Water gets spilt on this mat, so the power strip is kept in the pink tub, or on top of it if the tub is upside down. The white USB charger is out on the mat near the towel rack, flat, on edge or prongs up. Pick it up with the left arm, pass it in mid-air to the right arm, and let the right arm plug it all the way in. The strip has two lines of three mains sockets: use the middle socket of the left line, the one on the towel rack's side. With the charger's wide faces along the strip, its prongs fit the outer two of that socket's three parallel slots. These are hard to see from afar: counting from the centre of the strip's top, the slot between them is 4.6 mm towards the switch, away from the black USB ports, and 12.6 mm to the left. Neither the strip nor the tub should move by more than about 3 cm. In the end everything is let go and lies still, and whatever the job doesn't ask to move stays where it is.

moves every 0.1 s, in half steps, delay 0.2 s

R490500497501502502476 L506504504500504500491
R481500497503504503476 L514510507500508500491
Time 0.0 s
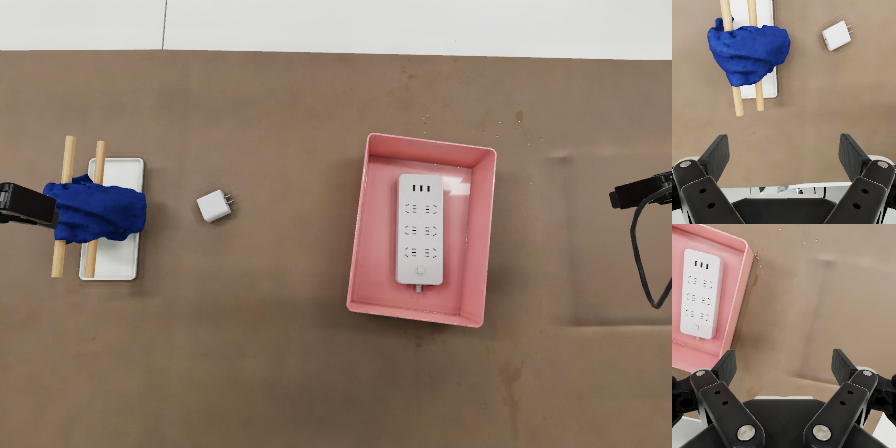C582 R599640283496600504598503520088e606580161 L408632272502600492600498497087e403581160

R457498489507508508476 L531522518502520499491
R433496484511512511491 L546534529504532498500
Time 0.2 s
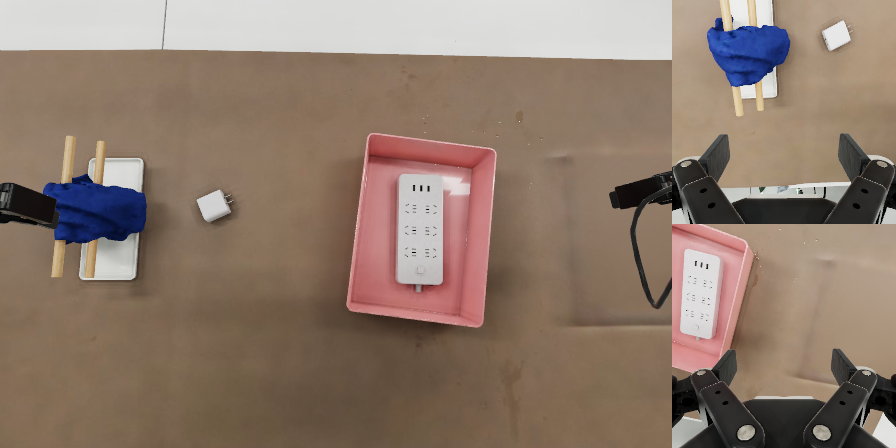C582 R599640283496600504598503520080e605580161 L408632272502600492600498496082e403581160

R401494473518516518500 L567552544506546498500
R380490460522520521500 L584566552506556498500
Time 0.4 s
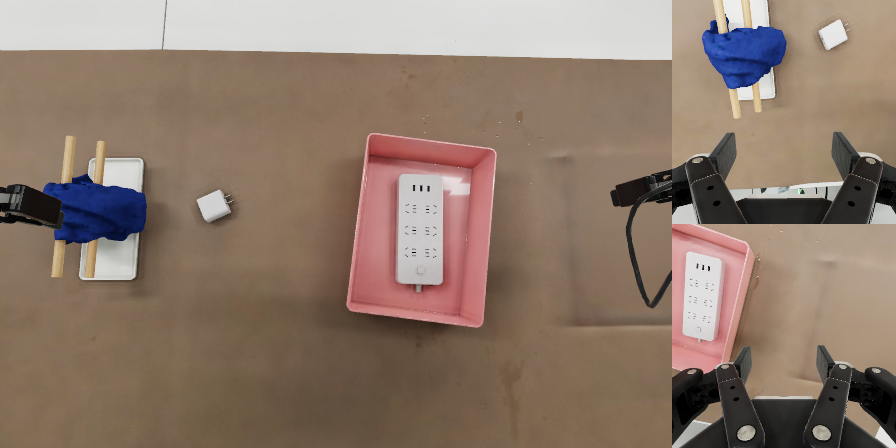C582 R597641284495600504598504518064e605580160 L411633273502600492600498492078e404581161

R360486447526524526500 L599584559506566498500
R347484437527528530500 L605596563506572500500
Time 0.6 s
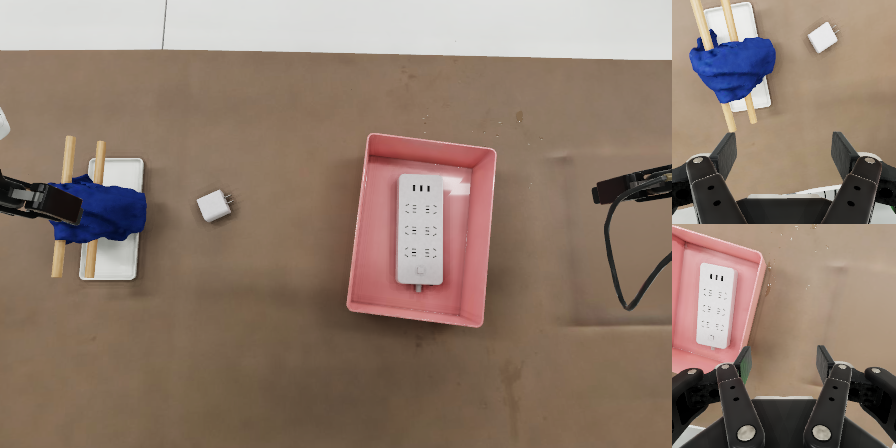C582 R589641284491599508599507515063e605580158 L415636277502600493598497481077e404582163

R340486431529530534500 L596606561507572501500
R340488431528530536500 L585612554508570503500
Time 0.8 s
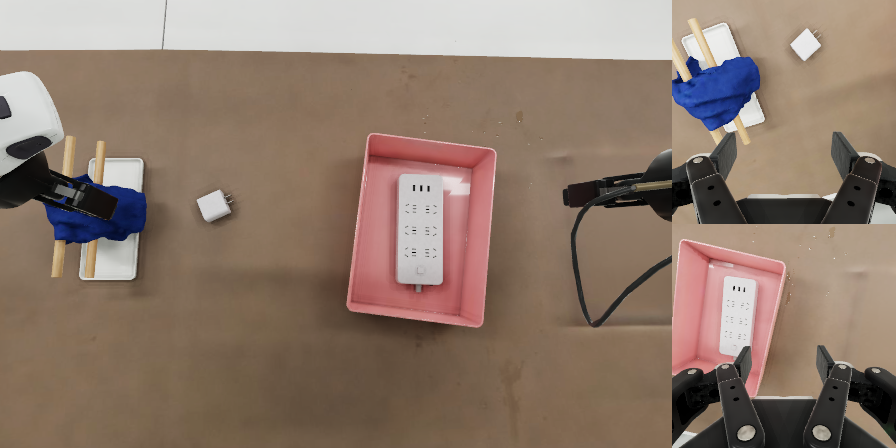C582 R578640282486598515599513509063e604579153 L424642281503600494594495465077e405583167

R345490431528530536500 L563620544506564504500
R348492434526530537500 L548624534506558504500
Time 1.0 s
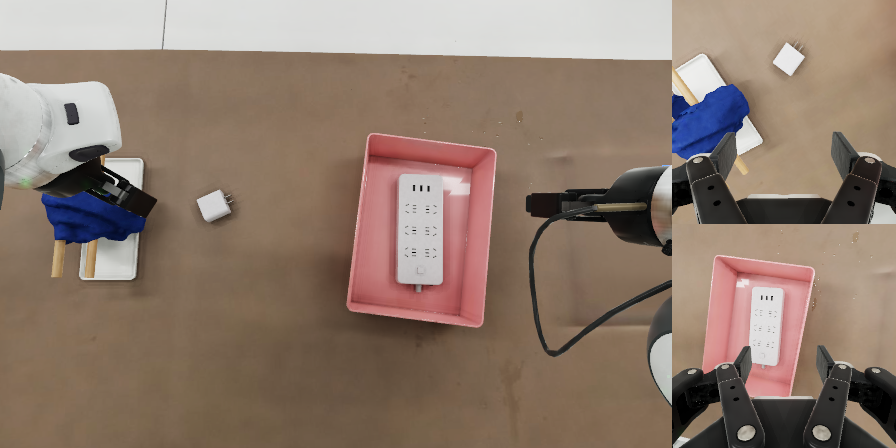C582 R565638279479595523598521504063e603578146 L432650285503600495586495449077e406585171

R349492436524530538500 L529632525506550504500
R350490438523528540500 L520636518506546504500
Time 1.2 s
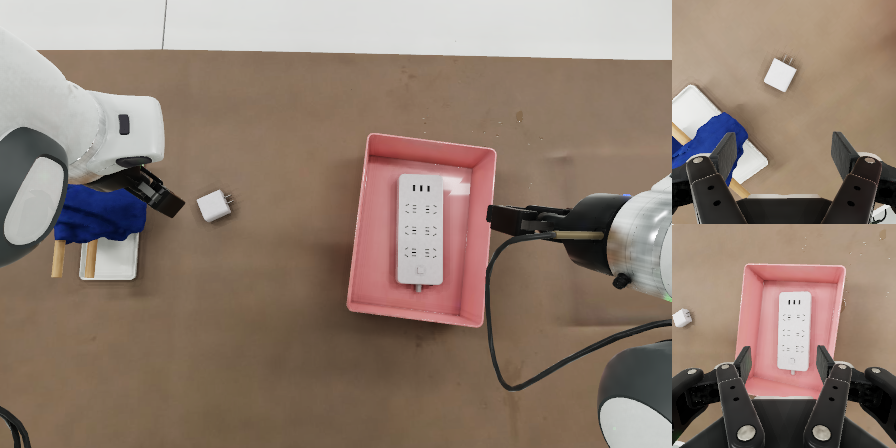C582 R552637276472591531595530499063e603578139 L438659289503600496576495436077e407586175

R351488442523528540500 L512638513507542506500
R354488443521528541500 L509638507507542506500
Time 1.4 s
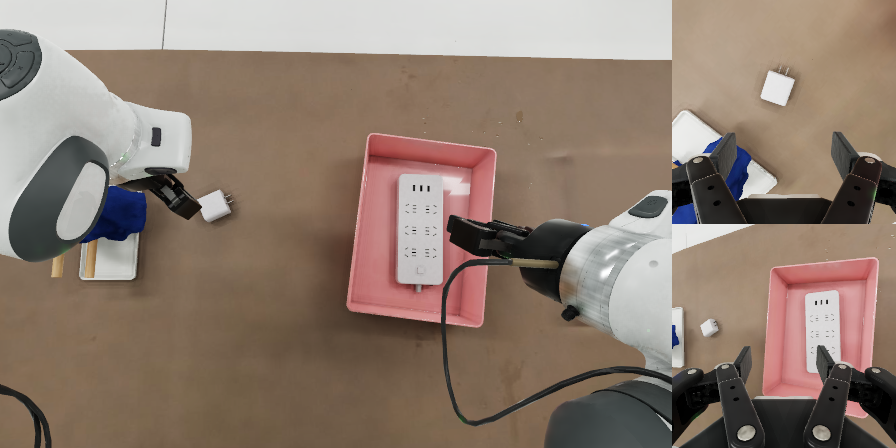C582 R539637272466586538592539494063e602578135 L441669291503600497568496427077e408588178

R364488447520526539500 L509624505506538504500
R375488451517522536500 L509612505506534504500
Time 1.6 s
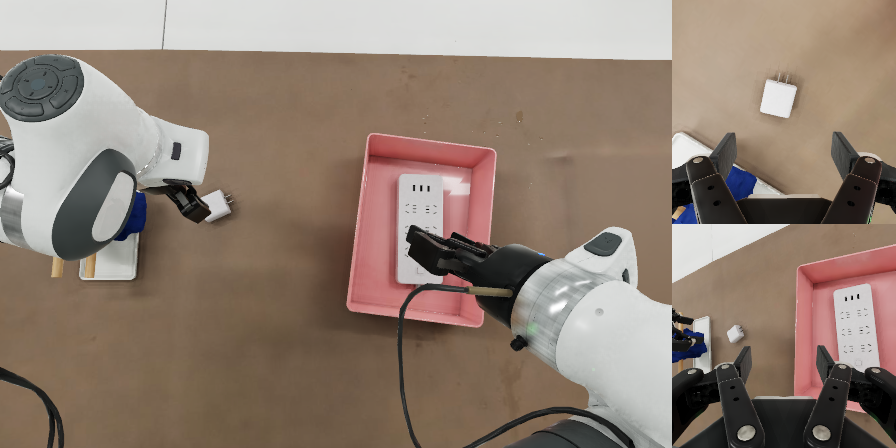C582 R526636269460580545587549491063e601578132 L442680292502600497560496420077e408589181

R400488461515518531500 L506588504506528504500
R418488468511516528500 L504570505506524504500
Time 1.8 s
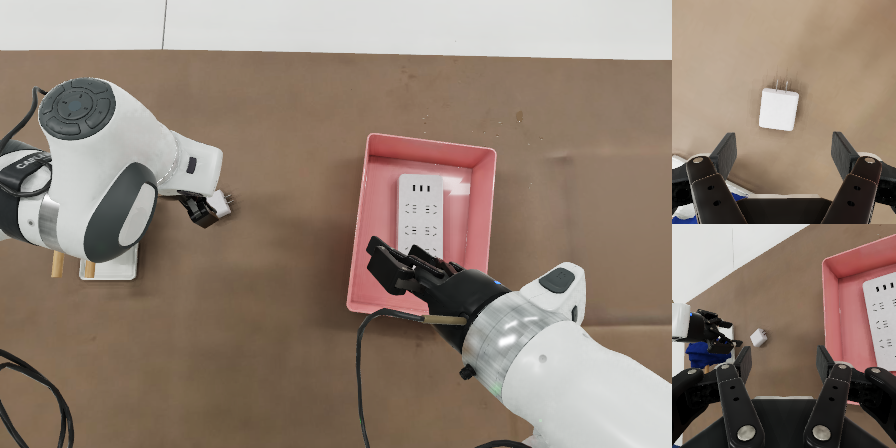C582 R514636265456573551581557488063e600579130 L443689293502600498553497415077e408591183

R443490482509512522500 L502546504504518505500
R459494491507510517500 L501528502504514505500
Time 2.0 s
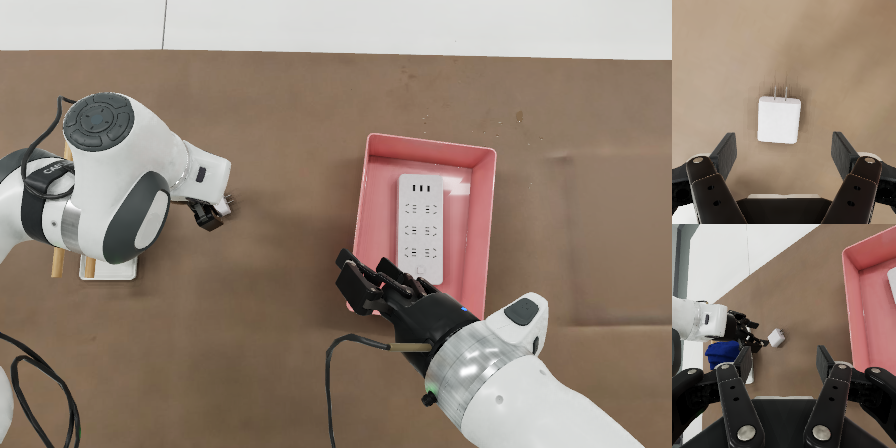C582 R506635261453568556576564487063e599579129 L444697293502600498548497412077e408592185

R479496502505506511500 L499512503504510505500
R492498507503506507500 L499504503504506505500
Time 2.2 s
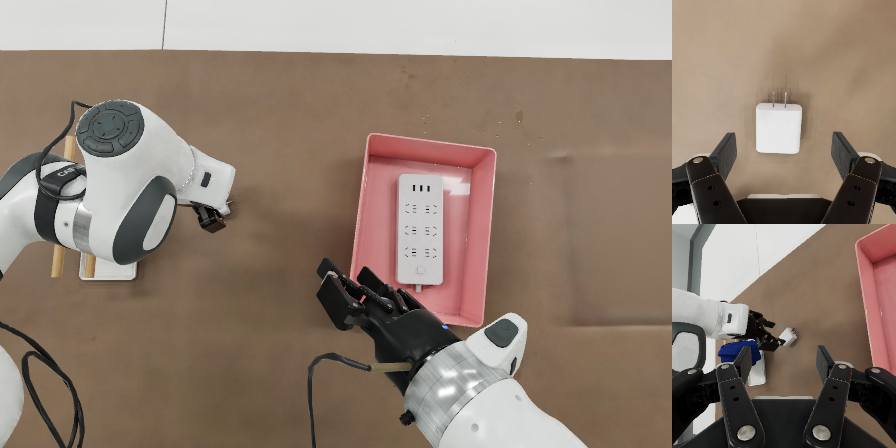C582 R501634259451564558573568487063e598579129 L444700293502600498545497411077e408593187

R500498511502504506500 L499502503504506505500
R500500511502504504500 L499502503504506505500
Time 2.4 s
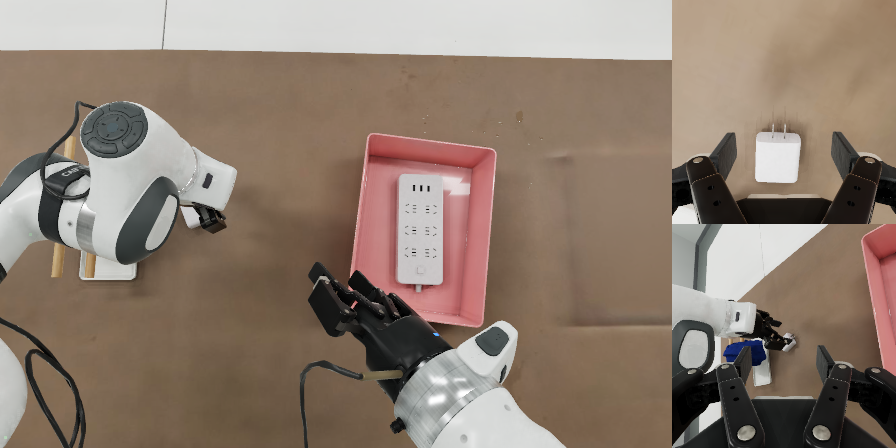C582 R499634258450563559571569487063e597579129 L444701293502600498544498410077e408593187

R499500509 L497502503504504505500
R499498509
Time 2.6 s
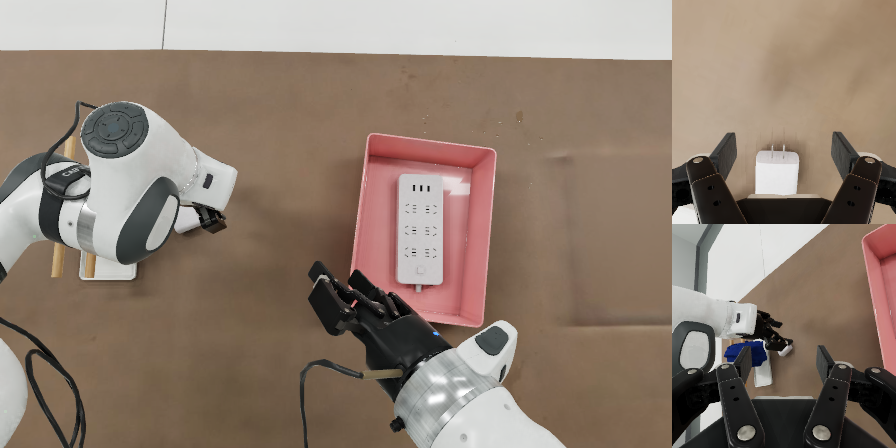C582 R499634259450563560571569487063e597579129 L444701293501600498544498410077e408593187

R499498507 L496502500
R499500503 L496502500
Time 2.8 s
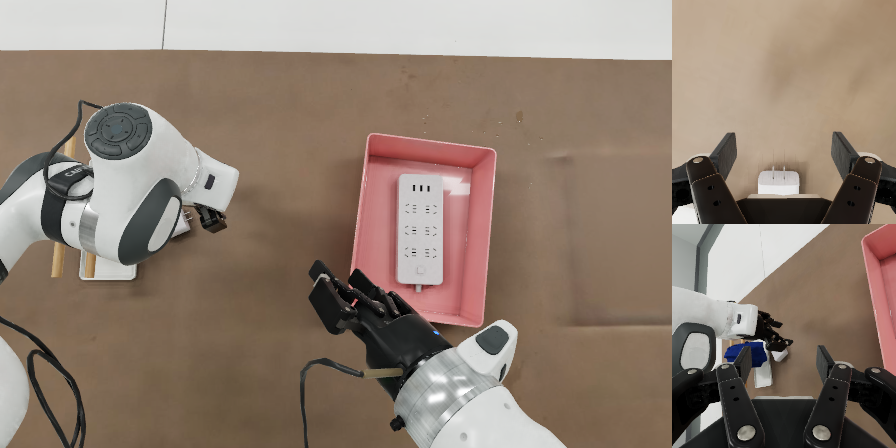C582 R499634259450562560571570487063e597579129 L445701294501600499542499409077e409593187

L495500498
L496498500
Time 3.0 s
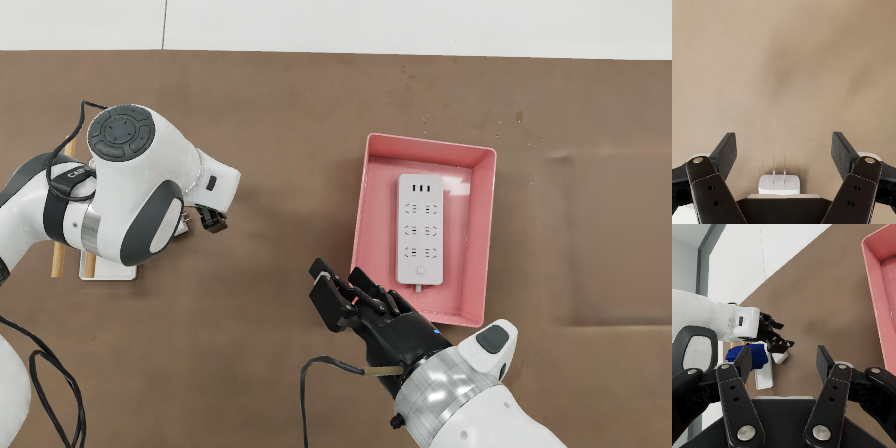C582 R499634260450562561570570486063e597579129 L445701294500600500542500409077e409593187

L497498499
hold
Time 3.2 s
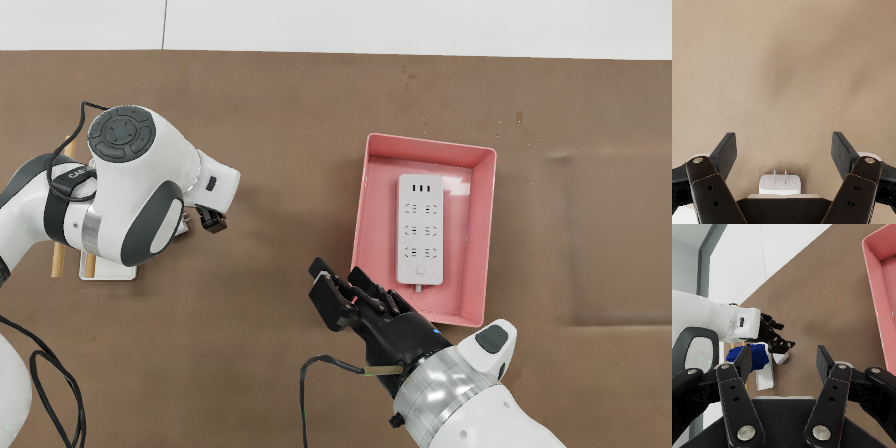C582 R499634260450562561570570486063e597579130 L444702294500600500542500409077e409593187

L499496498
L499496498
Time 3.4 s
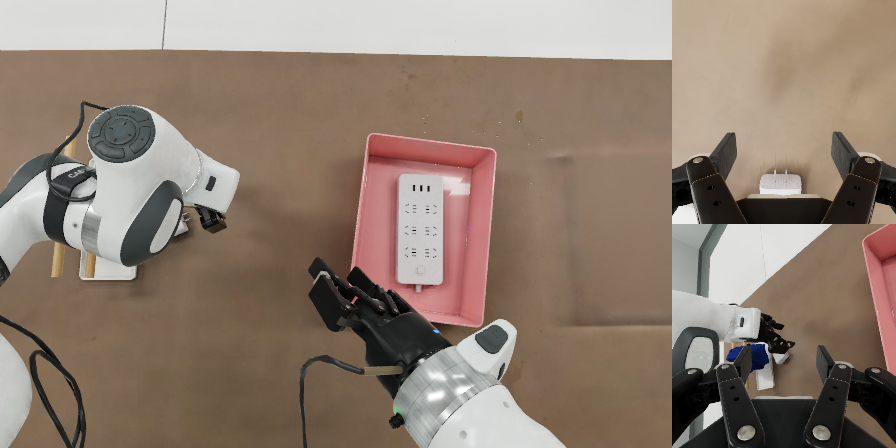C582 R499634260450562561570570486063e597579130 L444702294500600500542500409077e409593187

L491500495
L484502492
L463512483
L444518473502502499500
L426526465
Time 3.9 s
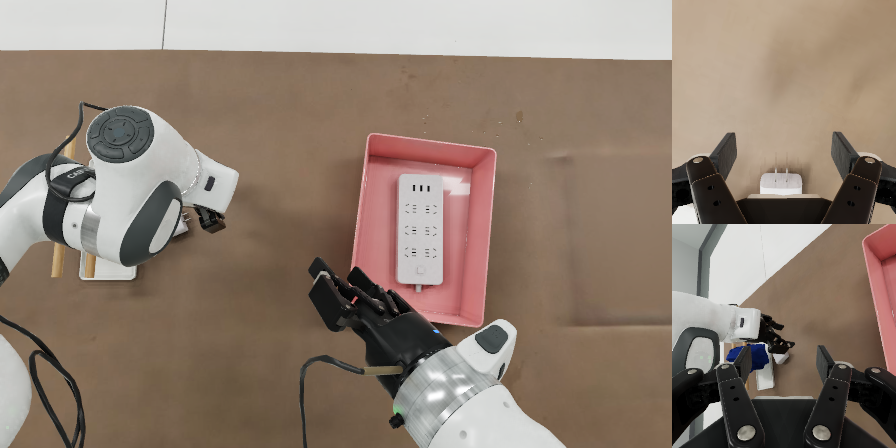C582 R499634260450562561570570486063e597579130 L443702294499600500542500409077e409593187

L412530458
L418532458
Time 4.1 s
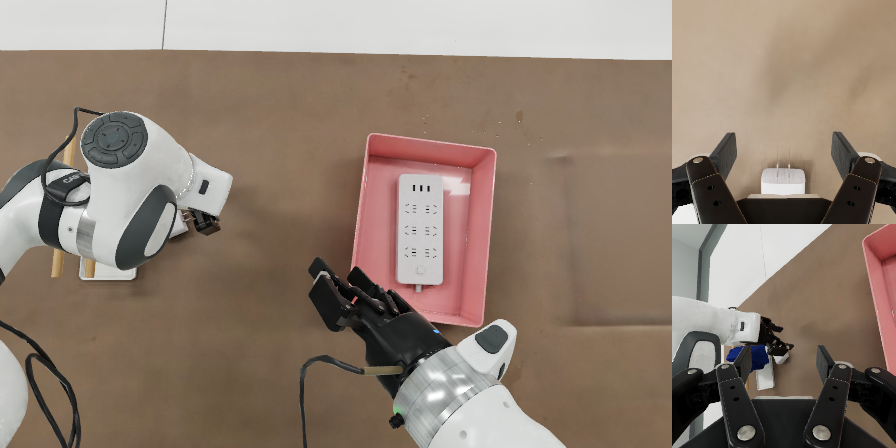C582 R499634260450562561570570486063e597579130 L439704293499600500542501409077e408593186

L430532459
L452530468
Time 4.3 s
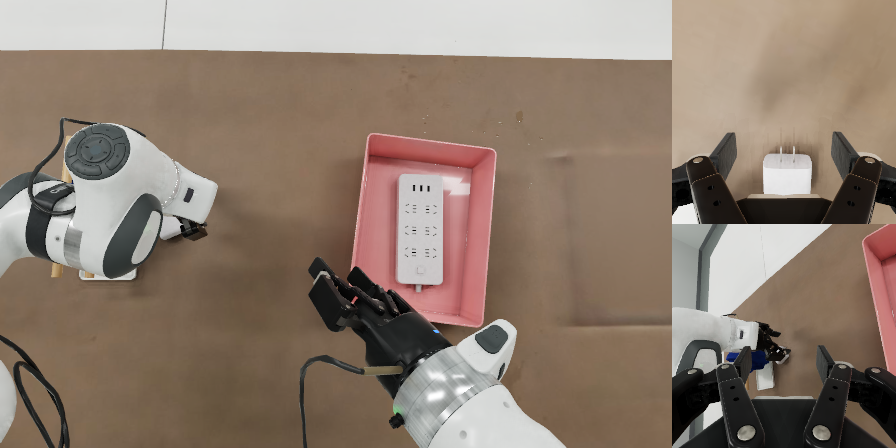C582 R499634260450562561570570486063e597579130 L432707291498600501542501409077e406591185

L468528474
L484518481
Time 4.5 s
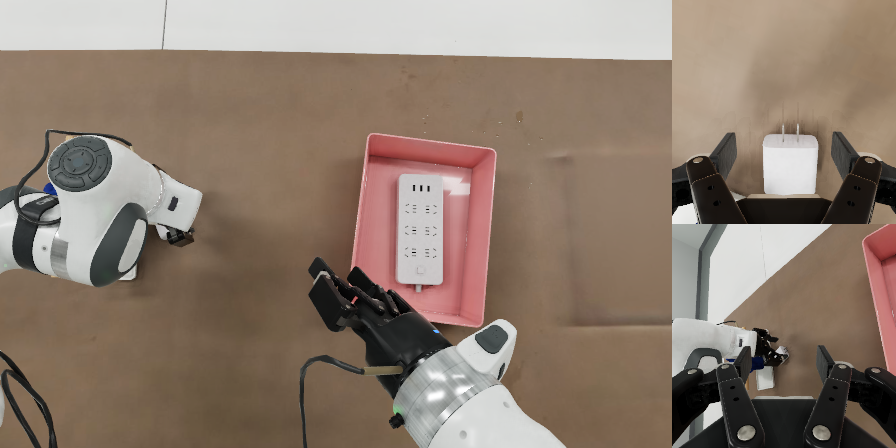C582 R499634260450562561570570486063e597579130 L426710288498600501542502409077e405591183

L490512487
L496504491
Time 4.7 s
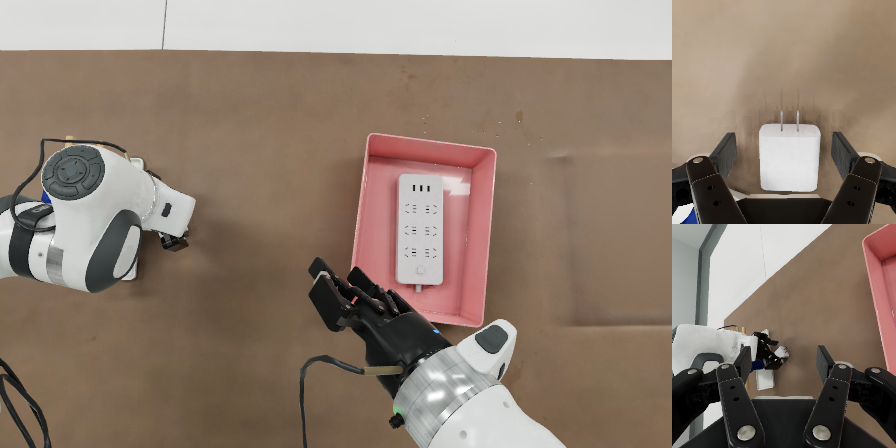C582 R499634260450562561570570486063e597579130 L424713287498600501542502409077e404590183

L500498494
L500496496
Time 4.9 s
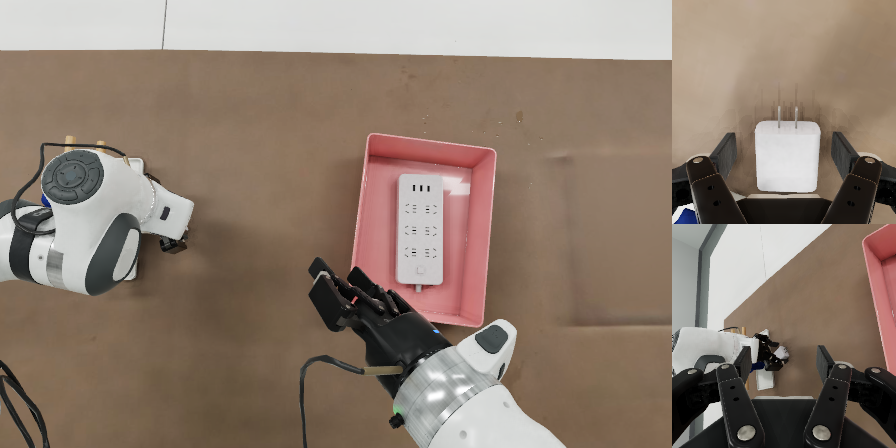C582 R499634260450562561570570486063e597579130 L423714286498600501542502409077e404590183

L501494497
L500494496
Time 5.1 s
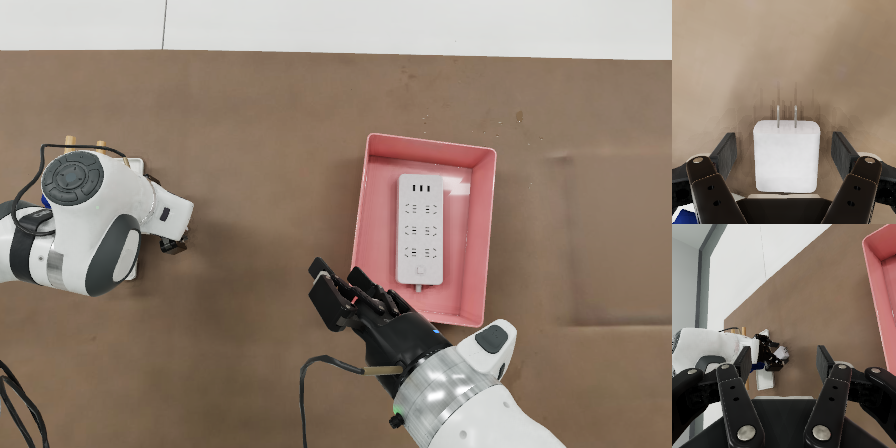C582 R499634260450562561570570486063e597579130 L423714286498600501541502409077e404590183

L503494497
L505496496
L507498495
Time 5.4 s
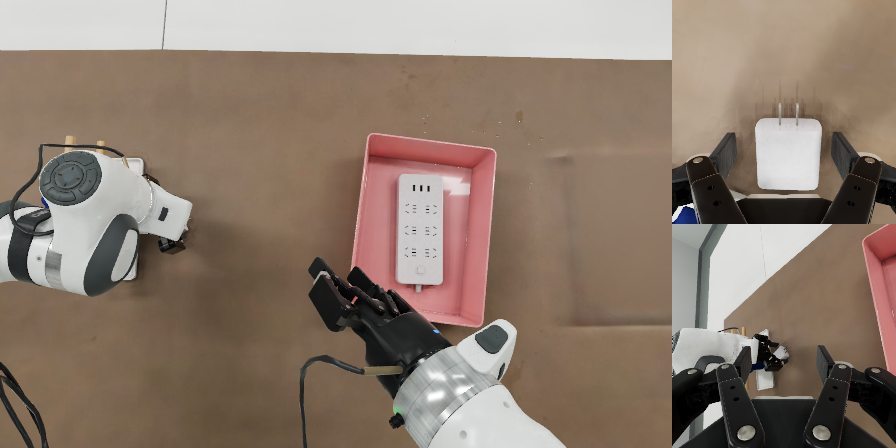C582 R499634260450562561570570486063e597579130 L422714286498600501541502409077e404590183

L507500497
L506500498
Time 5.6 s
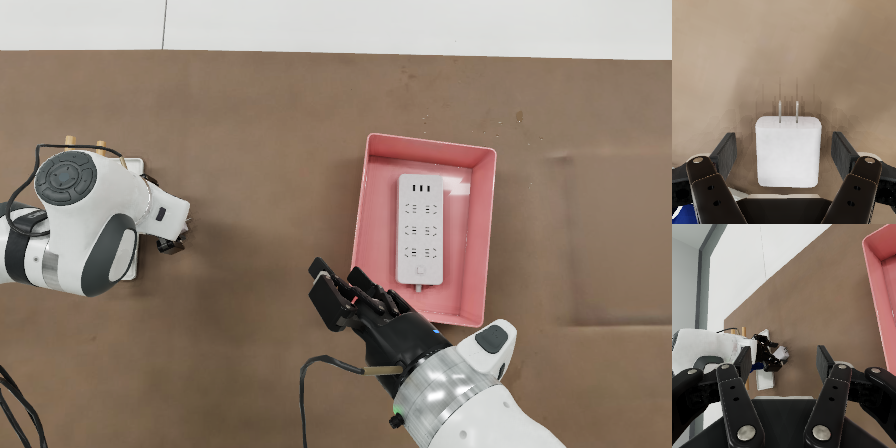C582 R499634260450562561570570486063e597579130 L422714286499600501541501409077e404590183

hold
hold
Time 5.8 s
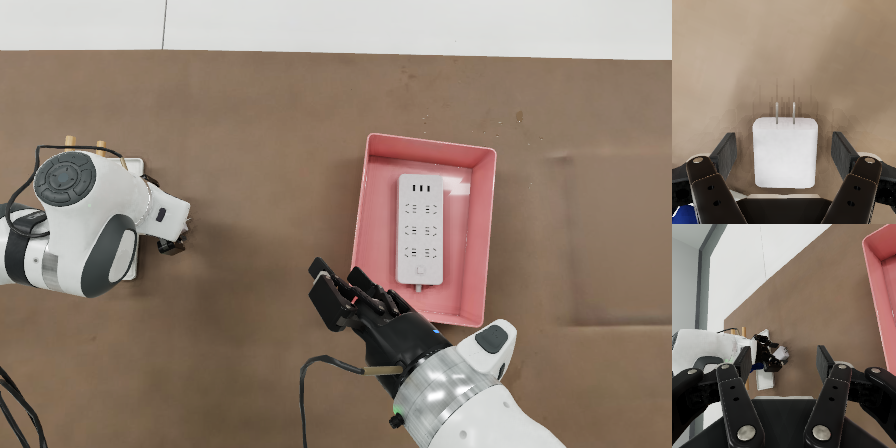C582 R499634260450562561570570486063e597579130 L423714285500600501541501409077e404590182

hold
hold
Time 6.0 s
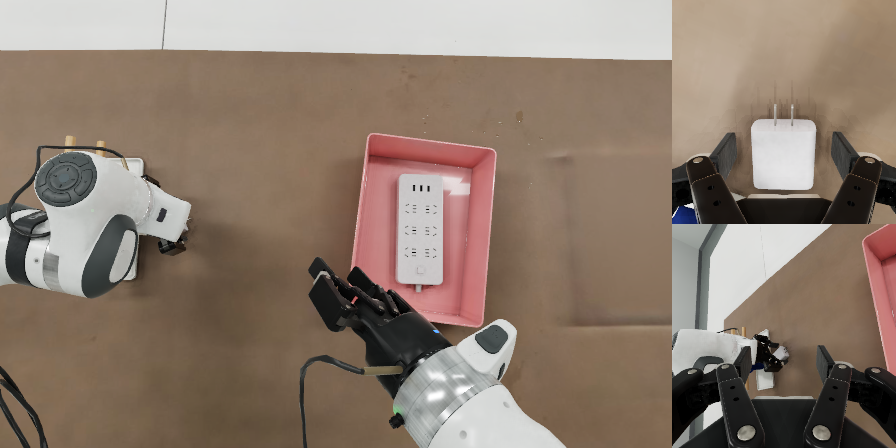C582 R499634260450562561570570486063e597579130 L423714285500600501541501409077e404590182

L500500500498500501460
L500500500498500501460
L500500500498500501460
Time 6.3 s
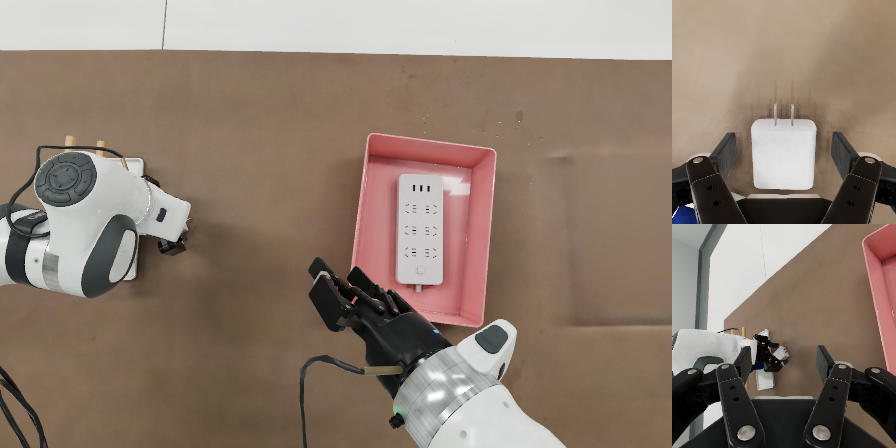C582 R499634260450562561570570486063e597579130 L423714285500600501541501409077e404590182

L500500500498500501460
L500500500498500501460
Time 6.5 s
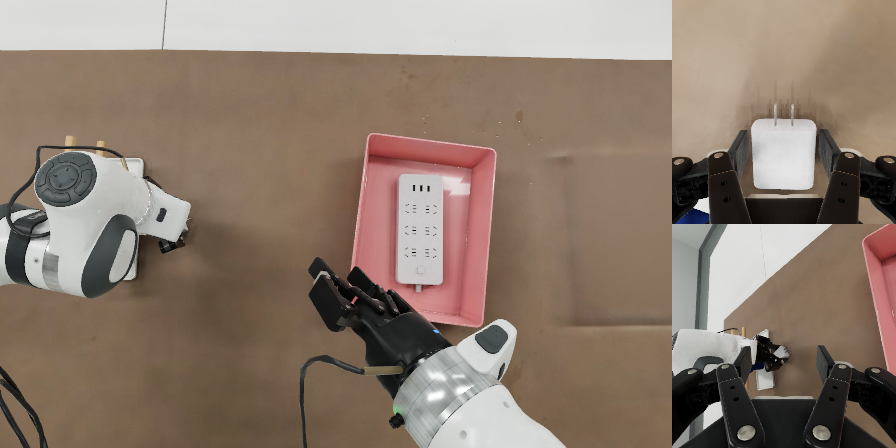C582 R499634260450562561570570486063e597579130 L423714285500600501541501409054e404590182

L500500500498500501460
L500500500500500500460
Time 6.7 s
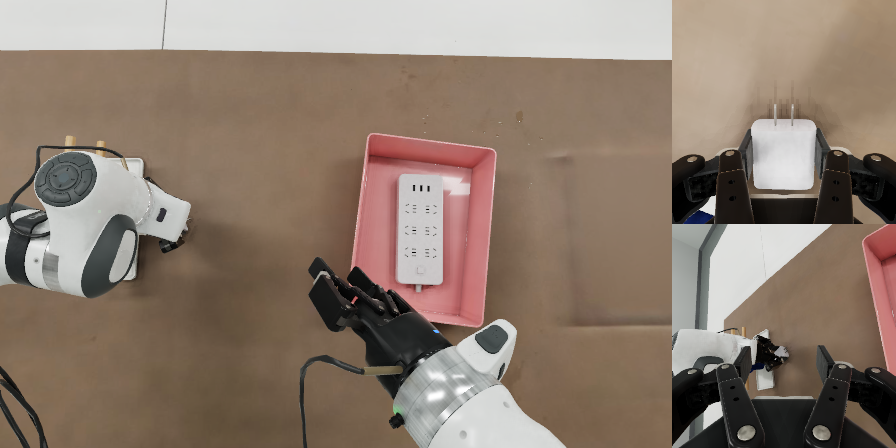C582 R499634260450562561570570486063e597579130 L423714285500600501541501409048e404590182

hold
hold
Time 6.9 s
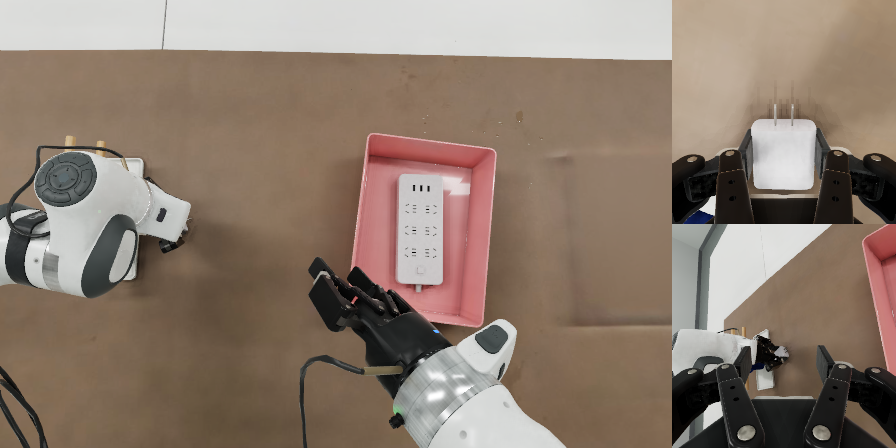C582 R499634260450562561570570486063e597579130 L423714285500600501541501409048e404590182

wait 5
L500498500
L504486498499498498490
L506476500499494498490
L513454499498486496490
L519436499498480494490
L531418496496466491490
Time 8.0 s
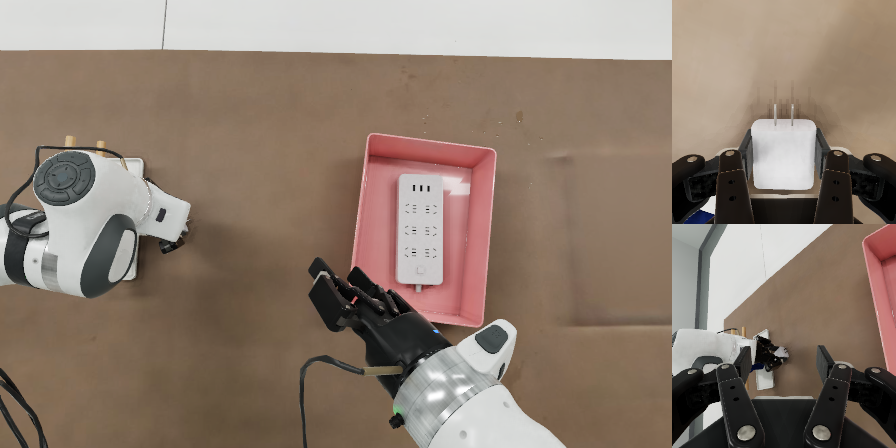C582 R499634260450562561570570486063e597579130 L423713285501600500542500409048e404590182

L543406494495454489490
L556402490494438485490
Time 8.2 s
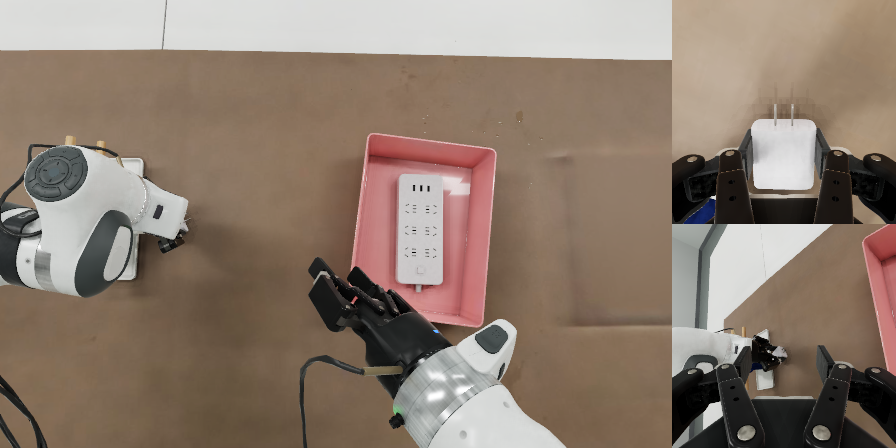C582 R499634260450562561570570486063e597579130 L425708284503600499546498411048e404589180

L566402486491426484490
L576408484486414482490
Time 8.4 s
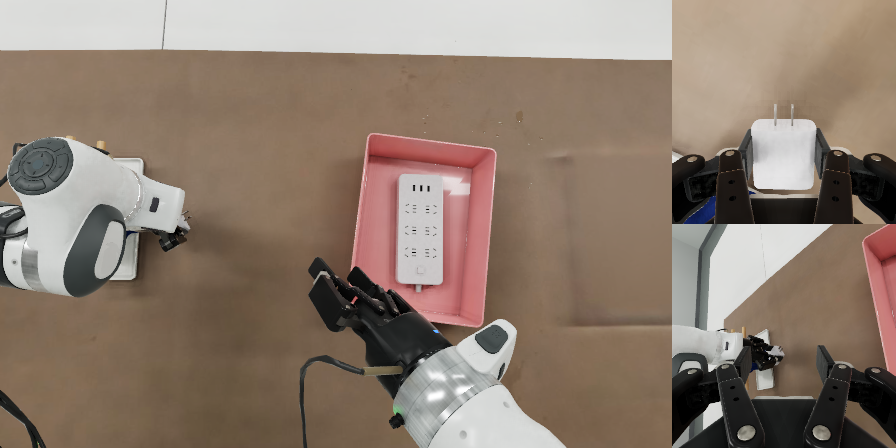C582 R499634260450562561570570486063e597579130 L428702283506600497556494417048e404587177

L584414483482408482490
L592418482477402479490
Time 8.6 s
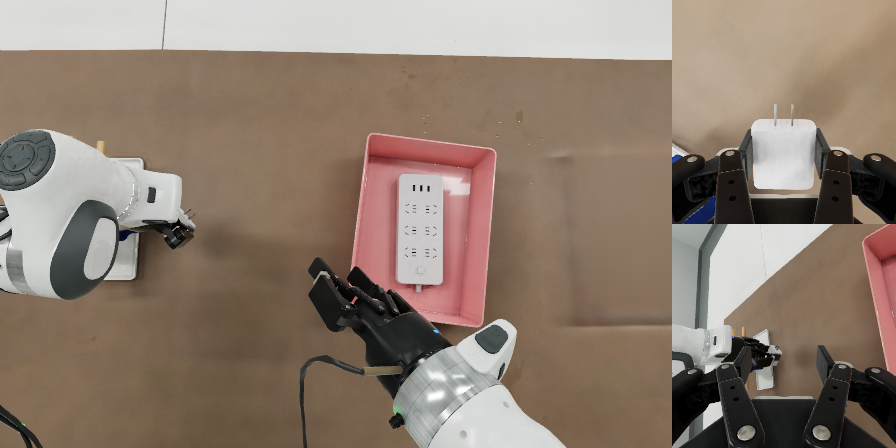C582 R499634260450562561570570486063e597579130 L433694282512599496570489429048e405586174

L594422481472400479490
L594422481468398480490
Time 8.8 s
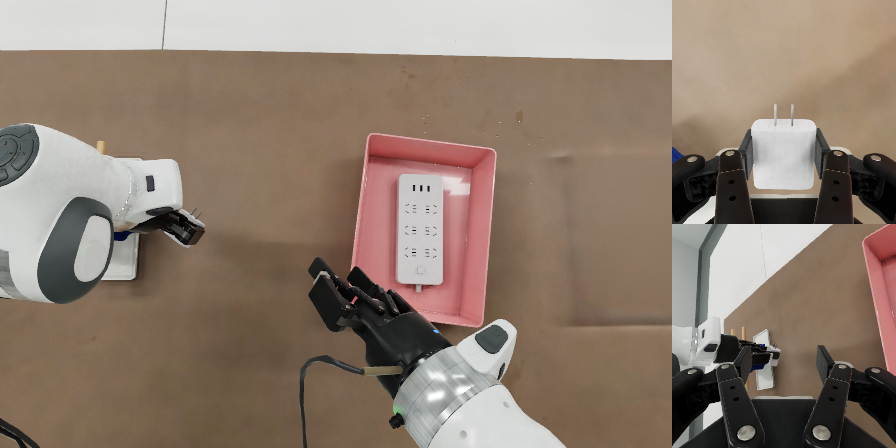C582 R499634260450562561570570486063e597579130 L440688280519598495583481448048e406585171

L592422482464398480490
L592422482460400482490
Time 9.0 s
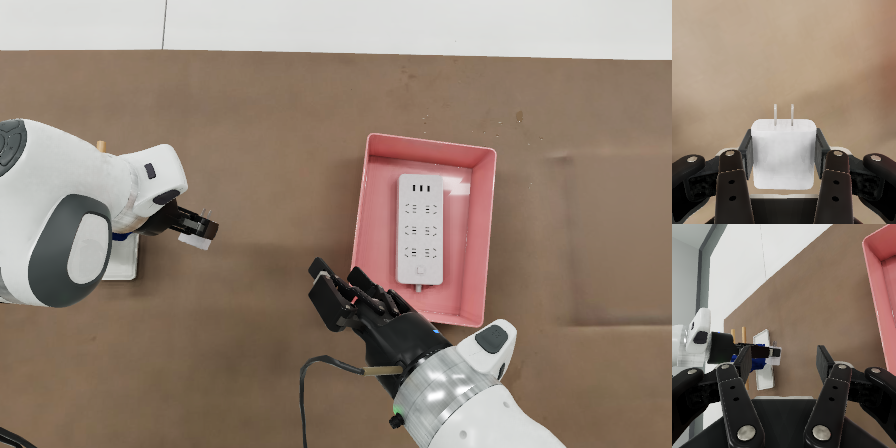C582 R499634260450562561570570486063e597579130 L447682278526596493592473472048e406584169

L592422482456402483490
L592422482450402483490
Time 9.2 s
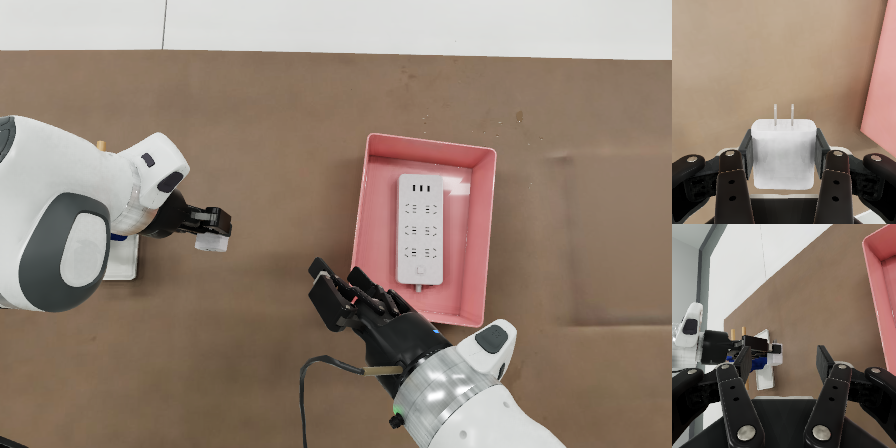C582 R499634260450562561570570486063e597579130 L455676275534594492594466499048e407583168

L592422482448404484490
L592422482444406484490
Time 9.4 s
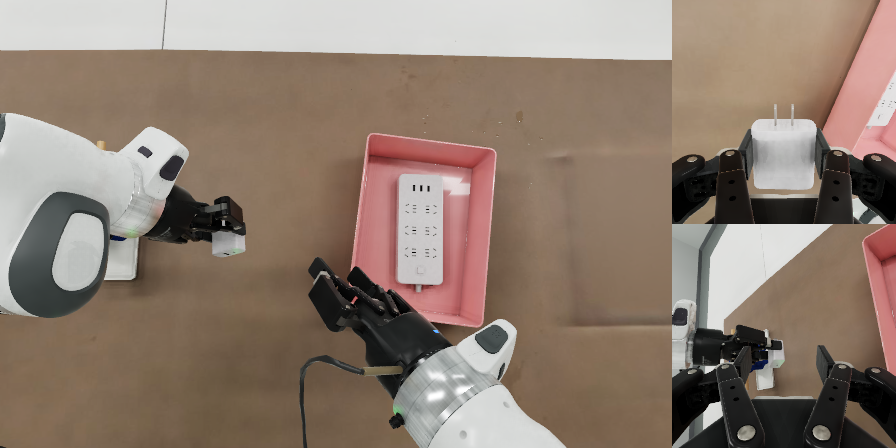C582 R499634260450562561570570486063e597579130 L462670273541591490589463526048e407583166

L590422483440408485490
L586426484438414486490
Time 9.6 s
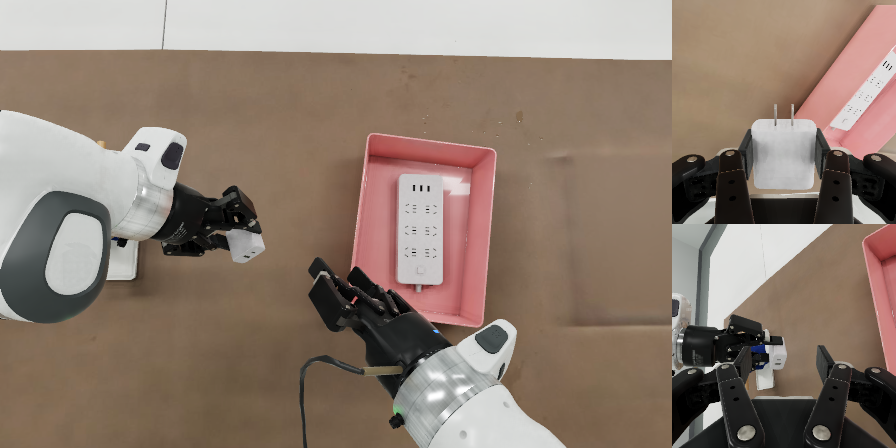C582 R499634260450562561570570486063e597579130 L470664271548587489578464552048e408582165

R500500500 L583430486439418488490
R497504503 L571440489446430489490
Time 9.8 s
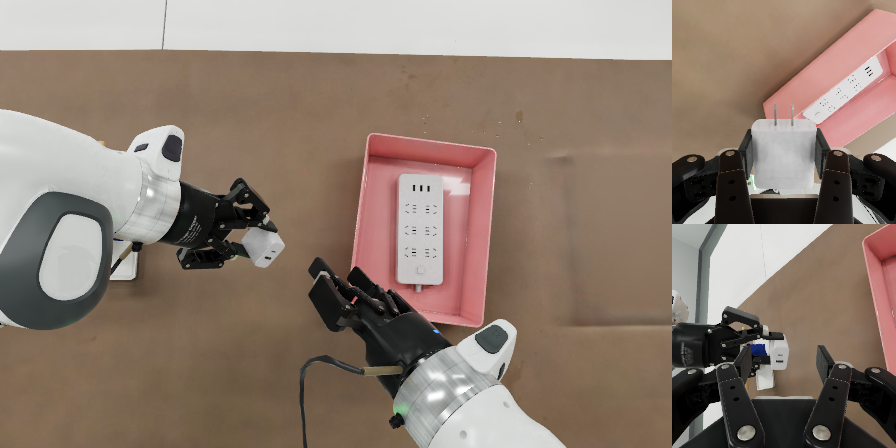C582 R499634260450562561570570486063e597579130 L477658269555583487562470573048e408582164

R492508507 L561448490451440492490
R486514514 L545460495461454494490
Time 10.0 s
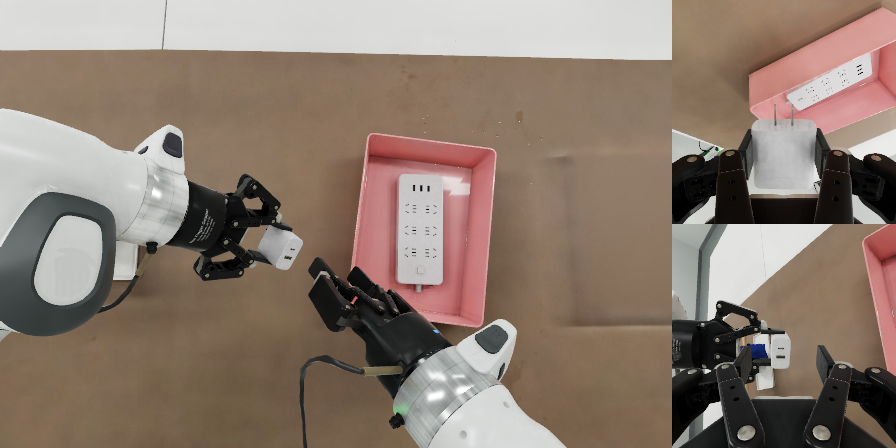C582 R499634260450562561570570486063e597579130 L484652267560578486545480587048e409582163

R480522521 L533470497468464496490
R473530530 L519482503480474497490
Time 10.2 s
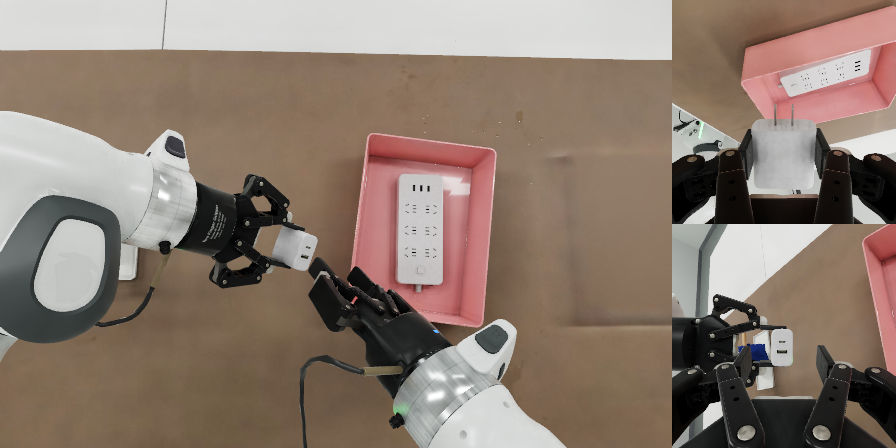C582 R499634260450562561570570486063e597579130 L489648266564575486533490594048e409582163

R469536541 L511490506487482499490
R467534546 L505494507492488501490
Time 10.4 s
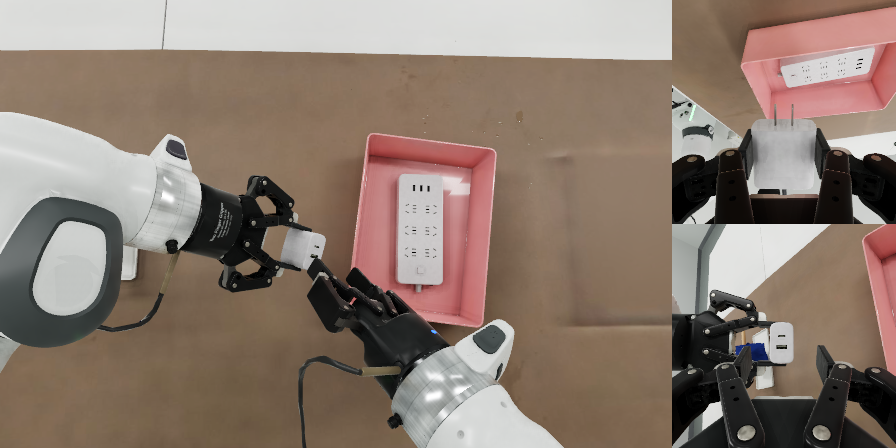C582 R498635259450562560570570486063e596579130 L491646265566573485526496597048e409582162

R463528547 L503496507494490500490
R466518544 L503496507496492500490
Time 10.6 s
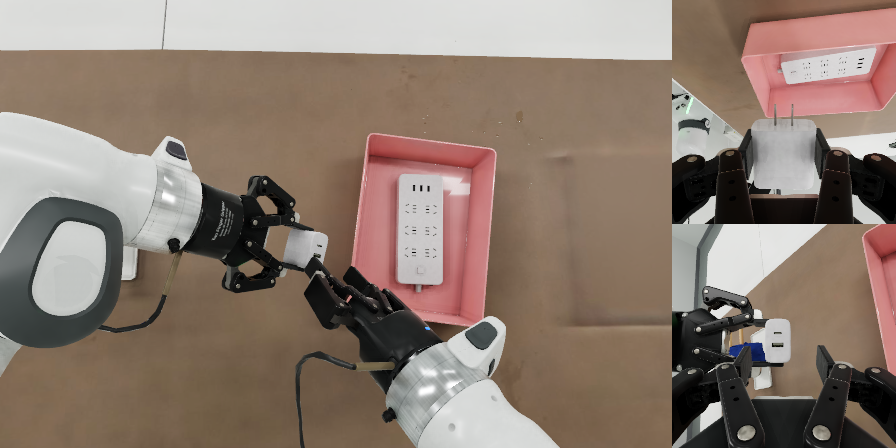C582 R498638260450562560570570486063e595579132 L492646265567573485523499597048e409582162

R468510539 L503496507496492502490
R474502532 L501498508498494501490
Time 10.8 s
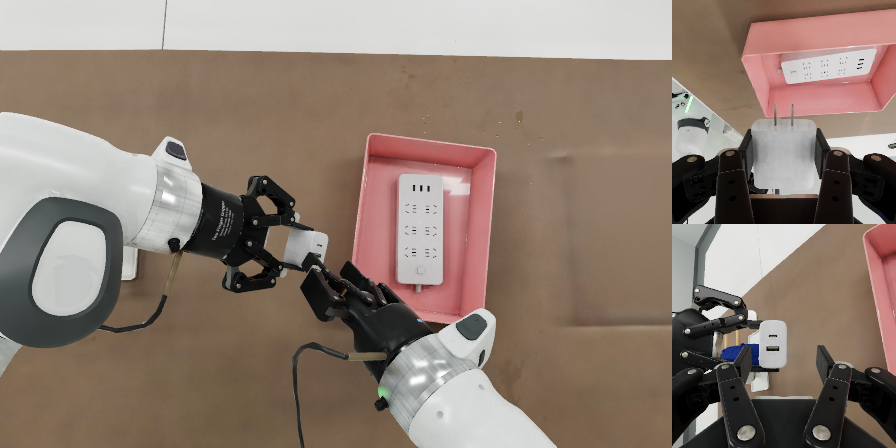C582 R496640262451563560571569487063e594579135 L492646265567573485522499597048e409582162

R478498526 L500500506
R481496523 L499502507
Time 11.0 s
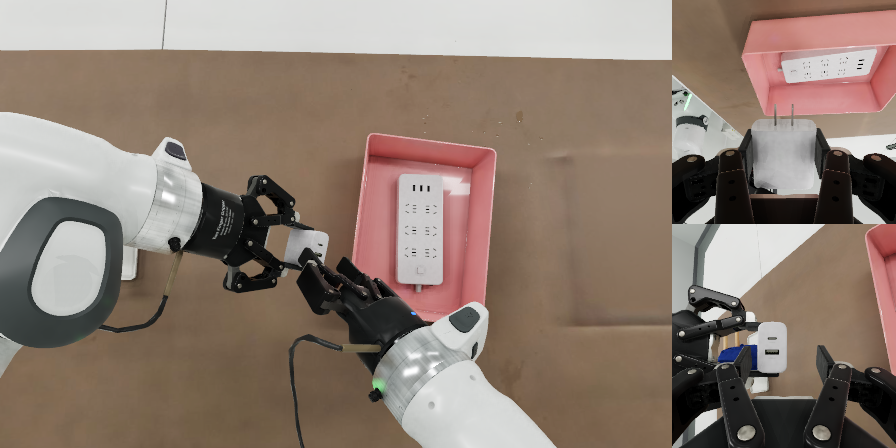C582 R495641263451563560571569487063e593579137 L492645265567572485521501598048e409582162

R482496520 L499502507
R482498520 L499502507
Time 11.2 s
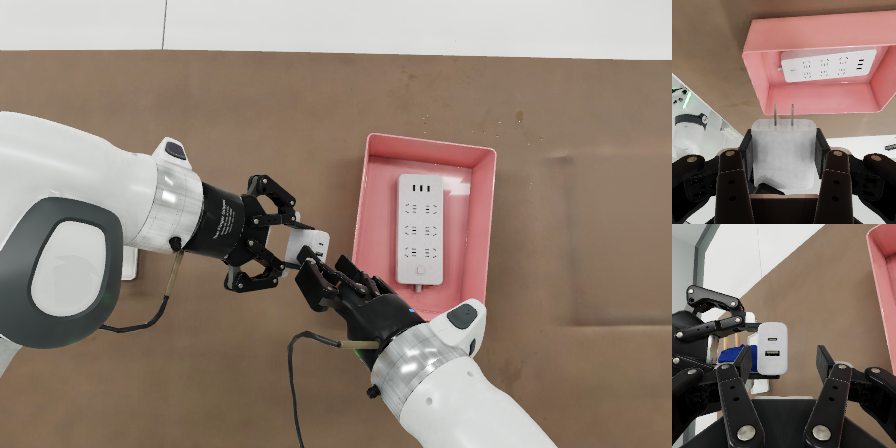C582 R495641264450563560571569486063e593579138 L492645265567572485520501598048e409582162

R483500518 L500502504
R486502514
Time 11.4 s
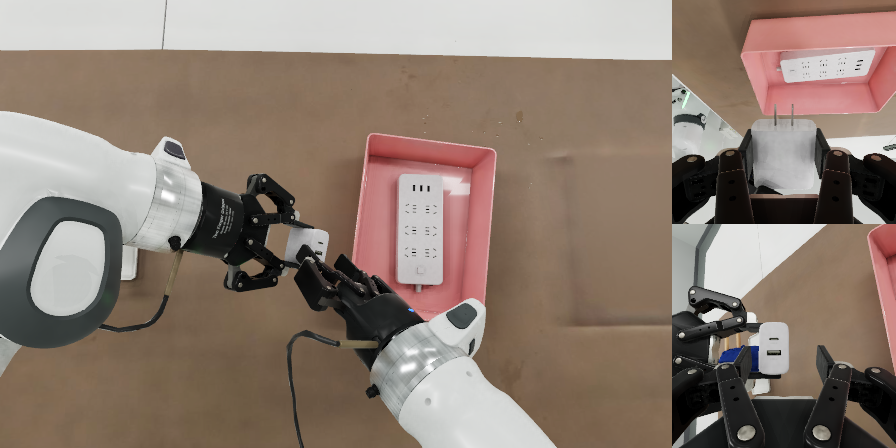C582 R495641264450562561571570486063e593579138 L492645266568572486520501598048e409582162

R491502510
R497500503
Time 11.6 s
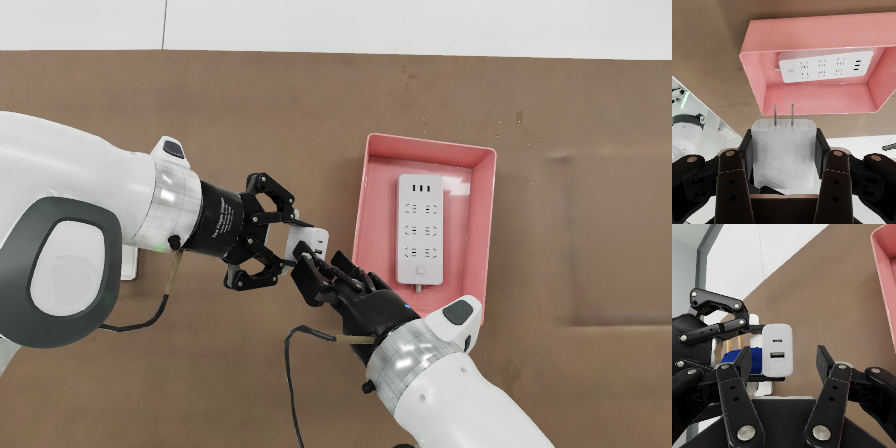C582 R494641266450562561570570486063e593579140 L492645266568572486519501598048e409582162

hold
R502498495
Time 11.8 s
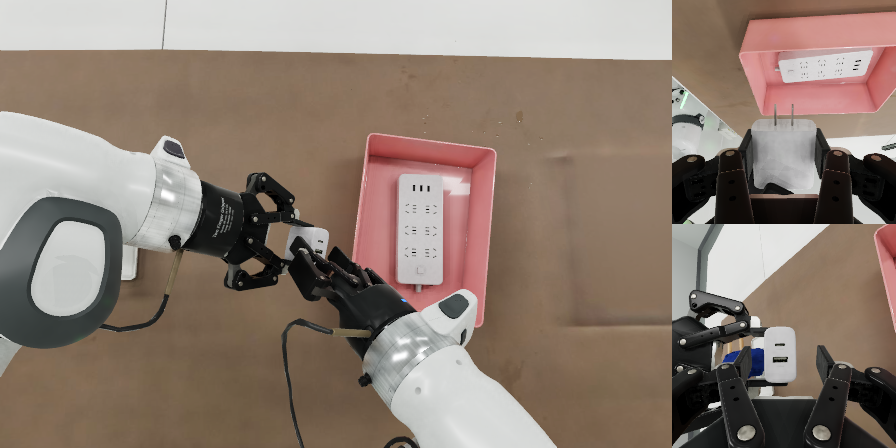C582 R493641267450562561569571486063e592579142 L492645266568572486519501598048e409582162

R502498495
R504498494
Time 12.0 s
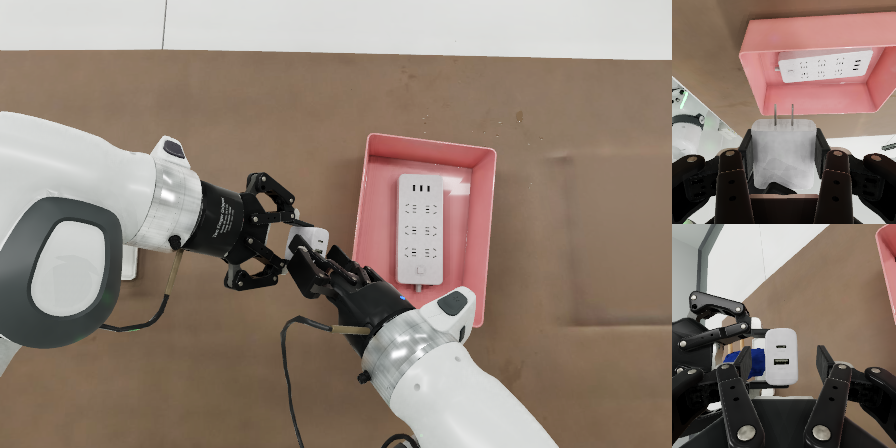C582 R492641267449562560569571486063e592579142 L492645266568572486519500598048e409582162

R504498494
R505498496
R505498496
R505498496
R505498496
R503498497500500500460
R500500500500500500460
R500500500500500500460
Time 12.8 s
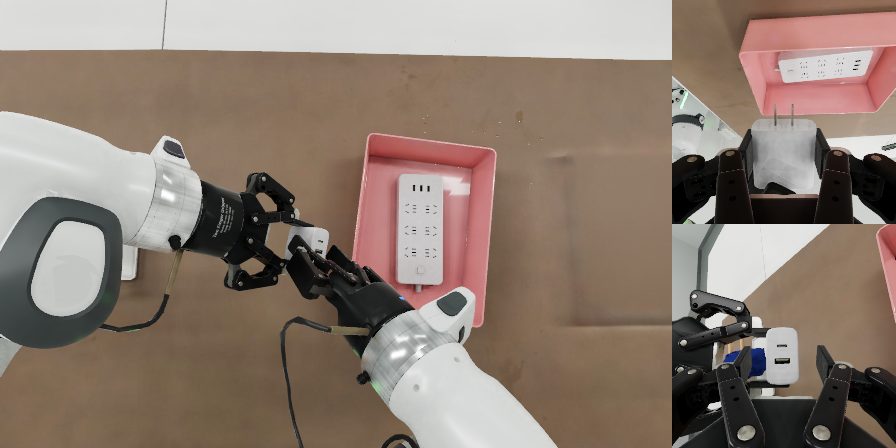C582 R492641267449562560569571486063e592579142 L492645266568572486519500598048e409582162

R500500500500500500460
R500500500500500500468
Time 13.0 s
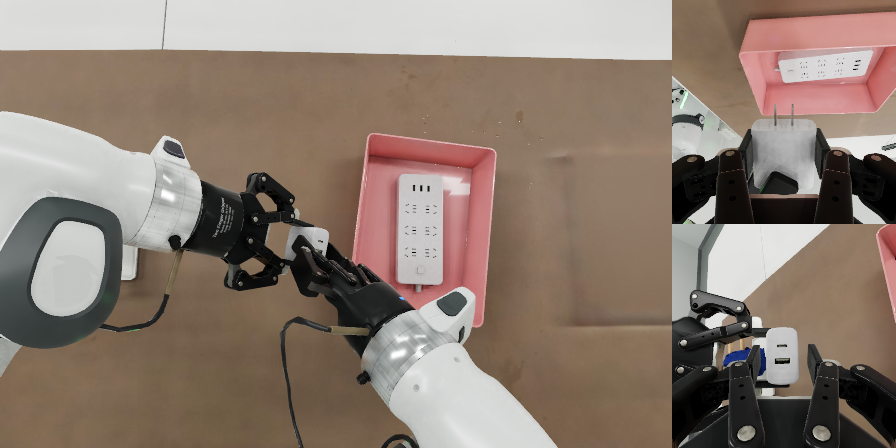C582 R492641267449562560569571486040e592579142 L492645266568572486519500598048e409582162

R502502499500500500472
R502502499500500500473
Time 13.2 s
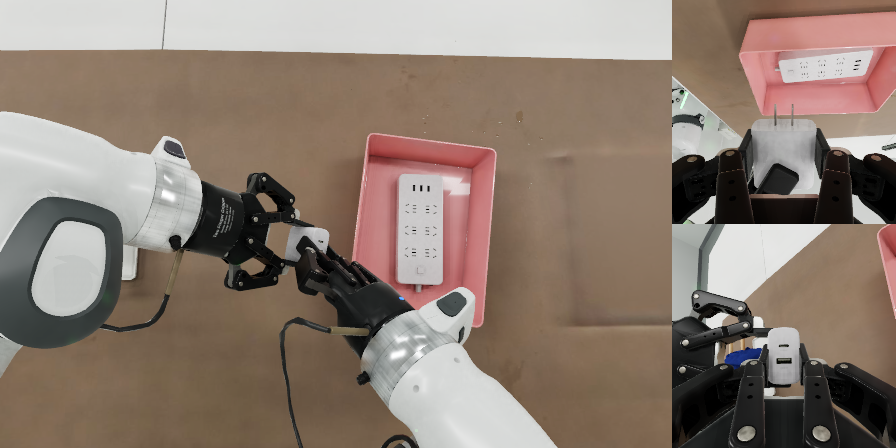C582 R492641267449561561569571486028e592579142 L492645266568572486519501598048e409582162

R502502499500500500473 L500502500500500500530
L500502500500500500530
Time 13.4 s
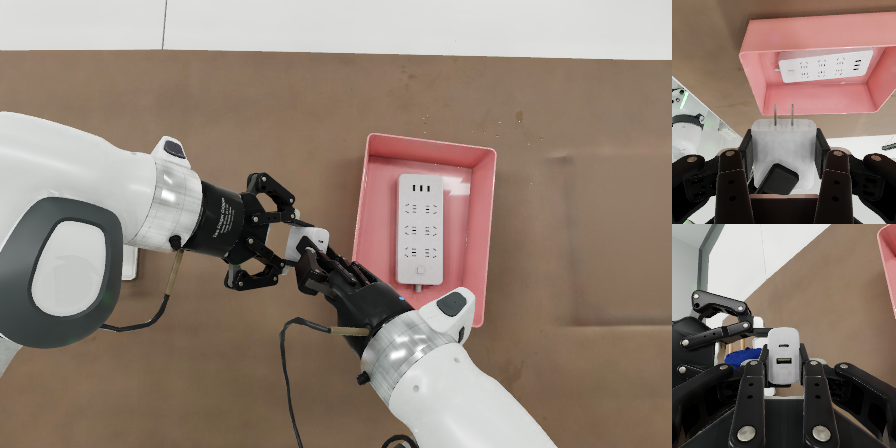C582 R492641267449561561569571486028e592579142 L492645266568572486519501598048e409582162

L498502501500500500530
L500502500500500500522
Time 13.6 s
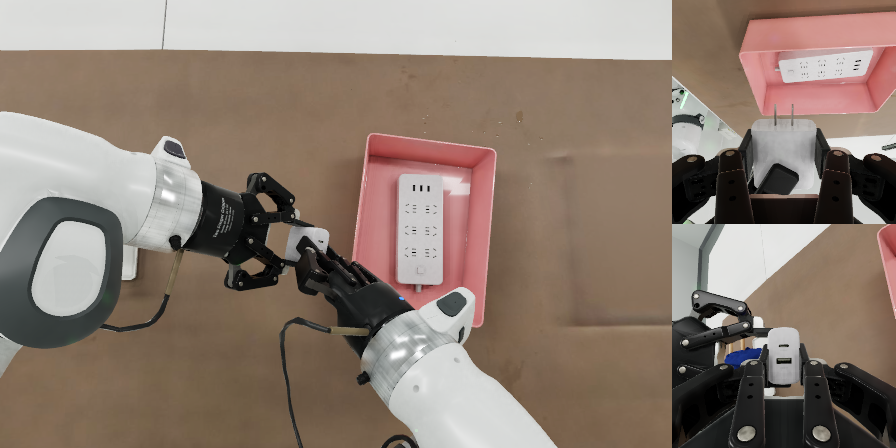C582 R492641267449561561569571486028e592579142 L492645266568572486519501598052e409582162

L500502500500500500510
hold
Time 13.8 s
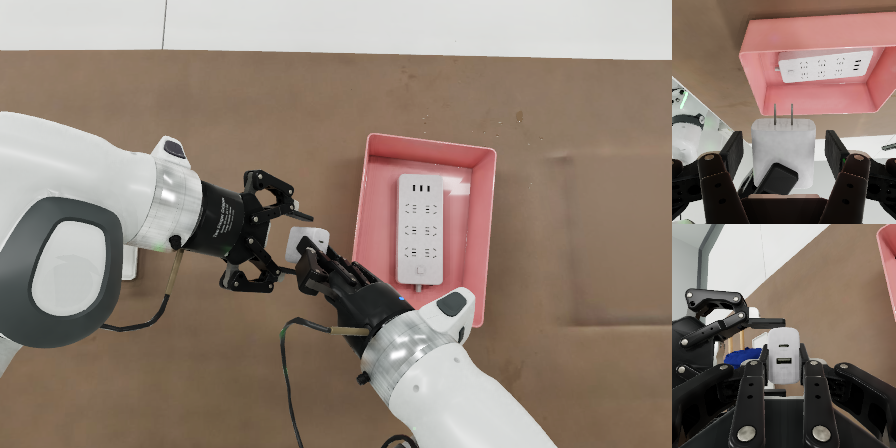C582 R492641267449561560569571486028e592579142 L492645266568572486519501598073e409582162

hold
hold
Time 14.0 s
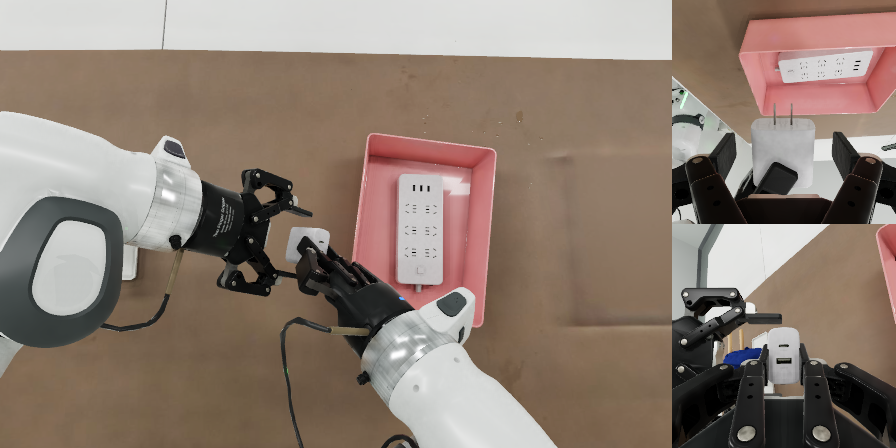C582 R492641267449562560569571486028e592579142 L492645266568572486519501598078e409582162

hold
hold
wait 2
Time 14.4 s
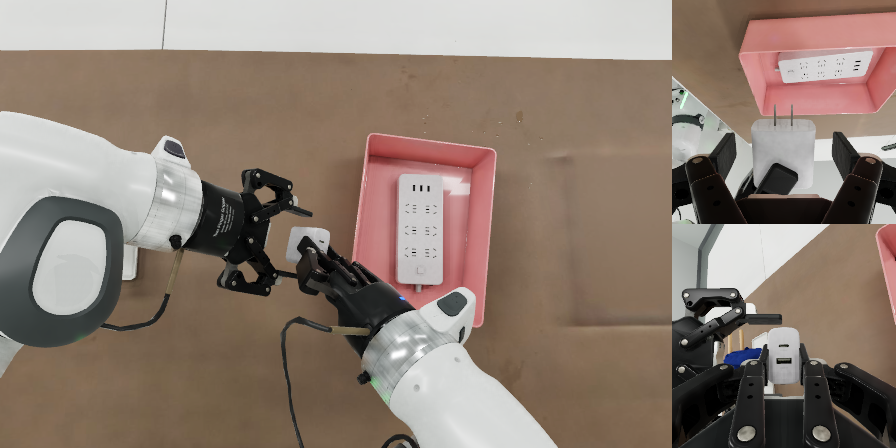C582 R492641267449562560569571486028e592579142 L492645266568572486519501598078e409582162

L497500499
L497498499
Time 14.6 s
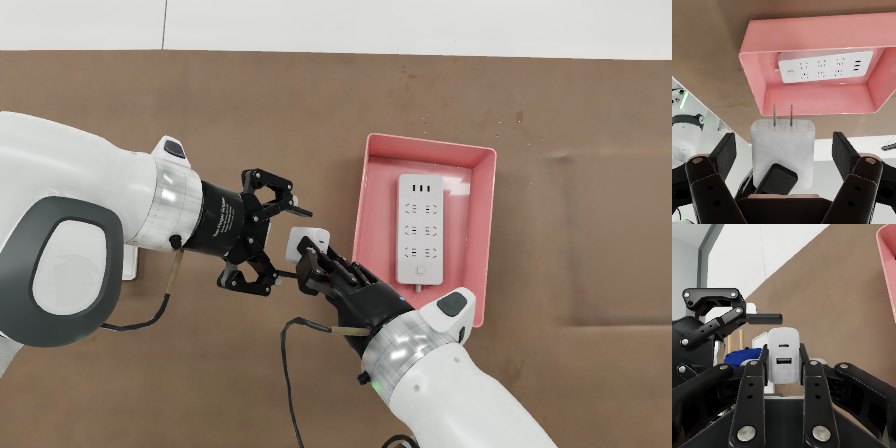C582 R492641267449561560569571486028e592579142 L492645266568572486519501598078e409582162

L490490502
L484482502
R505502502498500496490 L468468506
R510504504500500494490 L455452507
R529514508500500485490 L433440510
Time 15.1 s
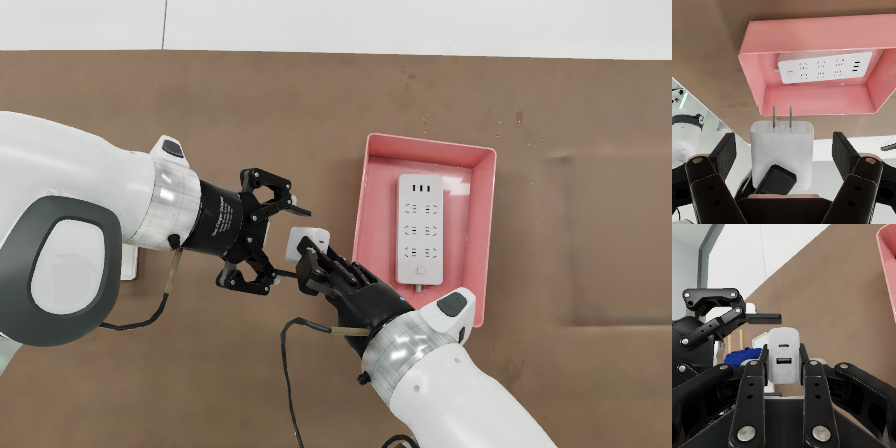C582 R492641267449561561569571486028e592579142 L491645267568572487519501598078e409582162

R546524514499498477490 L415432513
R576540523499498461490 L394438521
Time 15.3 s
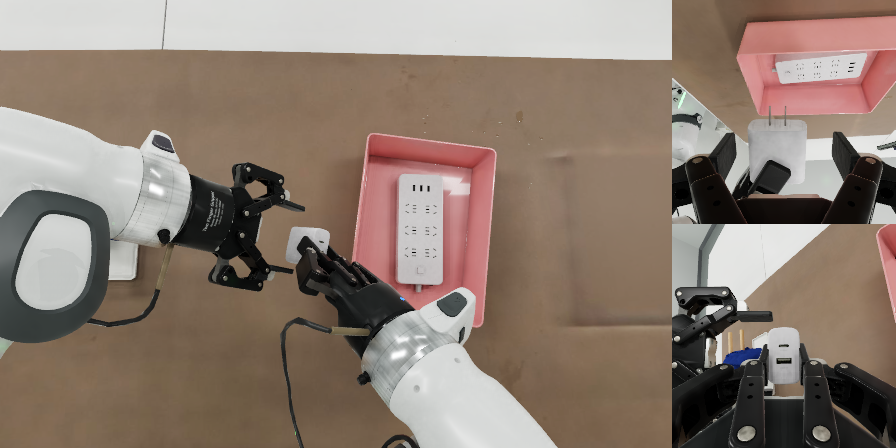C582 R492641267449561561570571486028e592579142 L489643268568572487518500598078e409582163

R598548529498496453490 L382446528
R624558534498494441490 L371462537
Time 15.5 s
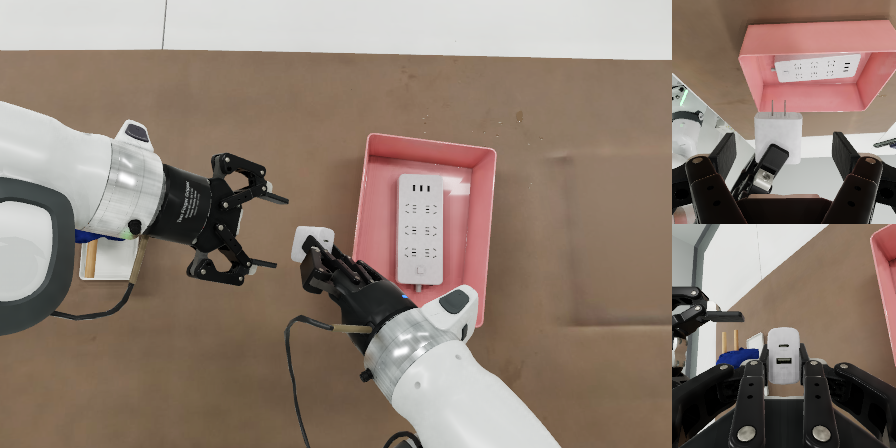C582 R495643268452564560573567487028e592579142 L483639270569572488517501599078e408582163

R640566536496492432490 L365476544499506503500
R647572538495490429490 L362492554499506503500
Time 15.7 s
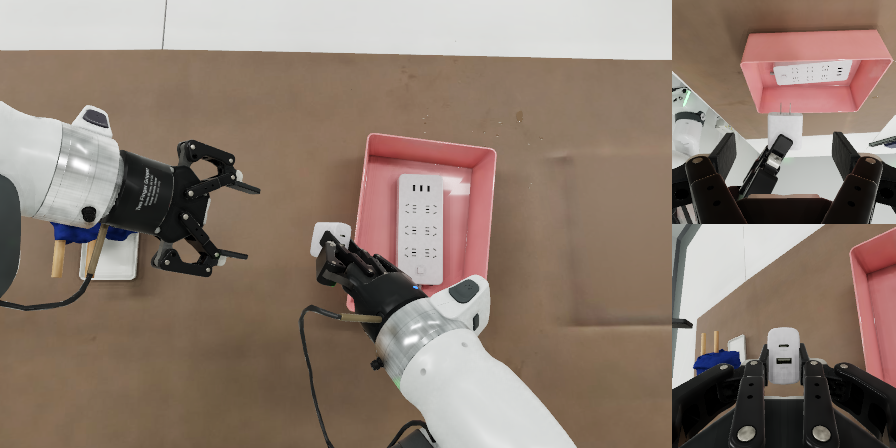C582 R502647270459569559580558488028e592579141 L474635273569572488517500599078e406582163

R647574538495488429490 L361502563499508503500
R628578534493488436490 L361508567498508501500
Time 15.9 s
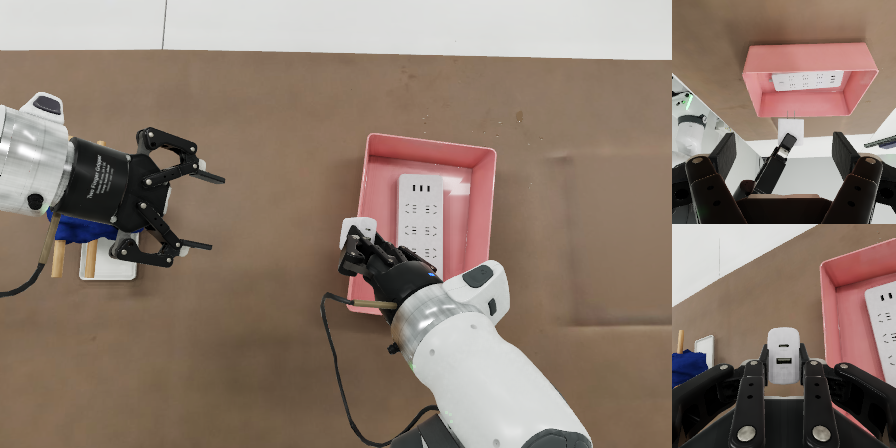C582 R512653273469576557589544489028e592579141 L464634276568572489516500599078e404582164

R612580532492488443490 L362508569498508501500
R584588526491490456490 L360506570498508501500
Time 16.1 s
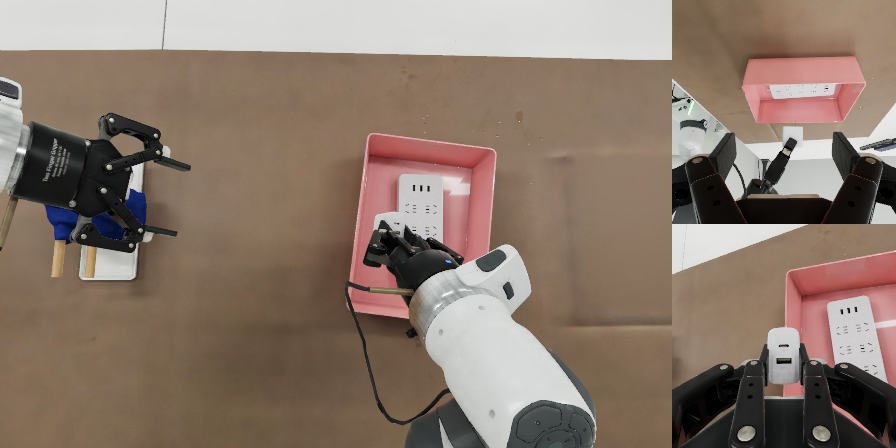C582 R523658275482581556596528491028e592579142 L453634280568572489516500599078e402583168

R562596526490492465490 L359504568499508503500
R536604524492494480490 L368502562499508503500
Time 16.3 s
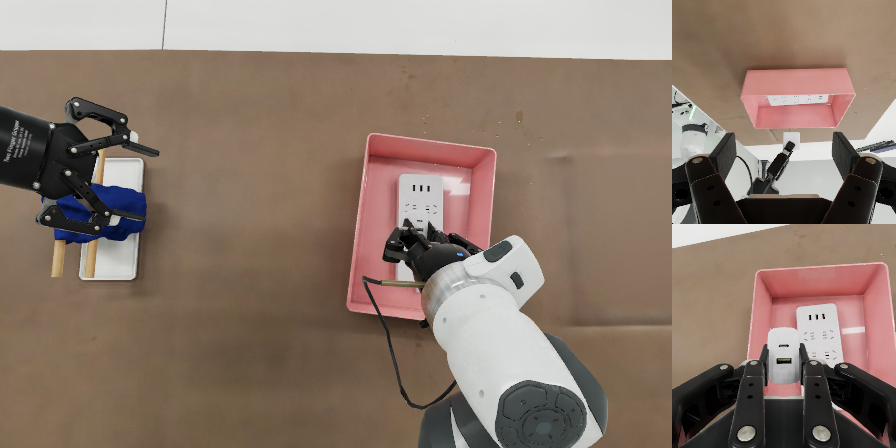C582 R532664277493583555599513493028e592579143 L443635285569572489516500599078e400585173

R517610521494498490490 L375502559499508503500
R501606519495498498490 L395500549499508503500
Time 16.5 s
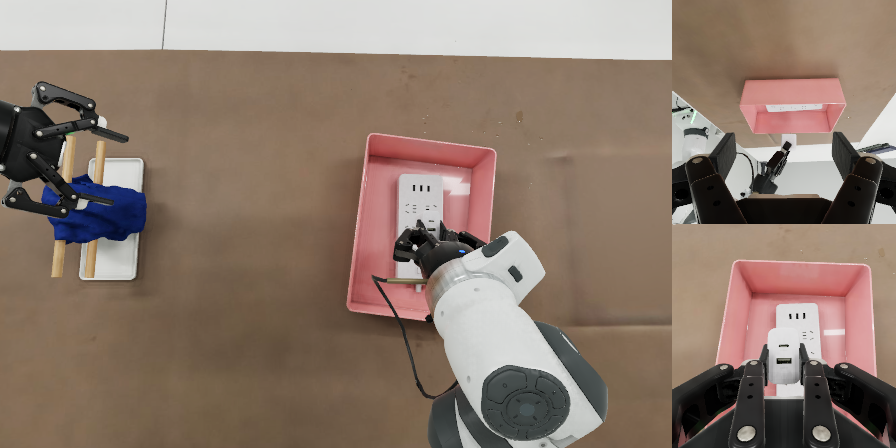C582 R537670277500585553600503495028e592579146 L433636290569572489516500599078e397588179

R492598518 L409500541499508503500
R488582518496500506490 L431498528499506503500
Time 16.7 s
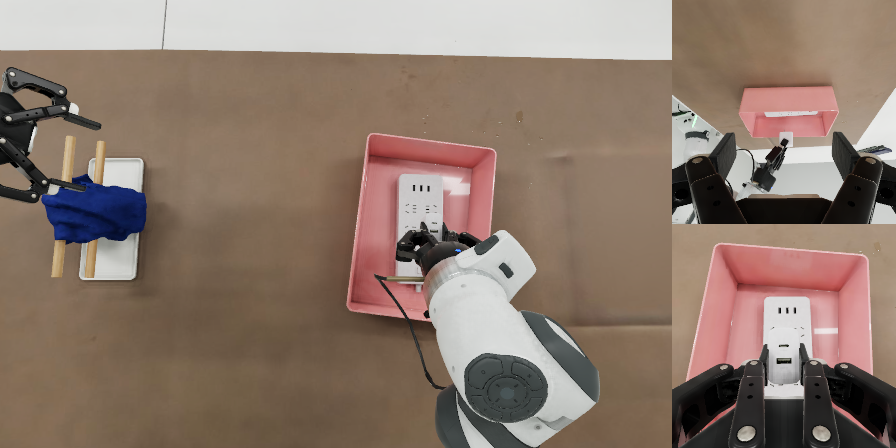C582 R540678278504585552600498495028e593580151 L424637294569572489516500599078e394592184

R488566518499500507490 L447496519499506503500
R487546520499500507490 L463494509499506503500
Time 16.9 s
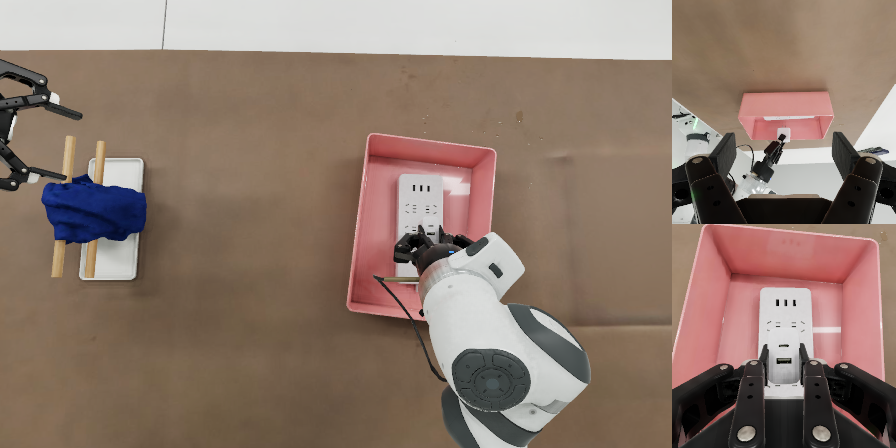C582 R540685277504585552600497496028e595580156 L419637297569572489516500599078e391595189

R489530522500500506490 L474492500499506503500
R493516525 L479492496499506503500
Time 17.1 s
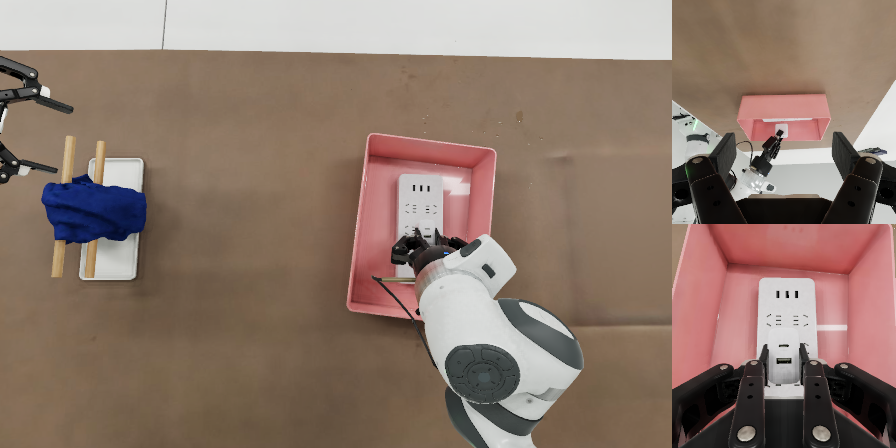C582 R540691277504586551600498496028e597581160 L416638299569572488517500599078e390597191

R493504526 L480492493499506503500
R493500526 L481494490499504503500
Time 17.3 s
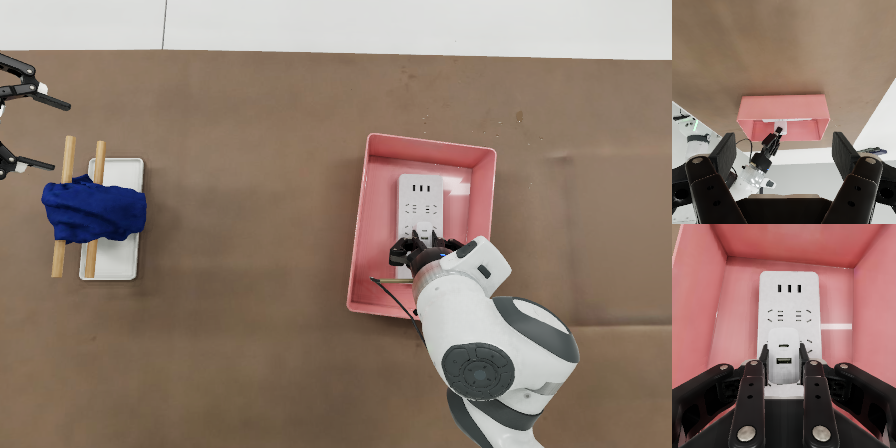C582 R539693277504586550600498496028e597581162 L415638300569572488517500599078e390598192

R493498526 L481494490
R493498525 L484496493
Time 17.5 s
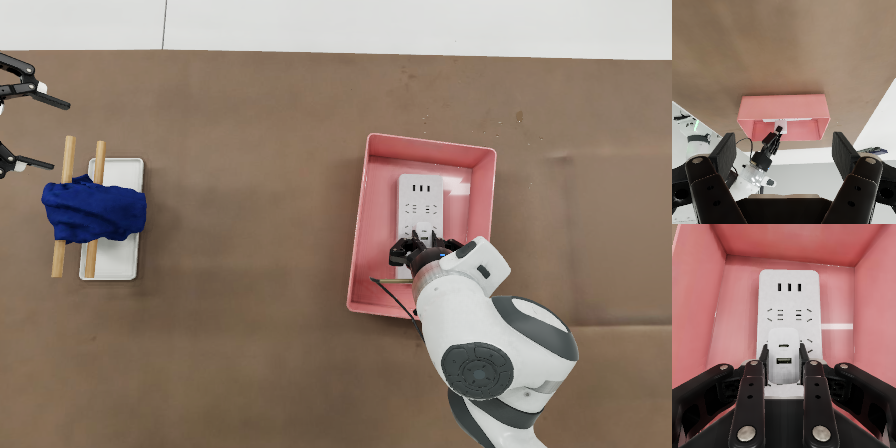C582 R539694277504586550600498496028e598581163 L415637300569572488517500598078e390598193

R493498525 L488496496
R494500522 L496500500
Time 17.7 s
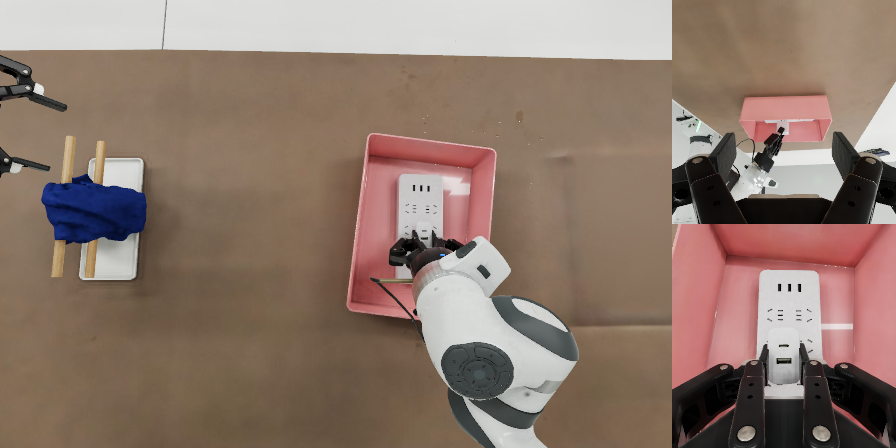C582 R539693277504586551600498496028e598582163 L414637299568572487518500598078e389598193

R494504517
R495504509
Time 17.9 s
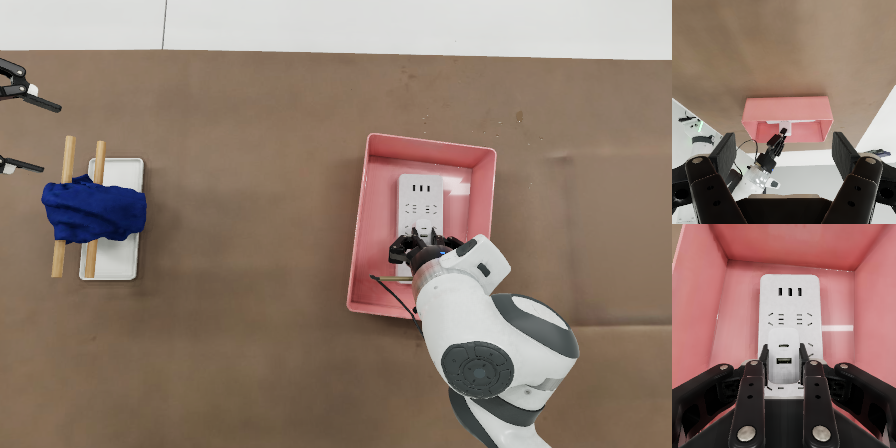C582 R539693278503586551600499496028e598582164 L413637299568572487518501598078e389599193

R494504502
R495500498
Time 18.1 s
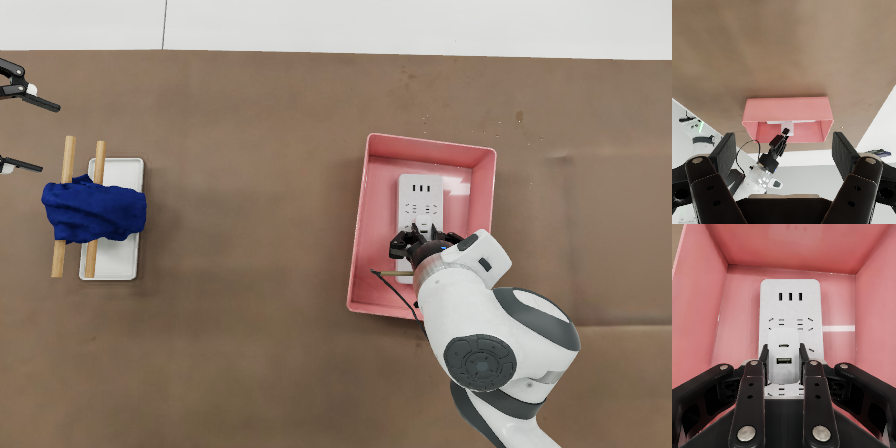C582 R539693280502586551600500496028e599582166 L413637299568572487519501598078e389599193

R498496494
R500496496
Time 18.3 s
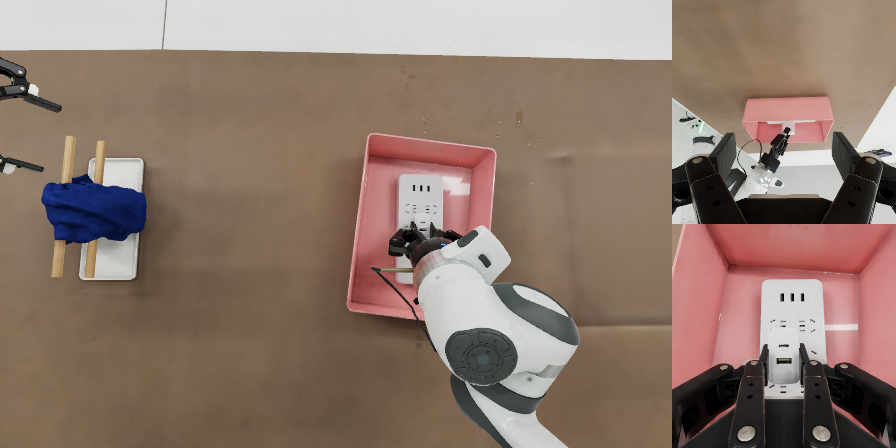C582 R539694280501586551600501496028e600583167 L413637299568572487519501598078e389599193

R505496496
R507496497
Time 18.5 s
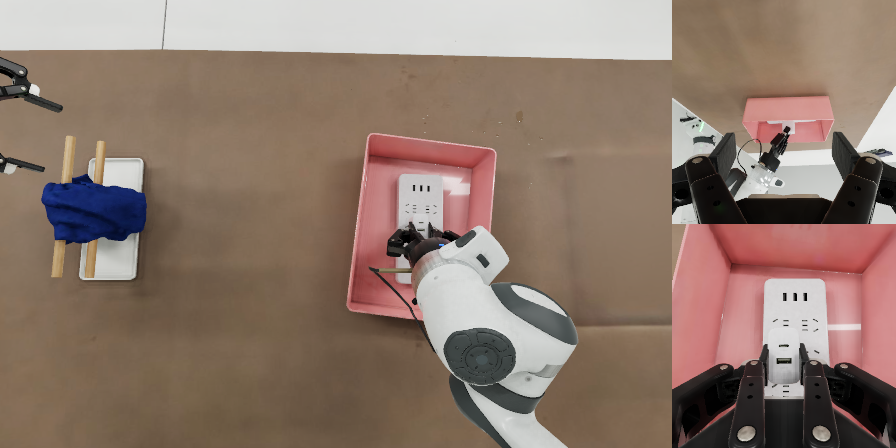C582 R538694280501586551600501496028e600583167 L413637299568572486519501598078e389599193

R507496497
R507496497
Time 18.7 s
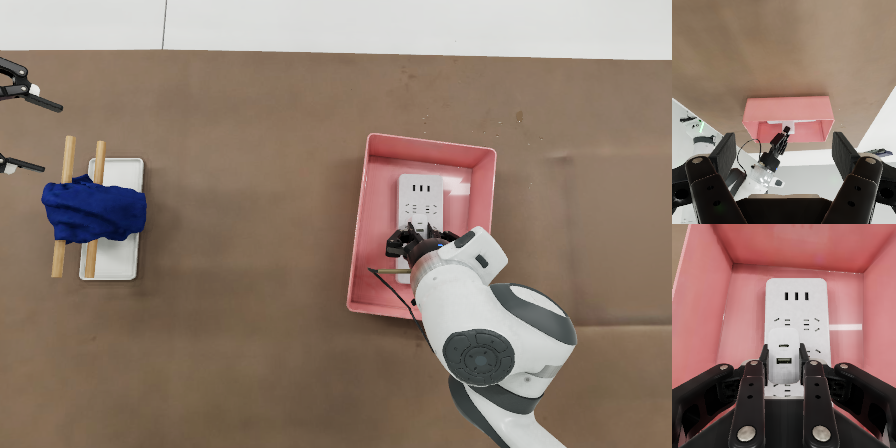C582 R538694280501586551600501496028e600583167 L413637299568572486519501598078e389599193

R507496497
R506496498
R506502498
R506506498
R506510498
R506512498
R506516498
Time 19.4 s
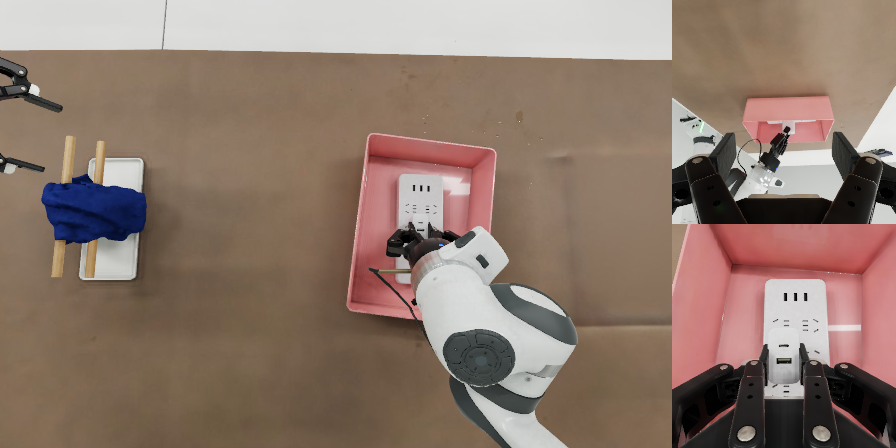C582 R538694280501586551600501496028e600583167 L413637299568572486519501598078e389599193

R506518498
R504518498
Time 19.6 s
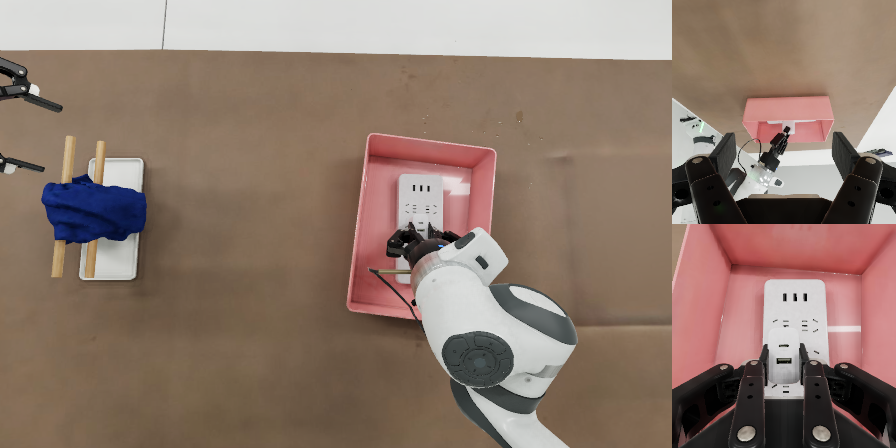C582 R538694280501586552600501496028e600583167 L413637299568572486519501598078e389599193

R504516498
R503516501
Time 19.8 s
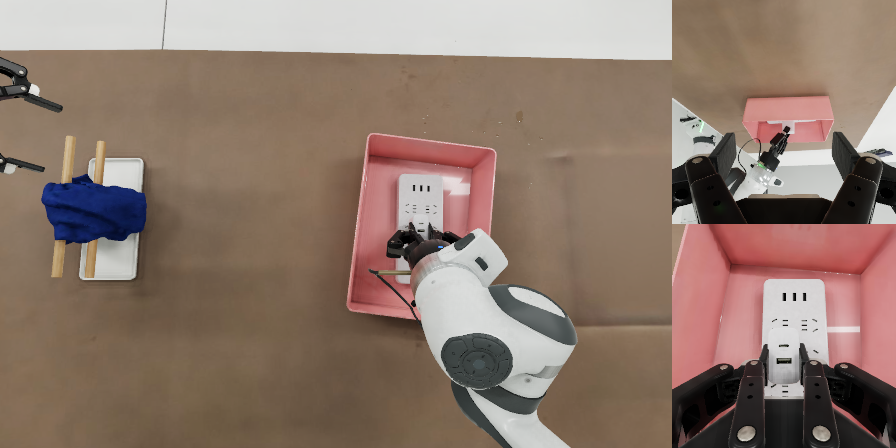C582 R538694280502585552600500496028e600583167 L413637299568572486519501598078e389599193

R503514501
R501516502
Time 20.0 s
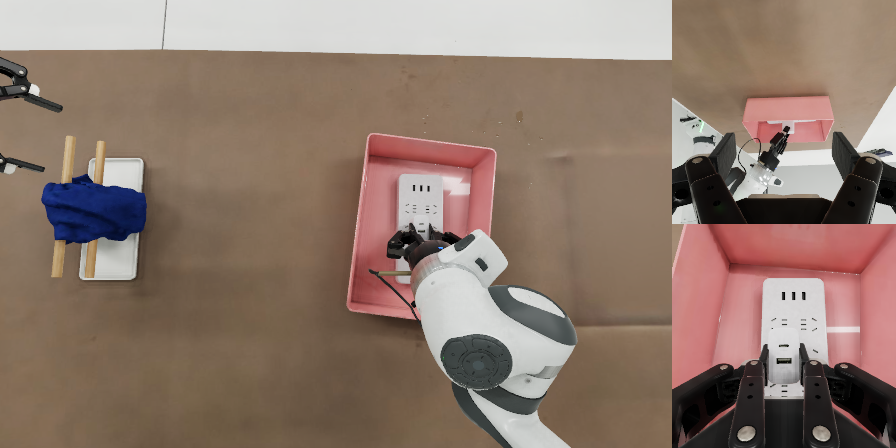C582 R538695280502585552600500496028e600583167 L413637299568572486519501598078e389599193

R501516502
R499516503
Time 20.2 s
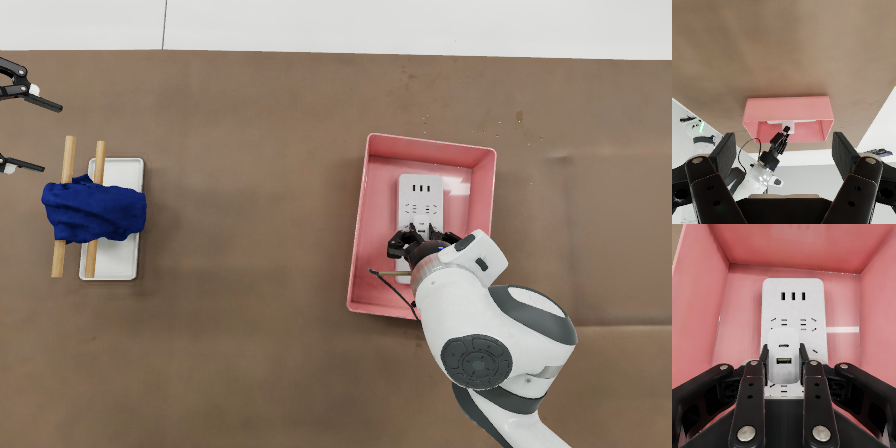C582 R539695280502585552600500496028e600583168 L413637299568572486519500598078e389599193

R497514503
R495514504
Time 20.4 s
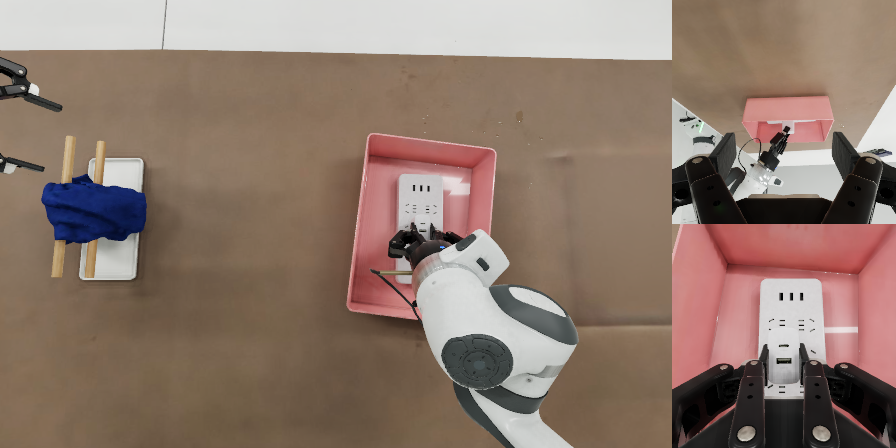C582 R539695280502585552600500496028e600583168 L413637299568572487519500598078e389599193

R495514504
R493514505
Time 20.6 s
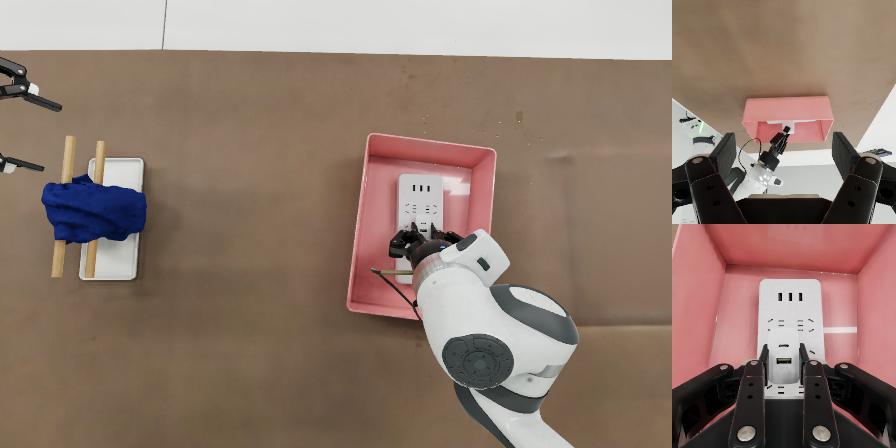C582 R539695280503585552600500496028e600583168 L413637299568572487519500598078e389599193

R493514505
R491514506
R491512506
R490508508
R491510506
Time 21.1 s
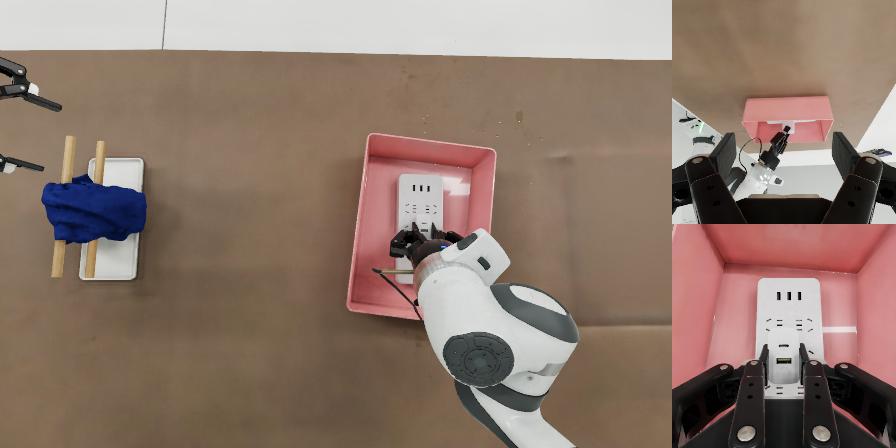C582 R540695281502585552600500496028e600583168 L413637299568572487519500598078e389599193

R493510505
R493508503
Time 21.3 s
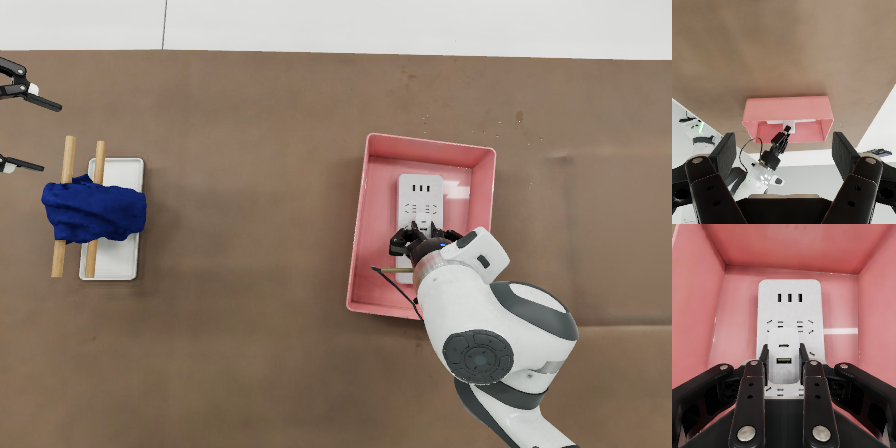C582 R539695281502585552600500496028e600583169 L413637299568572487519500598078e389599193

R494510502
R494510502
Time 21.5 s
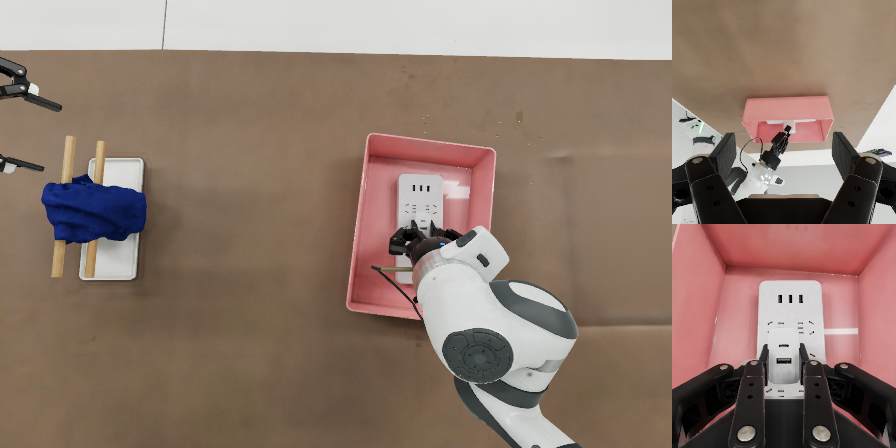C582 R539695281502585552600500496028e600583169 L413637299568572487519500598078e389599193

R494510502
R495510504
R496510502
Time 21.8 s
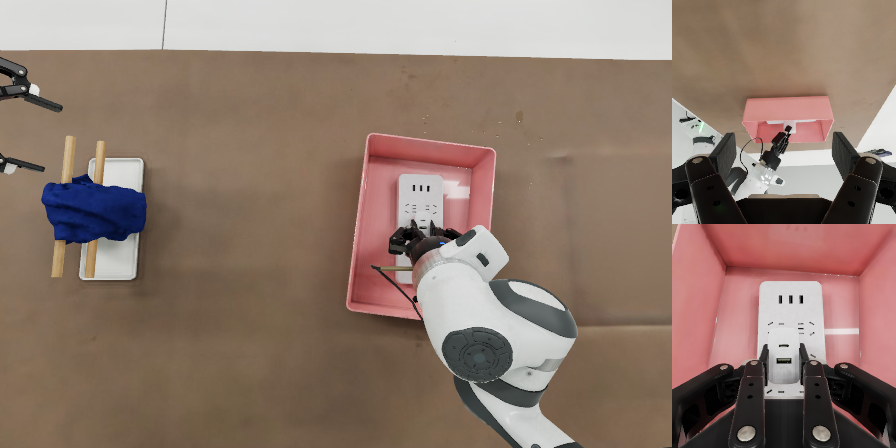C582 R539695282502585552600500496028e600583169 L413637299568572487519500598078e389599193

R496510500
R497510499
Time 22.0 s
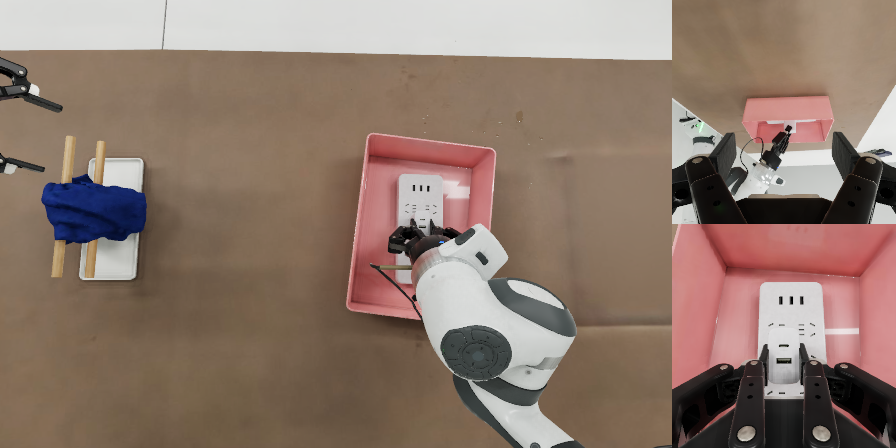C582 R539696282502585552600500496028e600584170 L413637299568572487519500598078e389599193

R497510497
R498510496
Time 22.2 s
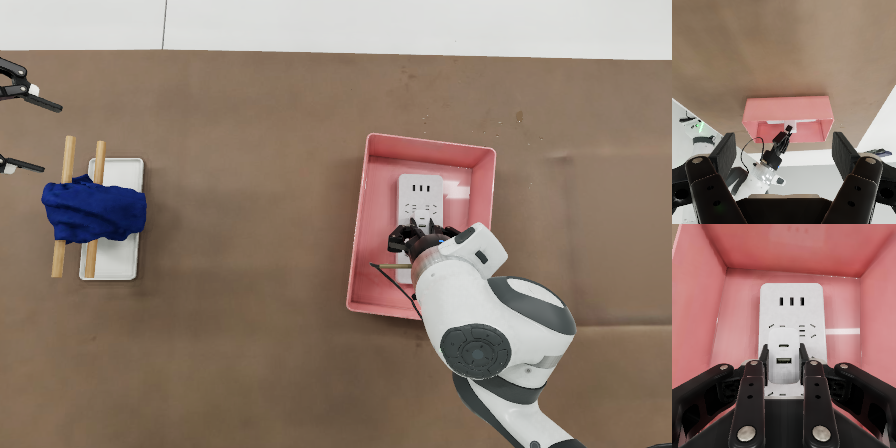C582 R539696282502585552600500496028e600584170 L413637299568572487519500598078e389599193

R498508496
R498508496
R498508496
R498508496
R498508496
R498508496
R498508496
R498508496
R499496498
R500484500
R498474494500500500490
R494466491
R495462487
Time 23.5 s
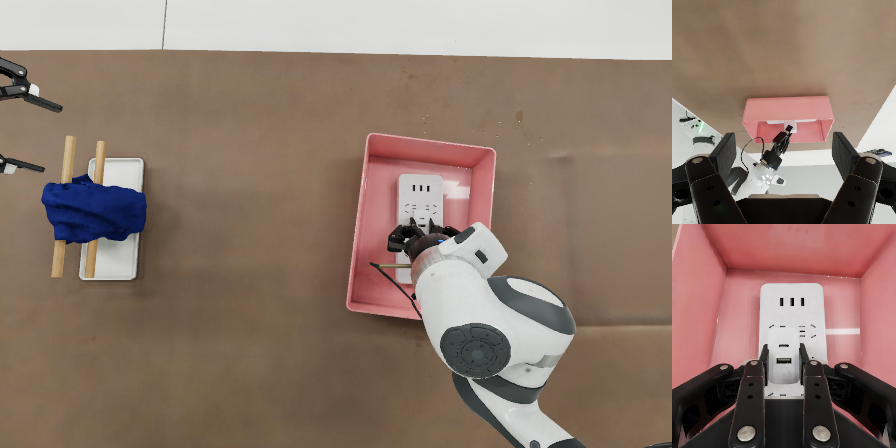C582 R539696283502585552600500496028e600584170 L413637299568572487519500598078e389599193

R497458482
R500458485
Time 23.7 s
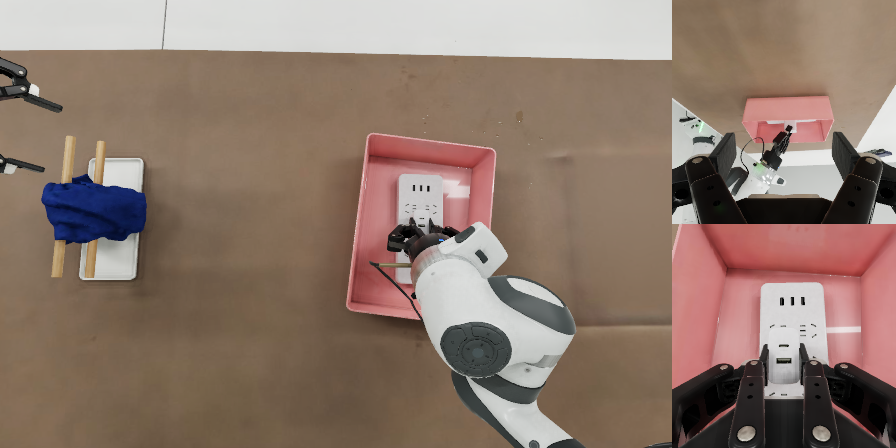C582 R538695282502586551600501495028e600584170 L413637299568572487519500598078e389599193

R506458489505498496490
R511458489507498495490
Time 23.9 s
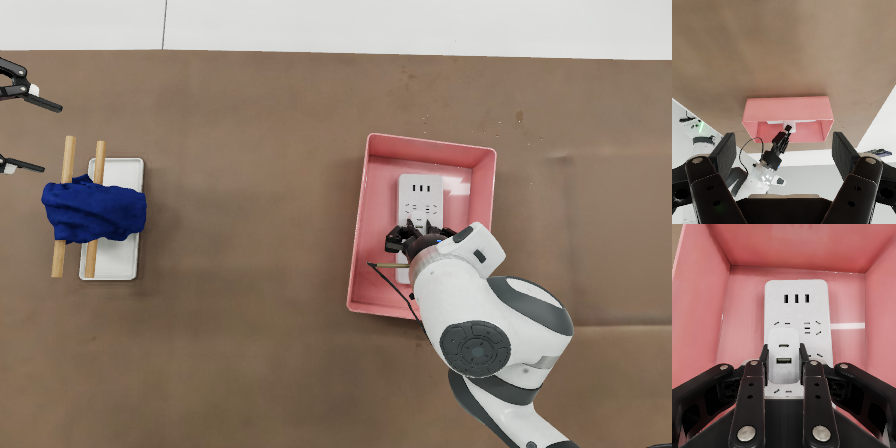C582 R537695282501586550600502495028e600584170 L413637299568572487519500598078e389599193

R511458491507498495490
R511458491507498495490
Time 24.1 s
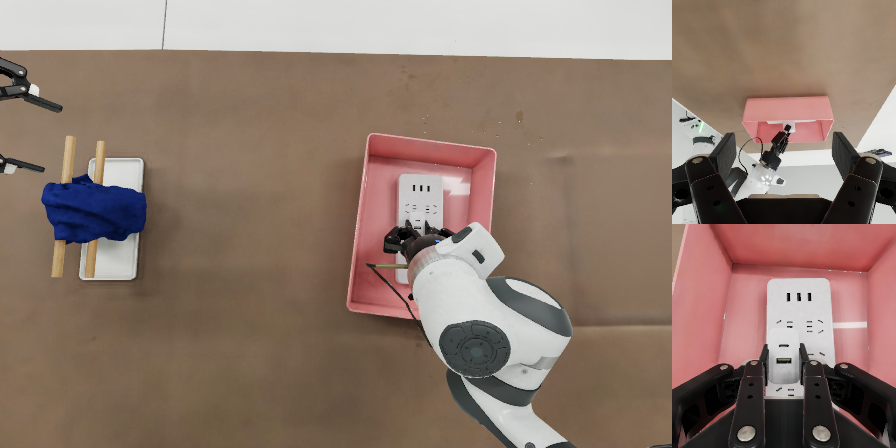C582 R537695281501587550600502495028e600584170 L413637299568572487519500598078e389599193

R511460491507498495490
R511460491507500495490
R514466492507502495490
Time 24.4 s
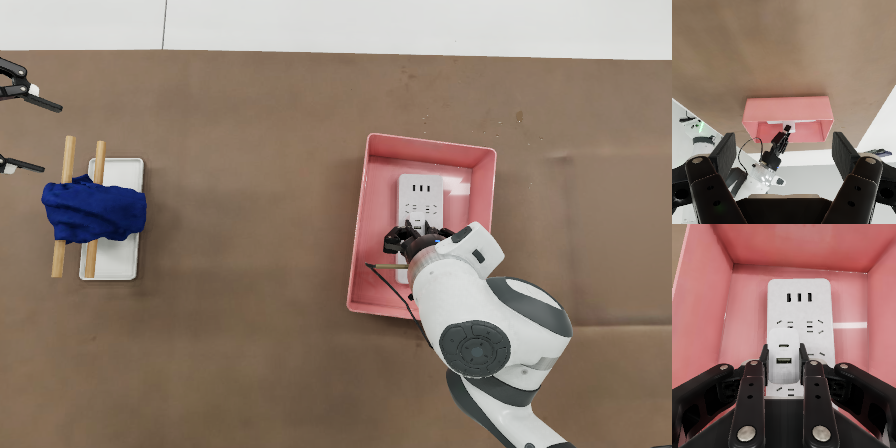C582 R537695281500587550600502496028e600584170 L413637299568572487519500598078e389599193

R514470497507502497490
R512476502506502498490
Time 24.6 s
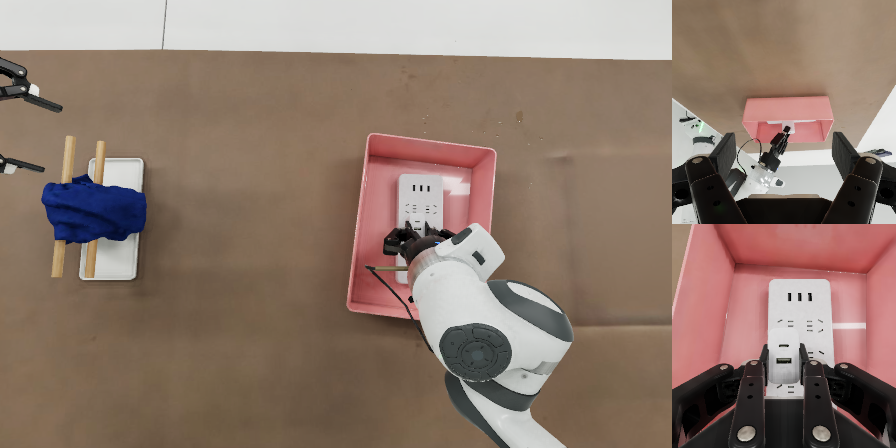C582 R537694280501587550600501496028e599583168 L413637299568572487519500598078e389599193

R508484503
R502492504
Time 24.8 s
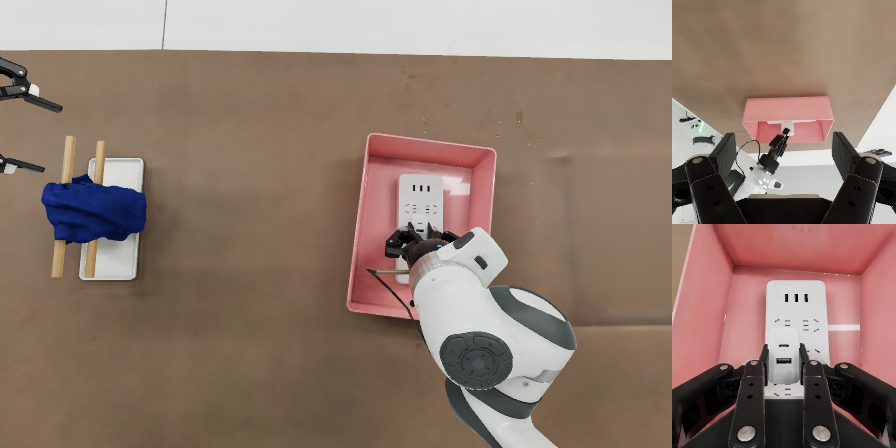C582 R538692280502586551600500496028e598582165 L413637299568572487519500598078e389599193

R498498505
R495502504
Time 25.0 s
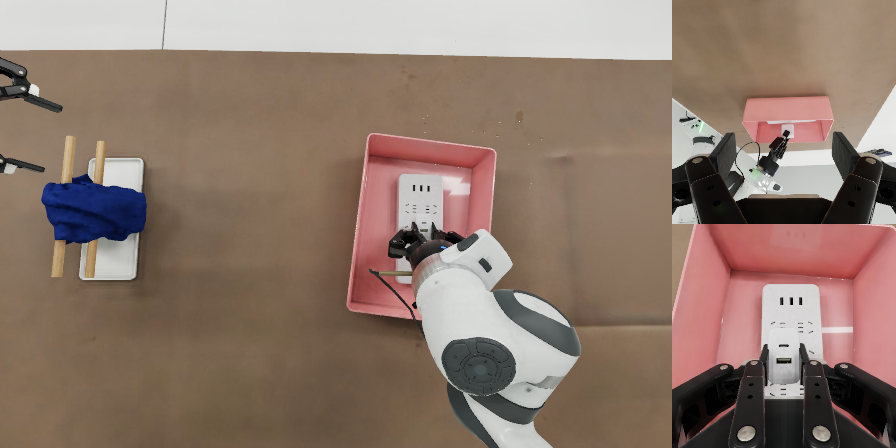C582 R539690280503585552600499495028e598582163 L413637299568572487519500598078e389599193

R493504505
R493504503
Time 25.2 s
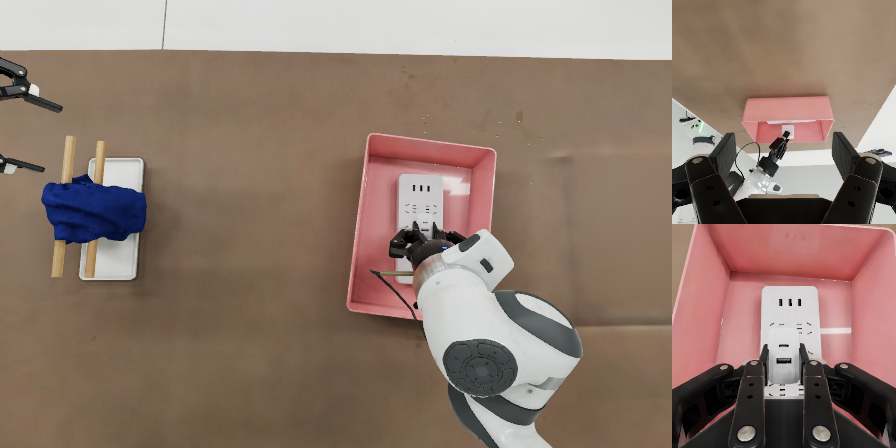C582 R539690280503585553600499495028e598581163 L413637299568572487519500598078e389599193

R494504502
R494504502
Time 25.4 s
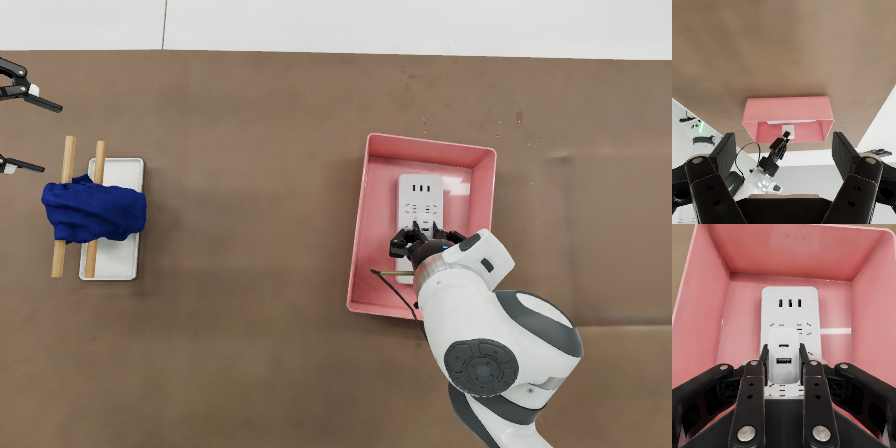C582 R539690280503585553600499495028e598581163 L413637299568572487519500598078e389599193

R494504502
R494504502
R494504502
R494514502
R494524502
R494532502
R495534504
R496530506
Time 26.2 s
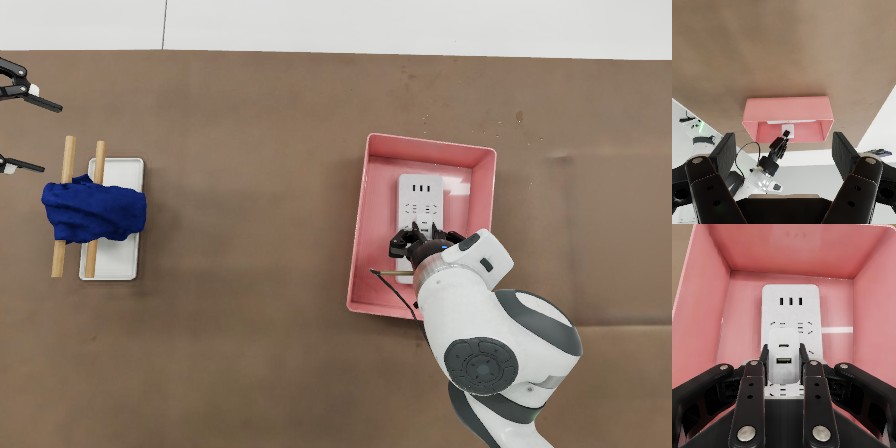C582 R539691280503585552600500496028e598582164 L413637299568572487519500598078e389599193

R497522508
R497516510
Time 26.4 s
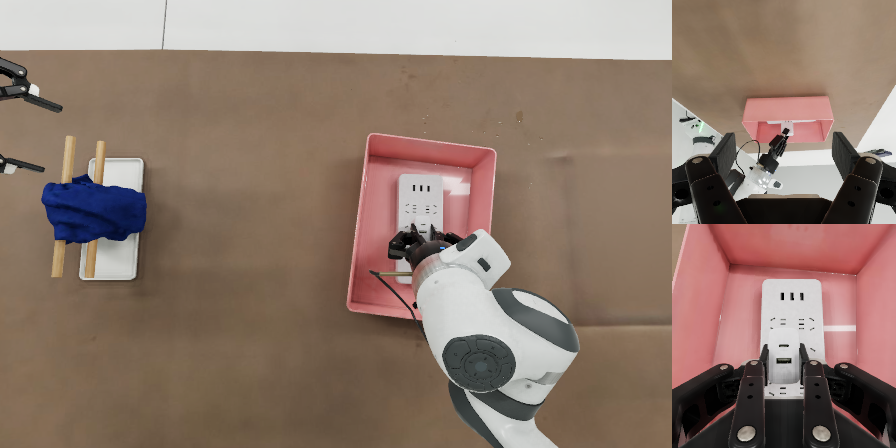C582 R539693279502586551600499496028e599582166 L413637299568572487519500598078e389599193

R498512512
R498508512
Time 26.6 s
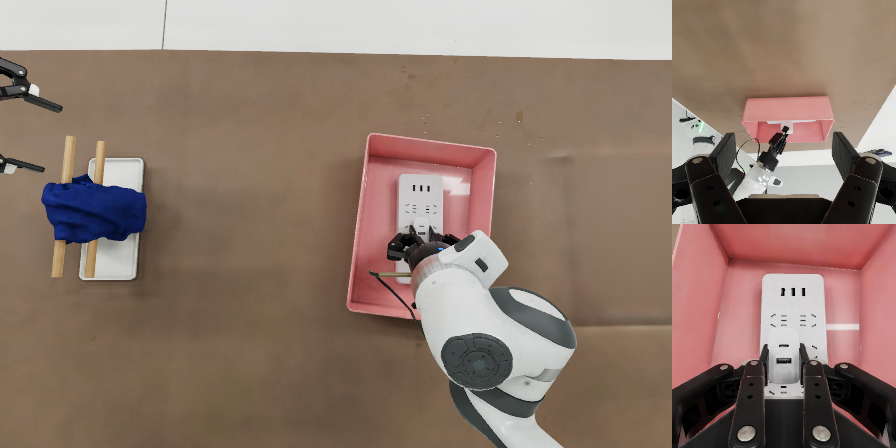C582 R538695279502586551600500496028e599583167 L413637299568572487519500598078e389599193

R498508512
R498508512
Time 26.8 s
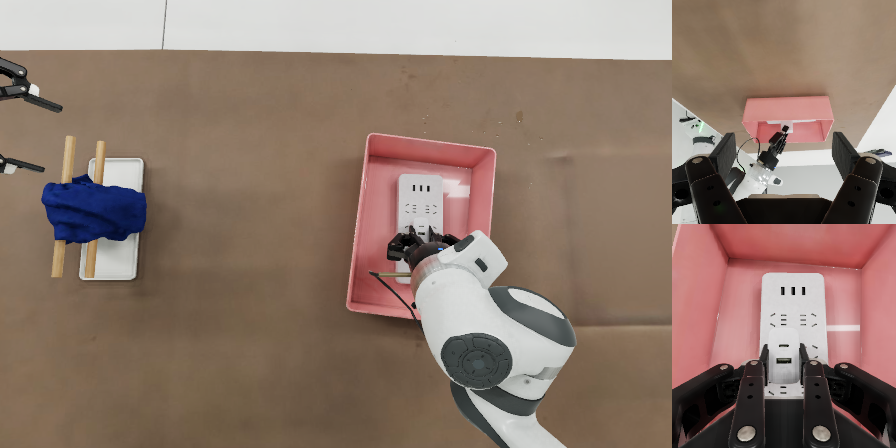C582 R538696279502586551600500497028e599583167 L413637299568572487519500598078e389599193

R498508512
R498508512
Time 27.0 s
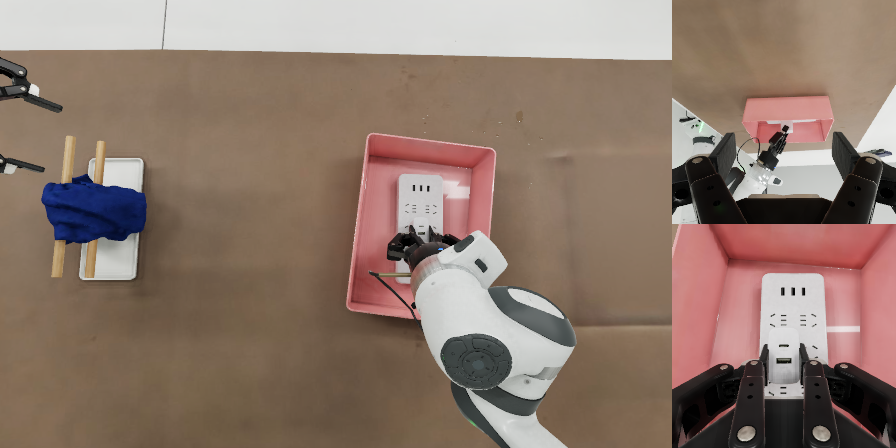C582 R538696279502586551600500497028e600583167 L413637299568572487519500598078e389599193

R498508512
R497508510
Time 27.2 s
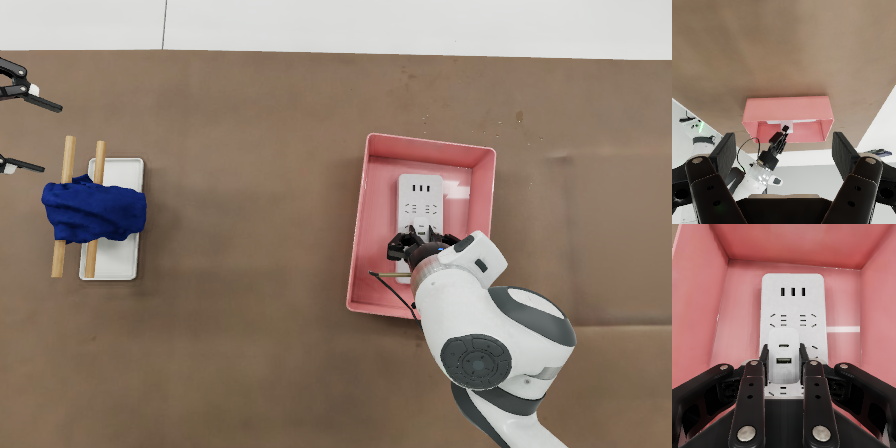C582 R539696279502586551600500496028e600583168 L413637299568572487519500598078e389599193

R498510505
R498510505
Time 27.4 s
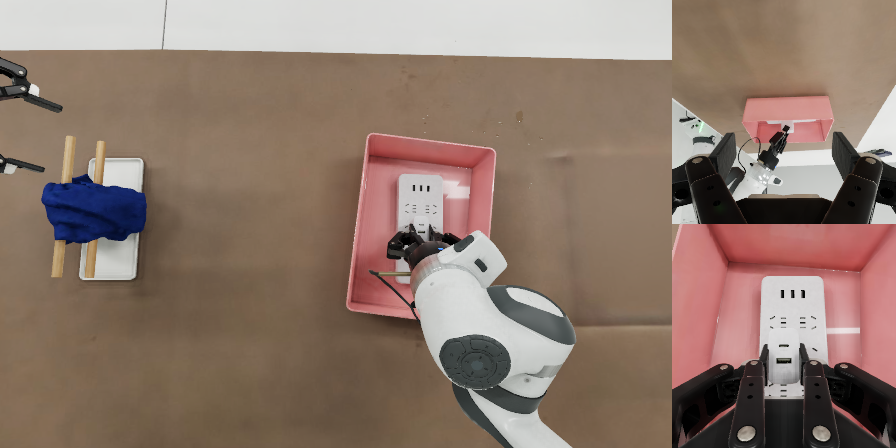C582 R538696280502585552600500496028e600583168 L413637299568572487519500598078e389599193

R499510503
R499510503
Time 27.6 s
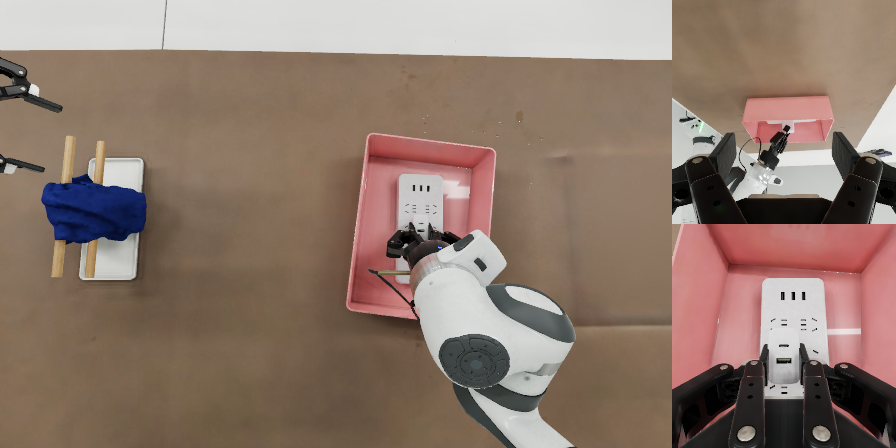C582 R538696280502585553600500496028e600583169 L413637299568572487519500598078e389599193

R501510502
R501510502
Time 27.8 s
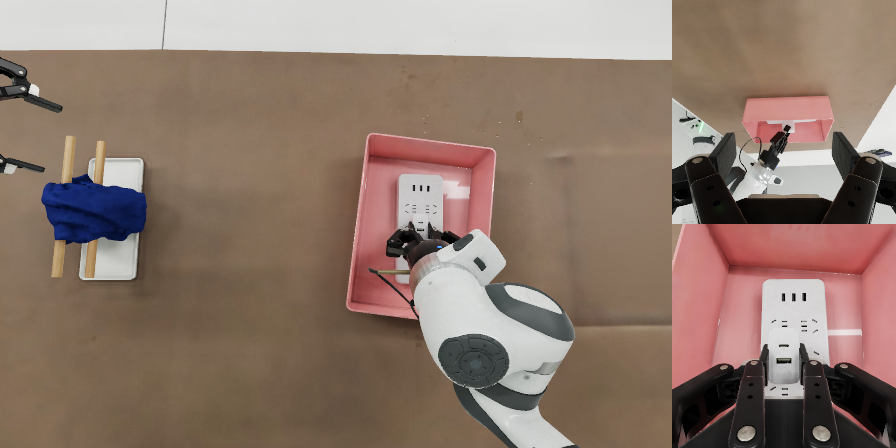C582 R538696281502585553600500496028e600583169 L413637299568572487519500598078e389599193

R501510502
R501510502
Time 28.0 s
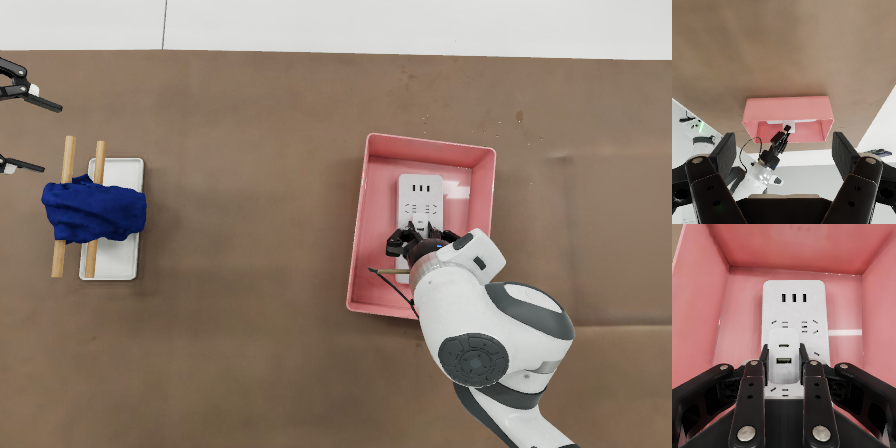C582 R538696281502585553600500496028e600583169 L413637299568572487519500598078e389599193

R503510501
R501508502
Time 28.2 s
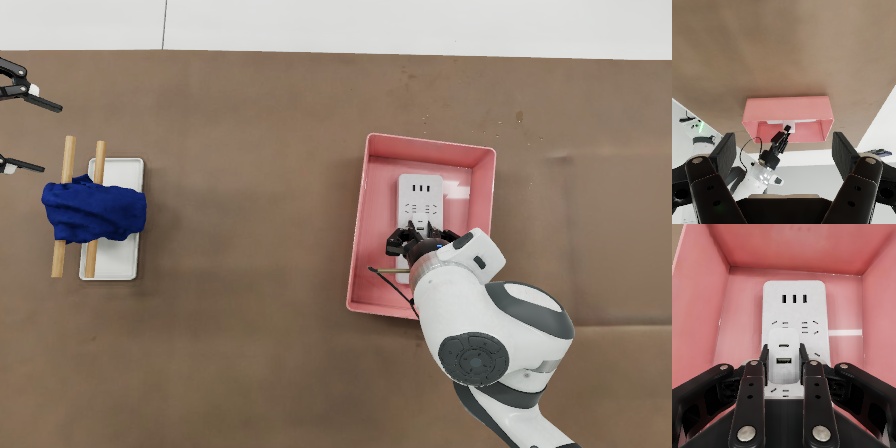C582 R538696281502585553600501496028e600583170 L413637299568572487519500598078e389599193

hold
R500492504
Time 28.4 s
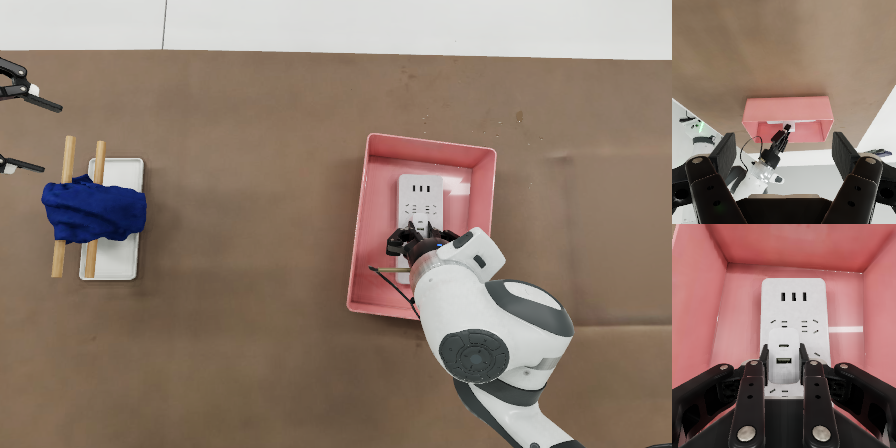C582 R538697281502585552600501496028e600584171 L413637299568572487519500598078e389599193

R500488504
R500488506
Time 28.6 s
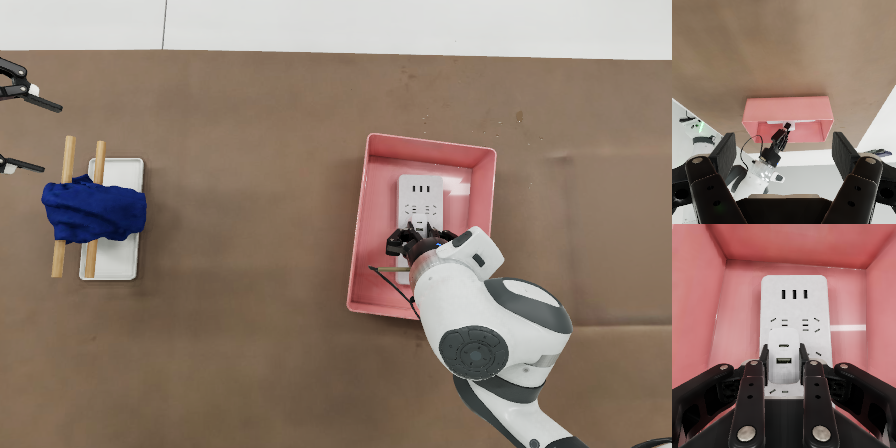C582 R538698281501586551600501496028e601584171 L413637299568572487519500598078e389599193

R502490506
R502490506
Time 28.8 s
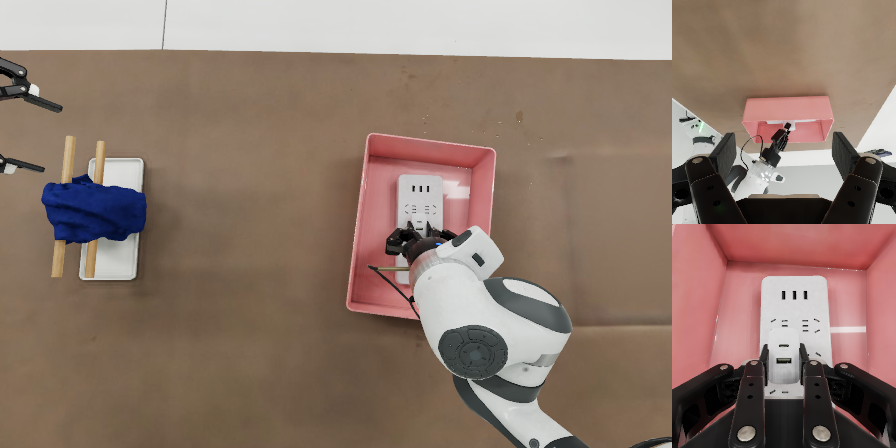C582 R538698281501586551600501496028e601584172 L413637299568572487519500598078e389599193

R502492506
R504494505
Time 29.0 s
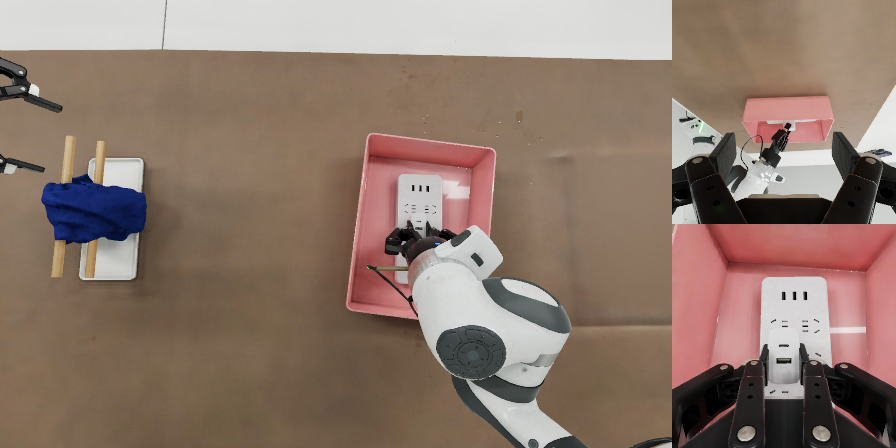C582 R538698282502586552600500496028e601584172 L413637299568572487519500598078e389599193

R504494505
R504494505
R503494503
R503496503
R504498500
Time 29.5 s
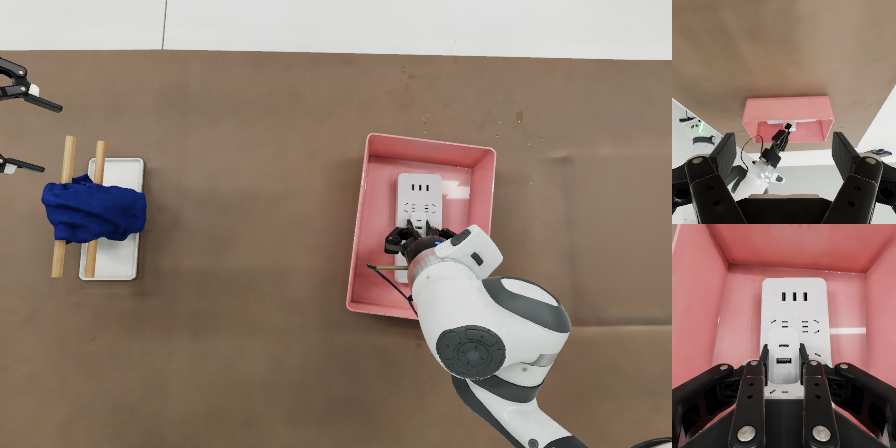C582 R538697282502585552600500496028e601584172 L413637299568572487519500598078e389599193

R504498500
R504498500
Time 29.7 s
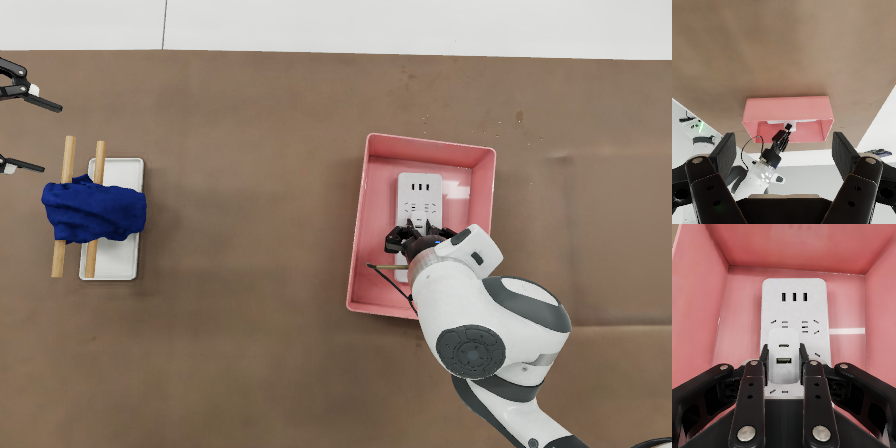C582 R538697282502585552600500496028e601584172 L413637299568572487519500598078e389599193

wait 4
R501504497
R500508496
R500512496
R500514496502500499490
R500518496
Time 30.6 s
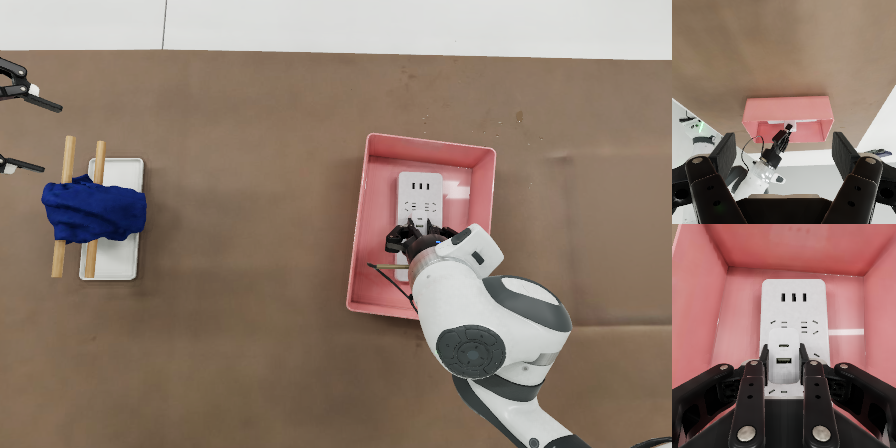C582 R538697283502585553600500496028e601584172 L413637299568572487519500598078e389599193

R500522496
R500524494
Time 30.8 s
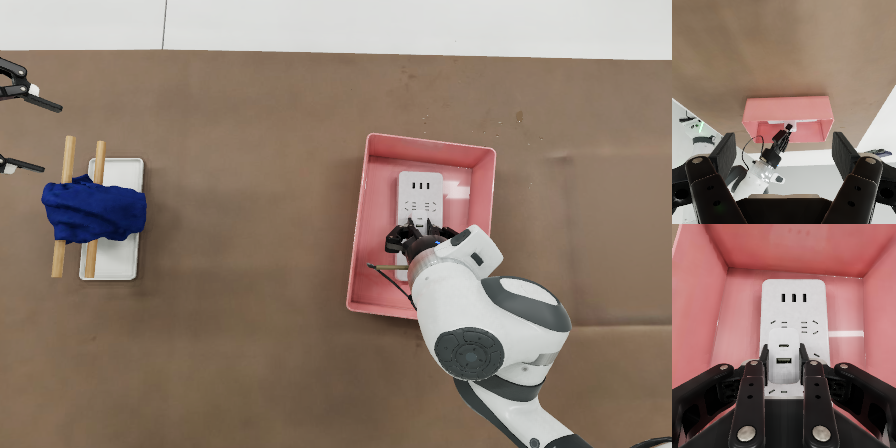C582 R538697283503584554600499496028e600584172 L413637299568572487519500598078e389599193

R500528494
R500526494
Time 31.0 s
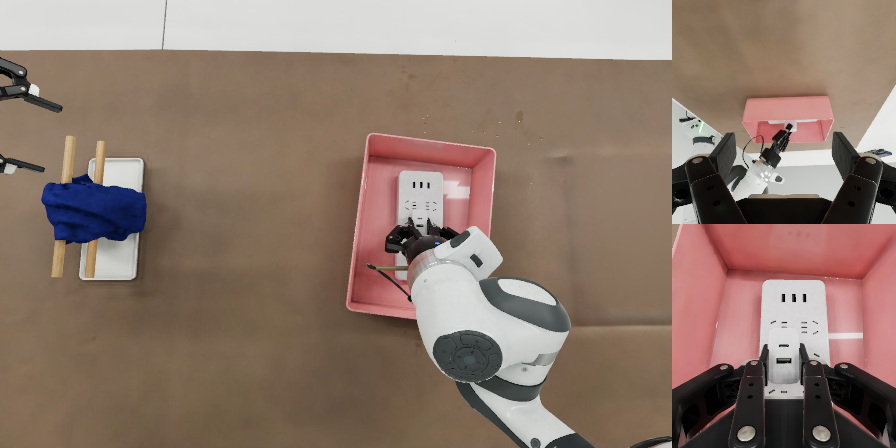C582 R538697283503584555600499496028e600584172 L413637299568572487519500598078e389599193

R498524494
R497522493
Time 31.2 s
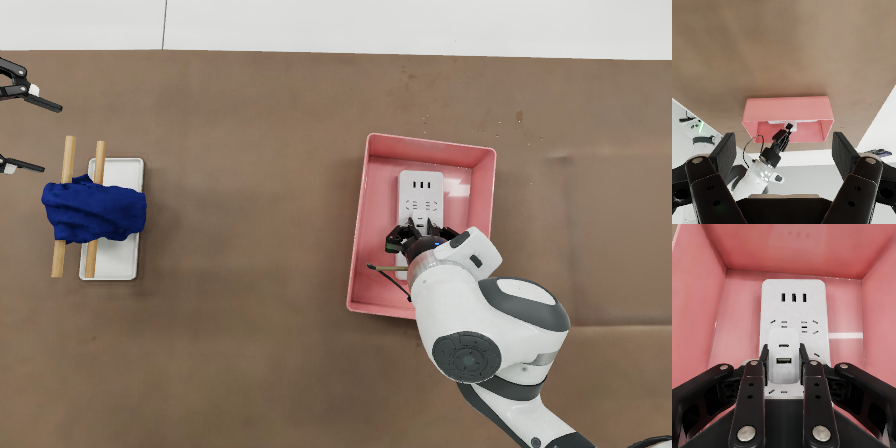C582 R538697283503584555600499496028e600584172 L413637299568572487519500598078e389599193

R495520493
R495520493
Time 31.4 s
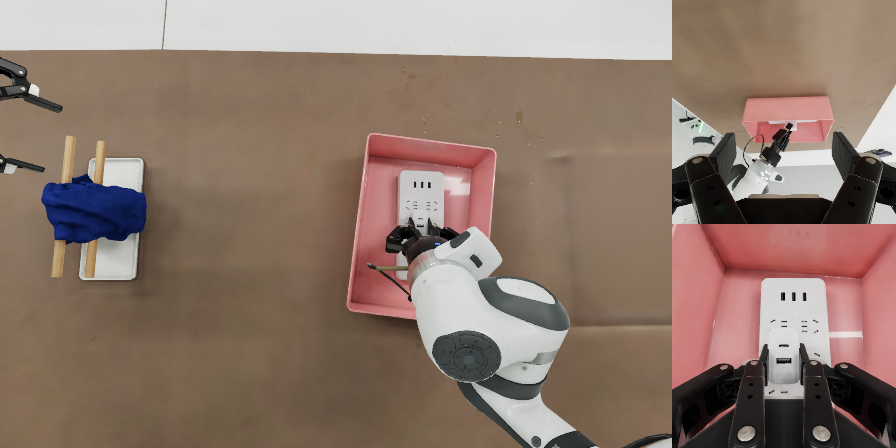C582 R539698283503584555600499496028e600585172 L413637299568572487519500598078e389599193

R495520493
R495518493
R494512496
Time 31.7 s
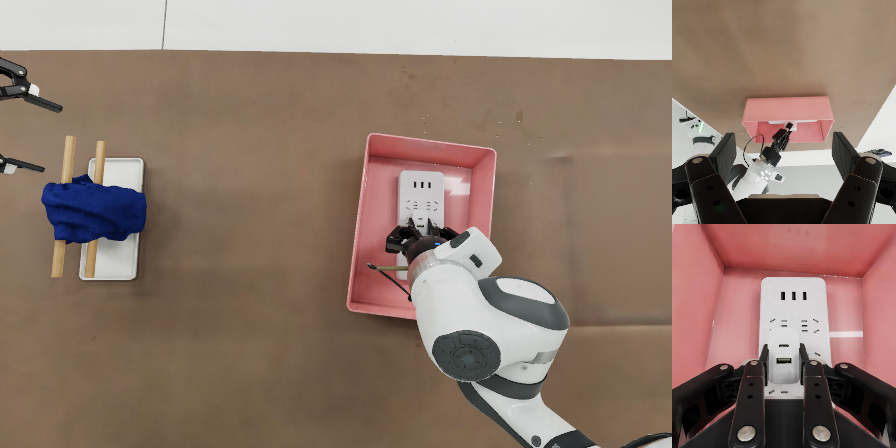C582 R539698283503584554600499495028e601585173 L413637299568572487519500598078e389599193

R494508496
R494508496
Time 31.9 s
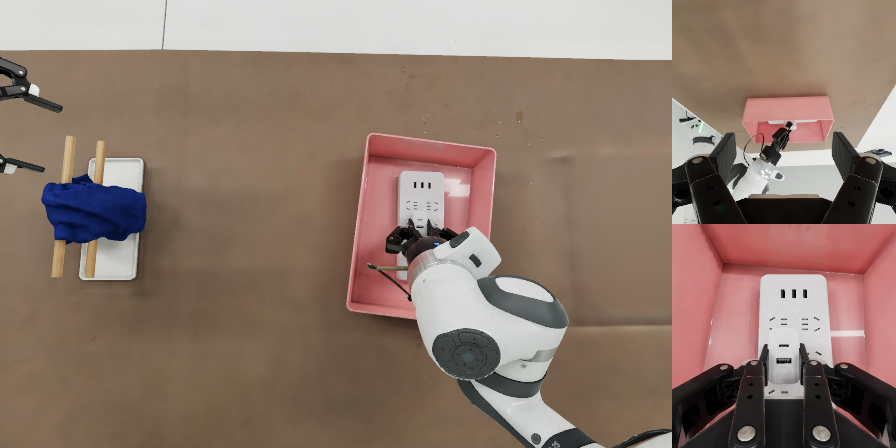C582 R539699283503584554600499495028e601585173 L413637299568572487519500598078e389599193

R494508496
R494508496
R494508496
R494508496
R494506496
R494506496
R494506496
R494506496
R494506496499500503519
R494506496499500503519
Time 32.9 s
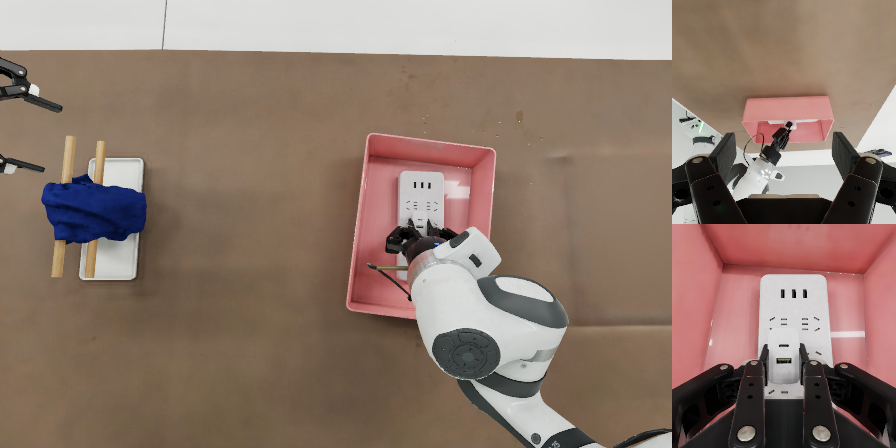C582 R539699283503584554600499495028e601585173 L413637299568572487519500598078e389599193

R494504496499500503519
R497500497499498503513
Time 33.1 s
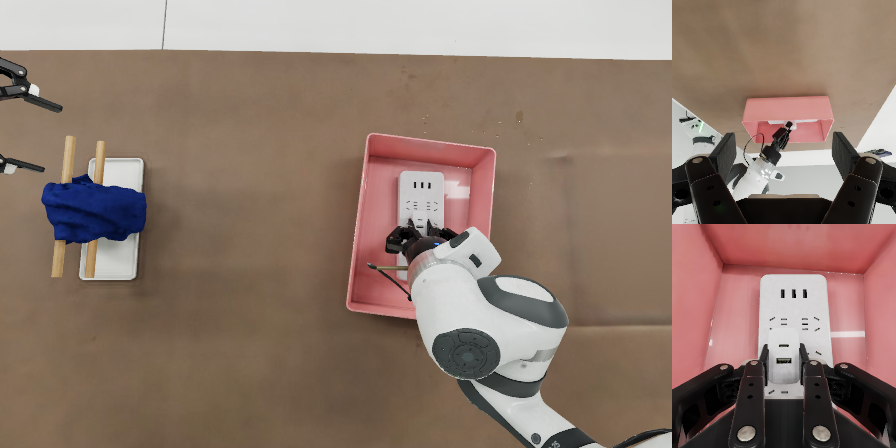C582 R539700283503584554600499495031e601585174 L413637299568572487519500598078e389599193

R503480503
R509464507
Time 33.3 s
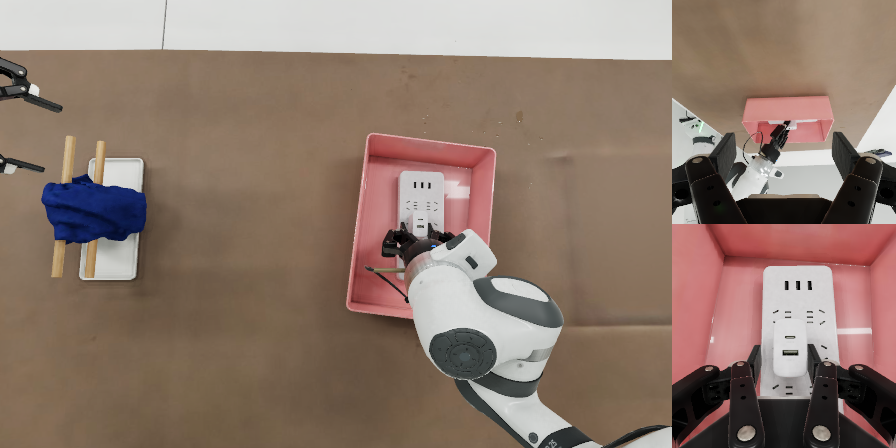C582 R537702281502585552600500496046e601586175 L413637299568572487519500598078e389599193

R512442502
R514424497
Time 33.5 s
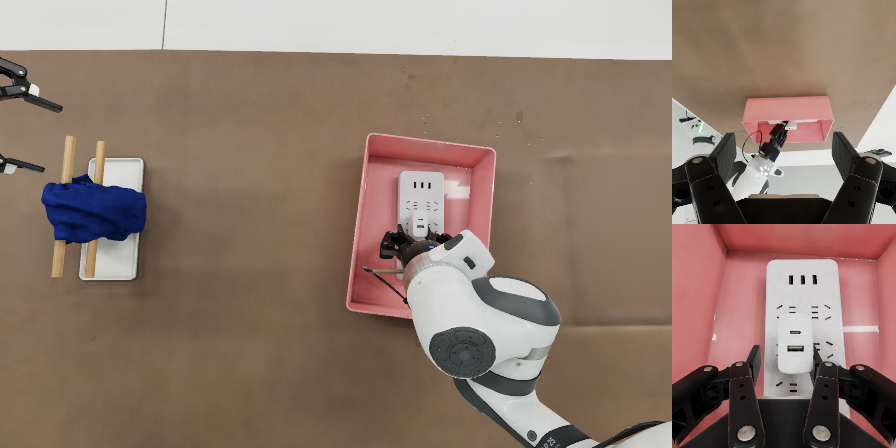C582 R536703281501586552600501496047e601586175 L413637299568572487519500598078e389599193

R516396491506500498500
R521372487509500494500
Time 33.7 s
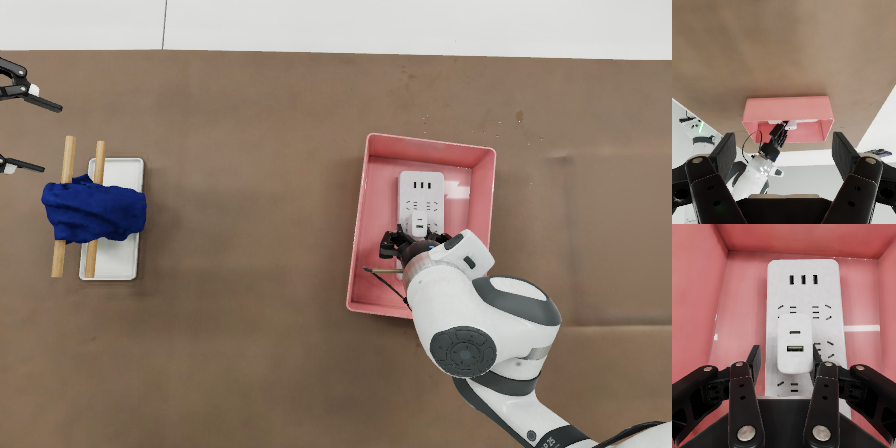C582 R536702281500586551600502496047e601586175 L413637299568572487519500598078e389599193

R546360486510500492500
R571358484511500489500
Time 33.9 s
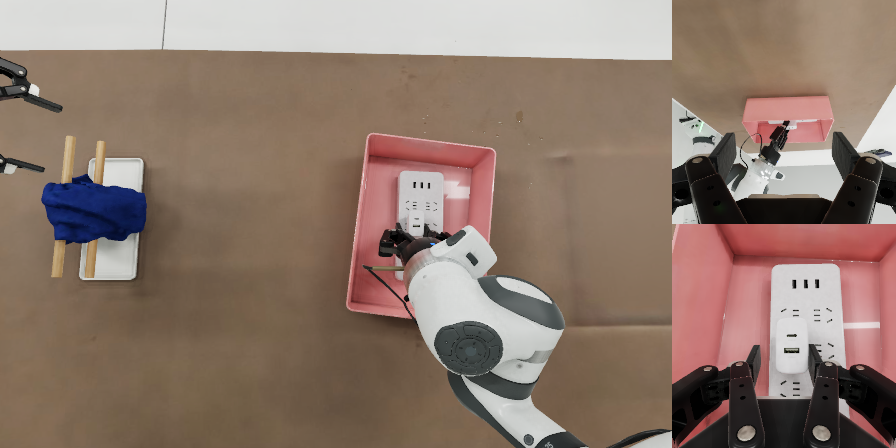C582 R535698281499587550600504496047e600585172 L413637299568572487519500598078e389599193

R613372487511502489500
R647386490511502489500
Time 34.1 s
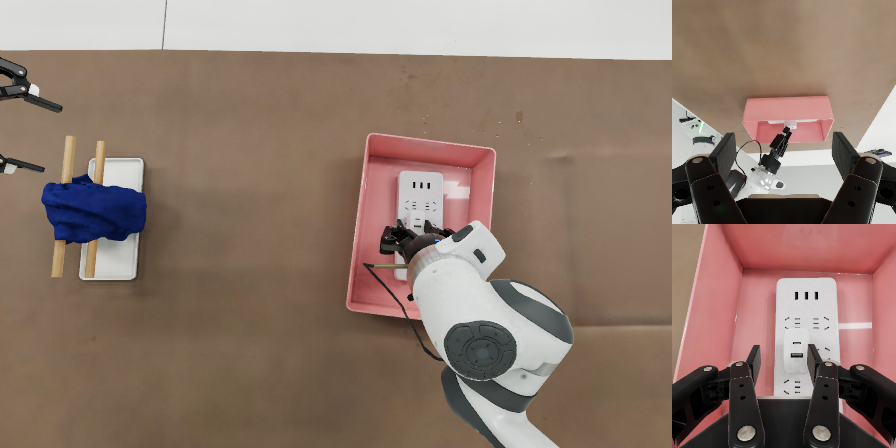C582 R535690281498587550600505496047e598582166 L413637299568572487519500598078e389599193

R659406492511502489500
R651418490510500492500
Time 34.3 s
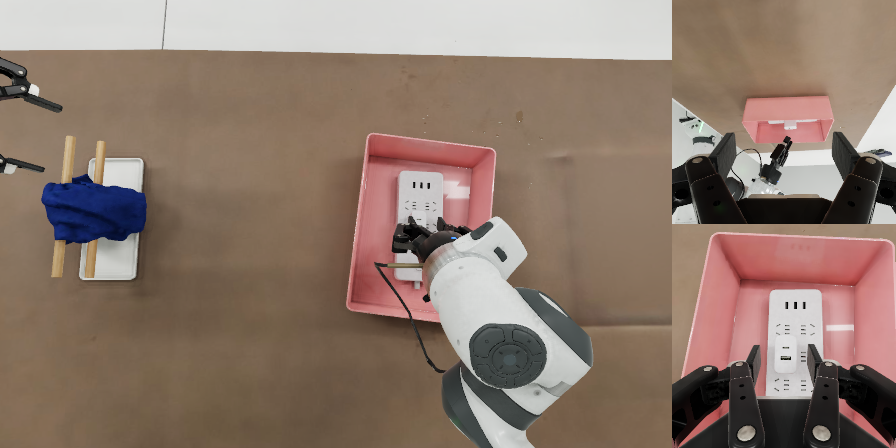C582 R541682281498587550600504496047e596580158 L413637299568572487519500598078e389599193

R615434486509500494500
R581444482507500497500
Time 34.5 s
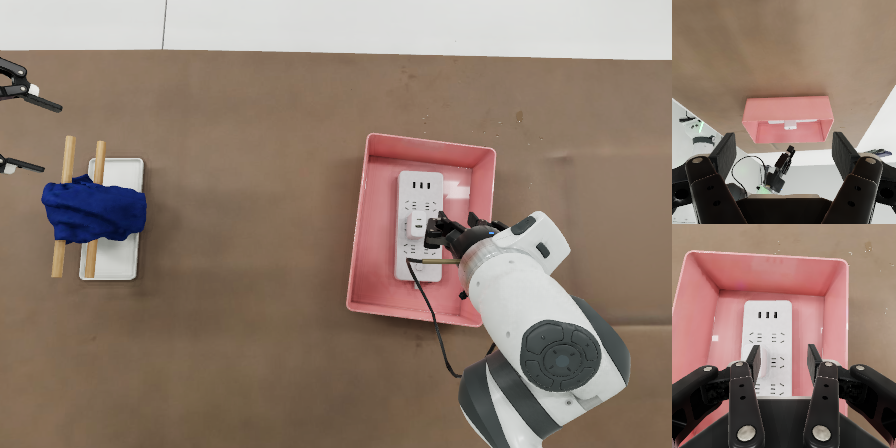C582 R552677283501586551600502496047e596579151 L413637299568572487519500598078e389599193

R546456479506500498500
R523462478506498498500
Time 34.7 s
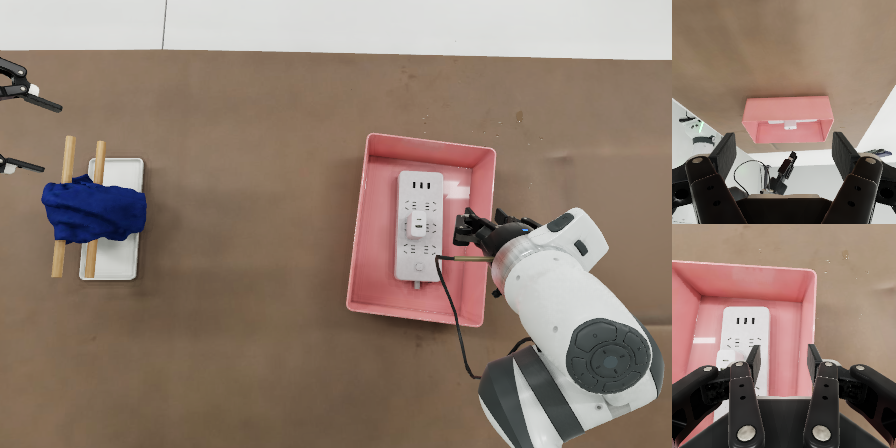C582 R561675283502586551600501495047e596579147 L413637299568572487519500598078e389599193

R514466477506498498500
R513466478506498498500
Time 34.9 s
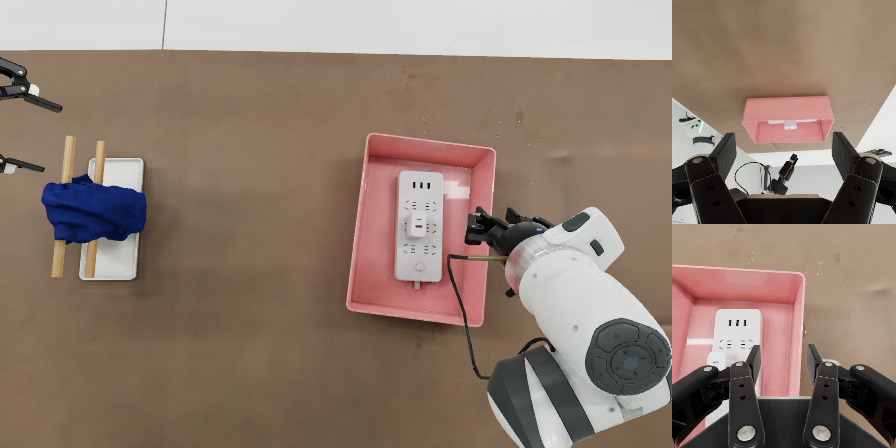C582 R564674283502586552600501495047e596579146 L413637299568572487519500598078e389599193

R515466479506498498500
R516466481506498498500
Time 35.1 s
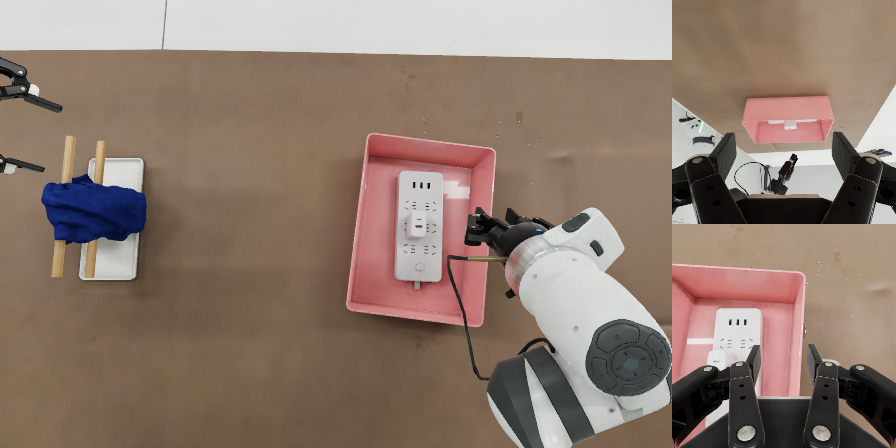C582 R563674283502586551600501495047e596579146 L413637299568572487519500598078e389599193

R515464483506500498500
R510466487506500498500
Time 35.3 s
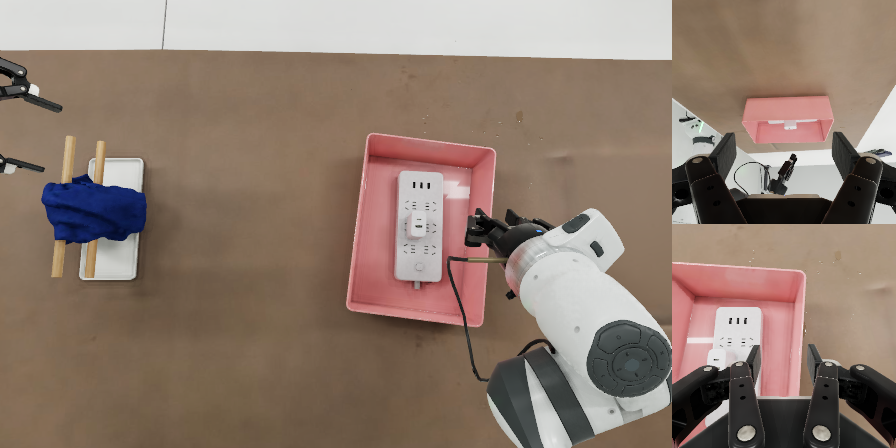C582 R564674283501586551600501495047e596579145 L413637299568572487519500598078e389599193

R505470491506500498500
R503480497
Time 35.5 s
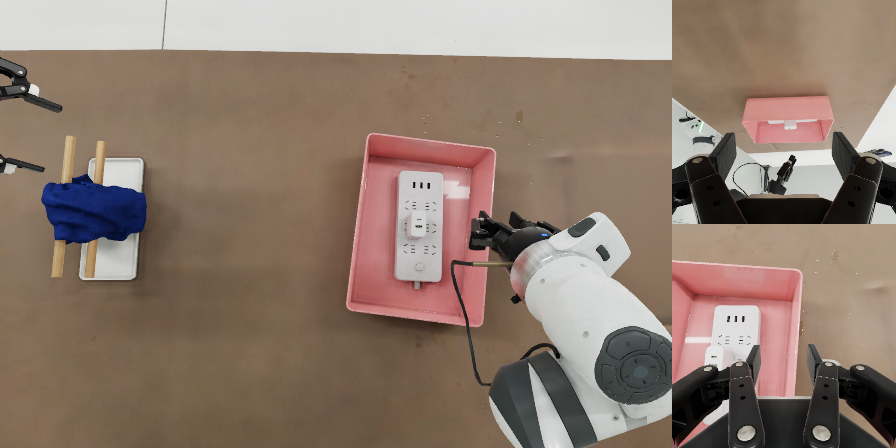C582 R565672281502586552600501496047e596579143 L413637299568572487519500598078e389599193

R500492500
hold
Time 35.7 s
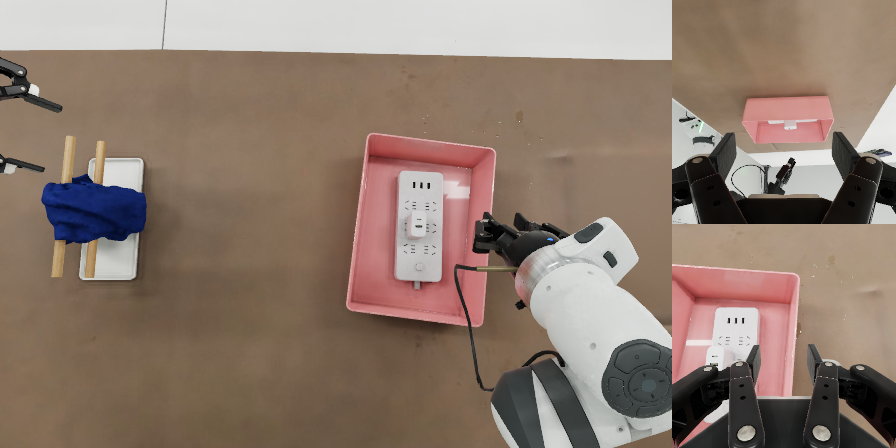C582 R565670281502585553600500496047e595579140 L413637299568572487519500598078e389599193

R498506505
R498506505
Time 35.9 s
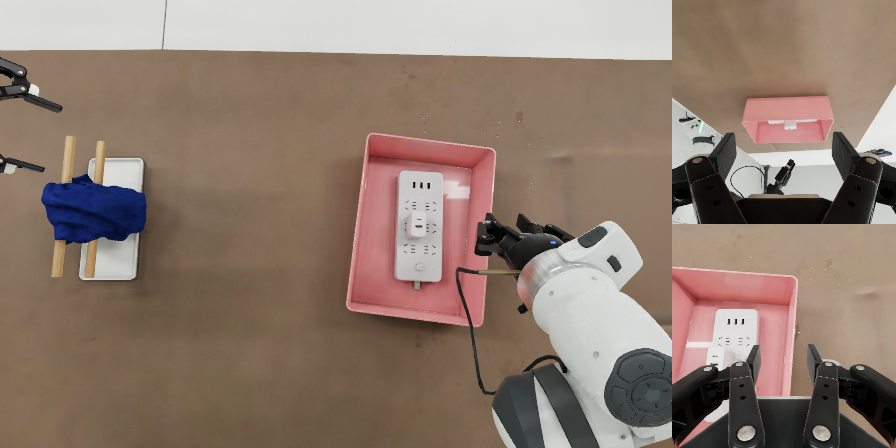C582 R566669280503584554600500495047e595579139 L413637299568572487519500598078e389599193

R498506505
R498506505
R498506505
R498506505
R496504506
R496504506
R496502506
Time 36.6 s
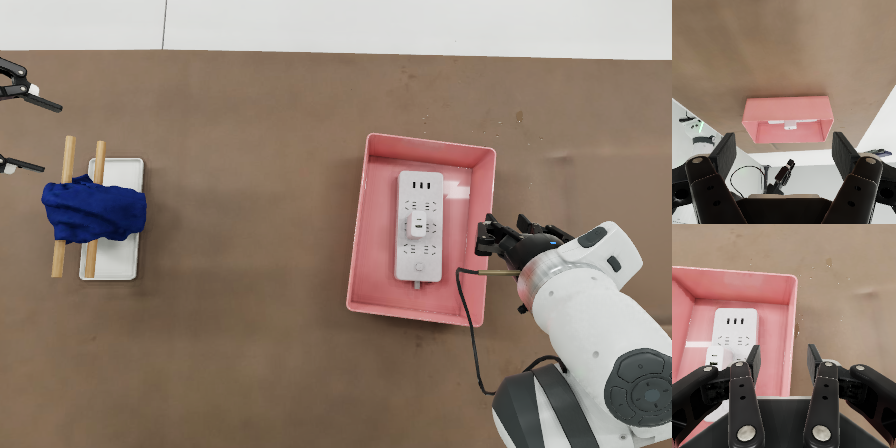C582 R566669280503584554600500495047e595579139 L413637299568572487519500598078e389599193

R496500506
R496498506
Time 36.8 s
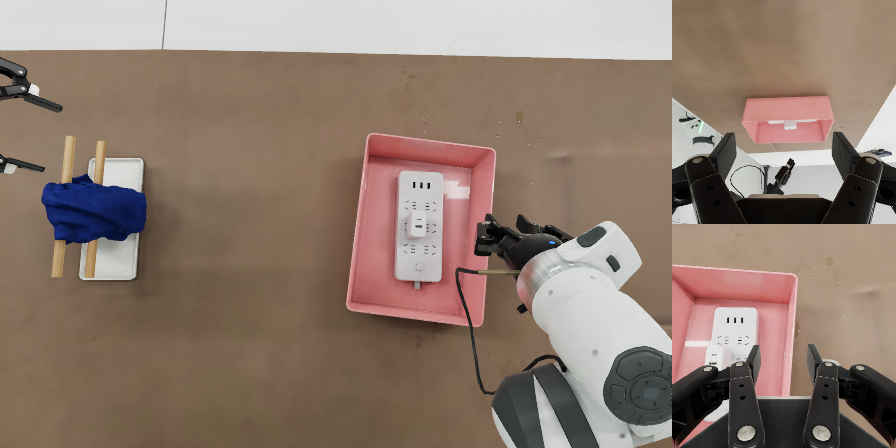C582 R566670280503584553600500495047e595579139 L413637299568572487519500598078e389599193

R498496505
R499498503
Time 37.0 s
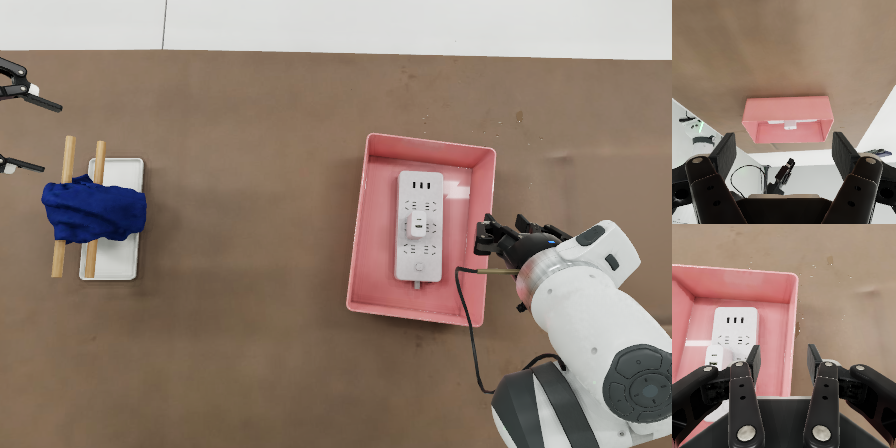C582 R566670280502585553600500495047e595579140 L413637299568572487519500598078e389599193

hold
hold
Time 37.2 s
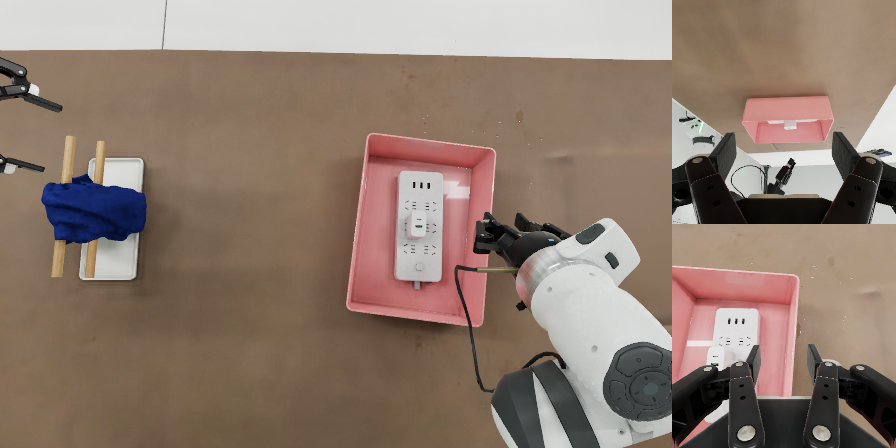C582 R565669281502585553600500496047e595579140 L413637299568572487519500598078e389599193

hold
hold
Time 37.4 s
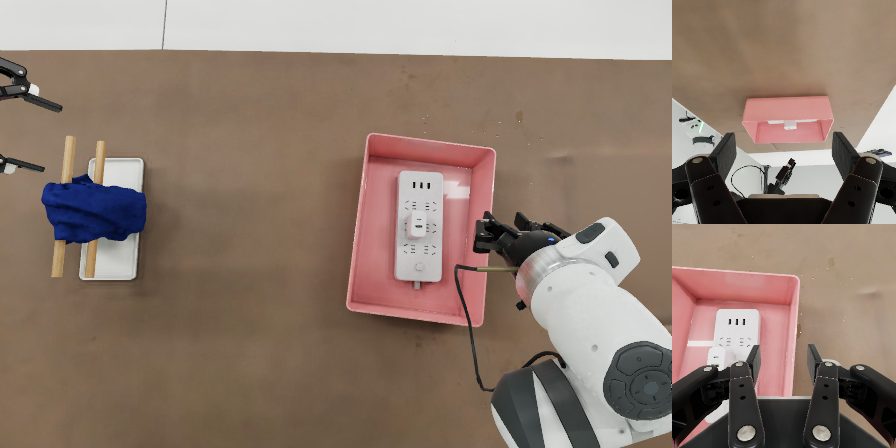C582 R565669281502585553600500496047e595579140 L413637299568572487519500598078e389599193

hold
hold
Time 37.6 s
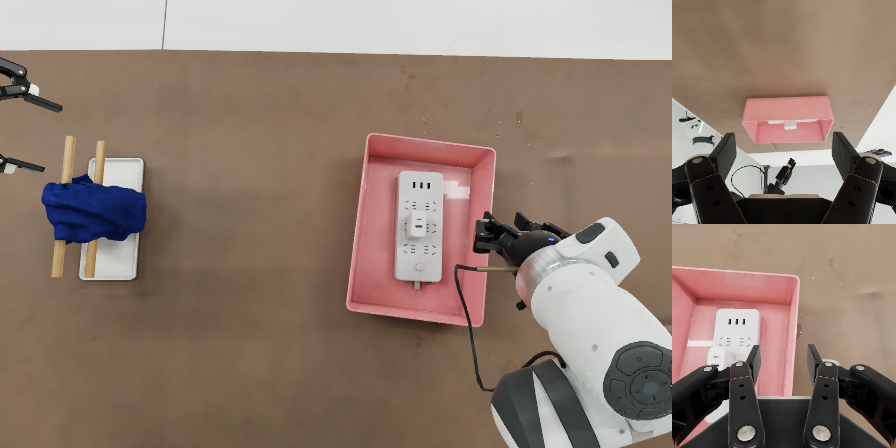C582 R565669281502585553600500496047e595579140 L413637299568572487519500598078e389599193

hold
hold
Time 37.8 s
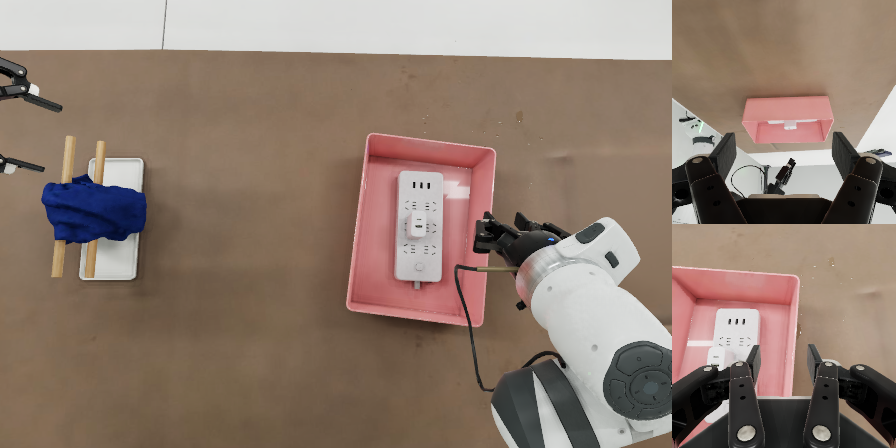C582 R565669281502585553600500496047e595579140 L413637299568572487519500598078e389599193

hold
hold
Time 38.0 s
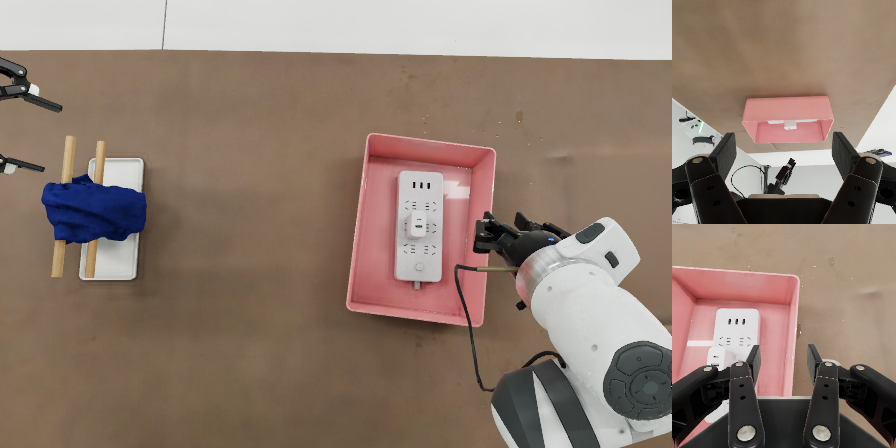C582 R565669281502585553600500496047e595579140 L413637299568572487519500598078e389599193

hold
hold
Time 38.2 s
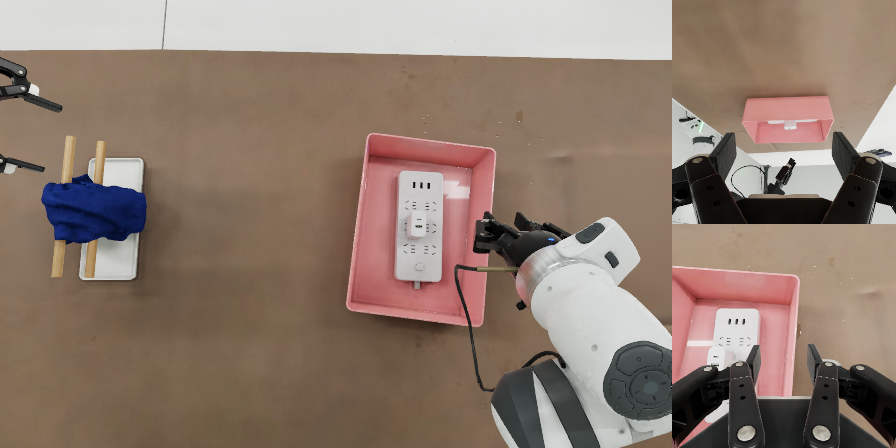C582 R565669281502585553600500496047e595579140 L413637299568572487519500598078e389599193

hold
hold
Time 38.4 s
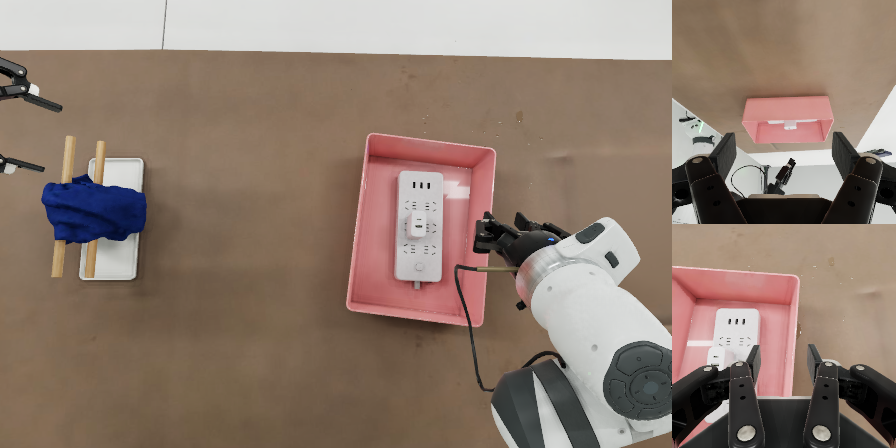C582 R565669281502585553600500496047e595579140 L413637299568572487519500598078e389599193

done
